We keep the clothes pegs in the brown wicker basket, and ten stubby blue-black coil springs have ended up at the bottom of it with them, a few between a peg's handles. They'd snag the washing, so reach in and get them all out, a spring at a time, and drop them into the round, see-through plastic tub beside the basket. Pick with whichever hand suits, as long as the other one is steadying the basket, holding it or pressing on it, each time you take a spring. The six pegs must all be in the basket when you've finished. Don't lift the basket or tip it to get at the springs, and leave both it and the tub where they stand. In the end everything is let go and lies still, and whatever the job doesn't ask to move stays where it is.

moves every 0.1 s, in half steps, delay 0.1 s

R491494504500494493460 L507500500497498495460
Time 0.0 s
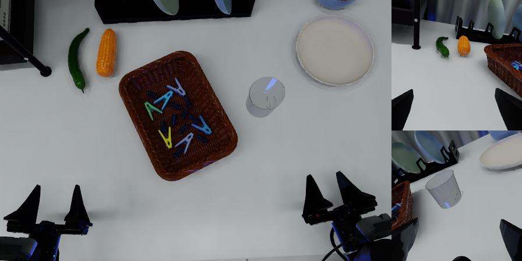C576 R566665266475523594588546513088 L426663259505522598598481499089

R483490507499488488460 L514502500496498491460
R469474512502480479460 L524500500493494483471
R460464516503474473470 L532500500490492478489
R456462518504470471483 L530498501490488475500
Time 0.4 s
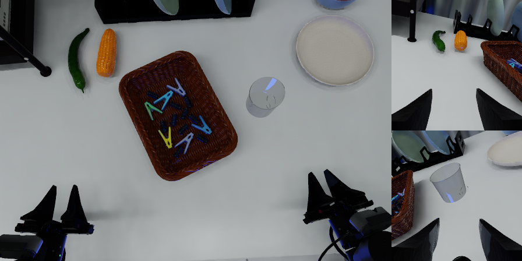C576 R561663267467530590591536521031 L432664259506527596596473502045

R456466518506470469494 L527496501490488475500
R455470519504470471500 L527494501492488474500
R456470518504470471500 L530494501492488474500
R456470518504470471500 L532494500492488474500
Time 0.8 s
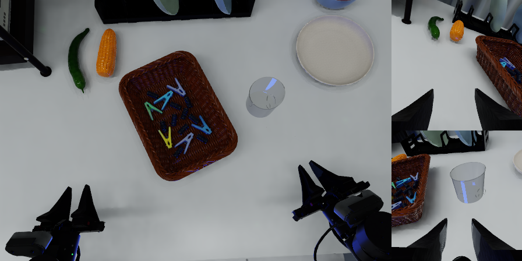C576 R554659271458536583591521537026 L437665259505533594592461509045

R455474516503470469500 L533494502492488474500
R455480516500470468500 L531496503492488474500
R457482515500470468500 L531496503492488474500
R456482514498470470500 L533496502489490474500
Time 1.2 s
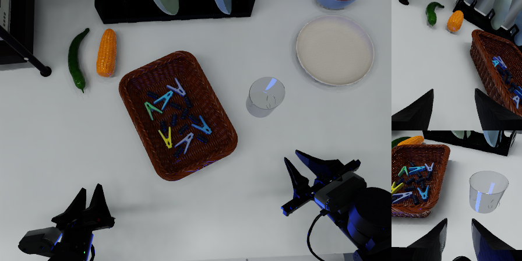C576 R545654275450546573583502556026 L445666259505540592583448518045

R456484514498470470500 L533498499489490474500
R456486514499470471500 L533502499490490475500
R456488514498470470500 L532504500488488476500
R454486515498470470500 L532500500488488476500
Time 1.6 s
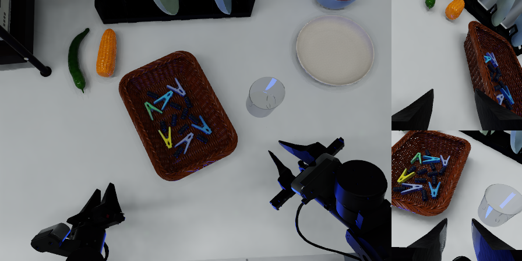C576 R536651278447557563569487571026 L452666259508546589573437526045

R457488515500470468500 L533500499488490476500
R460492516500472468500 L532504497488490476500
R460494516498472470500 L533504499488490476500
R458494517497472468500 L533504499488490476500
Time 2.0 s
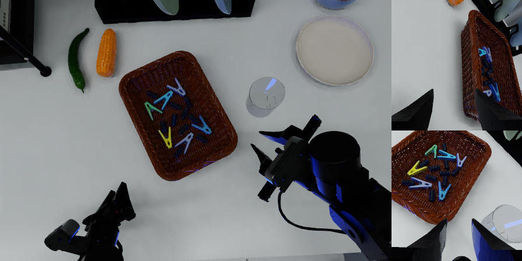C576 R527648282447567552551476583026 L459667259511551586561428535045

R457496515497472468500 L533504499487492477500
R459498514497470468500 L535504498487492477500
R461500515497470468500 L537504497487492477500
R461500515497472468500 L537506497487492477500
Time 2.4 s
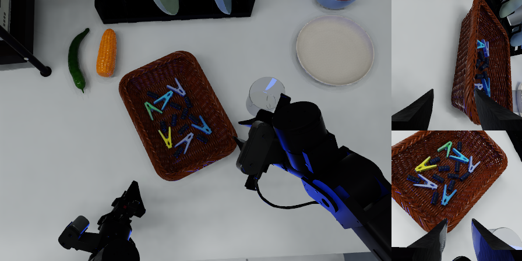C576 R519646285452576543532469590026 L464667259513555583549424542045

R460502513497472468500 L537506497487492477500
R460504513497472468500 L537506497487494477500
R465506512496472469500 L534506496488494479500
R479508508497482478500 L522504497491496487500
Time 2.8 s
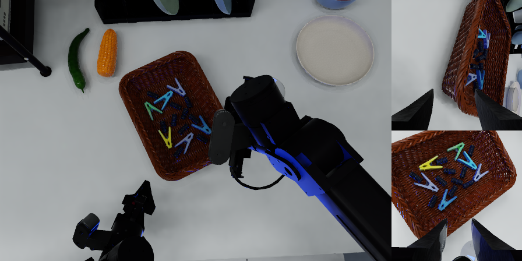C576 R509644289461586534506465594026 L472668259518559579534421551045

R485510503496486481500 L520502498492496488500
R482506505496486483500 L519504499492496488500
R482508505496486483500 L518506497493498490500
R488510504497488485500 L515504497494498492500
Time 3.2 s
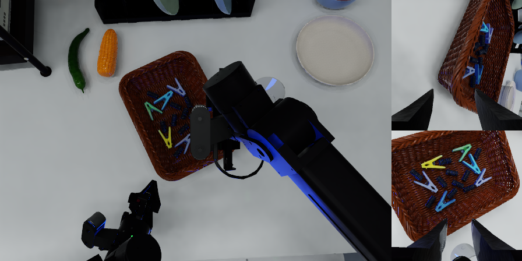C576 R505644291467589530494466594026 L475669259521561577526421555045

R491508501496490488500 L513500498495498493500
R492508503496492491500 L512502499497498495500
R491508501495492489500 L510504498497498495500
R490510502496492488500 L512504496495500493500
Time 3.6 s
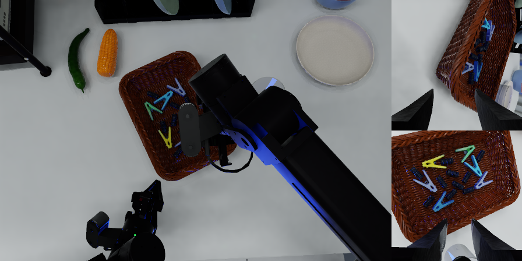C576 R503644292470591529487466593026 L477669259522561576522421557045

R490510500496492488500 L513500498495500493500
R497510499497496492500 L509500499
R502510499497498495500 L503502498
R502508499
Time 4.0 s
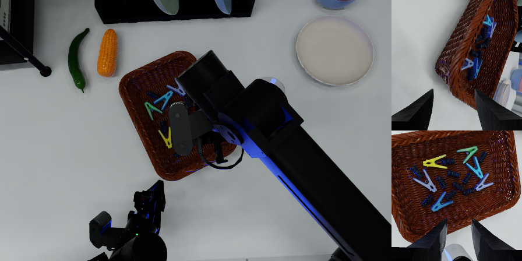C576 R501644293473592527482467593026 L479669259524561575519421558045

R502508499
R502510499
R502510499
R502508499
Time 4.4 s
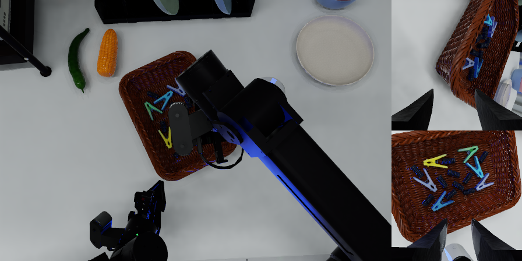C576 R501645293473593527482468593026 L479669259524562575519421559045

R502506499
hold
hold
hold
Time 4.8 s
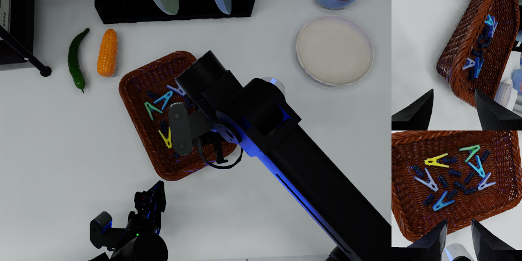C576 R501646292474593526481469593026 L479669258524562575519421559045

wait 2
L503506508500500500495
L505512514501500502495
L510516522
L510518525
L508512519
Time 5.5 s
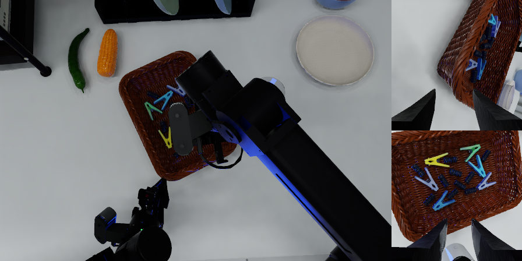C576 R501646293474593526482469593026 L480673261523562575520422559040

L507510517
L504510517
L504510517
L505508514
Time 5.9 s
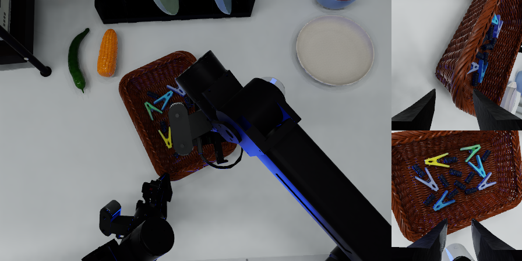C576 R501646292474593526482469593026 L481675264524562575520422559040

L504506509
L502504510
L502506513
L503508515
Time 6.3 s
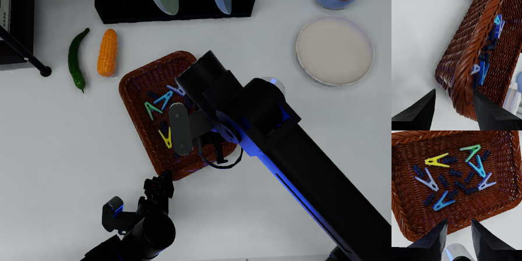C576 R501646292474593526482469593026 L482677266524562575520422559040

L504504509
L501498504
hold
hold
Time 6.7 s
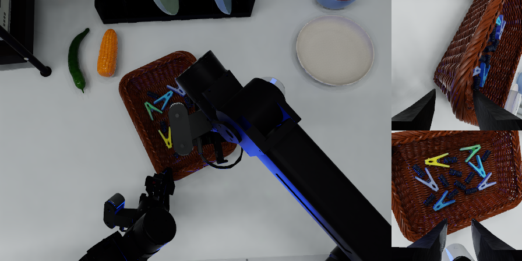C576 R501646292474593526482469593026 L482677267524562575520422559040

R494510509497508502500 L499498503500500500495
R489522515495514506500 L499498503500500500495
R481540528490526510500 L500500500501500502492
R473550538486536512500 L500500500499500503492
R471556542485540513500 L497500502501500502492
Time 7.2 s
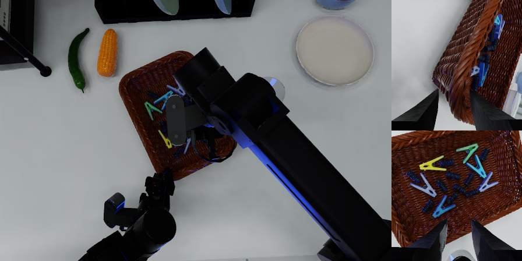C576 R498653297474594523496475597026 L482677267524562575520422559030

R472554541486540515500 L498502501500500500492
R471554539486540515500 L499502498500500500492
R472552537487540514500 L499502498498500501492
R480534524491528508500 L496504498498500501492
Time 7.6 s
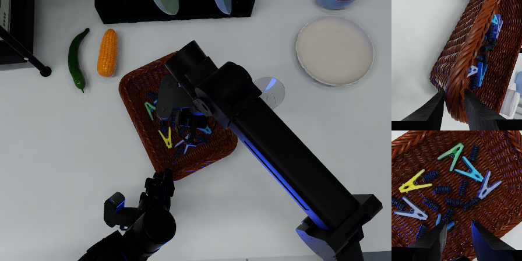C576 R493665304473594520521485597026 L483676268524561575519421558021

R483526517493524507500 L496506498498500501492
R483526517494522509500 L498506497498500501495
R485532517493522507500 L498504497498500501495
R487528516495518506500 L498504497498500501506
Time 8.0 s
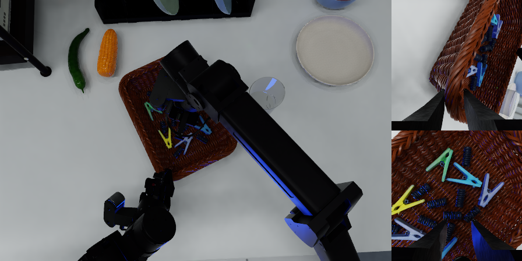C576 R491670306472594520533490594026 L483676268524561575519421558020

R489522512496514505500 L499504498
R490514510498510504500
R492512510499510503500
R494514509499508503500
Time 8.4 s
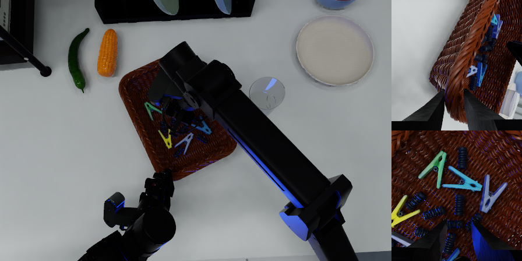C576 R489675308472594519541494591026 L483676268524561575519421558020

R493514507499508503500
R493516507498508501500
R495514506498506501500
R496506505
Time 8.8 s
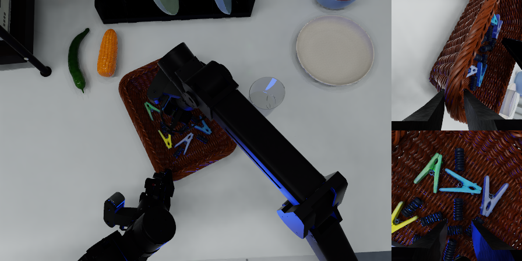C576 R488678309472594518544496590026 L483676268524561575519421558020

R498500504
R498500504
R498500504
R498498504
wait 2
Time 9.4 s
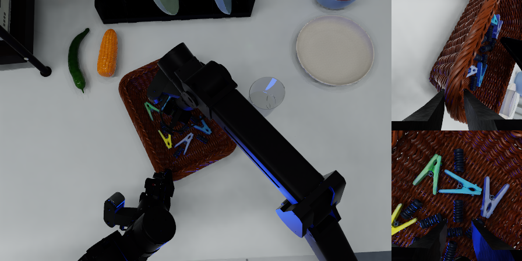C576 R488677309471594519545496589026 L483676268524561575519421558020

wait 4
R500506500
R498512501
R497516499
R497510499
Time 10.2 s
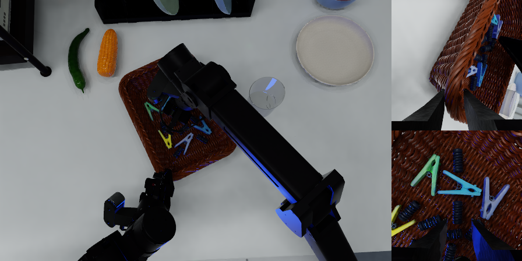C576 R488679309471594519545496589026 L483676268524561575519421558020

R497510499
R496512501502500499500
R496516498
R498514497
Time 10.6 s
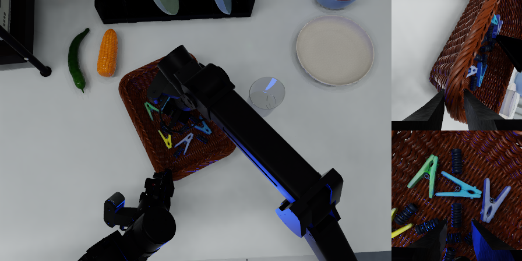C576 R487681310471594519545495589026 L483676268524561575519421558020

R497512499
R496512501
R496516501
R496512498
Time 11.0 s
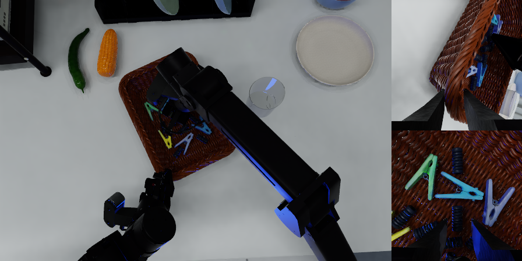C576 R487683310471594520546495589026 L483676268524561575519421558020

R494512499
R496514501
R496518501
R496510501
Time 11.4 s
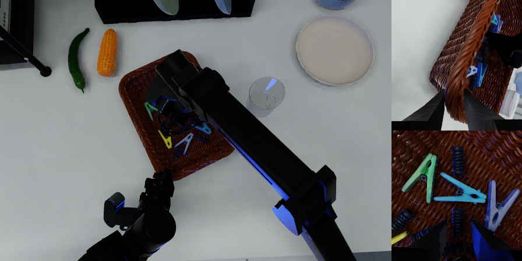C576 R486686310471594520545495589026 L483676268524562575519421558020

R496510501
R496512501
R496510501
R496508498
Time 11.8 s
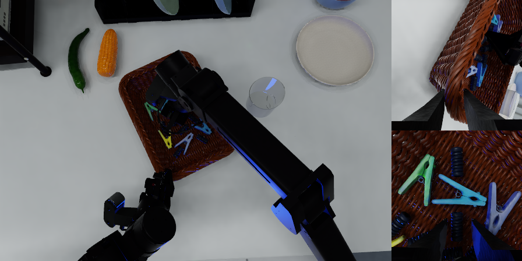C576 R486687311471594520546495589026 L483677268524562575519421558020

R498508497
R498508497
R498508497
R498508497
R498508497
R500500500
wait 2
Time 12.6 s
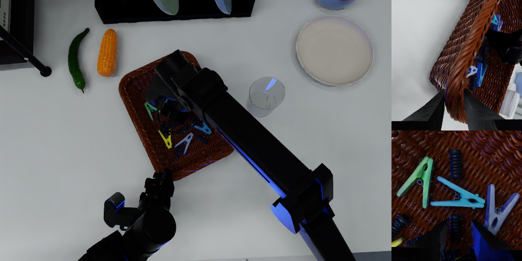C576 R486687311471594520546495589026 L483677268524562575519421558020

hold
hold
R501502497500500500475
R501502497500500500475
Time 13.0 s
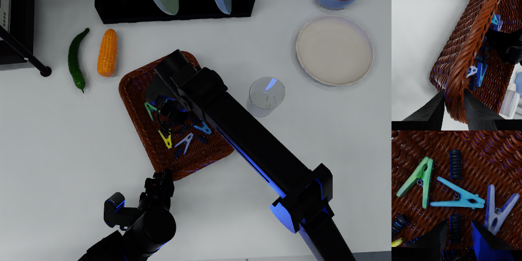C576 R485687311471594520545495589019 L483677268524562575519421559020

R506500501502502499488
R507500503501502497490
R508502502501502497490
R507500500501502497490
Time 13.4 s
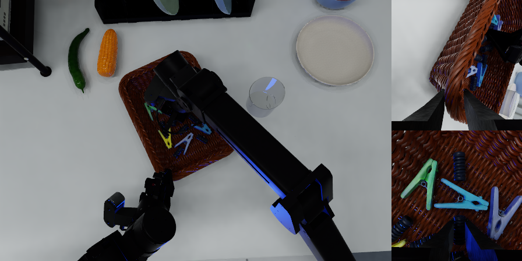C576 R485687311470593520545496589012 L482677268524562575519421559020

R506500501
R507500503
R506488501
R506474501
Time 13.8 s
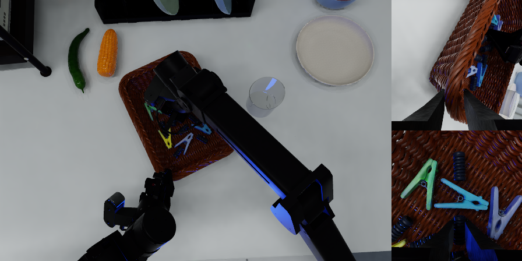C576 R486687310472594520546495589012 L482676268524562575519421558020

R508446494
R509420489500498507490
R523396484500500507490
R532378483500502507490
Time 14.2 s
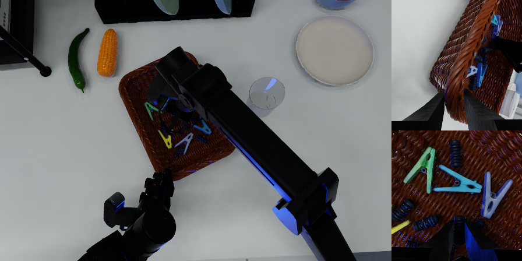C576 R490677309475595519547494588012 L482676268524562575519421558020

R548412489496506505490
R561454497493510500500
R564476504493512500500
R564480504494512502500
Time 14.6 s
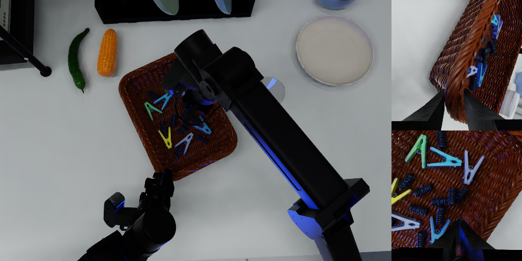C576 R503667308480596517553496585000 L482676268524562575519421558020

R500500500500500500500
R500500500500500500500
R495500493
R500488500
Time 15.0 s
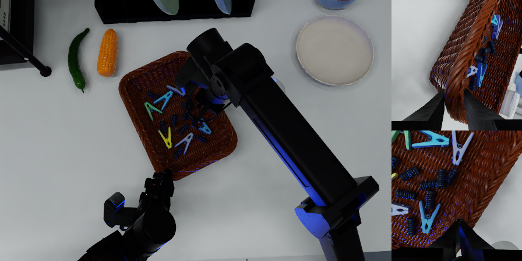C576 R507670308485598514555496583000 L482676268524562575519421558020

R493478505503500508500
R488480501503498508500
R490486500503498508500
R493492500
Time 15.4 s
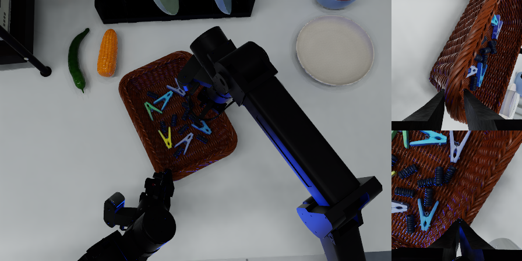C576 R507668308482597516556497583000 L482676268524562575519421559020

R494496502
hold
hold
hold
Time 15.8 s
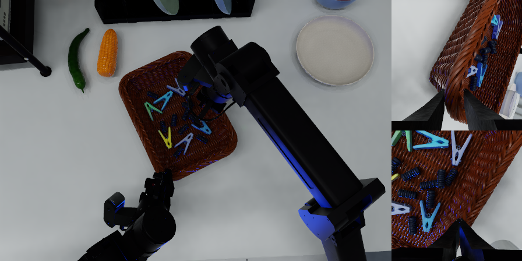C576 R507667309481597516555497583000 L482676268524562575519421559020

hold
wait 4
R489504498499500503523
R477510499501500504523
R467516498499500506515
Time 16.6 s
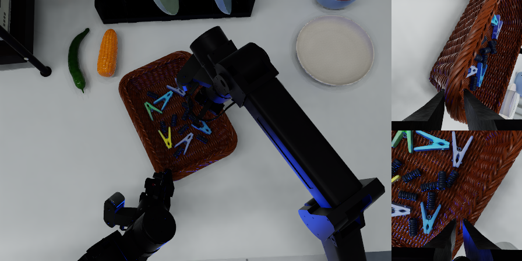C576 R505667308479596517555497584020 L482676268524562575519421559020

R467518498499502506500
R476520500
R480518502498502504500
R486516500
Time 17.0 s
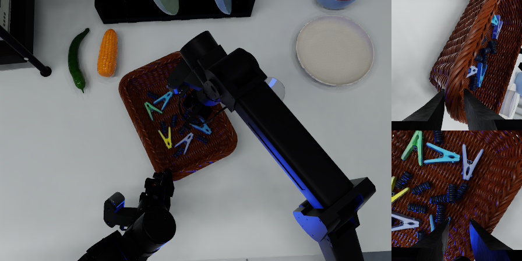C576 R500670308476596516555499584022 L482676268524562575519421559020

R486514500499502503500
R486514500
R486512500499502503500
R486514500
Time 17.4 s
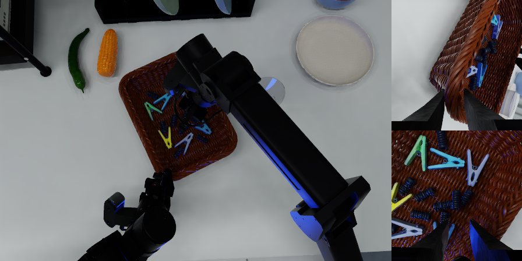C576 R497671308474595517555500584022 L482676268524562575519421559020

R490514502
R496512501
R500508500
R500506500
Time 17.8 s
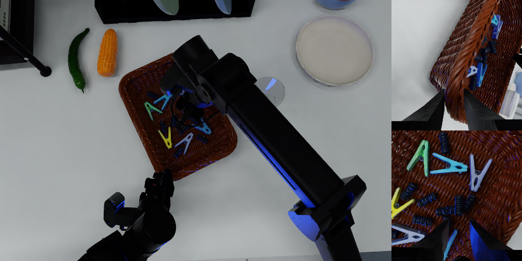C576 R496672308474595517555500583022 L482676268524562575519421558020

R500506500
R500506500
R500506500
R500504500
hold
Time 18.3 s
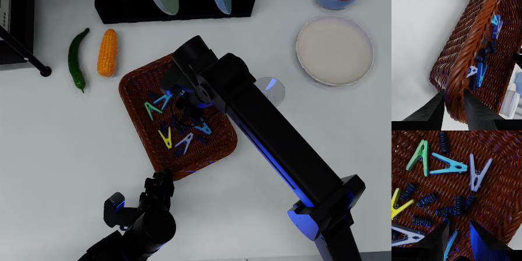C576 R496672308474595517556501583022 L482676268524562575519421559020

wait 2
R500508500
R502514499497502499500
R500516500
R501512502
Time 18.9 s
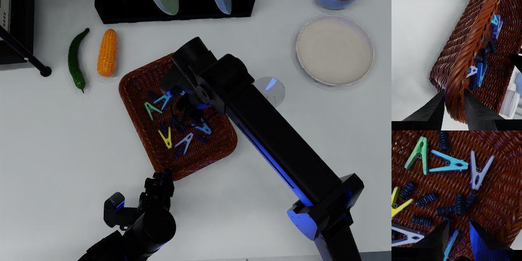C576 R496674307475596516556501583022 L482676268524562575519421559020

R501514502499500498500
R499512503
R500514500499502498500
R500512500
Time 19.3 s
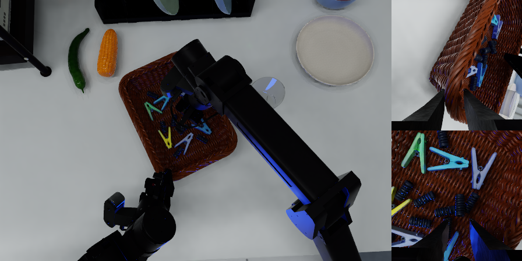C576 R496676307476596515556502583022 L482676268524562575519421558020

R499514503
R499516506
R496518505
R498512504
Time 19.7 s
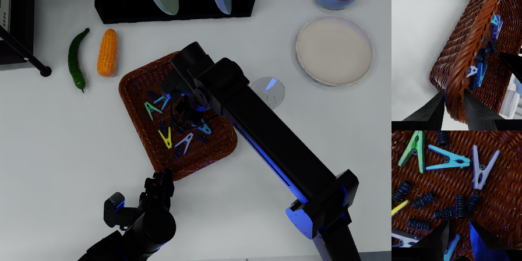C576 R496679307476596514557502582022 L482676268524562575519421558020

R498512504
R497514507
R497516507
R498514504
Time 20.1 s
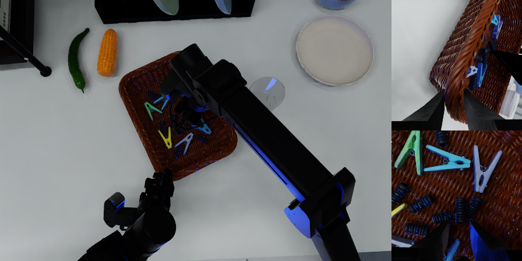C576 R495681308476596514557502582022 L482676268524562575519421558020

R498512504
R496514505
R499512506
R501506504
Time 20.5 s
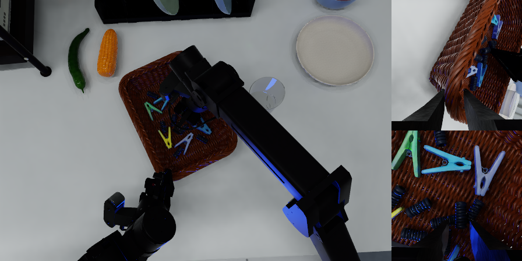C576 R495683308476596514557502582022 L482676268524562575519421559020

hold
hold
hold
hold
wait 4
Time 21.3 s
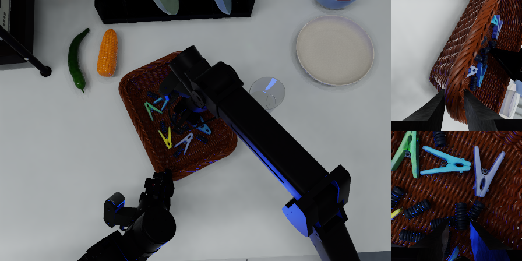C576 R495684308476596515557502582022 L482676268524562575519421559020

hold
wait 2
R502502499500500500478
R502502499500500500478
R501502494497500499490
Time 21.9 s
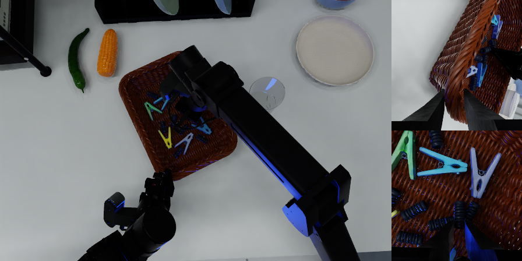C576 R495684309476596516557501582011 L482677268524562575519421559020

R501500494497500499490
R500502493497500499490
R498502494
R499502496
R499488496
R499474496
R505446494501500497490
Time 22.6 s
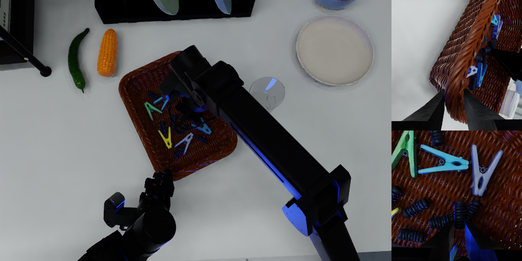C576 R495683308477596514557502582011 L482676268524562575519421558020

R512420492
R539412493501500494490
R560408495502500492490
R578438507503500491490
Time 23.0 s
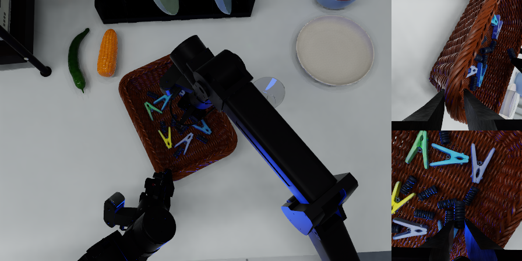C576 R499670306479597513557501582011 L482676268524562575519421558020

R584472512503500491490
R580486517505498494490
R576486522507498495490
R573482525508498497490
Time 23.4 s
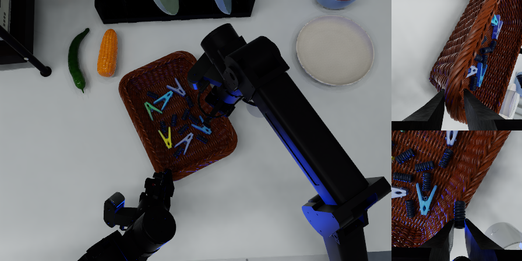C576 R517666307486599510558499581011 L482676268524562575519421558020

R574484522508498497490
R574486522507498495490
R574484522507498495490
R575486521507498495490
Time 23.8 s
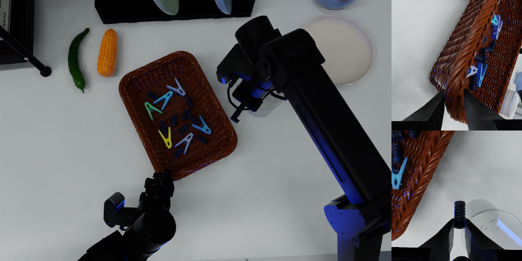C576 R529666310489599510558498581011 L482676268524562575519421558020

R561508521507498495490
R544524521507498495490
R526528521507496495490
R522520521508498497490
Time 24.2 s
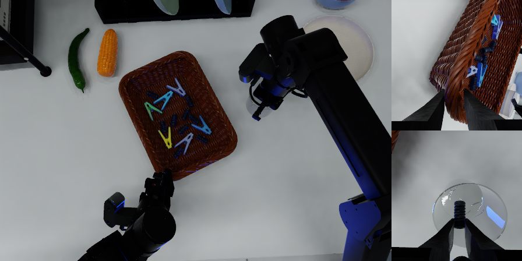C576 R541672312493599509558497582011 L482676268524562575519421558020

R514506517509498499490
R506504515509500499490
R500504514507500500490
R499506513507498500490
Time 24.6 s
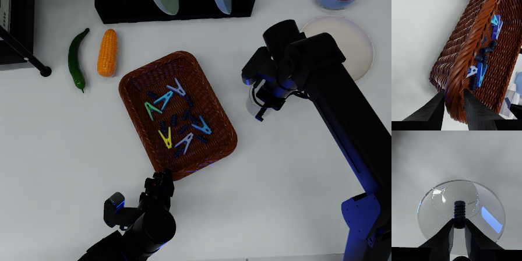C576 R542675313495599510558495582011 L482676268524562575519421558020

R498508511507498500490
R498508511507498500490
R497504514507500500490
R497504514507500500490
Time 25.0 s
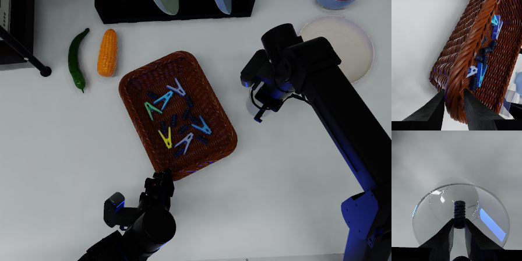C576 R542678313495599510557494582011 L482676268524562575519421558020

R498504511
R498500508
R498496511
R498494511
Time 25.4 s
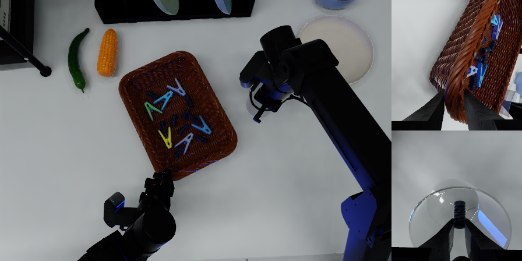C576 R542680313495599511557494582011 L482676268524562575519421558020

R498492508
R498490508
R498492508
R498492508
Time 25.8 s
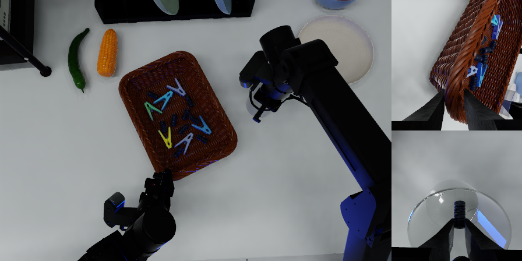C576 R542680314495599512557493582011 L482676268524562575519421558020

R499492506
R499494503
R500496500
hold
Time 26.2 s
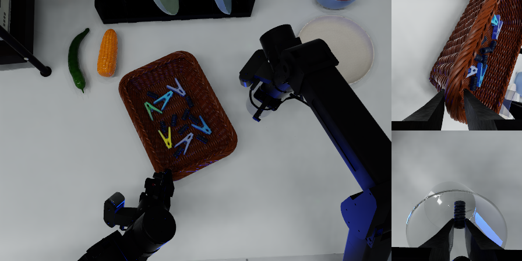C576 R542679315495599513557492582011 L482676268524562575519421558020

hold
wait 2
R500500500499500498514
R500500500499500498511
R500500500498500501507
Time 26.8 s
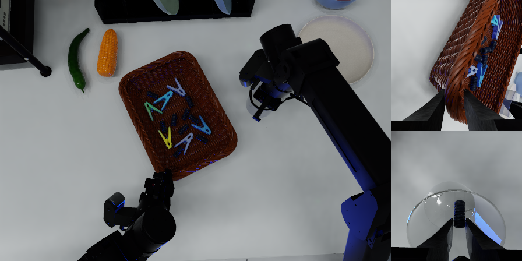C576 R542678315495599514557492582021 L482676268524562575519421558020

R502504499
hold
hold
R501482497
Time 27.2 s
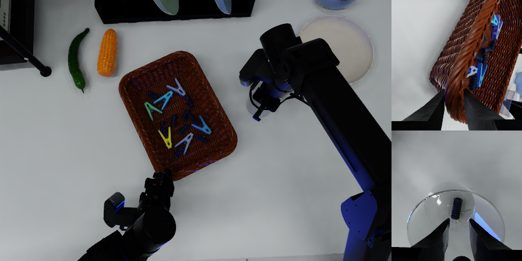C576 R542679315495599513557492582021 L482676268524562575519421558020

R501460494
R481442476497500499500
R463434460
R446454450496500501500
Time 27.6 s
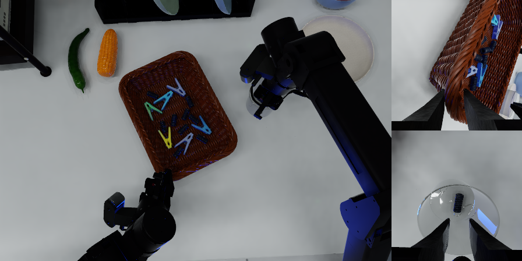C576 R539670312495599511557493582021 L482676268524562575519421558020

R439480450496500501500
R446496457
R444496458496502501500
R440494456
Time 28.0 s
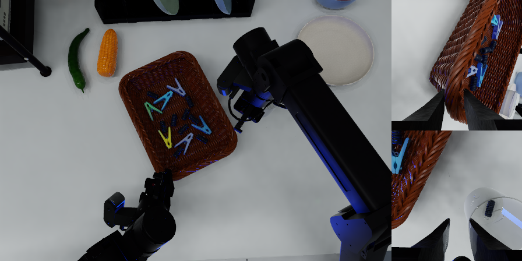C576 R527668303495600509556496583021 L482676268524562575519421558020

R443496459497504502500
R440498459
R440496459496504501500
R441498461
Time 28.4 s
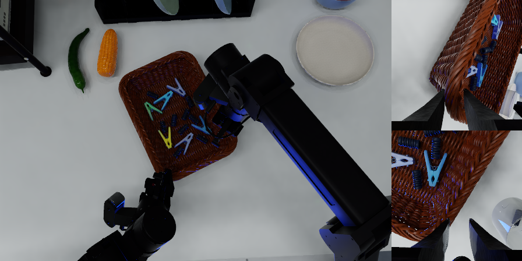C576 R515667295494600507556497583021 L482676268524562575519421558020

R451514464494502499500
R460524470
R464524476
R469520483498502501500
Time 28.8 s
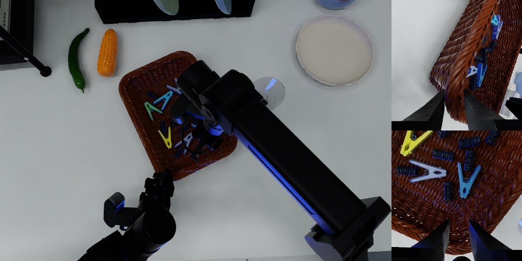C576 R508669289495600504556499583021 L482676268524562575519421558020

R480512492
R492516498
R494520502
R496520501
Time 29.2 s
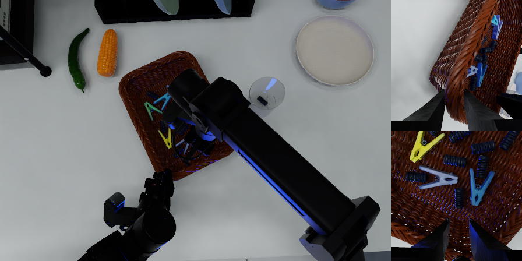C576 R505673287495600503556500583021 L482676268524562575519421558020

R496518501
R496516501
R494514502
R494512502
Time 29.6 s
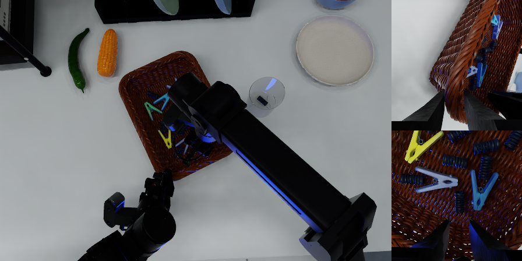C576 R505676287495600503556500583021 L482676268524562575519421558020

R496510501498502501500
R497506499
hold
hold
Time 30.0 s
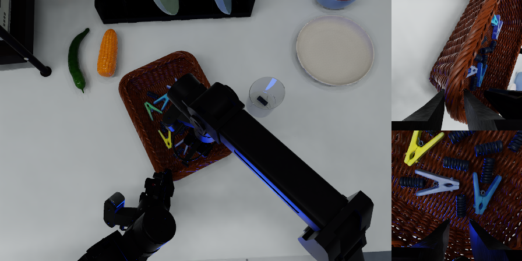C576 R504678287495600502556501583021 L482676268524562575519421558020

hold
R499506503
R498512504503502501500
R498514504
R499514506
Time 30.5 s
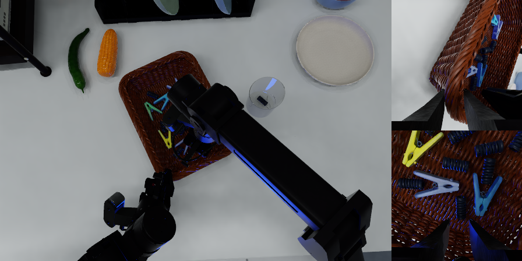C576 R504680287495600502557501582021 L482676268524562575519421558020

R499512506
R499512506503502501500
R499512506
R499514506
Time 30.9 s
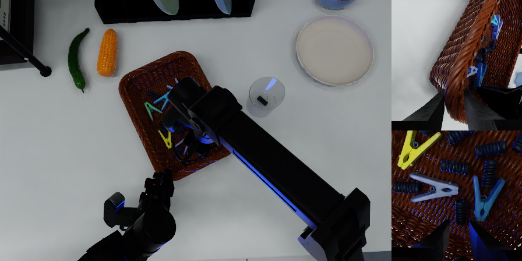C576 R504682288494600503558501582021 L482676268524562575519421558020

R499514503
R499516503
R499516503
R499516503
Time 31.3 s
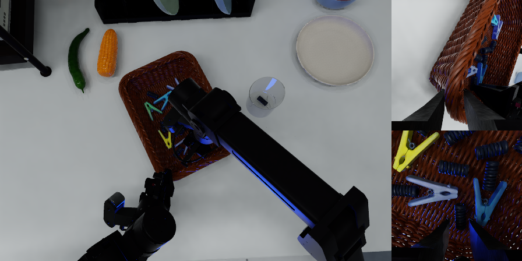C576 R504684288494600503558501582021 L482676268524562575519421558020

R499514503
R499514503
R499510503
R499506503
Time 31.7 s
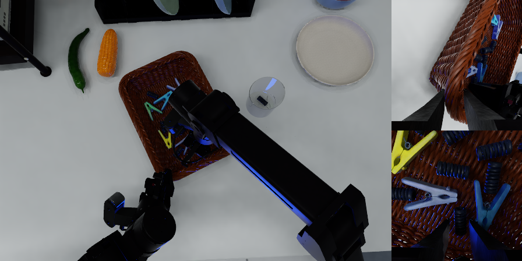C576 R504686288494600503558501582021 L482676268524562575519421558020

hold
hold
hold
R501502502502500499479
R501502502502500499479
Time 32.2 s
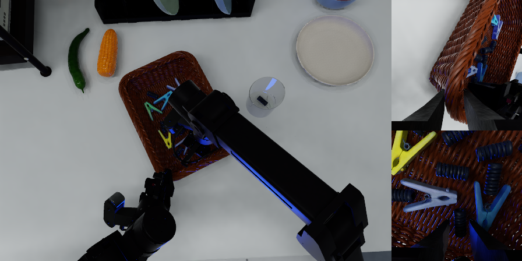C576 R503687288494600503558501582012 L482677268524562575519421559020

R501502502502500499490
R501502502502500499490
R501502502502500499490
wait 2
R501488502
R501476502
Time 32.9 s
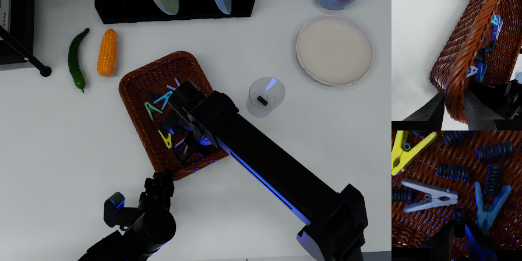C576 R503687288494600504558500582012 L482676268524562575519421558020

R503444498500504500490
R503420493499506503490
R521402502501510502490
R538392510501514502490
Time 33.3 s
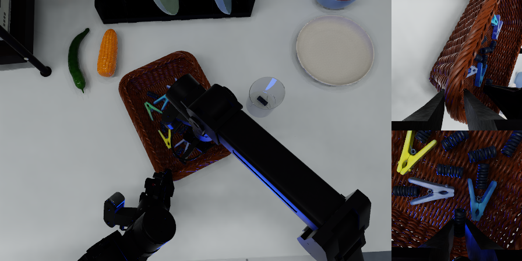C576 R504675289494600506560499580012 L482676268524562575519421558020

R559426525500514500490
R568462531500512500490
R567482534500508500490
R564484536501506502490
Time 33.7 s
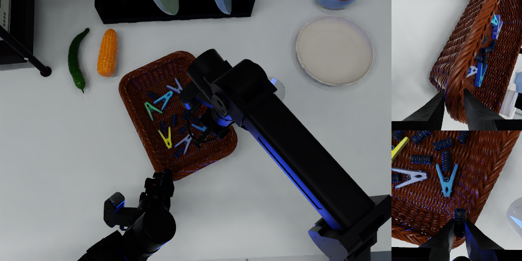C576 R516666296496600508568497573012 L482676268524562575519421558020

R561486538502506503490
R561490538502508503490
R535490522
R536490524502502503490
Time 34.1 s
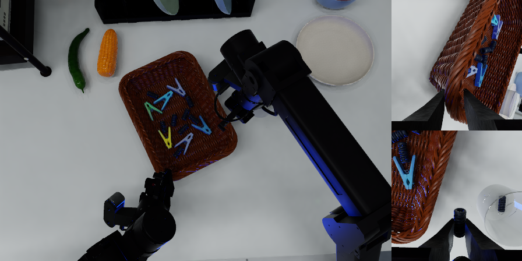C576 R527666304496600509572496569012 L482676268524562575519421558020

R543492531502504503490
R560492541502508503490
R535494527
R521516520502502503490
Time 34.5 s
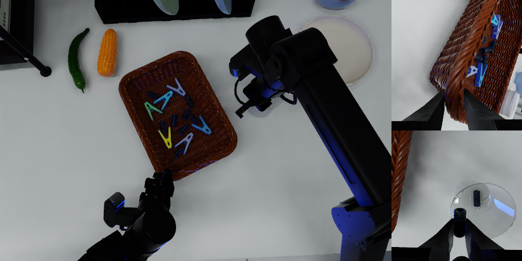C576 R537665310497599511576495565012 L482676268524562575519421558020

R516532520502502503490
R522534524502504503490
R520524525503504505490
R509516513
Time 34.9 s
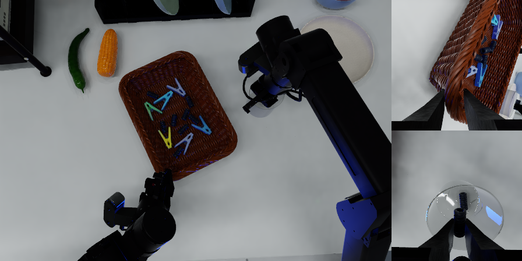C576 R541672314497599512577495563012 L482676268524562575519421558020

R500514507502502503490
R495516503
R495514503
R493508505
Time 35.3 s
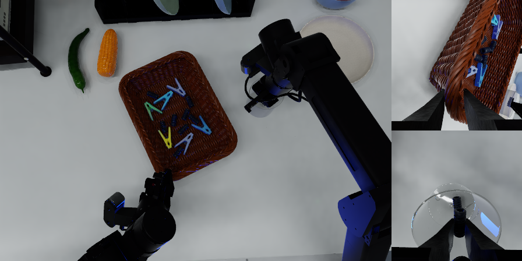C576 R541676315497599513578495562012 L482676268524562575519421558020

R495508503
R494510502499502503490
R496512501
R496508501
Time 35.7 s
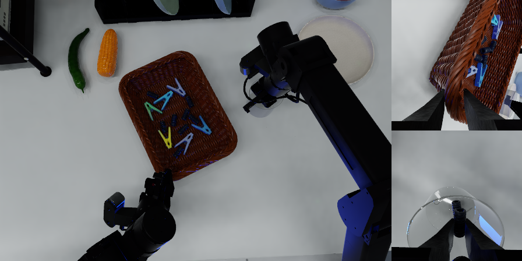C576 R541679315497599513578494562012 L482676268524562575519421558020

R496504501
R496500501
R494496499
R496496498
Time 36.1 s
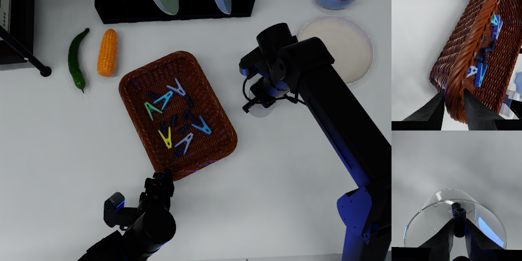C576 R541680316496599513579495562012 L482676268524562575519421558020

R496496498
R496496498
R496496498
R497498499
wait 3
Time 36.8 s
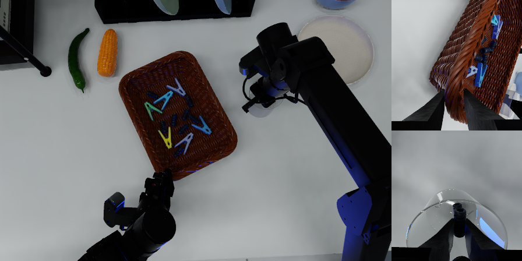C576 R541679315496599513579495562012 L482676268524562575519421558020

hold
R500500500500500500517
R500500500500500500517
R500500500500500500512
hold
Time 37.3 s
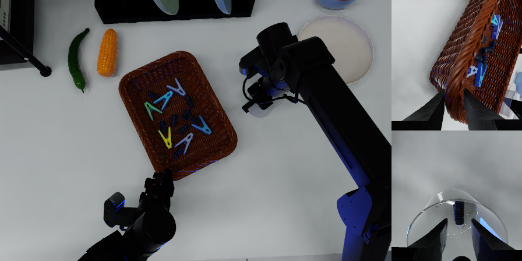C576 R541679316496599513579495562027 L482676268524562575519421558020

hold
hold
hold
R501478497
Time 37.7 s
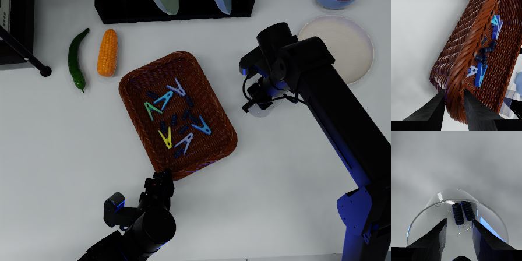C576 R541679316496599513579495562027 L482676268524562575519421558020

R503458493
R478440486506508501500
R454430479508514502500
R434450482511514502500
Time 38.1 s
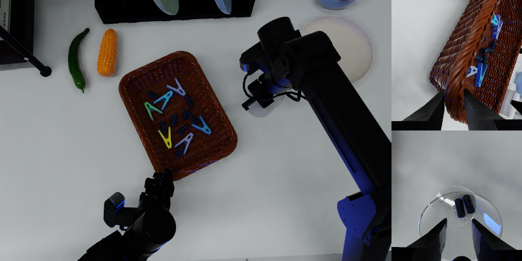C576 R536670314495599516581495558027 L482676268524562575519421558020

R428480484510514500500
R439498489509514499500
R435500494510514500500
R432500496510514500500
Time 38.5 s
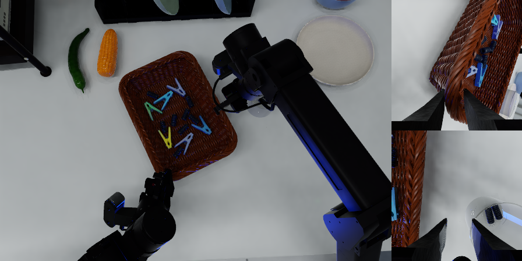C576 R522667310495598521585493553027 L482676268524562575519421558020

R434500497510514500500
R435500494510514500500
R434502492510516500500
R437502493510514500500
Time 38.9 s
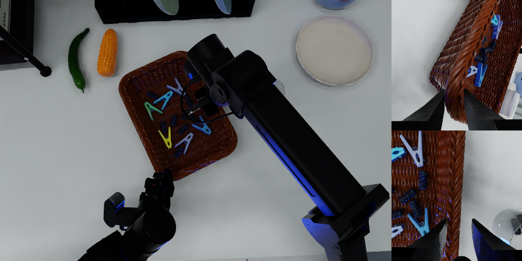C576 R507667309495596527588491546027 L482676268524562575519421558020

R444514497508514502500
R455522505507514500500
R462524509509512499500
R470522506509510499500
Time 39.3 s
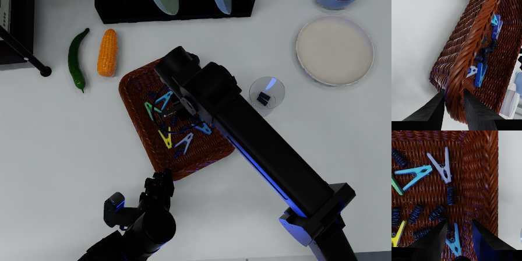C576 R497671308496595531591491540027 L482676268524562575519421558020

R483510507507506500500
R495510513506504501500
R501516516504504499500
R503520515504504499500
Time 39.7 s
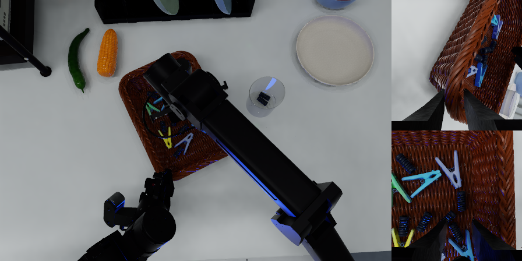C576 R494673308496594532592491538027 L482676268524562575519421558020

R503518515506504498500
R503514515506504498500
R503510518507504500500
R503512515506504501500
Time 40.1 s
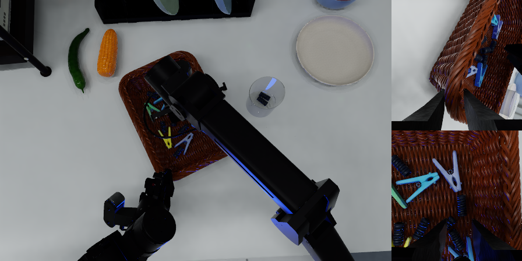C576 R494677309496594533593491537027 L482676268524562575519421558020

R504508512504504499500
R504498512504504499500
R504496509
R507500507
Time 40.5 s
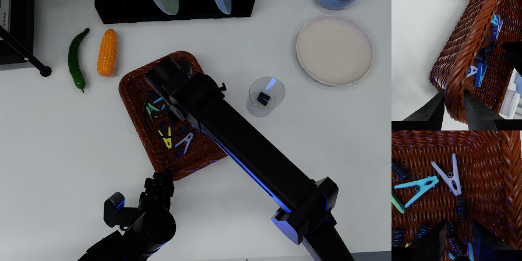C576 R494678310496594534593492535027 L482676268524562575519421558020

R507502507
R507502507
R503502505
R502502503
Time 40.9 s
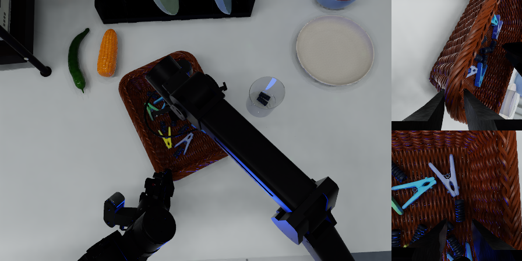C576 R494678310497594535593490535027 L482676268524562575519421558020

hold
hold
hold
hold
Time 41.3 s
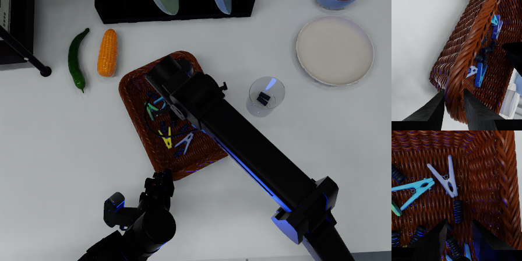C576 R494678311497594535593490534027 L482676268524562575519421558020

R500506500
R499512503
R499510503
R499512503502498499500
R499514503
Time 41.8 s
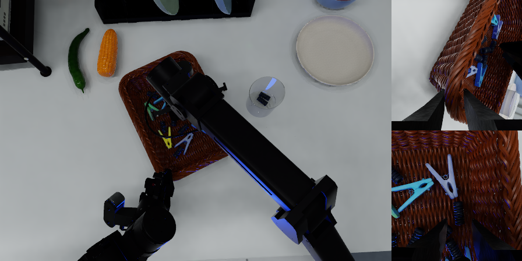C576 R495681311498594535593490534027 L482676268524562575519421558020

R499510503
R498508504
R499510506
R499510506
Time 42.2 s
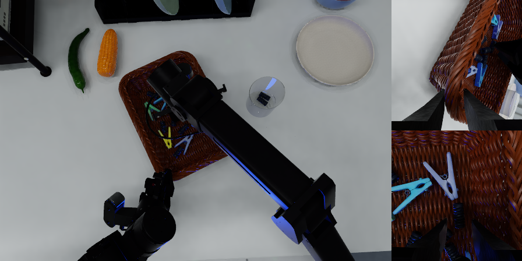C576 R494683312497593536593489534027 L482676268524562575519421558020

R499514506
R499514506
R499512506
R501510504
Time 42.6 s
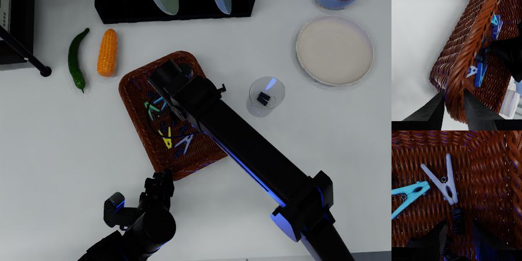C576 R495685312498593536593489534027 L482676268524562575519421558020

R499510503
R498508501
R498504501
hold
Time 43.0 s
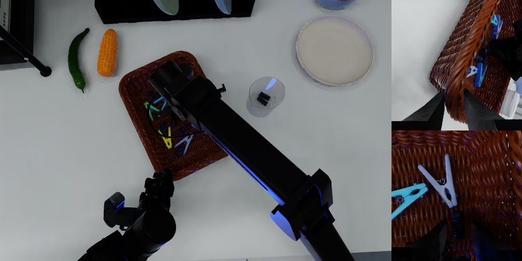C576 R495686313498593536593489534027 L482676268524562575519421558020

hold
R500502500500498500474
R499502498500498500474
R500500500500498500487
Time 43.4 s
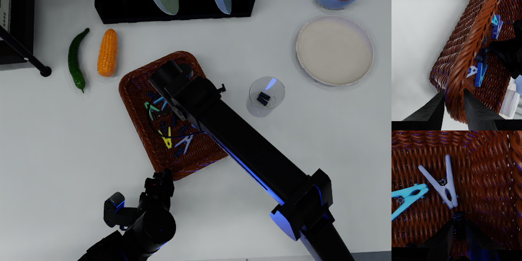C576 R494686313497593536593489534012 L482676268524562575519421558020

R501500497498500501490
R501500497498500501490
R501500497498500501490
hold
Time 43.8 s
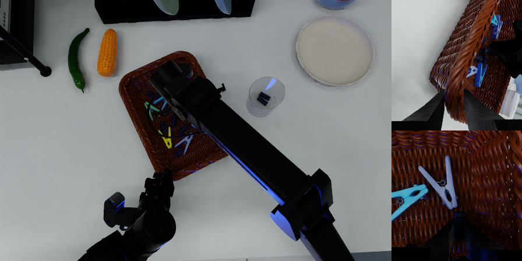C576 R494687313497593536593489535012 L482677268524562575519421558020

hold
R501488497
R501474497
R502446489
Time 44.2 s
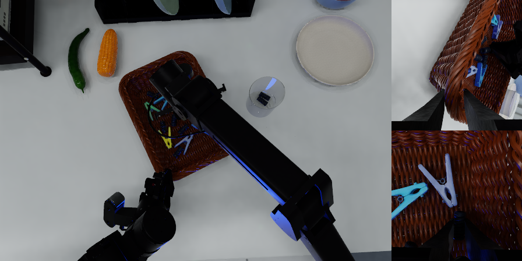C576 R495686313497594535593490535011 L482676268524562575519421558020

R504428481
R525412473
R542400473501502502490
R562428488495506503490
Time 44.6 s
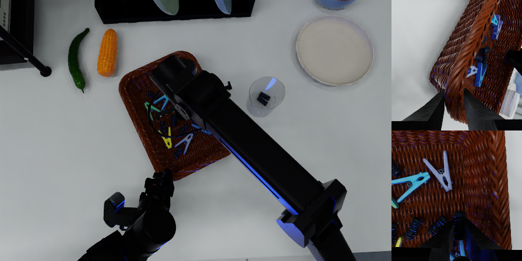C576 R499670308497594535593490535011 L482676268524562575519421558020

R574462502492510503490
R572480506491510504490
R566482508493508505490
R566484510493506505490
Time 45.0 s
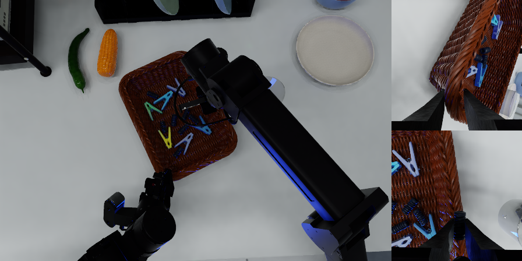C576 R513666309497596528596494529011 L482676268524562575519421558020

R568490514493506505490
R570496513493508505490
R570498513493508505490
R566498515493506505490
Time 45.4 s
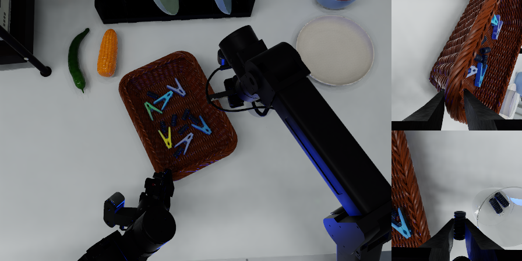C576 R526666311497598522597498524011 L482676268524562575519421558020

R555514516493506505490
R542526512492506503490
R531526513495504503490
R523524516498504504490
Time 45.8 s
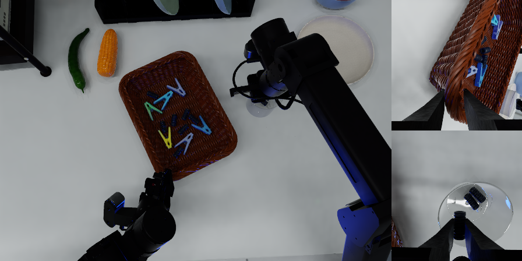C576 R537670313496599516598501519011 L482676268524562575519421558020

R514516513
R504516509501502502490
R498516508
R498516508500502500490
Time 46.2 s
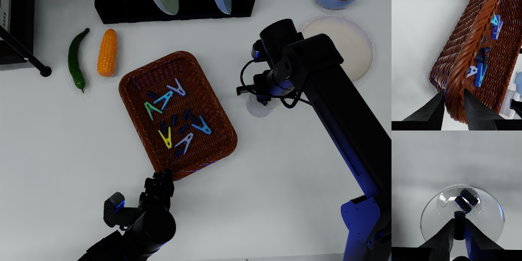C576 R540675314495599514599503517011 L482676268524562575519421558020

R500514510
R498512508
R498512508501502502490
R500514507
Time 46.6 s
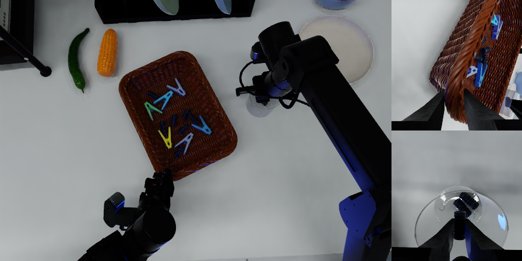C576 R540678314495599512599503517011 L482676268524562575519421558020

R500510507
R498502508
R497498507
R497498507
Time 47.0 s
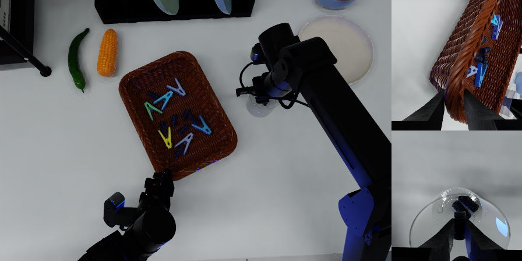C576 R541679315495599512599503516011 L482676268524562575519421558020

R497498507
R497498507
R498496504
R499498503
hold
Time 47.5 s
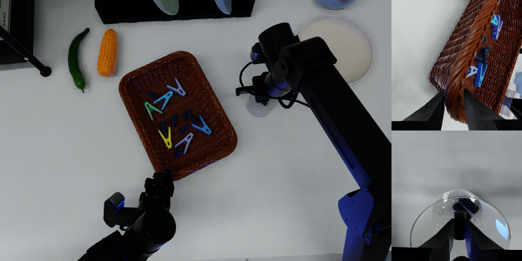C576 R540679315495599513599503516011 L482676268524562575519421558020

hold
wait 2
R500498500500500500514
R500498500500500500513
R500500500500500500509
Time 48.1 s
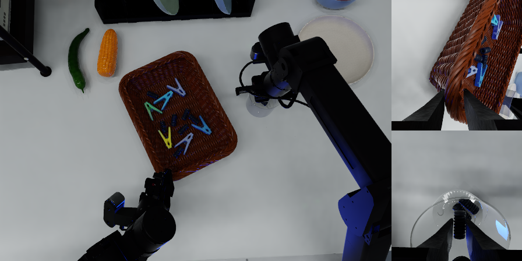C576 R540679315495599513599503516022 L482676268524562575519421558020

hold
hold
hold
R502478496
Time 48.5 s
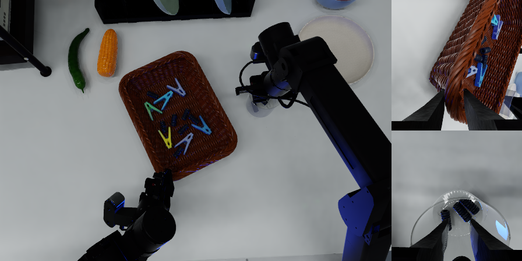C576 R540679315495599513599503516022 L482676268524562575519421558020

R503456493
R477438482503506501500
R452432470507510500500
R433456463507510500500
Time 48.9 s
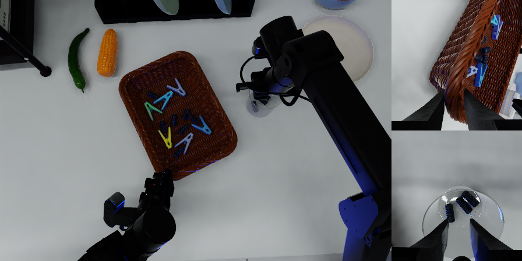C576 R537669313495599516599503513022 L482676268524562575519421558020

R428482467507508500500
R437498473504510499500
R435498477507510500500
R431496477507510500500
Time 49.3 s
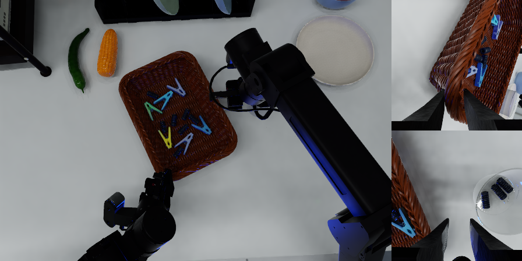C576 R524668307495598518600503509022 L482676268524562575519421558020

R432498479509510499500
R434502478507510500500
R434502478507510500500
R435500480507510500500
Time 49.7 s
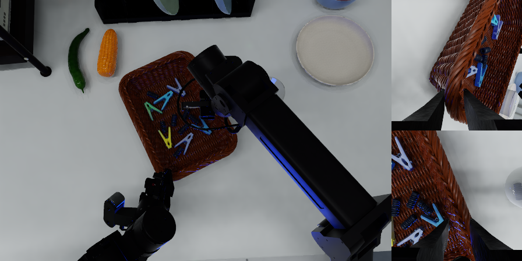C576 R508667302496597524600503504022 L482676268524562575519421558020

R435502477509510499500
R436504474508512497500
R437502476506510498500
R443516481506510498500
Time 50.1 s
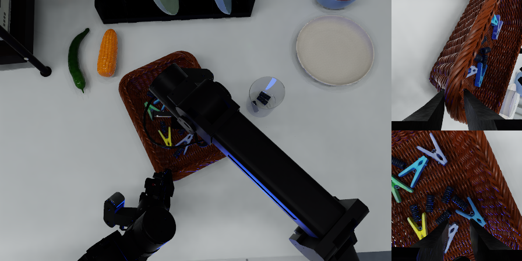C576 R494667297496596529600504500022 L482676268524562575519421558020

R454526490506510498500
R462528495506508498500
R469520497506508498500
R483510500504504499500
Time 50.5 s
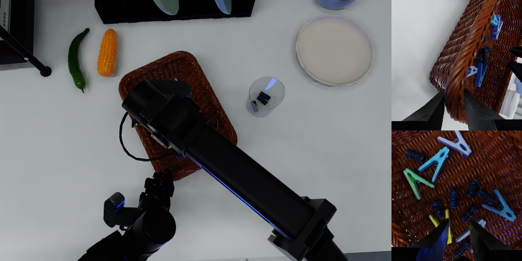C576 R485671295497595532600505495022 L482676268524562575519421558020

R498516504503504498500
R502522510
R501518512
R501516512
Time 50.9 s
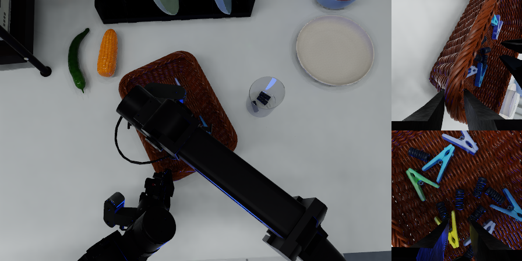C576 R484674295497595533600505494022 L482676268524562575519421558020

R502518510
R504520512503502498500
R505520511
R504514509
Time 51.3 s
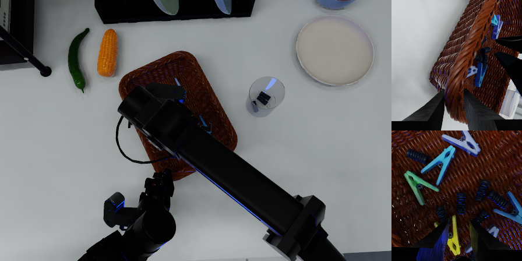C576 R484677296498594533600505493022 L482676268524562575519421558020

R503506508
R502502506
R503502505
R503502505
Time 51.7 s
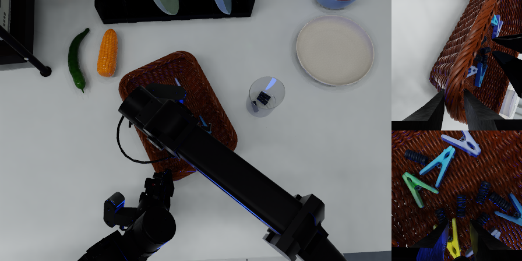C576 R484678297497594533600505493022 L482676268524562575519421558020

R505504504
R504504502
R502502503
hold
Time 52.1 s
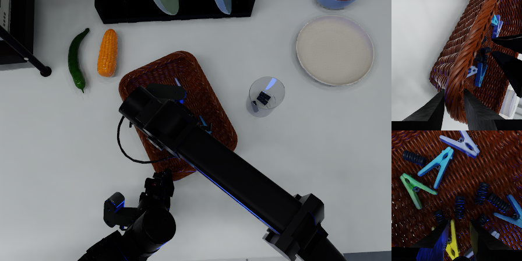C576 R484678297498594534600504493022 L482676268524562575519421558020

hold
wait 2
R500506500
R502512503
R501514504
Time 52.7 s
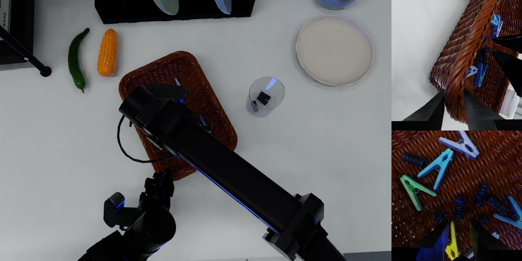C576 R485679297499594534600504493022 L482676268524562575519421558020

R500512507
R498512508
R499514506
R499514506
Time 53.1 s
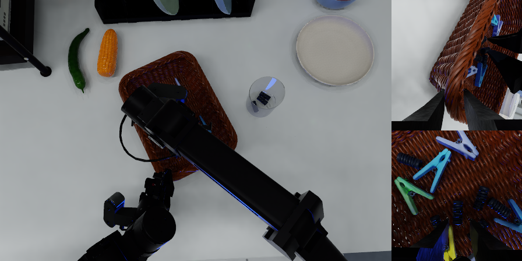C576 R485681298499594534600504492022 L482676268524562575519421558020

R497514507
R497514507
R499514506
R496514505
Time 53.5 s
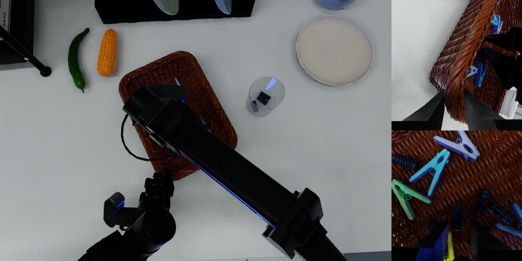C576 R485684299499594534600504492022 L482676268524562575519421558020

R496514505
R498514504
R499512506
R498508504
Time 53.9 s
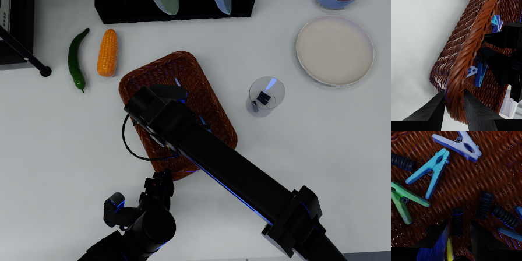C576 R485686300499594534600504492022 L482676268524562575519421558020

R497504502
hold
hold
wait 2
R497502499500500500478
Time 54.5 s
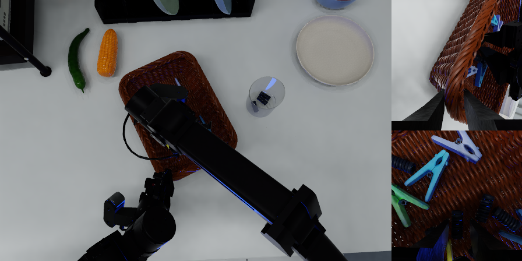C576 R485686301499594534600504492022 L482677268524562575519421558020

R497502499500500500478
R499502498500500500489
R498502497500500500490
R499502498500500500490
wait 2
R499488498
R499476498
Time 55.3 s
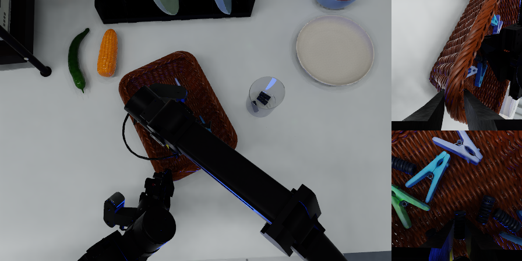C576 R485686301499594535600504492012 L482677268524562575519421558020

R503446486497496499490
R508424477496492498490
R532408476494484495490
R555398481493478493490
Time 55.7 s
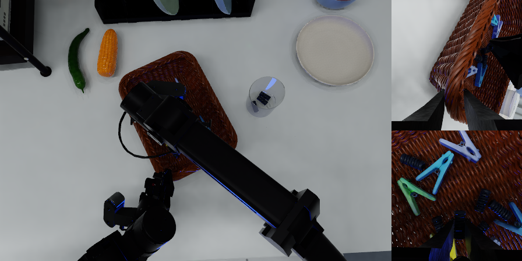C576 R486676297498595531600502498012 L482677268524562575519421558020

R572424501494480495490
R581456515494484495490
R577476520495484496490
R570480524496482498490
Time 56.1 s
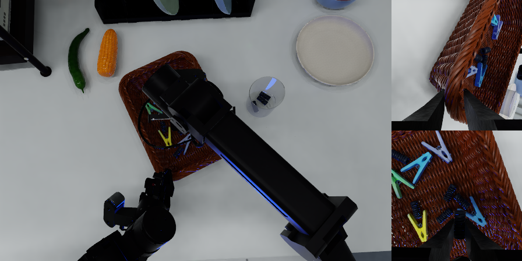C576 R500667299499597526600499508011 L482677268524562575519421558020

R567480527497482499490
R570486527497484499490
R571488529497484499490
R571486529498482501490
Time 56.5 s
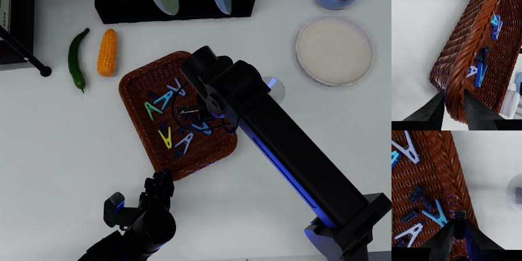C576 R512666303498598522599498517012 L482677268524562575519421558020

R570486527497482499490
R570488527497482499490
R570492524497482499490
R570494524497482499490
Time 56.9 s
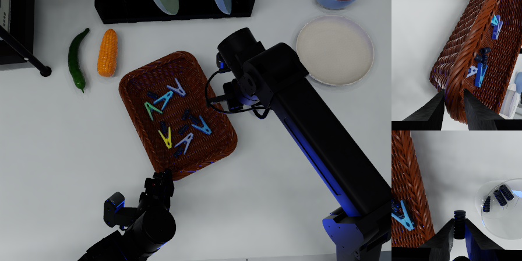C576 R526666308497598518596498527012 L482677268524562575519421558020

R559508525497482499490
R546522521497482499490
R534526518498484501490
R526524516498488501490
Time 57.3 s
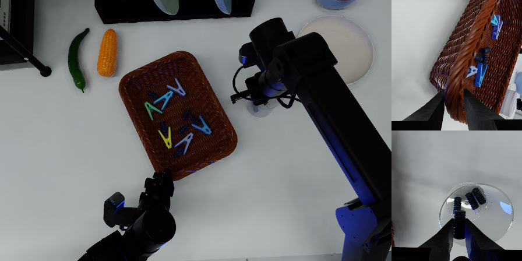C576 R538671313496599514593498537012 L482677268524562575519421558020

R516510513501492502490
R508510509501494502490
R503512508
R502514506499496503490
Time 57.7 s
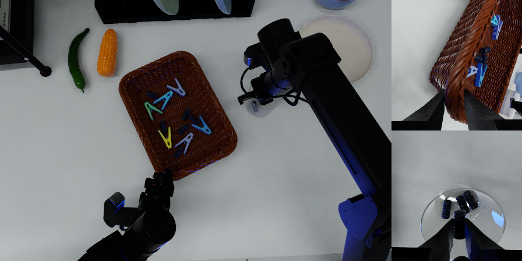C576 R540675314496599513591498541012 L482677268524562575519421558020

R502512506
R502510506
R502508506501498502490
R502508506
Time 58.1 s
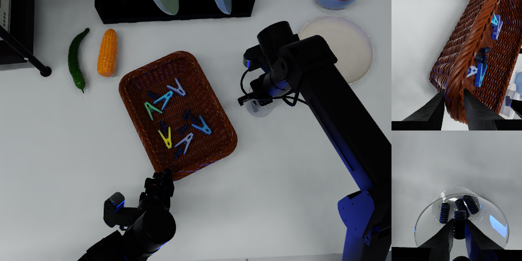C576 R540678315495599513590499543012 L482677268524562575519421558020

R503506505
R503500505
R501496504
R499494503
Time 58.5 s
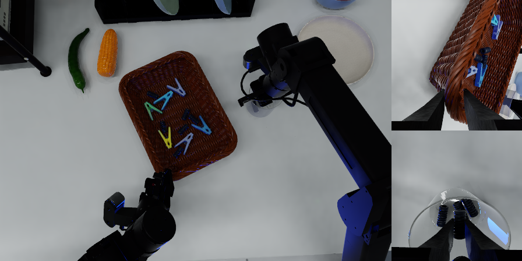C576 R541680315495599512590499543012 L482677268524562575519421558020

R499494503
R499494503
R499494503
R499494503
R501494502
R501496502
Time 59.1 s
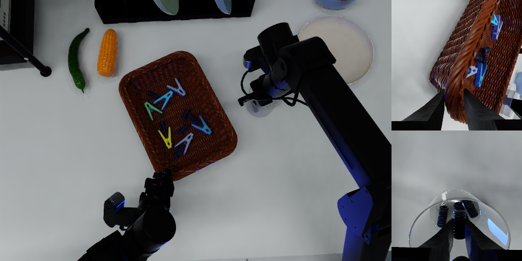C576 R540679316495599513590499543012 L482677268524562575519421558020

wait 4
R500498500500498500517
R500498500500498500517
R502500499500500500512
hold
hold
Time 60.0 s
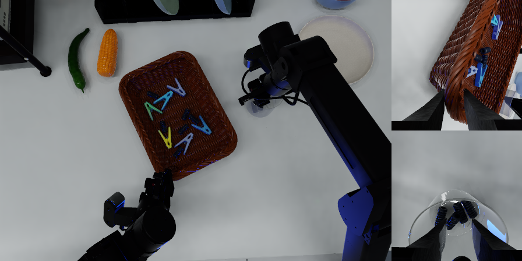C576 R541679316495599513590499544027 L482677268524562575519421558020

hold
hold
R498478497
R495454493
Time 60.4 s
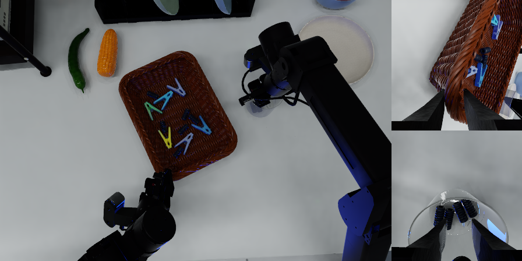C576 R541678315495599513590499544027 L482677268524562575519421558020

R465432488503490505500
R434424482505480511500
R418450484506476513500
R418478487505478511500
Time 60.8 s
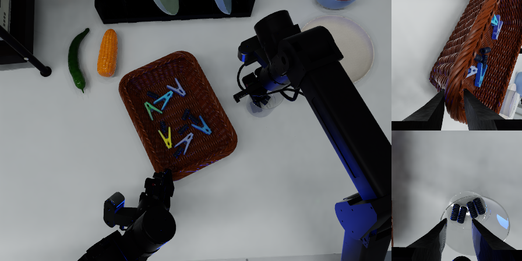C576 R531665314487598517585502552027 L482676268524562575519421558020

R424496492506482508500
R451502495503490505500
R448504499505490507500
R436504503507488507500
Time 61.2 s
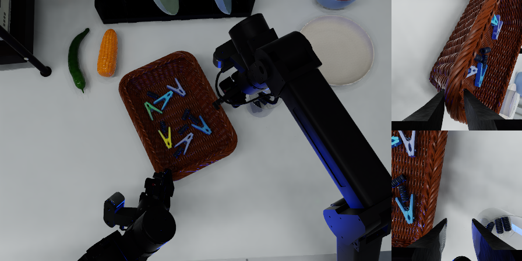C576 R520663312481596519581504559027 L482676268524562575519421558020

R417506499508482509500
R443506498505488507500
R447506500505490507500
R436504503507488507500
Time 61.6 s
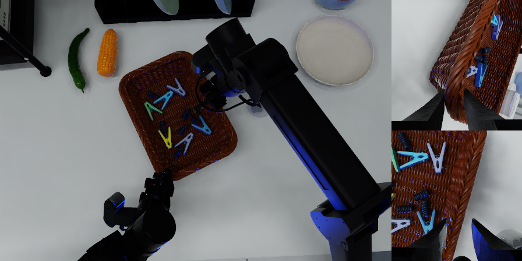C576 R509664312476595521575505565027 L482676268524562575519421558020

R416506498510482510500
R442506497506488505500
R446510503506490505500
R438516509509488506500
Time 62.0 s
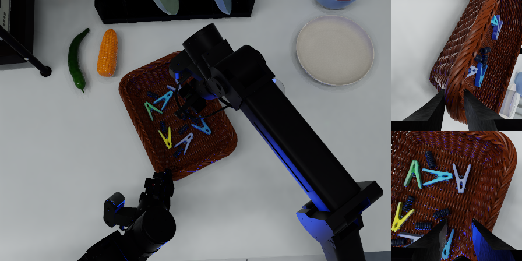C576 R497663312469592523569505572027 L482676268524562575519421558020

R420524504510484508500
R445518502506488505500
R454526507509488506500
R454534515510488508500
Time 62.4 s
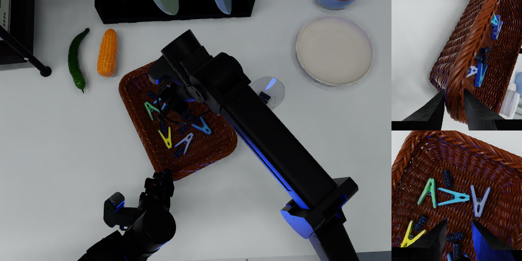C576 R486667312464590525563504578027 L482676268524562575519421558020

R448538512510488508500
R452534509509490506500
R469524507505492504500
R476524507504494502500
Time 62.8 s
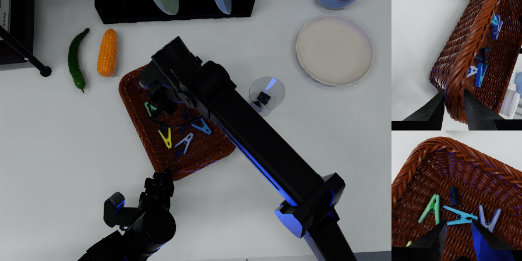C576 R480672314459587527558502581027 L482676268524562575519421558020

R480524506504496502500
R480524506504496502500
R482522505
R485522506501496502500
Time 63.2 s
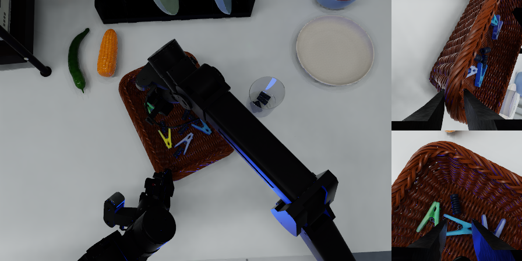C576 R477675315457586528557501582027 L482676268524562575519421558020

R486520505
R483518504504496502500
R485518503
R488514501
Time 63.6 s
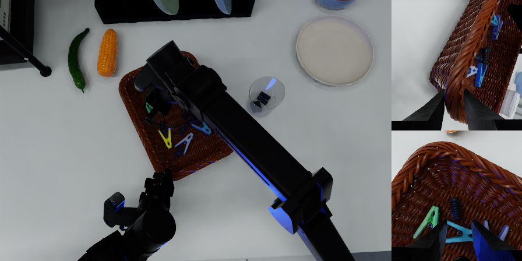C576 R475678316456585529555501583027 L482676268524562575519421558020

R492510503
R494512502
R496512501
R497510499
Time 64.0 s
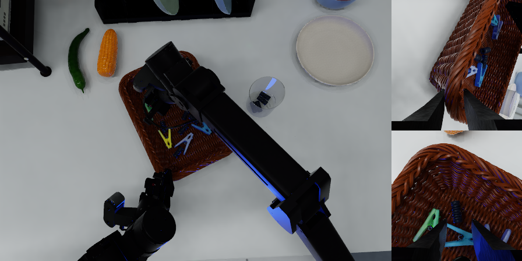C576 R475678316456585529555500583027 L482676268524562575519421558020

R497510499
R497508499
R497506499
hold
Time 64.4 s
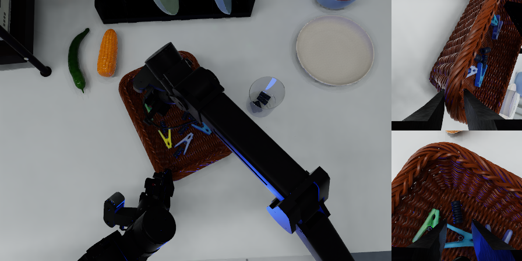C576 R474679316456585529555500584027 L482676268524562575519421558020

hold
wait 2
R497504502
R494510502
R494512502
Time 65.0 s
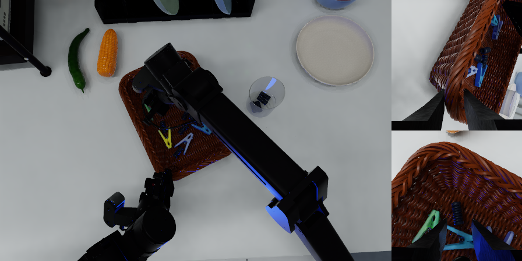C576 R474680316456585528555500584027 L482676268524562575519421558020

R492508503
R491508504
R492508503
R493508505
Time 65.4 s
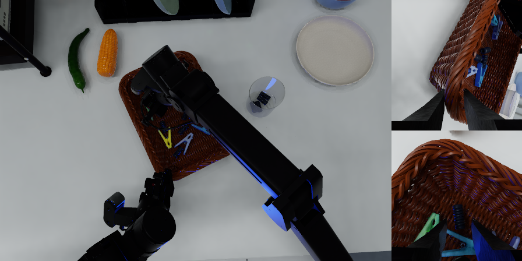C576 R473682316456585528554500584027 L482676268524562575519421558020

R493508507
R493508505
R495510503
R493510505
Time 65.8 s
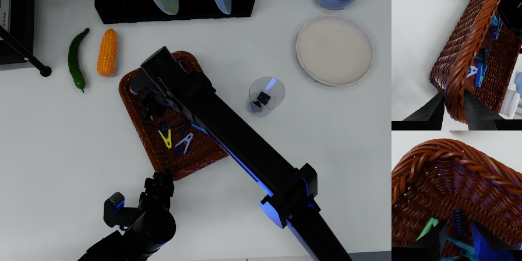C576 R471685317456585528554500584027 L482676268524562575519421558020

R495508503
R495508503
R493506505
R497504502
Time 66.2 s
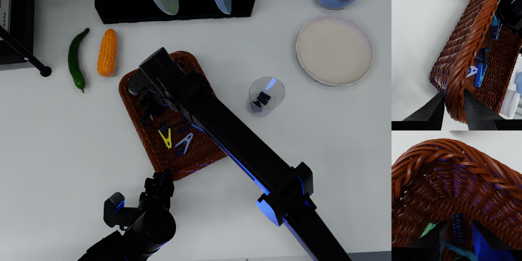C576 R470686318456585529554500584027 L482677268524562575519421558020

hold
hold
hold
hold
hold
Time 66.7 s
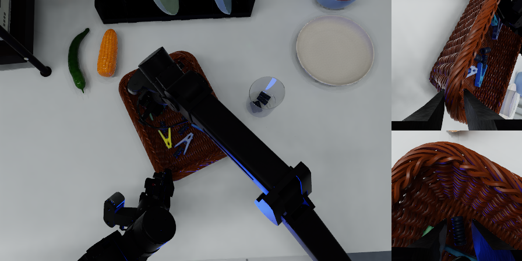C576 R470687318456585529554500584027 L482677268524562575519421558020

hold
hold
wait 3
R502502499498500501474
R502502499498500501474
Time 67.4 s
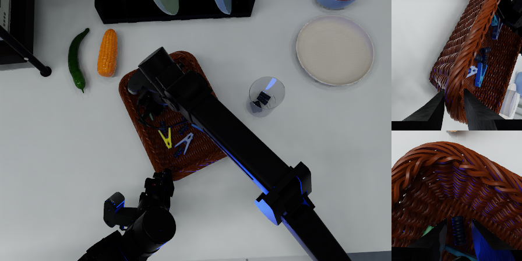C576 R470687318456585529555500584013 L482677268524562575519421558020

R501502497498498501487
R501502497498498501489
R501502497498498501489
R501502497499498498489
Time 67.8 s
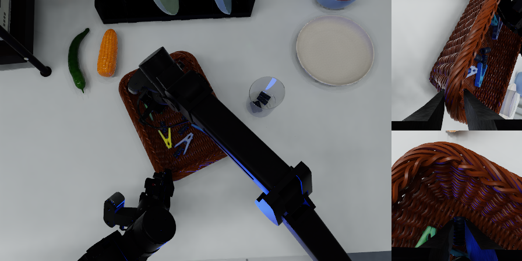C576 R470687318455585529555501584012 L482677268524562575519421558020

hold
hold
R498488501
R498476501
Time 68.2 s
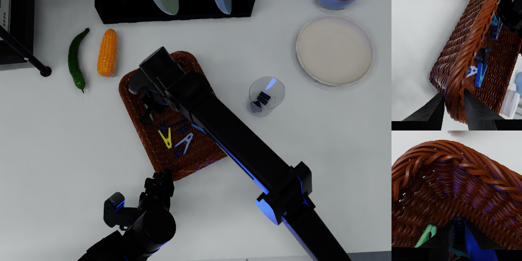C576 R470687318456585528554501584012 L482677268524562575519421558020

R513450491
R525426483
R541398482506500505490
R550386485507502507490
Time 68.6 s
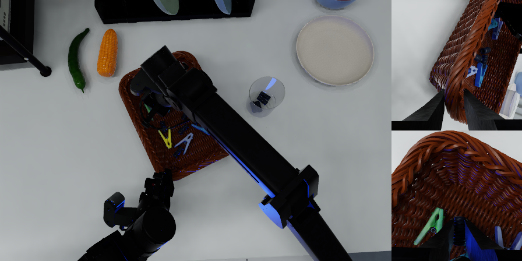C576 R475678313458587525554502584012 L482677268524562575519421558020

R561412497502506503490
R568444499498510497490
R569464498494510492490
R572472501494510492490
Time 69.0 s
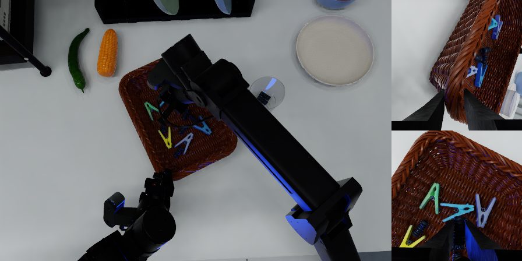C576 R486668311460588525558503582012 L482677268524562575519421558020

R575476506497510492490
R577480512497510492490
R577482512497510492490
R577482510497510492490
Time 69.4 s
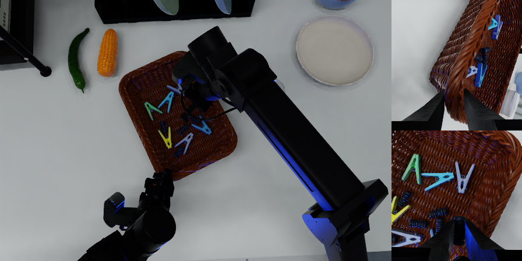C576 R502667311469593520563505577012 L482677268524562575519421558020

R575480509499512491490
R575480509499512491490
R576482508499510491490
R577484510498510490490
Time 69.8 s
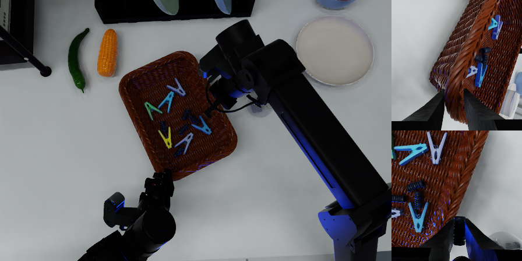C576 R517666312476596517569505572012 L482677268524562575519421558020

R577484510498510490490
R579484509498510490490
R577484510500510490490
R566504510500510490490
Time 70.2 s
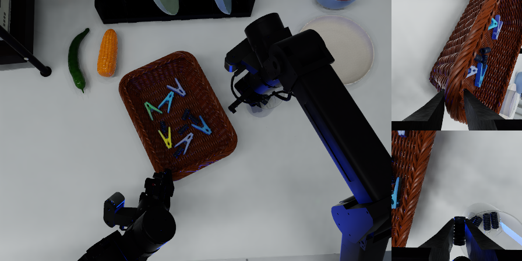C576 R532667313484598513574503567012 L482677268524562575519421558020

R550520512500510490490
R536524514502508492490
R530518518504508495490
R519508516505504497490
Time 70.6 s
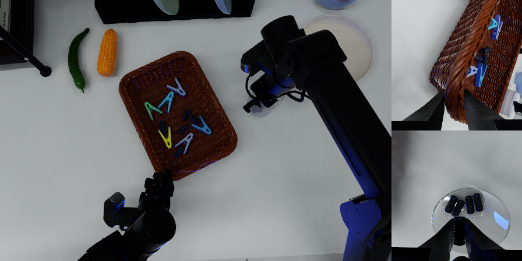C576 R539672313490599511578501563012 L482677268524562575519421558020

R510506515505504497490
R502510513505504497490
R502512513505504497490
R499508513506502498490
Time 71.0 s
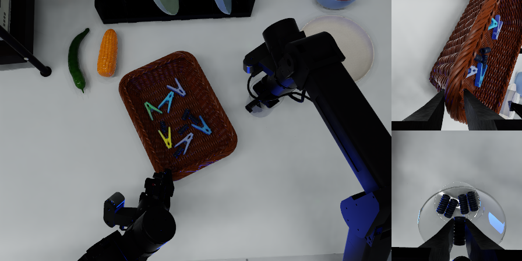C576 R541676313493599510579500562012 L482677268524562575519421558020

R499506513506502498490
R499506513504504499490
R499506513504504499490
R499502513
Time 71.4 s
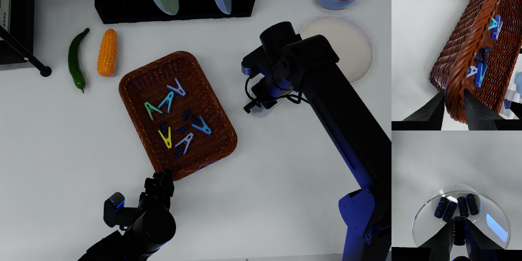C576 R541679314493599510579499561012 L482677268524562575519421558020

R499496513506502498490
R501492512506502498490
R500492510
R500490510
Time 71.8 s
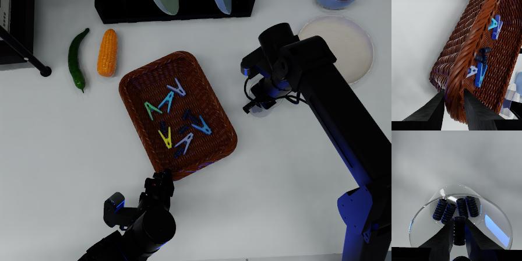C576 R541680314494599510579499561012 L482677268524562575519421558020

R500490510
R498492508
R499492506
R498494504
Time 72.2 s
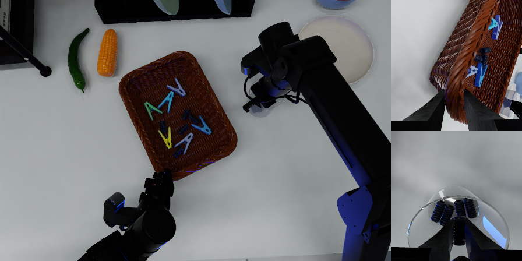C576 R541679315494599511580498560012 L482677268524562575519421558020

R499496503
hold
hold
hold
R500498500500500500523
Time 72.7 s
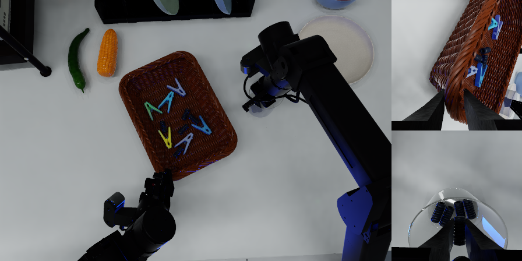C576 R541679315494599512580497560012 L482677268524562575519421558020

R500498500500500500523
R500500500500500500516
hold
hold
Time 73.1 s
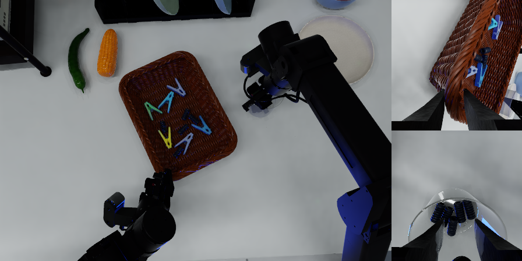C576 R541679315494599512580497560032 L482677268524562575519421558020

hold
hold
R499478496
R497456492
R470434477501506504500
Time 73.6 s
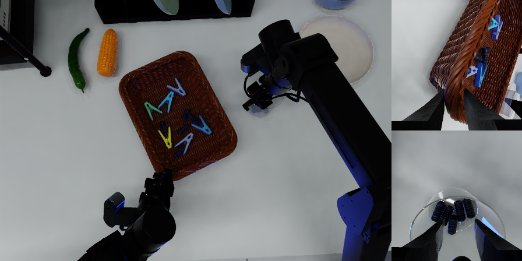C576 R540676315494599512580497560032 L482677268524562575519421558020

R443426464502512506500
R429450461500514507500
R427478465499514506500
R433494471499514506500
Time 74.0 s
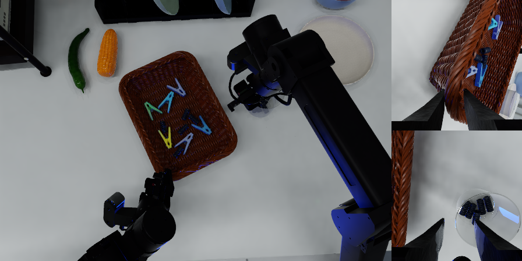C576 R528664309491598515584499555032 L482677268524562575519421558020

R432500472501514504500
R429504474501512504500
R429504479502512506500
R429506479502514506500
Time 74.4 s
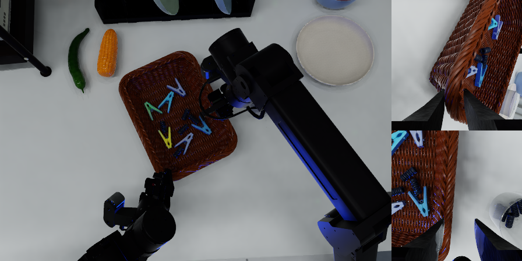C576 R516663304489598516587501550032 L482677268524562575519421558020

R429506479502514506500
R428506480502514506500
R429508481502514506500
R430510480502514503500
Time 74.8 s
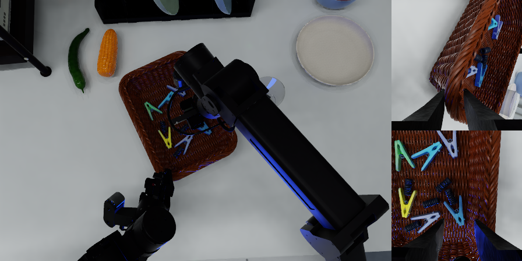C576 R501663299486597519590505544032 L482677268524562575519421558020

R432514479502512503500
R437528483501512504500
R448536492501512504500
R456538499502512503500
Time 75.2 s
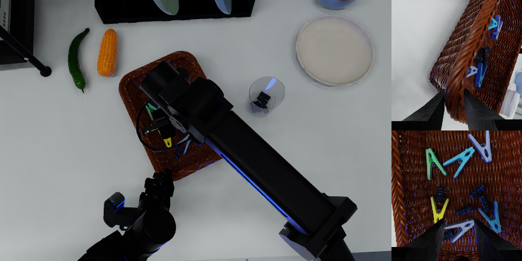C576 R487667295484596521593508537032 L482677268524562575519421558020

R464530501502508503500
R475520503501506502500
R486522507
R493526507502504499500
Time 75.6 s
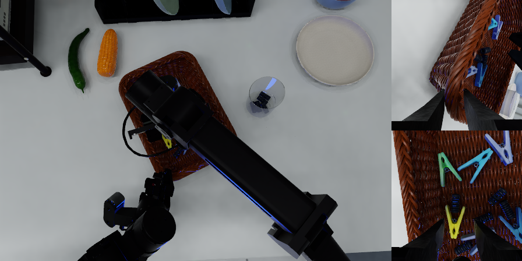C576 R482671295482596522594510533032 L482677268524562575519421558020

R492528506
R492524506
R492522506501502502500
R496524505
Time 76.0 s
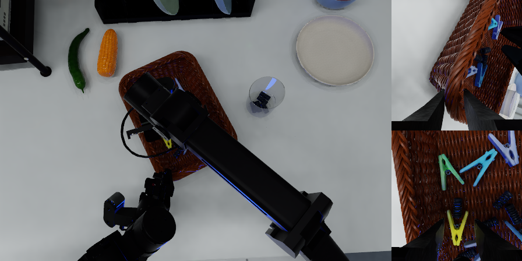C576 R480675295482596522594510532032 L482677268524562575519421558020

R495520506
R495514506501502502500
R495512503
R498510501
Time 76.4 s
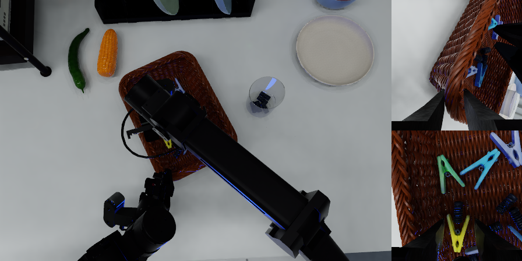C576 R480677296482596523594510531032 L482677268524562575519421558020

R498506501
R498506501
R498506501
R498506501
R498506501
R498504501
hold
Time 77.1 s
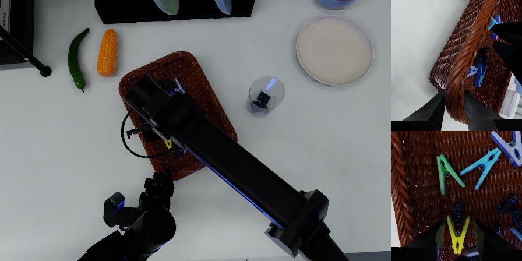C576 R480677296482596523594510531032 L482677268524562575519421558020

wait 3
R499506503
R498512504
R498514504
R499514506501502497500
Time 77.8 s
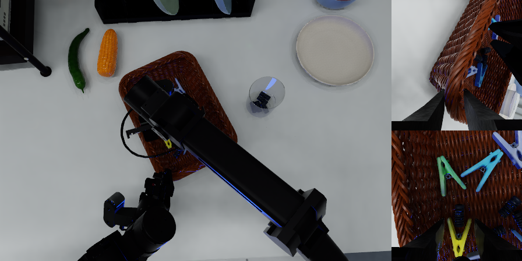C576 R479679296482596523594511531032 L482677268524562575519421558020

R499516506
R499514503
R499512503
R498514504
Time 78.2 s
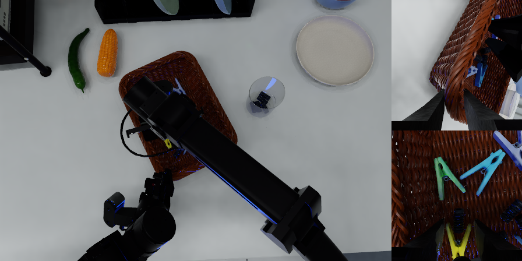C576 R479681297483596523595510530032 L482677268524562575519421558020

R498514504
R498516504
R499516506
R501516504
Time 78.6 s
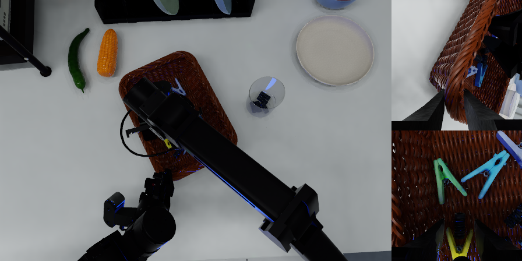C576 R478684298483596523595510530032 L482677268524562575519421558020

R499514503
R501514504
R501510504
R501506502
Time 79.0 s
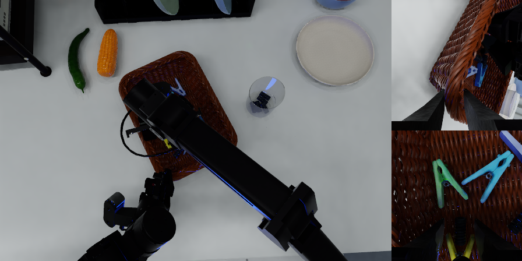C576 R477686298483596523595510530032 L482677268524562575519421558020

R503502501
R503502501
R503502501
R503502501
R503502501
hold
hold
R500500500
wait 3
R500500500500500500468
R500500500500500500468
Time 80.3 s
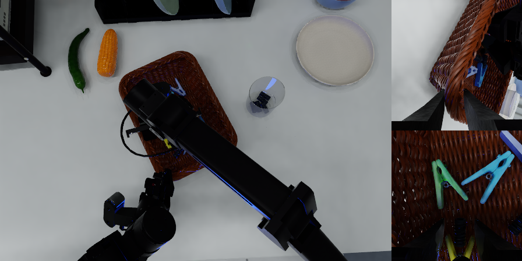C576 R478686298483596523595509530025 L482677268524562575519421558020

R499500498498500501482
R499498498498500501490
R499498498498500501490
R499498498498500501490
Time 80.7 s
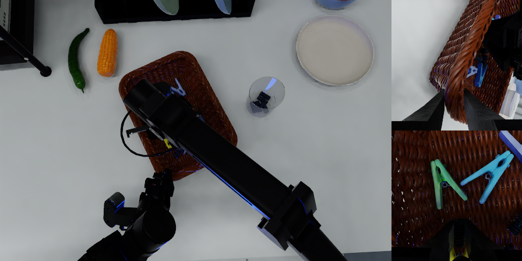C576 R478686298484596523595509530011 L482677268524562575519421558020

hold
hold
R498486501
R498474501
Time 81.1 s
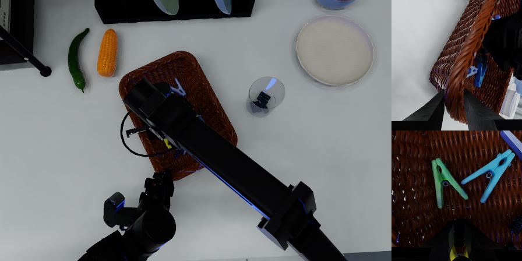C576 R477686298483596523595510530011 L482677268524562575519421558020

R510448493501498497490
R522428482499494496490
R549418486497490492490
R572408491499488491490
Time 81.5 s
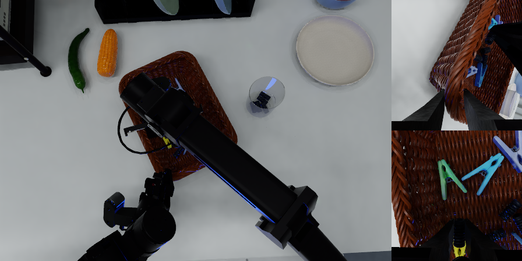C576 R479676297484596522594509532011 L482677268524562575519421558020

R582434506499488491490
R580462513498488494490
R575484516498488494490
R542486512501492497490
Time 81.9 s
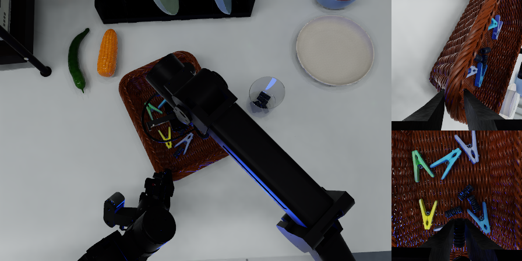C576 R497666299488598518593504537011 L482677268524562575519421558020

R540486516502490499490
R552492515501488497490
R570492524501490497490
R548490520502492499490
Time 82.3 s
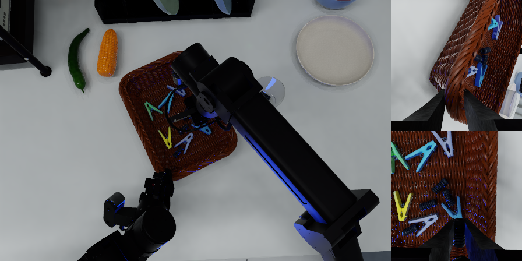C576 R507665302490598517591502541011 L482677268524562575519421558020

R543490516502490499490
R551492514502488499490
R569490523501490497490
R547490519502492499490
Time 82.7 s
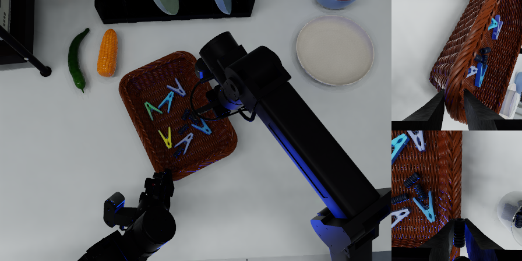C576 R516665305491598516590501544011 L482677268524562575519421558020

R544496514499490498490
R552498512499488498490
R571498521498490497490
R547494516501492497490
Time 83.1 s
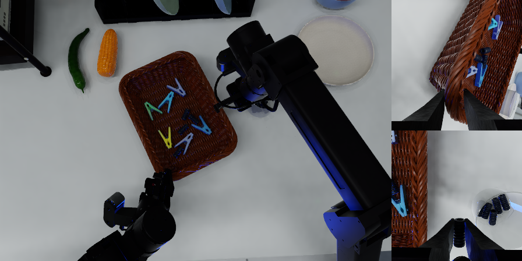C576 R527666309492599514588500548011 L482677268524562575519421558020

R535510512501490497490
R535524512499488498490
R540526519501490497490
R534520518502492499490
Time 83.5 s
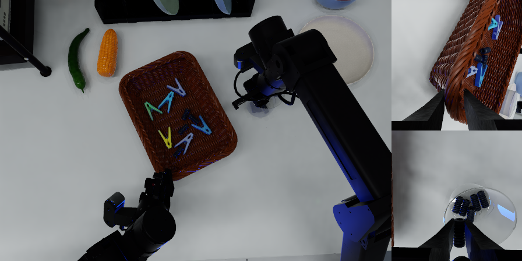C576 R538670313494599512585498552011 L482677268524562575519421558020

R515512511503494501490
R505514507501494502490
R502518506
R501518504500496500490
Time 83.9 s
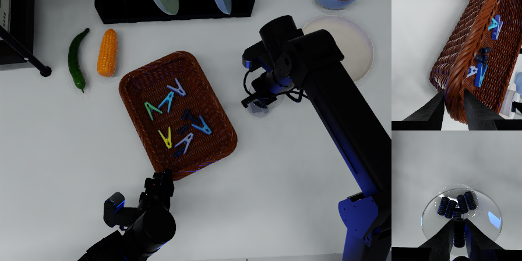C576 R540673314495599513584498554011 L482677268524562575519421558020

R498516504
R498514504
R499516503
R501516504500496500490
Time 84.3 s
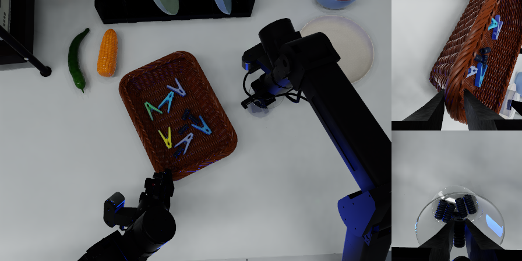C576 R540676315495599512584498555011 L482677268524562575519421558020

R501512504
R501506502
hold
hold
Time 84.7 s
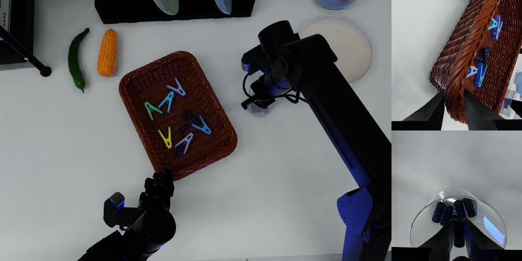C576 R541678315495599512583498555011 L482677268524562575519421558020

hold
hold
R498498501500498500514
R498498501500498500513
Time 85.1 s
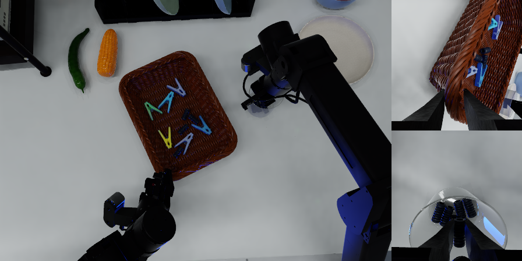C576 R541678315495599512583498556013 L482677268524562575519421558020

R499498498500500500509
hold
hold
hold
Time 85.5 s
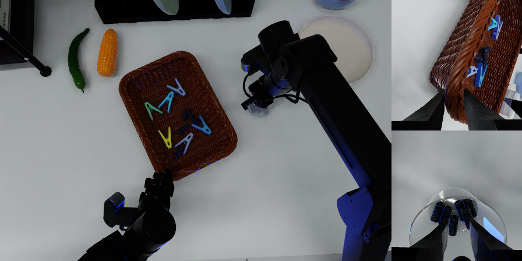C576 R541678315495599512583497556022 L482677268524562575519421558020

R498478497
R495460493
R473440482503494501500
R452430470503488501500
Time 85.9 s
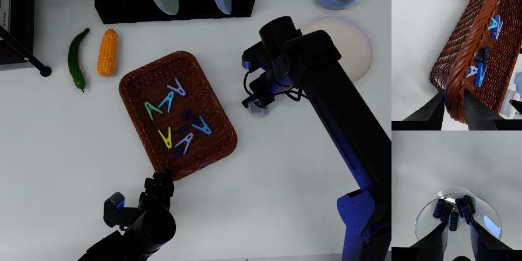C576 R540673315495599512582497557022 L482677268524562575519421558020

R437444466504486502500
R433470466501486502500
R443488474501490502500
R440496476501492502500
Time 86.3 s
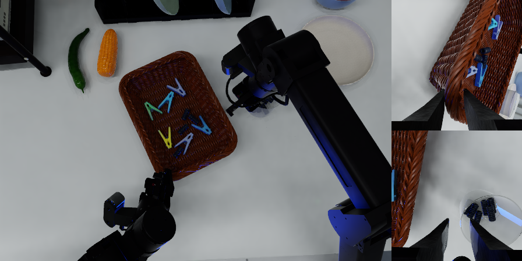C576 R527664308492599514576497565022 L482677268524562575519421558020

R434500475501492502500
R436502478501492502500
R436508478503490501500
R435512480503490501500
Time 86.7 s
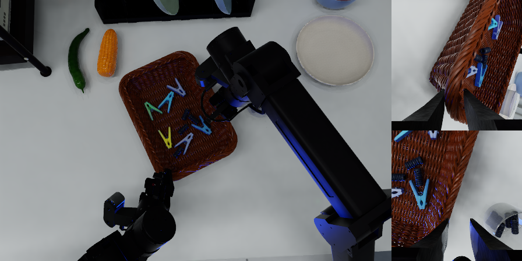C576 R515664304490598515571497570022 L482677268524562575519421558020

R437512483503492501500
R446524489503492501500
R458534495503494501500
R463536499503494501500
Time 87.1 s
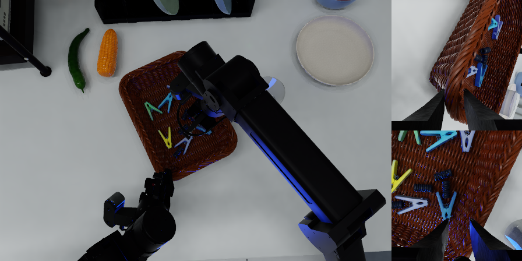C576 R505666300488598515566497575022 L482677268524562575519421558020

R468532500503494501500
R478522500
R486522505
R492522506503498501500
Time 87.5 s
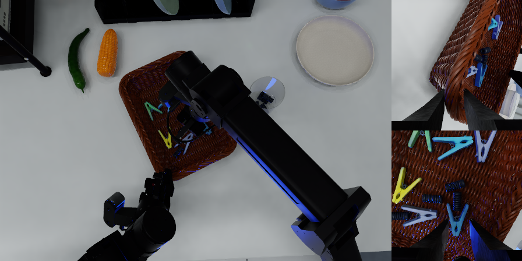C576 R499671300487598516564496577022 L482677268524562575519421558020

R493524505
R492518506
R490514507504498499500
R492518506
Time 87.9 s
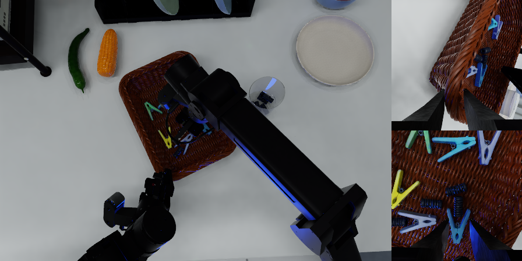C576 R499675300487598516564496577022 L482677268524562575519421558020

R492522503502496499500
R495516503
R497508502
R498506501
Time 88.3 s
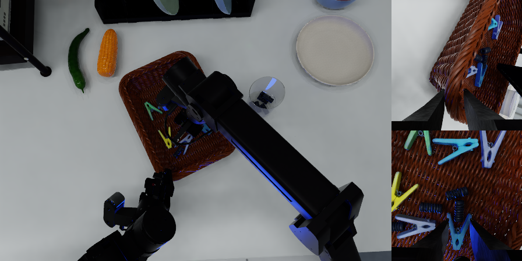C576 R498677300487598517562495578022 L482677268524562575519421558020

R498506501
R497502502
R497502502
hold
hold
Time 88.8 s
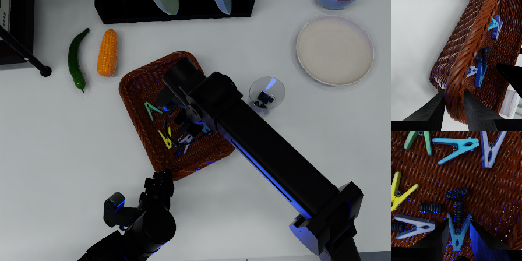C576 R498677300487598517562495578022 L482677268524562575519421558020

hold
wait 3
R499504503
R498510504
R496514505
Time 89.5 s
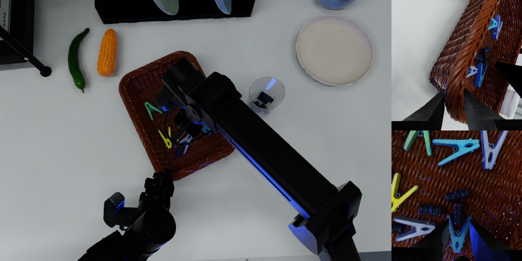C576 R497678301487598517562495578023 L482677268524562575519421558020

R495514503500502500500
R497514502
R497514502
R498516501
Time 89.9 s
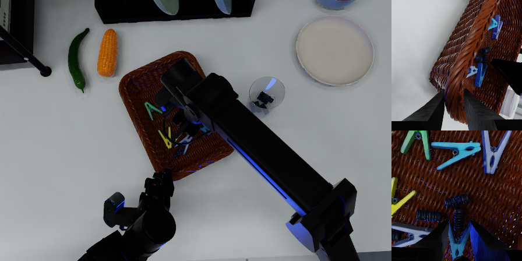C576 R496680302486598517562495578023 L482677268524562575519421558020

R499518503
R499516503
R500516500
R500516500
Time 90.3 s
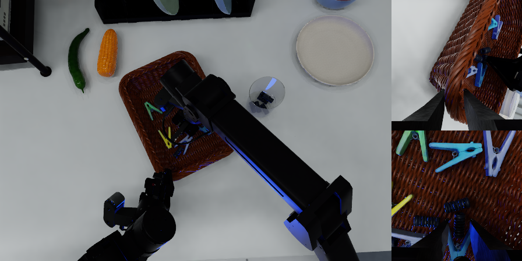C576 R496683302487598517562495578023 L482677268524562575519421558020

R499516503
R499516503
R500516500
R500510500
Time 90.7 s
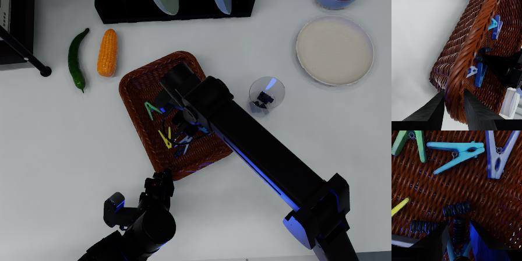C576 R496686302487598517562495578023 L482677268524562575519421558020

R502504499
hold
hold
hold
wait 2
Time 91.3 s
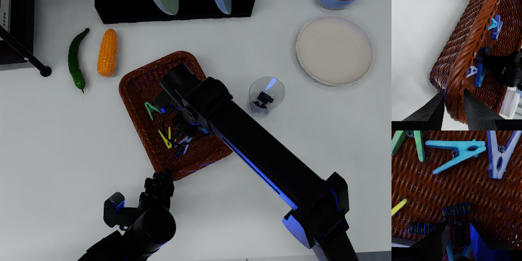C576 R496687302487598517562495578023 L482677268524562575519421558020

hold
R500500500499502498478
R500500500499502498478
R502500499500500500490
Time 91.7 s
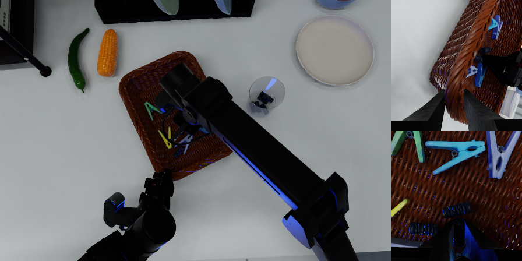C576 R496686302487598517563495578011 L482677268524562575519421558020

R502502499500500500490
R500500500500500500490
hold
hold
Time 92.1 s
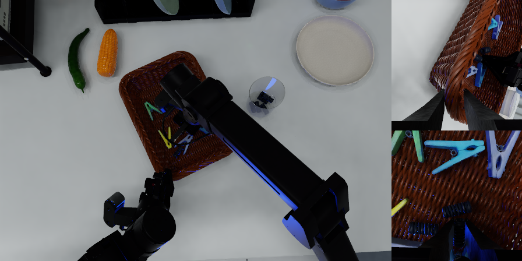C576 R496686302487598517563495578012 L482677268524562575519421558020

R500488500
R500474500
R504450495
R509432489
R529418489
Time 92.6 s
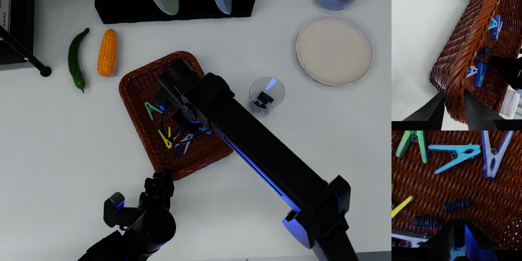C576 R496679302488598517563495578012 L482677268524562575519421558020

R546408493
R566440508498504501490
R575476516496508501490
R563496517496510501490
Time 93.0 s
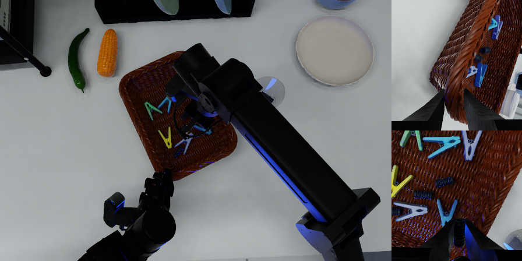C576 R507668303488598516566495575012 L482677268524562575519421558020

R559496518497516502490
R560492519498524504490
R548490520498522504490
R551492521498524504490
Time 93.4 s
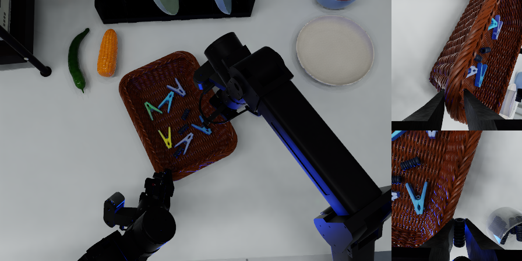C576 R519668307491598515575497566012 L482677268524562575519421558020

R559494518495528503490
R552494515497524502490
R555492516497524502490
R557494516497528502490
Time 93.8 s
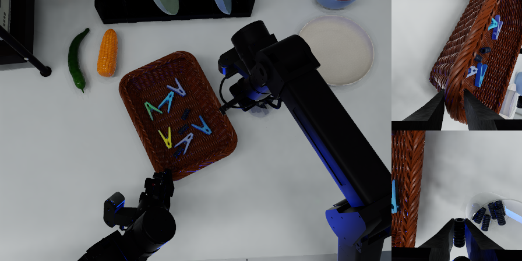C576 R529668310492599514584499554012 L482677268524562575519421558020

R552494515497524502490
R544508514497522502490
R530520511498520501490
R526522513498520501490
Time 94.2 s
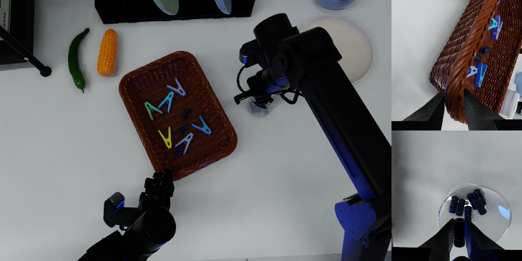C576 R538670313494599512591501541012 L482677268524562575519421558020

R522516514501518502490
R512518511500512500490
R505520507500508500490
R502518506
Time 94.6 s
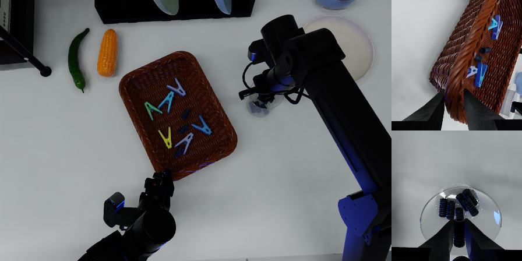C576 R540673314495599512594501533012 L482677268524562575519421558020

R502516506
R500516507501504502490
R502516506
R501516504500506500490
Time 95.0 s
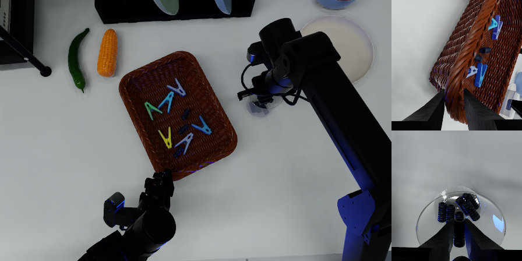C576 R540676315495599512595501532012 L482677268524562575519421558020

R501510504
R502504503
hold
hold
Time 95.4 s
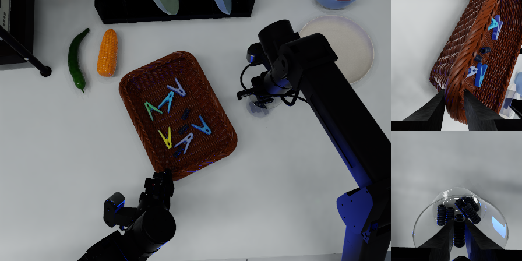C576 R540678315495599511595501530012 L482677268524562575519421558020

R501500502503500501520
R501500502503500501520
R501496502503500501514
R499494503
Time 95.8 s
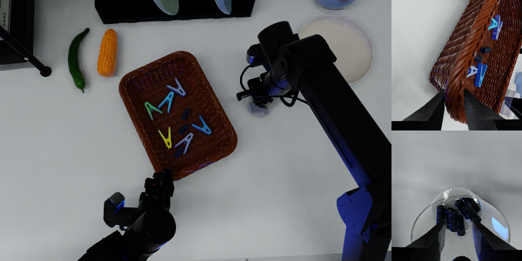C576 R540679315495599511595501530029 L482677268524562575519421558020

hold
hold
hold
R499478496
R497458492
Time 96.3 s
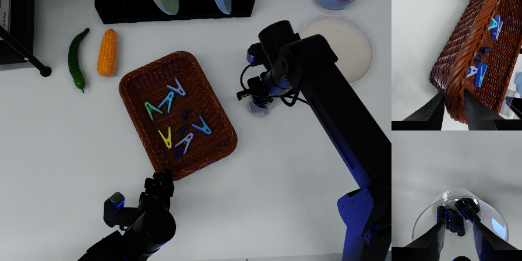C576 R540677315495599512595501530029 L482677268524562575519421558020

R475438481504512499500
R455432470509524499500
R437452466512530499500
R430474466512530499500
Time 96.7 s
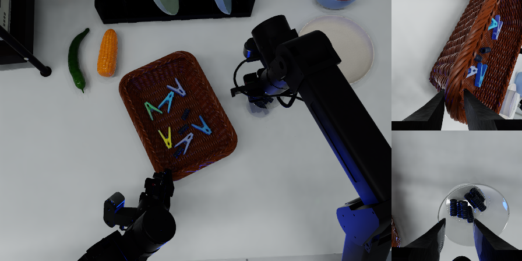C576 R534666312496598518598500522029 L482677268524562575519421558020

R447490476509526499500
R445498480510526500500
R440498481513528501500
R440498481513524501500
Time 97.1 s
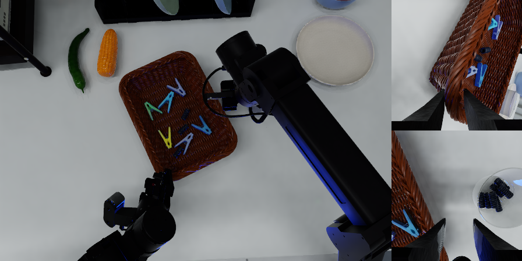C576 R521664306501597526600498504029 L482677268524562575519421558020

R440500481514524503500
R439502482514528503500
R441504482513524501500
R441510482513524501500
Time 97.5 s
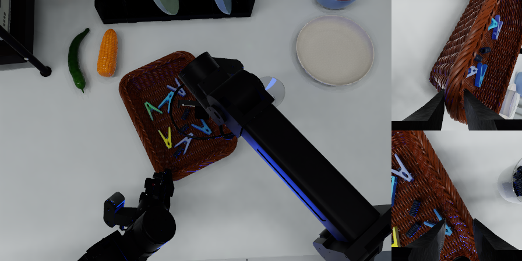C576 R508663302502594534600501490029 L482677268524562575519421558020

R440512483514526503500
R445512484511524502500
R454526493507516500500
R467538501503510498500
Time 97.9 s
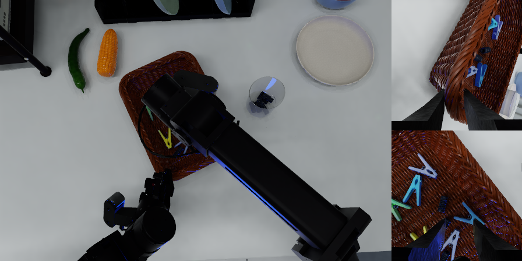C576 R497665299505592540597505478029 L482677268524562575519421558020

R470544502502506496500
R472536502
R482522503
R493520507
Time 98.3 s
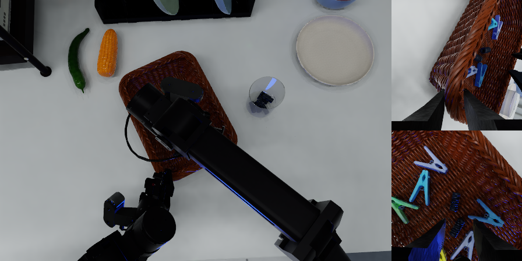C576 R492671299506591540597504476029 L482677268524562575519421558020

R500522510
R500524510
R501526509
R503524508
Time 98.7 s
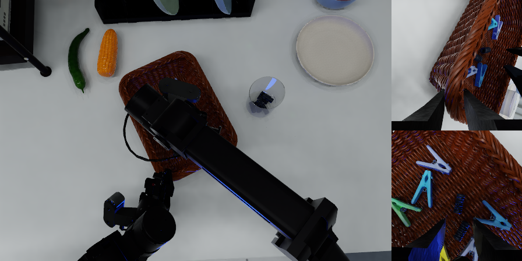C576 R491674300506591541597505476029 L482677268524562575519421558020

R503524508
R502524510
R503520508
R503514505
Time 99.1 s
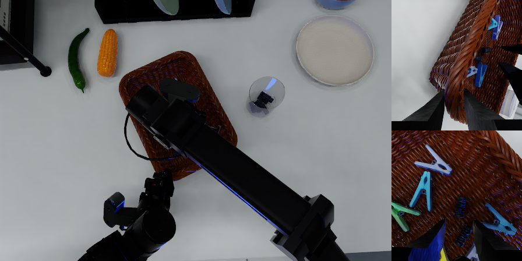C576 R491676301506591541597505475029 L482677268524562575519421558020

R504510502
R504510502
R504510502
R504508502
R503506501
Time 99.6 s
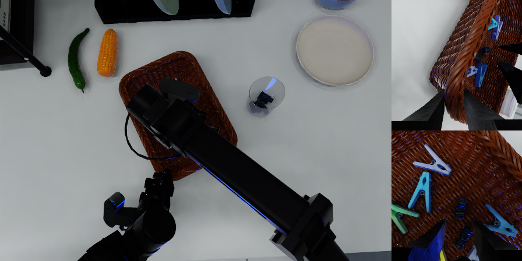C576 R491677301507591541597504475029 L482677268524562575519421558020

R503504501
hold
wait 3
R501506502501508504500
R501510504501516509500
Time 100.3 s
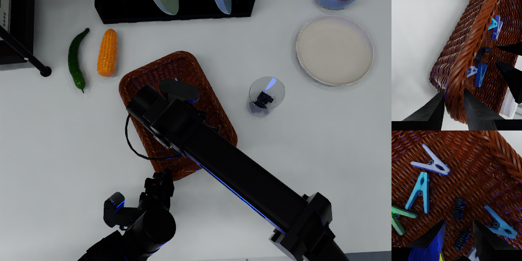C576 R491679301508591541597503474029 L482677268524562575519421558020

R500508507502518510500
R498506508501520512500
R499508506501522512500
R498510504501520512500
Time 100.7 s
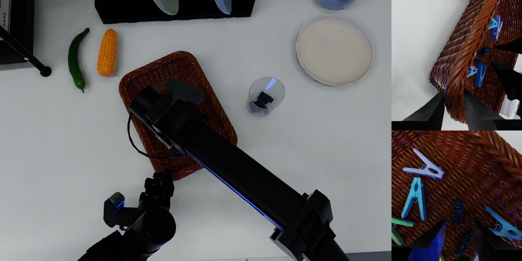C576 R492680302508591541593508465029 L482677268524562575519421558020

R498512504500512507500
R499512506499504506500
R499510506
R498510504
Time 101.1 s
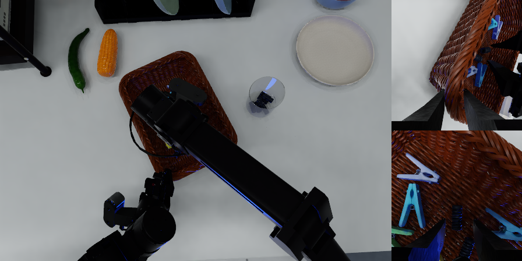C576 R492683303508591541590511459029 L482677268524562575519421558020

R496512505
R497514502
R498512504
R498510504
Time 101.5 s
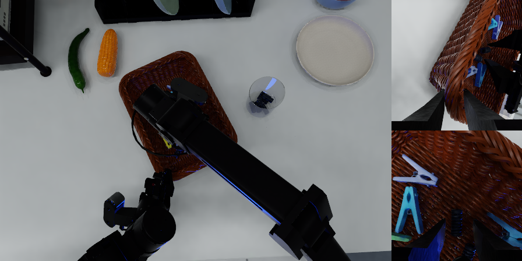C576 R492685304507591541590511459029 L482677268524562575519421558020

R497508502
R497504499
R496500498
R496500498
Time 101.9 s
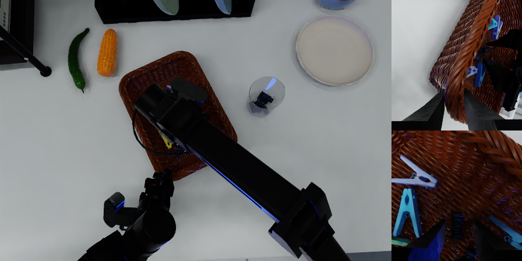C576 R492686305507591541590511459029 L482677268524562575519421558020

R496500498
R496500498
hold
hold
R497500499500500500471
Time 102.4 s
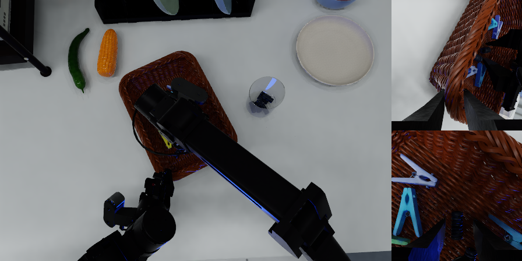C576 R492686305507591540590511459029 L482677268524562575519421558020

R497500499500500500471
R500500500500500500485
R502500499500500500490
R502500499500500500490
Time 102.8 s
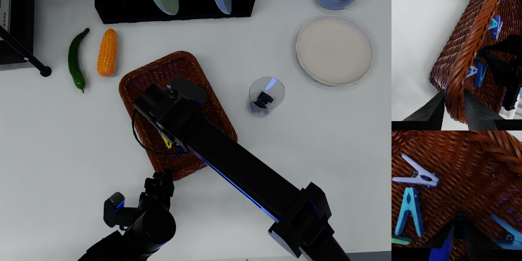C576 R492686305506591540590512459011 L482677268524562575519421558020

R502500499500500500490
hold
hold
R502486499
R500474500
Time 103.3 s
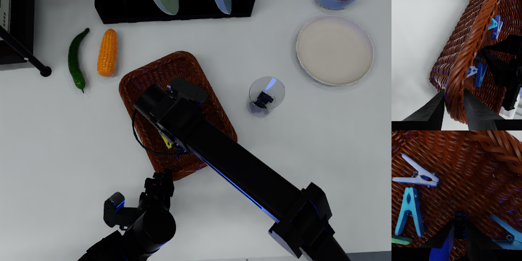C576 R492686305506591540590512459011 L482677268524562575519421558020

R498448487498502501490
R496432473496502501490
R507416464491502504490
R521406464489504505490
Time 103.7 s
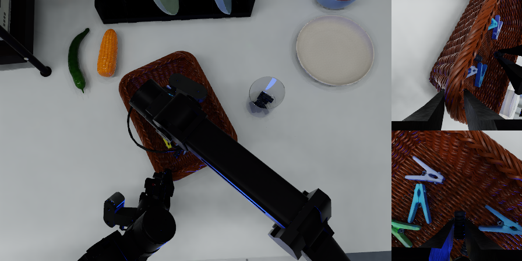C576 R491674301505593538590512458011 L482677268524562575519421558020

R550432485489506505490
R569462505491506504490
R571482519491504504490
R565490523493502505490
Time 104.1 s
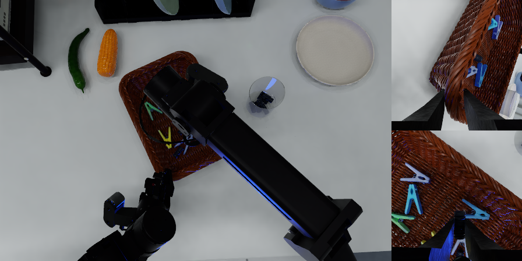C576 R503665301505595530588510453011 L482677268524562575519421558020

R562490523495500506490
R561490526495500506490
R565492528495502506490
R566494525495502506490
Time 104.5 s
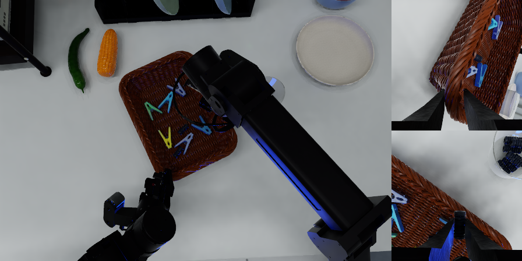C576 R516665305502597524587510451011 L482677268524562575519421558020

R563492524495500506490
R564492526495500506490
R566494525495500506490
R565496523493500505490
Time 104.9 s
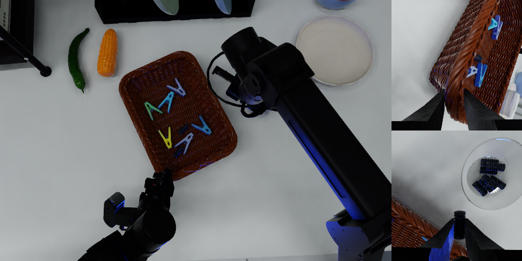C576 R529665310499598520585511449011 L482677268524562575519421558020

R554512521493500505490
R540528519495500503490
R529534517495500503490
R521528517
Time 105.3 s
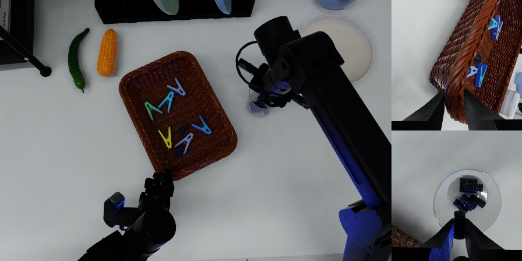C576 R538668313498599515584510447011 L482677268524562575519421558020

R514516513499500503490
R504516509
R498518508499500503490
R498520508
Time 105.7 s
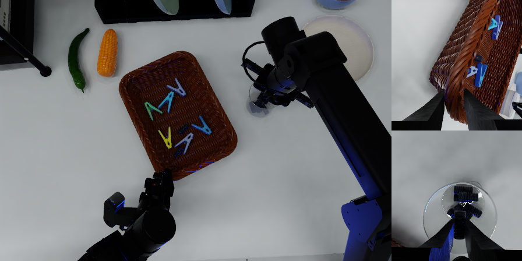C576 R540672314497599514584510447011 L482677268524562575519421558020

R500518507
R500514507500500500490
R498514508
R500514507499500503490
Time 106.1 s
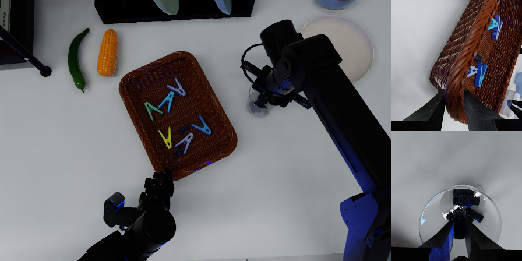C576 R540676315497599512584509447011 L482677268524562575519421558020

R500508507
R501504504
R498502504
R498500504
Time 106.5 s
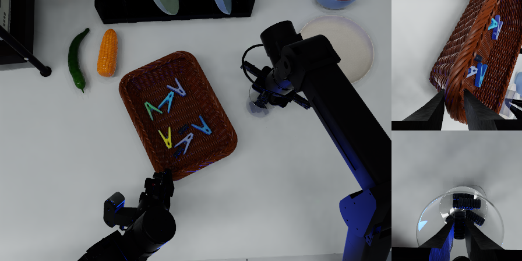C576 R541677315496599512584510447011 L482677268524562575519421558020

R498500504
R498500504
hold
hold
hold
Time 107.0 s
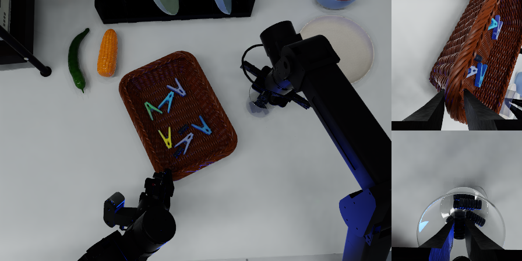C576 R540677316495599512584511447011 L482677268524562575519421558020

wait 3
R500500500500500500520
R500500500500500500520
R500500500500500500514
hold
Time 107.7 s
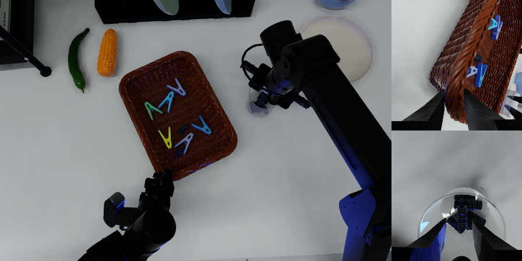C576 R540677316495599512584511447029 L482677268524562575519421558020

hold
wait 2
R499480496
R496458491
R473446468497502499500
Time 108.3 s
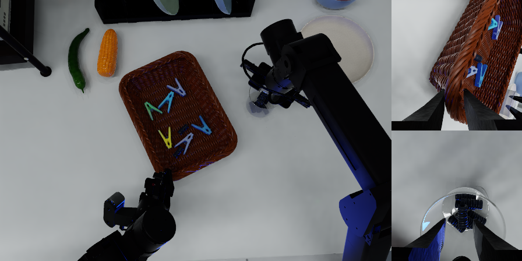C576 R540675316495599513584511447029 L482677268524562575519421558020

R446442447494504502500
R436460442494506502500
R435482445492506503500
R446494454494508502500
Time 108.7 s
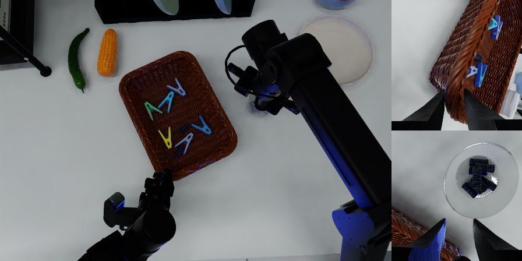C576 R530667308494599511584511446029 L482677268524562575519421558020

R446496454495508503500
R443496452495508503500
R443494457497506502500
R443494457497506502500
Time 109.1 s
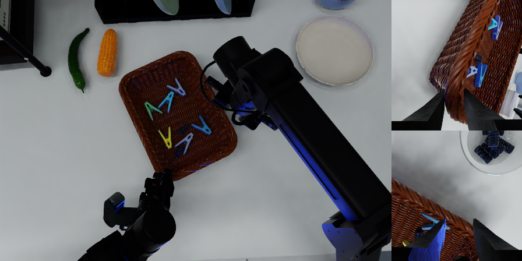C576 R518667300493599508582511444029 L482677268524562575519421558020

R443496457496508501500
R446498457494508502500
R445502456494508502500
R444502454494508502500
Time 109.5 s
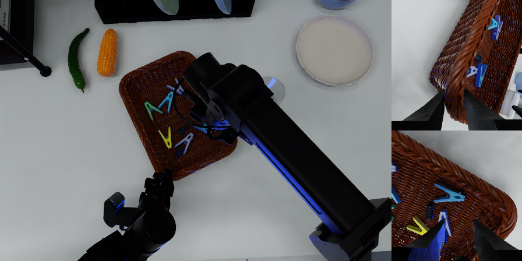C576 R505666291490599506580512442029 L482677268524562575519421558020

R445502456493506500500
R450512459493506500500
R459522465494506499500
R463522472496506501500
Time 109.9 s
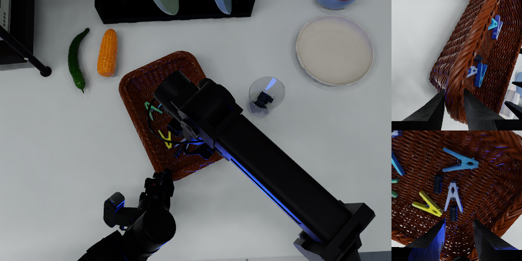C576 R494668283489599503579510440029 L482677268524562575519421558020

R470520477497506499500
R483514485
R492518491
R496518498
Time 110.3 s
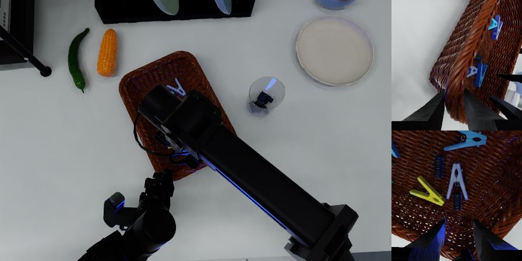C576 R489671280489599502578510438029 L482677268524562575519421558020

R498520497497502499500
R498518497
R498518497
R498518497
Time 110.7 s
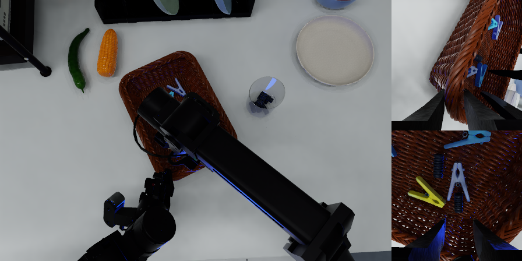C576 R489674280489599502578510438029 L482677268524562575519421558020

R497518495
R498514494
R499510496
R502504496
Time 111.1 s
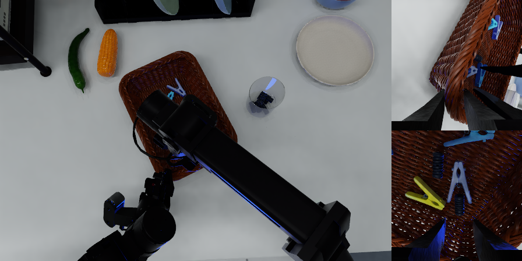C576 R488676280489599502578510438029 L482677268524562575519421558020

R503504498
R502504496
R502504496
R503504498
R503502498
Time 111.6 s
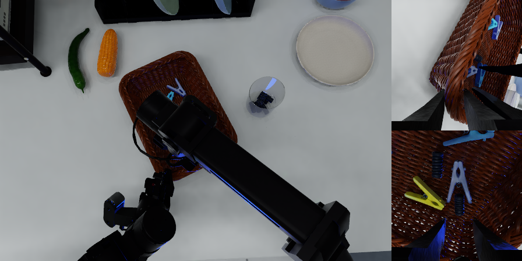C576 R488677280489599501578510438029 L482677268524562575519421558020

hold
hold
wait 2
R500504500500502500494
R497510499500500500494
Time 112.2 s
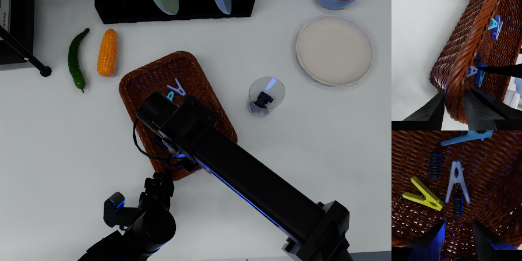C576 R488678279490599501577508437028 L482677268524562575519421558020

R497510499
R496512501
R497514499501498502500
R497514499
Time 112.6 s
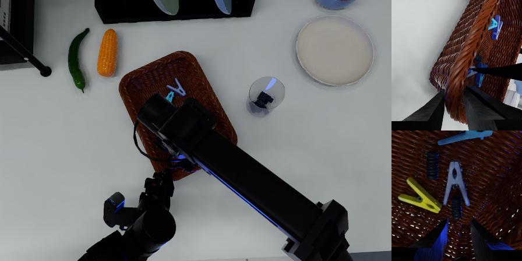C576 R488680279490599500577508437024 L482677268524562575519421558020

R496512501
R494508502
R496508501
R496510501
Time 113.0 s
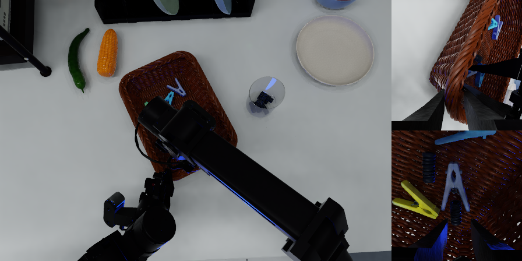C576 R488683279490599501578509437024 L482677268524562575519421558020

R496510501
R496510501
R496510501
R496512501
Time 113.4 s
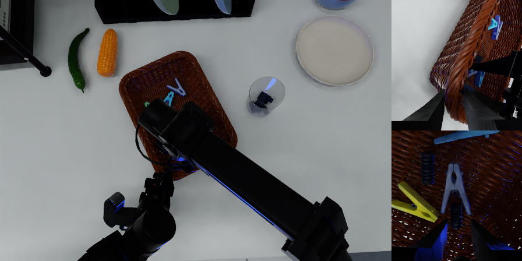C576 R487685279489599501578509438024 L482677268524562575519421558020

R498510501
R500506500
R502504499
R502504499
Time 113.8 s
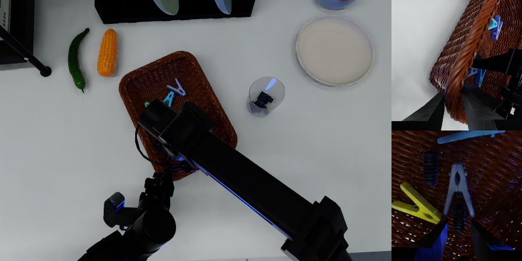C576 R487686280488599502578510438024 L482677268524562575519421558020

R502504499
R501504497
R502504499
R502504499
R501502497
R501502497
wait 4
R502502499500498500476
R502502499500500500477
R497496502501500502489
R499496503501500502490
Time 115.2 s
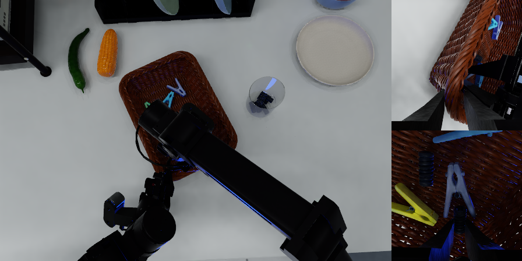C576 R487687279489599501578509438011 L482677268524562575519421558020

R499496503501500502490
R498496501
R498496501
R498484501
R498472501
R504440502503492501490
R510416500504486499490
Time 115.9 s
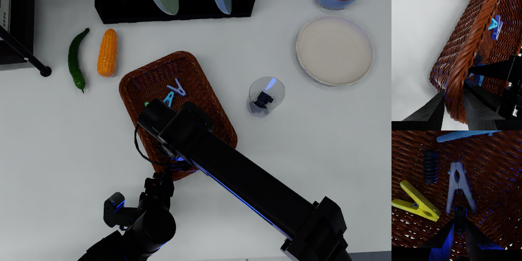C576 R487682279489599501579510439011 L482677268524562575519421558020

R534402510507476495490
R555400523508470494490
R572436538509470492490
R576472542507474493490
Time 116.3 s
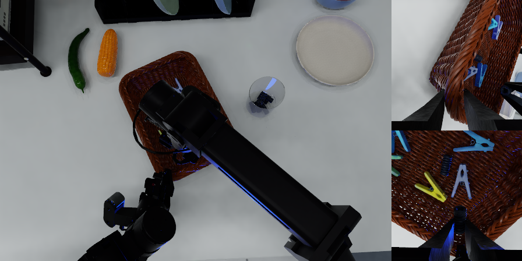C576 R494665283489599503588511453011 L482677268524562575519421558020

R571490543508476494490
R546492531507482495490
R541490535509482499490
R551494538506478498490
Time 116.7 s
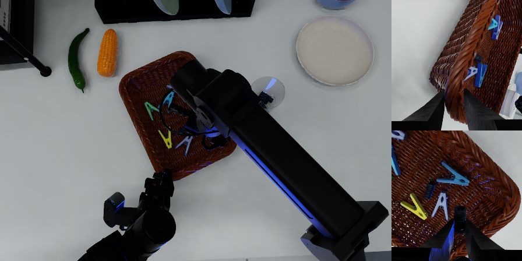C576 R505665289492600504593509465011 L482677268524562575519421558020

R566494549508478497490
R545492537509484499490
R541492535509482499490
R549492539509478499490
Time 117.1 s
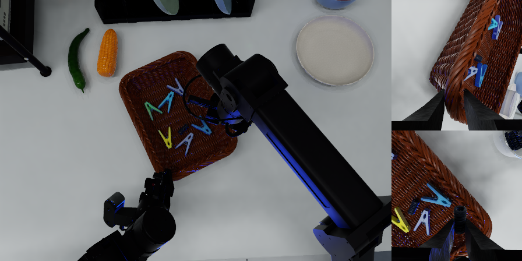C576 R514664295493600506597508476011 L482677268524562575519421558020

R566494549508478497490
R547492536508484497490
R543494534508482497490
R547494540508478497490
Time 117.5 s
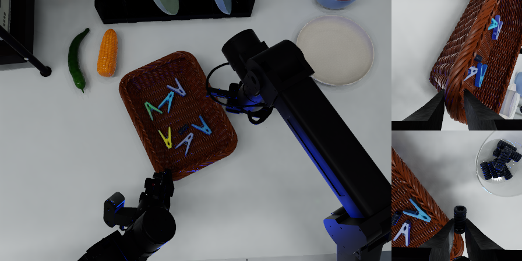C576 R525665302494600507599507487011 L482677268524562575519421558020

R564494550508478497490
R547496536506484498490
R536516531505482497490
R532528532505480497490
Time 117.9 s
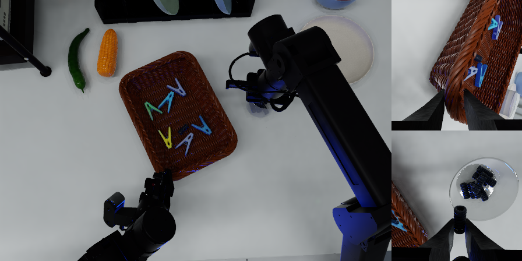C576 R534665308494599509600506498011 L482677268524562575519421558020

R535532537507482495490
R531526534507484495490
R517514525506488498490
R507518517504492499490
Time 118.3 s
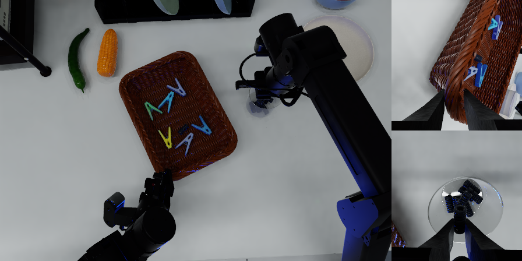C576 R540670313496599510600504508011 L482677268524562575519421558020

R502522513504494499490
R501520512504494499490
R501516512504496499490
R501512512
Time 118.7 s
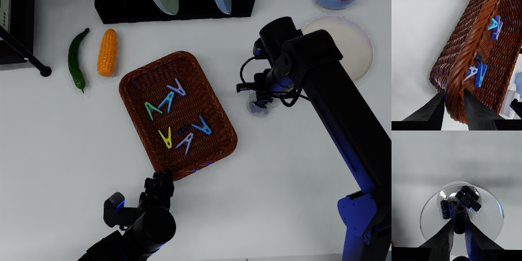C576 R540674314496599511599503511011 L482677268524562575519421558020

R501512512504496499490
R501514512
R500514510
R500508510
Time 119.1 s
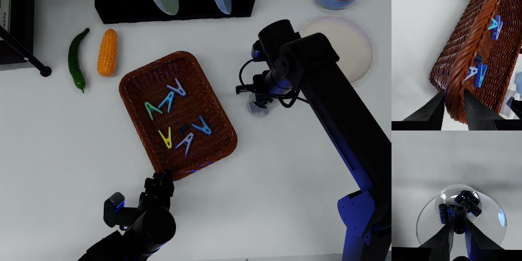C576 R540676314496599511599502513011 L482677268524562575519421558020

R501502509
R500500507
R500500507
R500500507
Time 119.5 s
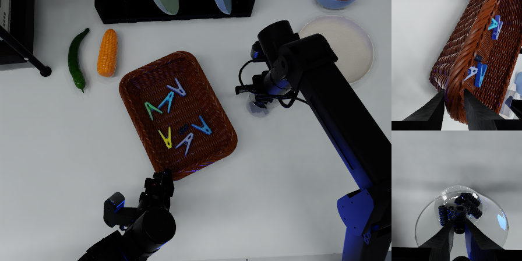C576 R540677315496599512599502514011 L482677268524562575519421558020

R501500504
hold
hold
hold
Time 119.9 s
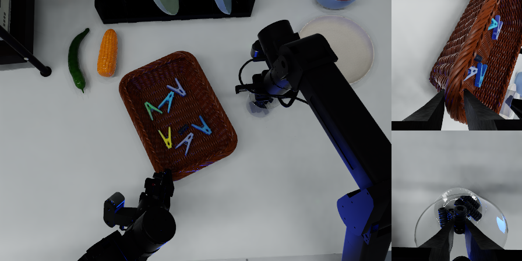C576 R540677315496599512599502514011 L482677268524562575519421558020

hold
R501500502500498500524
R501500502500498500524
R500500500500498500517
hold
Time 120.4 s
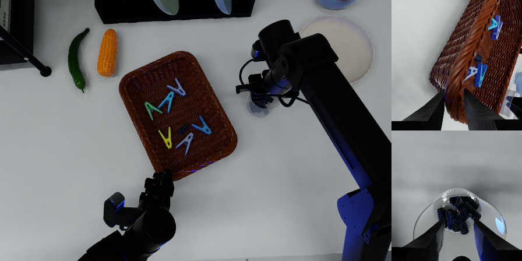C576 R541677315496599512599502514032 L482677268524562575519421558020

hold
hold
hold
R499476496
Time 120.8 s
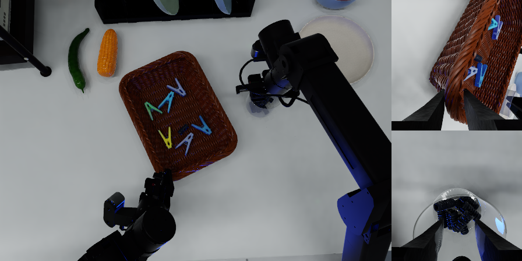C576 R541677315496599512599502514034 L482677268524562575519421558020

R500454493
R476444480500484500500
R453446464500468500500
R437466458501460502500
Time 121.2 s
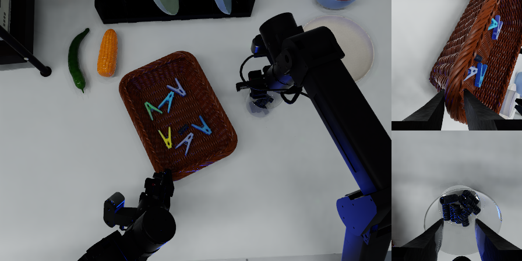C576 R538670314495599513598502520034 L482677268524562575519421558020

R428484460499460503500
R447496473499472503500
R446498472501472502500
R440500469501470502500
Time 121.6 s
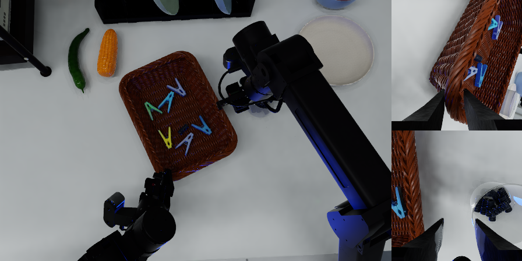C576 R525667307491599512590502543034 L482677268524562575519421558020

R445500473502474503500
R444498475502472503500
R439498474504468502500
R443498474504472502500
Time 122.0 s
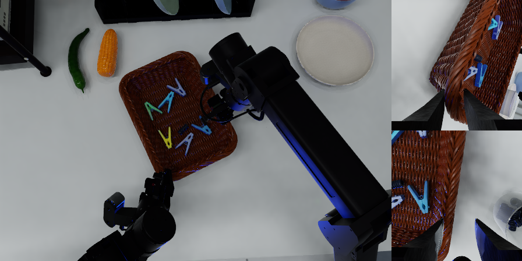C576 R516667303489599512582502558034 L482677268524562575519421558020

R442500472502472503500
R439500474504470502500
R444502475502474503500
R447512476501478502500
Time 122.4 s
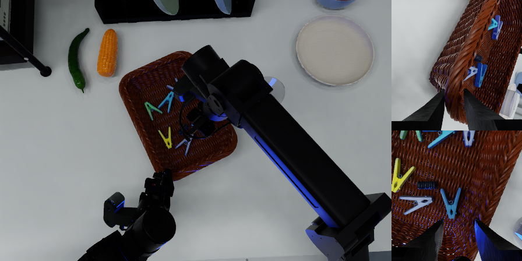C576 R505667297486598513569501572034 L482677268524562575519421558020

R451520483501482502500
R451522483501484502500
R464516486501488502500
R478518496501494502500
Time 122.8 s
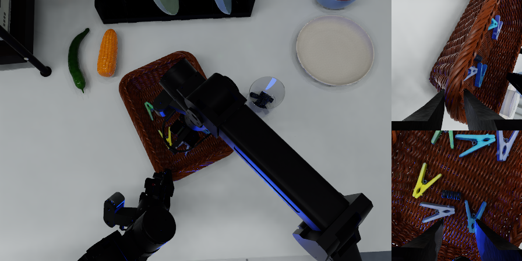C576 R495671293484598512560500580034 L482677268524562575519421558020

R488520501
R492524503
R493522500
R493518500
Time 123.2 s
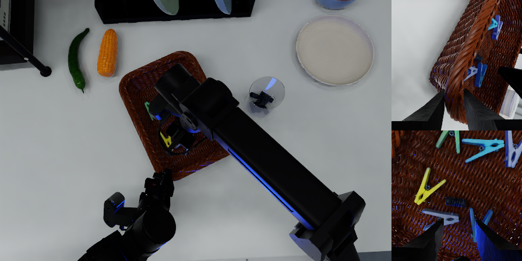C576 R494674294483598512559500581034 L482677268524562575519421558020

R493516500
R494518499
R494518499
R494510499
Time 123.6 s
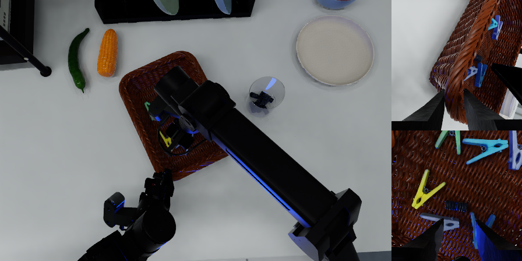C576 R493677294483598512559500581034 L482677268524562575519421558020

R497506499
R498504497
R498502497
hold
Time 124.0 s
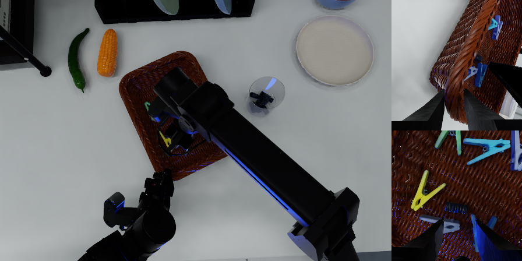C576 R493677294483598512559500581034 L482677268524562575519421558020

hold
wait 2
R498506501498500501516
R497512502498500501516
R494514502498500501508
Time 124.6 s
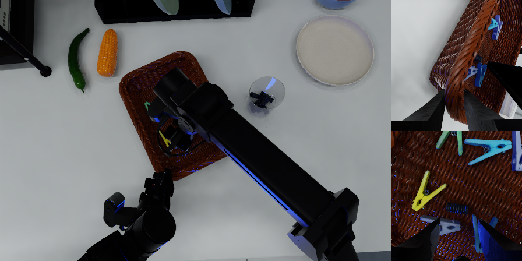C576 R493678294483598512559500581048 L482677268524562575519421558020

R494516502
R494516502
R494516502
R496516501
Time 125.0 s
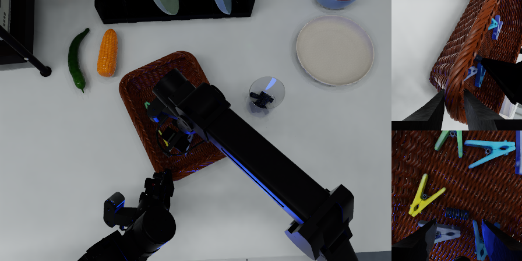C576 R492681295483598512559500581048 L482677268524562575519421558020

R496516501
R496514501
R496516501
R496516501
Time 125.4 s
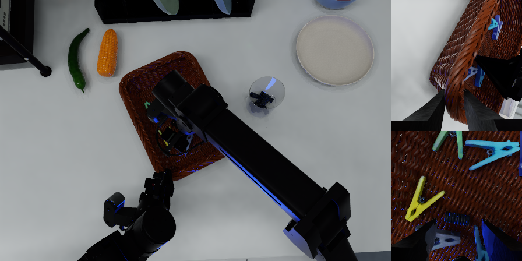C576 R492683295483598512559500581048 L482677268524562575519421558020

R496516501
R496514501
R496514501
R496510498
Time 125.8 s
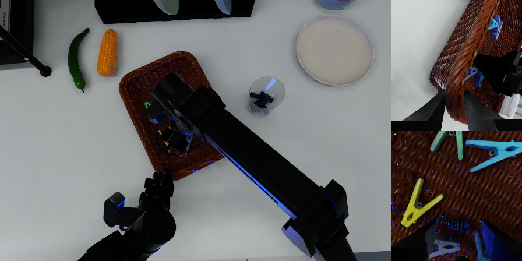C576 R491686295483598512559500581048 L482677268524562575519421558020

R499506498
hold
hold
hold
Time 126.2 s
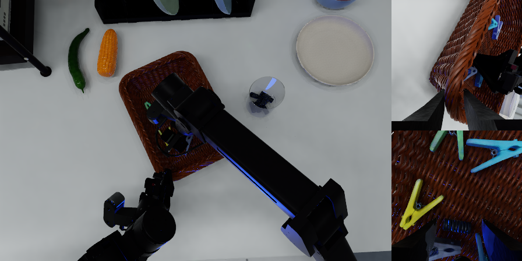C576 R491686295483598512559500581048 L482677268524562575519421558020

hold
R499500498498502501460
R500500500500502500460
R500500500500500500466
R500500500500500500472
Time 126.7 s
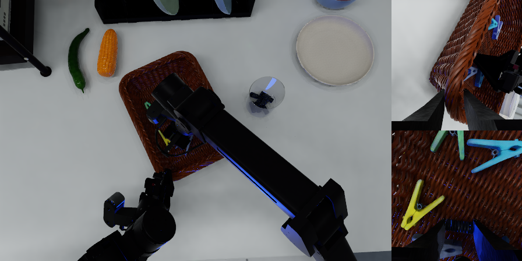C576 R491686295483598511559501581029 L482677268524562575519421558020

R500500500500500500472
R500500500500500500472
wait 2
R500488500
R500474500
R505448497
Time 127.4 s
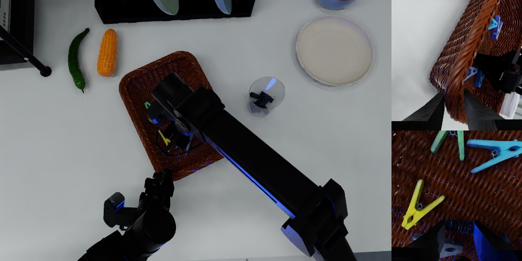C576 R491685295483598511559501581029 L482677268524562575519421558020

R513430491501500497490
R526412489499502496490
R535396490501502494490
R557426505501502494490
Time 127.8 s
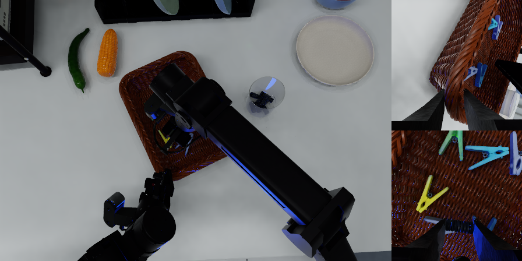C576 R493669294483598512560500580029 L482677268524562575519421558020

R575464516500502493490
R573486525500502493490
R570488527503502493490
R569490525
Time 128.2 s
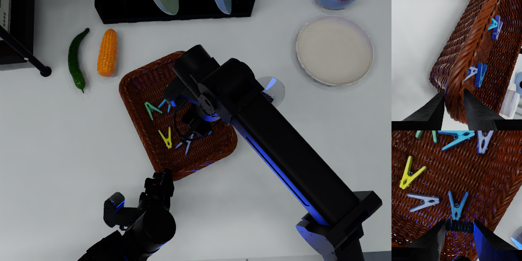C576 R506665298487598512562499579029 L482677268524562575519421558020

R567492527
R568492531503500498490
R567490529
R564492529503498498490
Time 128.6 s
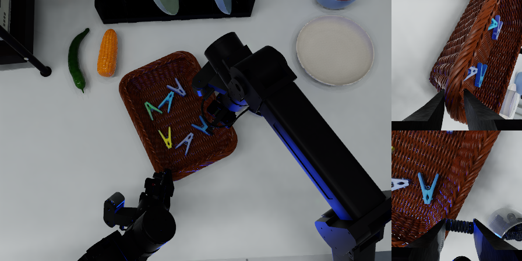C576 R518665303489599512562498578029 L482677268524562575519421558020

R567492529505500497490
R567492529
R565492528
R560504527503500498490
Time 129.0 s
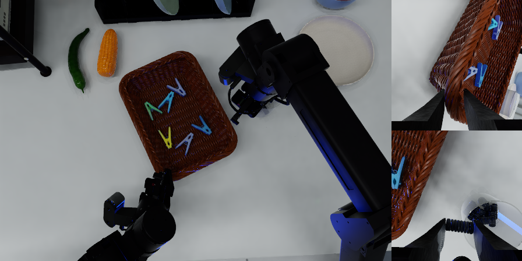C576 R532665310491599513563496577029 L482677268524562575519421558020

R548514523
R536516521503498498490
R531510520
R518504512
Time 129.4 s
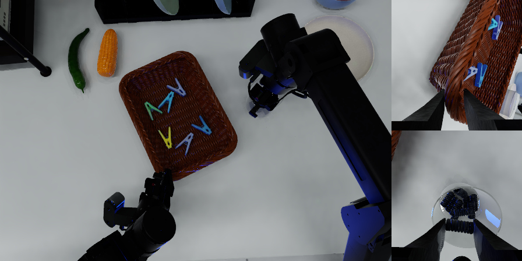C576 R539668313492599514564495577029 L482677268524562575519421558020

R509510506
R502516503501500497490
R501516504
R501516504
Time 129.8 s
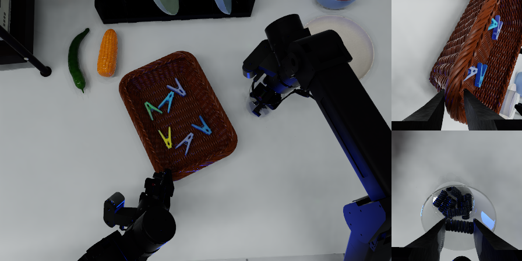C576 R541670314492599514563494577029 L482677268524562575519421558020

R499516503
R499514506
R499514506
R499510503
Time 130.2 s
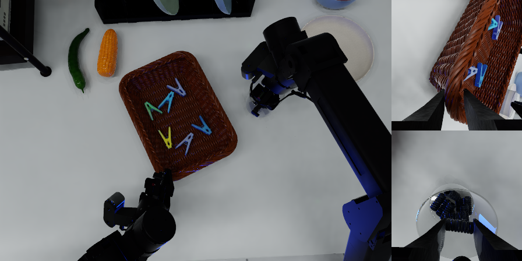C576 R541673315492599515564494577029 L482677268524562575519421558020

R500504500
hold
hold
hold
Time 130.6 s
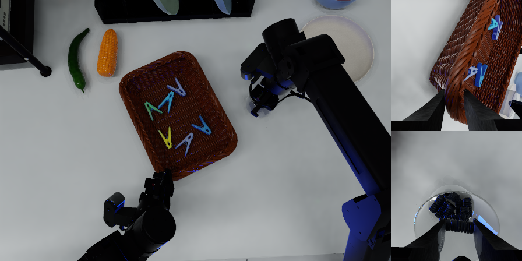C576 R541675315492599515564494577029 L482677268524562575519421558020

hold
R500500500502500499514 L500500500500500500530
R500500500502500499509 L500500500500500500530
R500496500502500499506 L502492503503500498518
R500496500 L507482510505498494500
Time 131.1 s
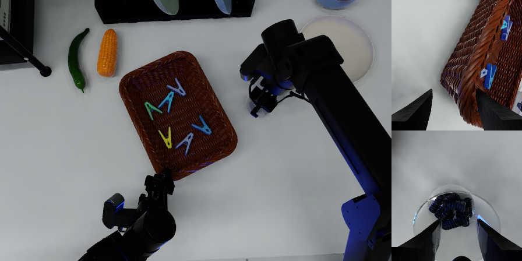C576 R541675315493599515563493577038 L481679266522565573523424561049

L507482510505498494500
L507482510505498494500
L505486507505498497500
R501482497 L502492503
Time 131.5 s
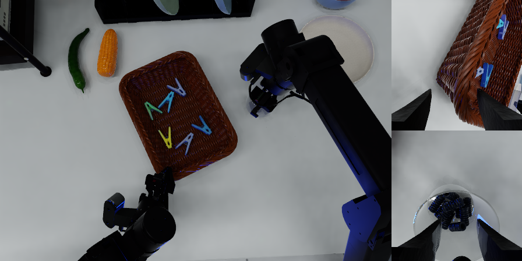C576 R541675315493599515563492577038 L482678267524563574521423560049

R504466495 L499496503
R505444489501500502500 L495486486
R507430485503500501500 L491474470
R506452488 L490482475
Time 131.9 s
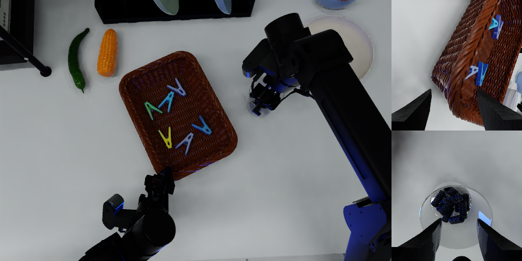C576 R541667314493598517563492577038 L482675266524562575520421558049

R509452484507500503500 L484470470
R510442479511500505500 L483444458
R509436482513500505500 L487434467
R507452485511500505500 L486450480
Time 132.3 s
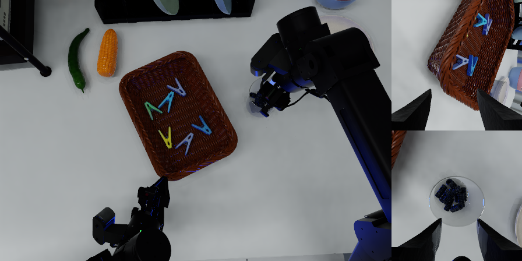C576 R542653311490596525564487576038 L481663259525561575519421558049

R506482491 L489480491
R503496498 L494496495
L498504497
R503504501
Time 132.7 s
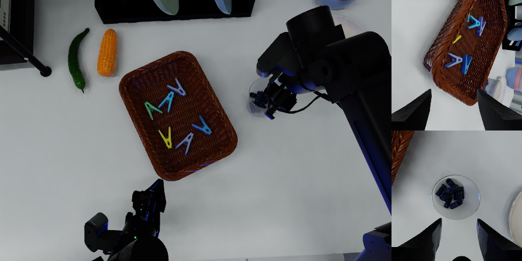C576 R543650310489596527564486576038 L479660258524562575520422559049

R502504499
hold
hold
hold
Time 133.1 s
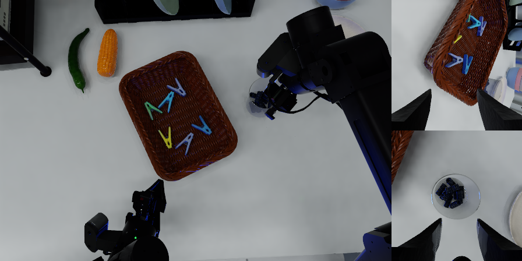C576 R543651310489596526564486576038 L479660258523562575520422559049

hold
hold
hold
hold
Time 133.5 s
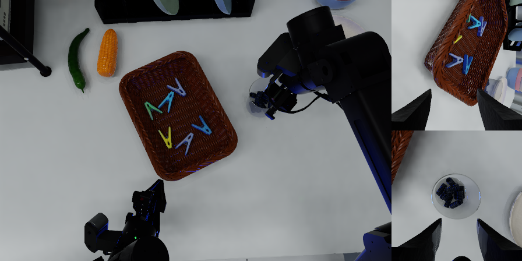C576 R543651310489596526564487576038 L479661258523562575520422559049

hold
hold
hold
hold
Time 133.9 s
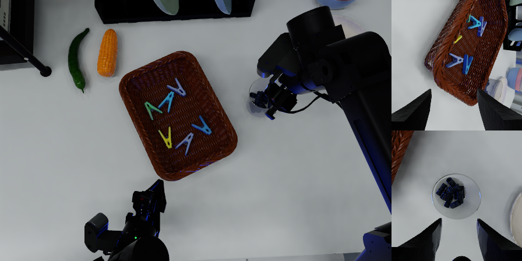C576 R543651310489596526564487576038 L479661258523562575520422559049

hold
hold
hold
hold
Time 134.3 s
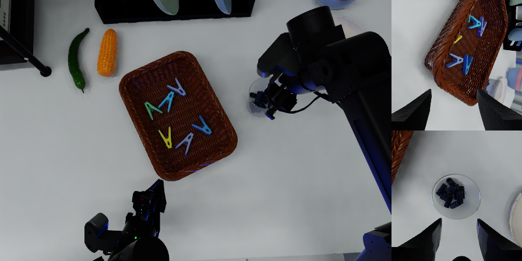C576 R543651310489596526564487576038 L479661258523562575520422559049

done
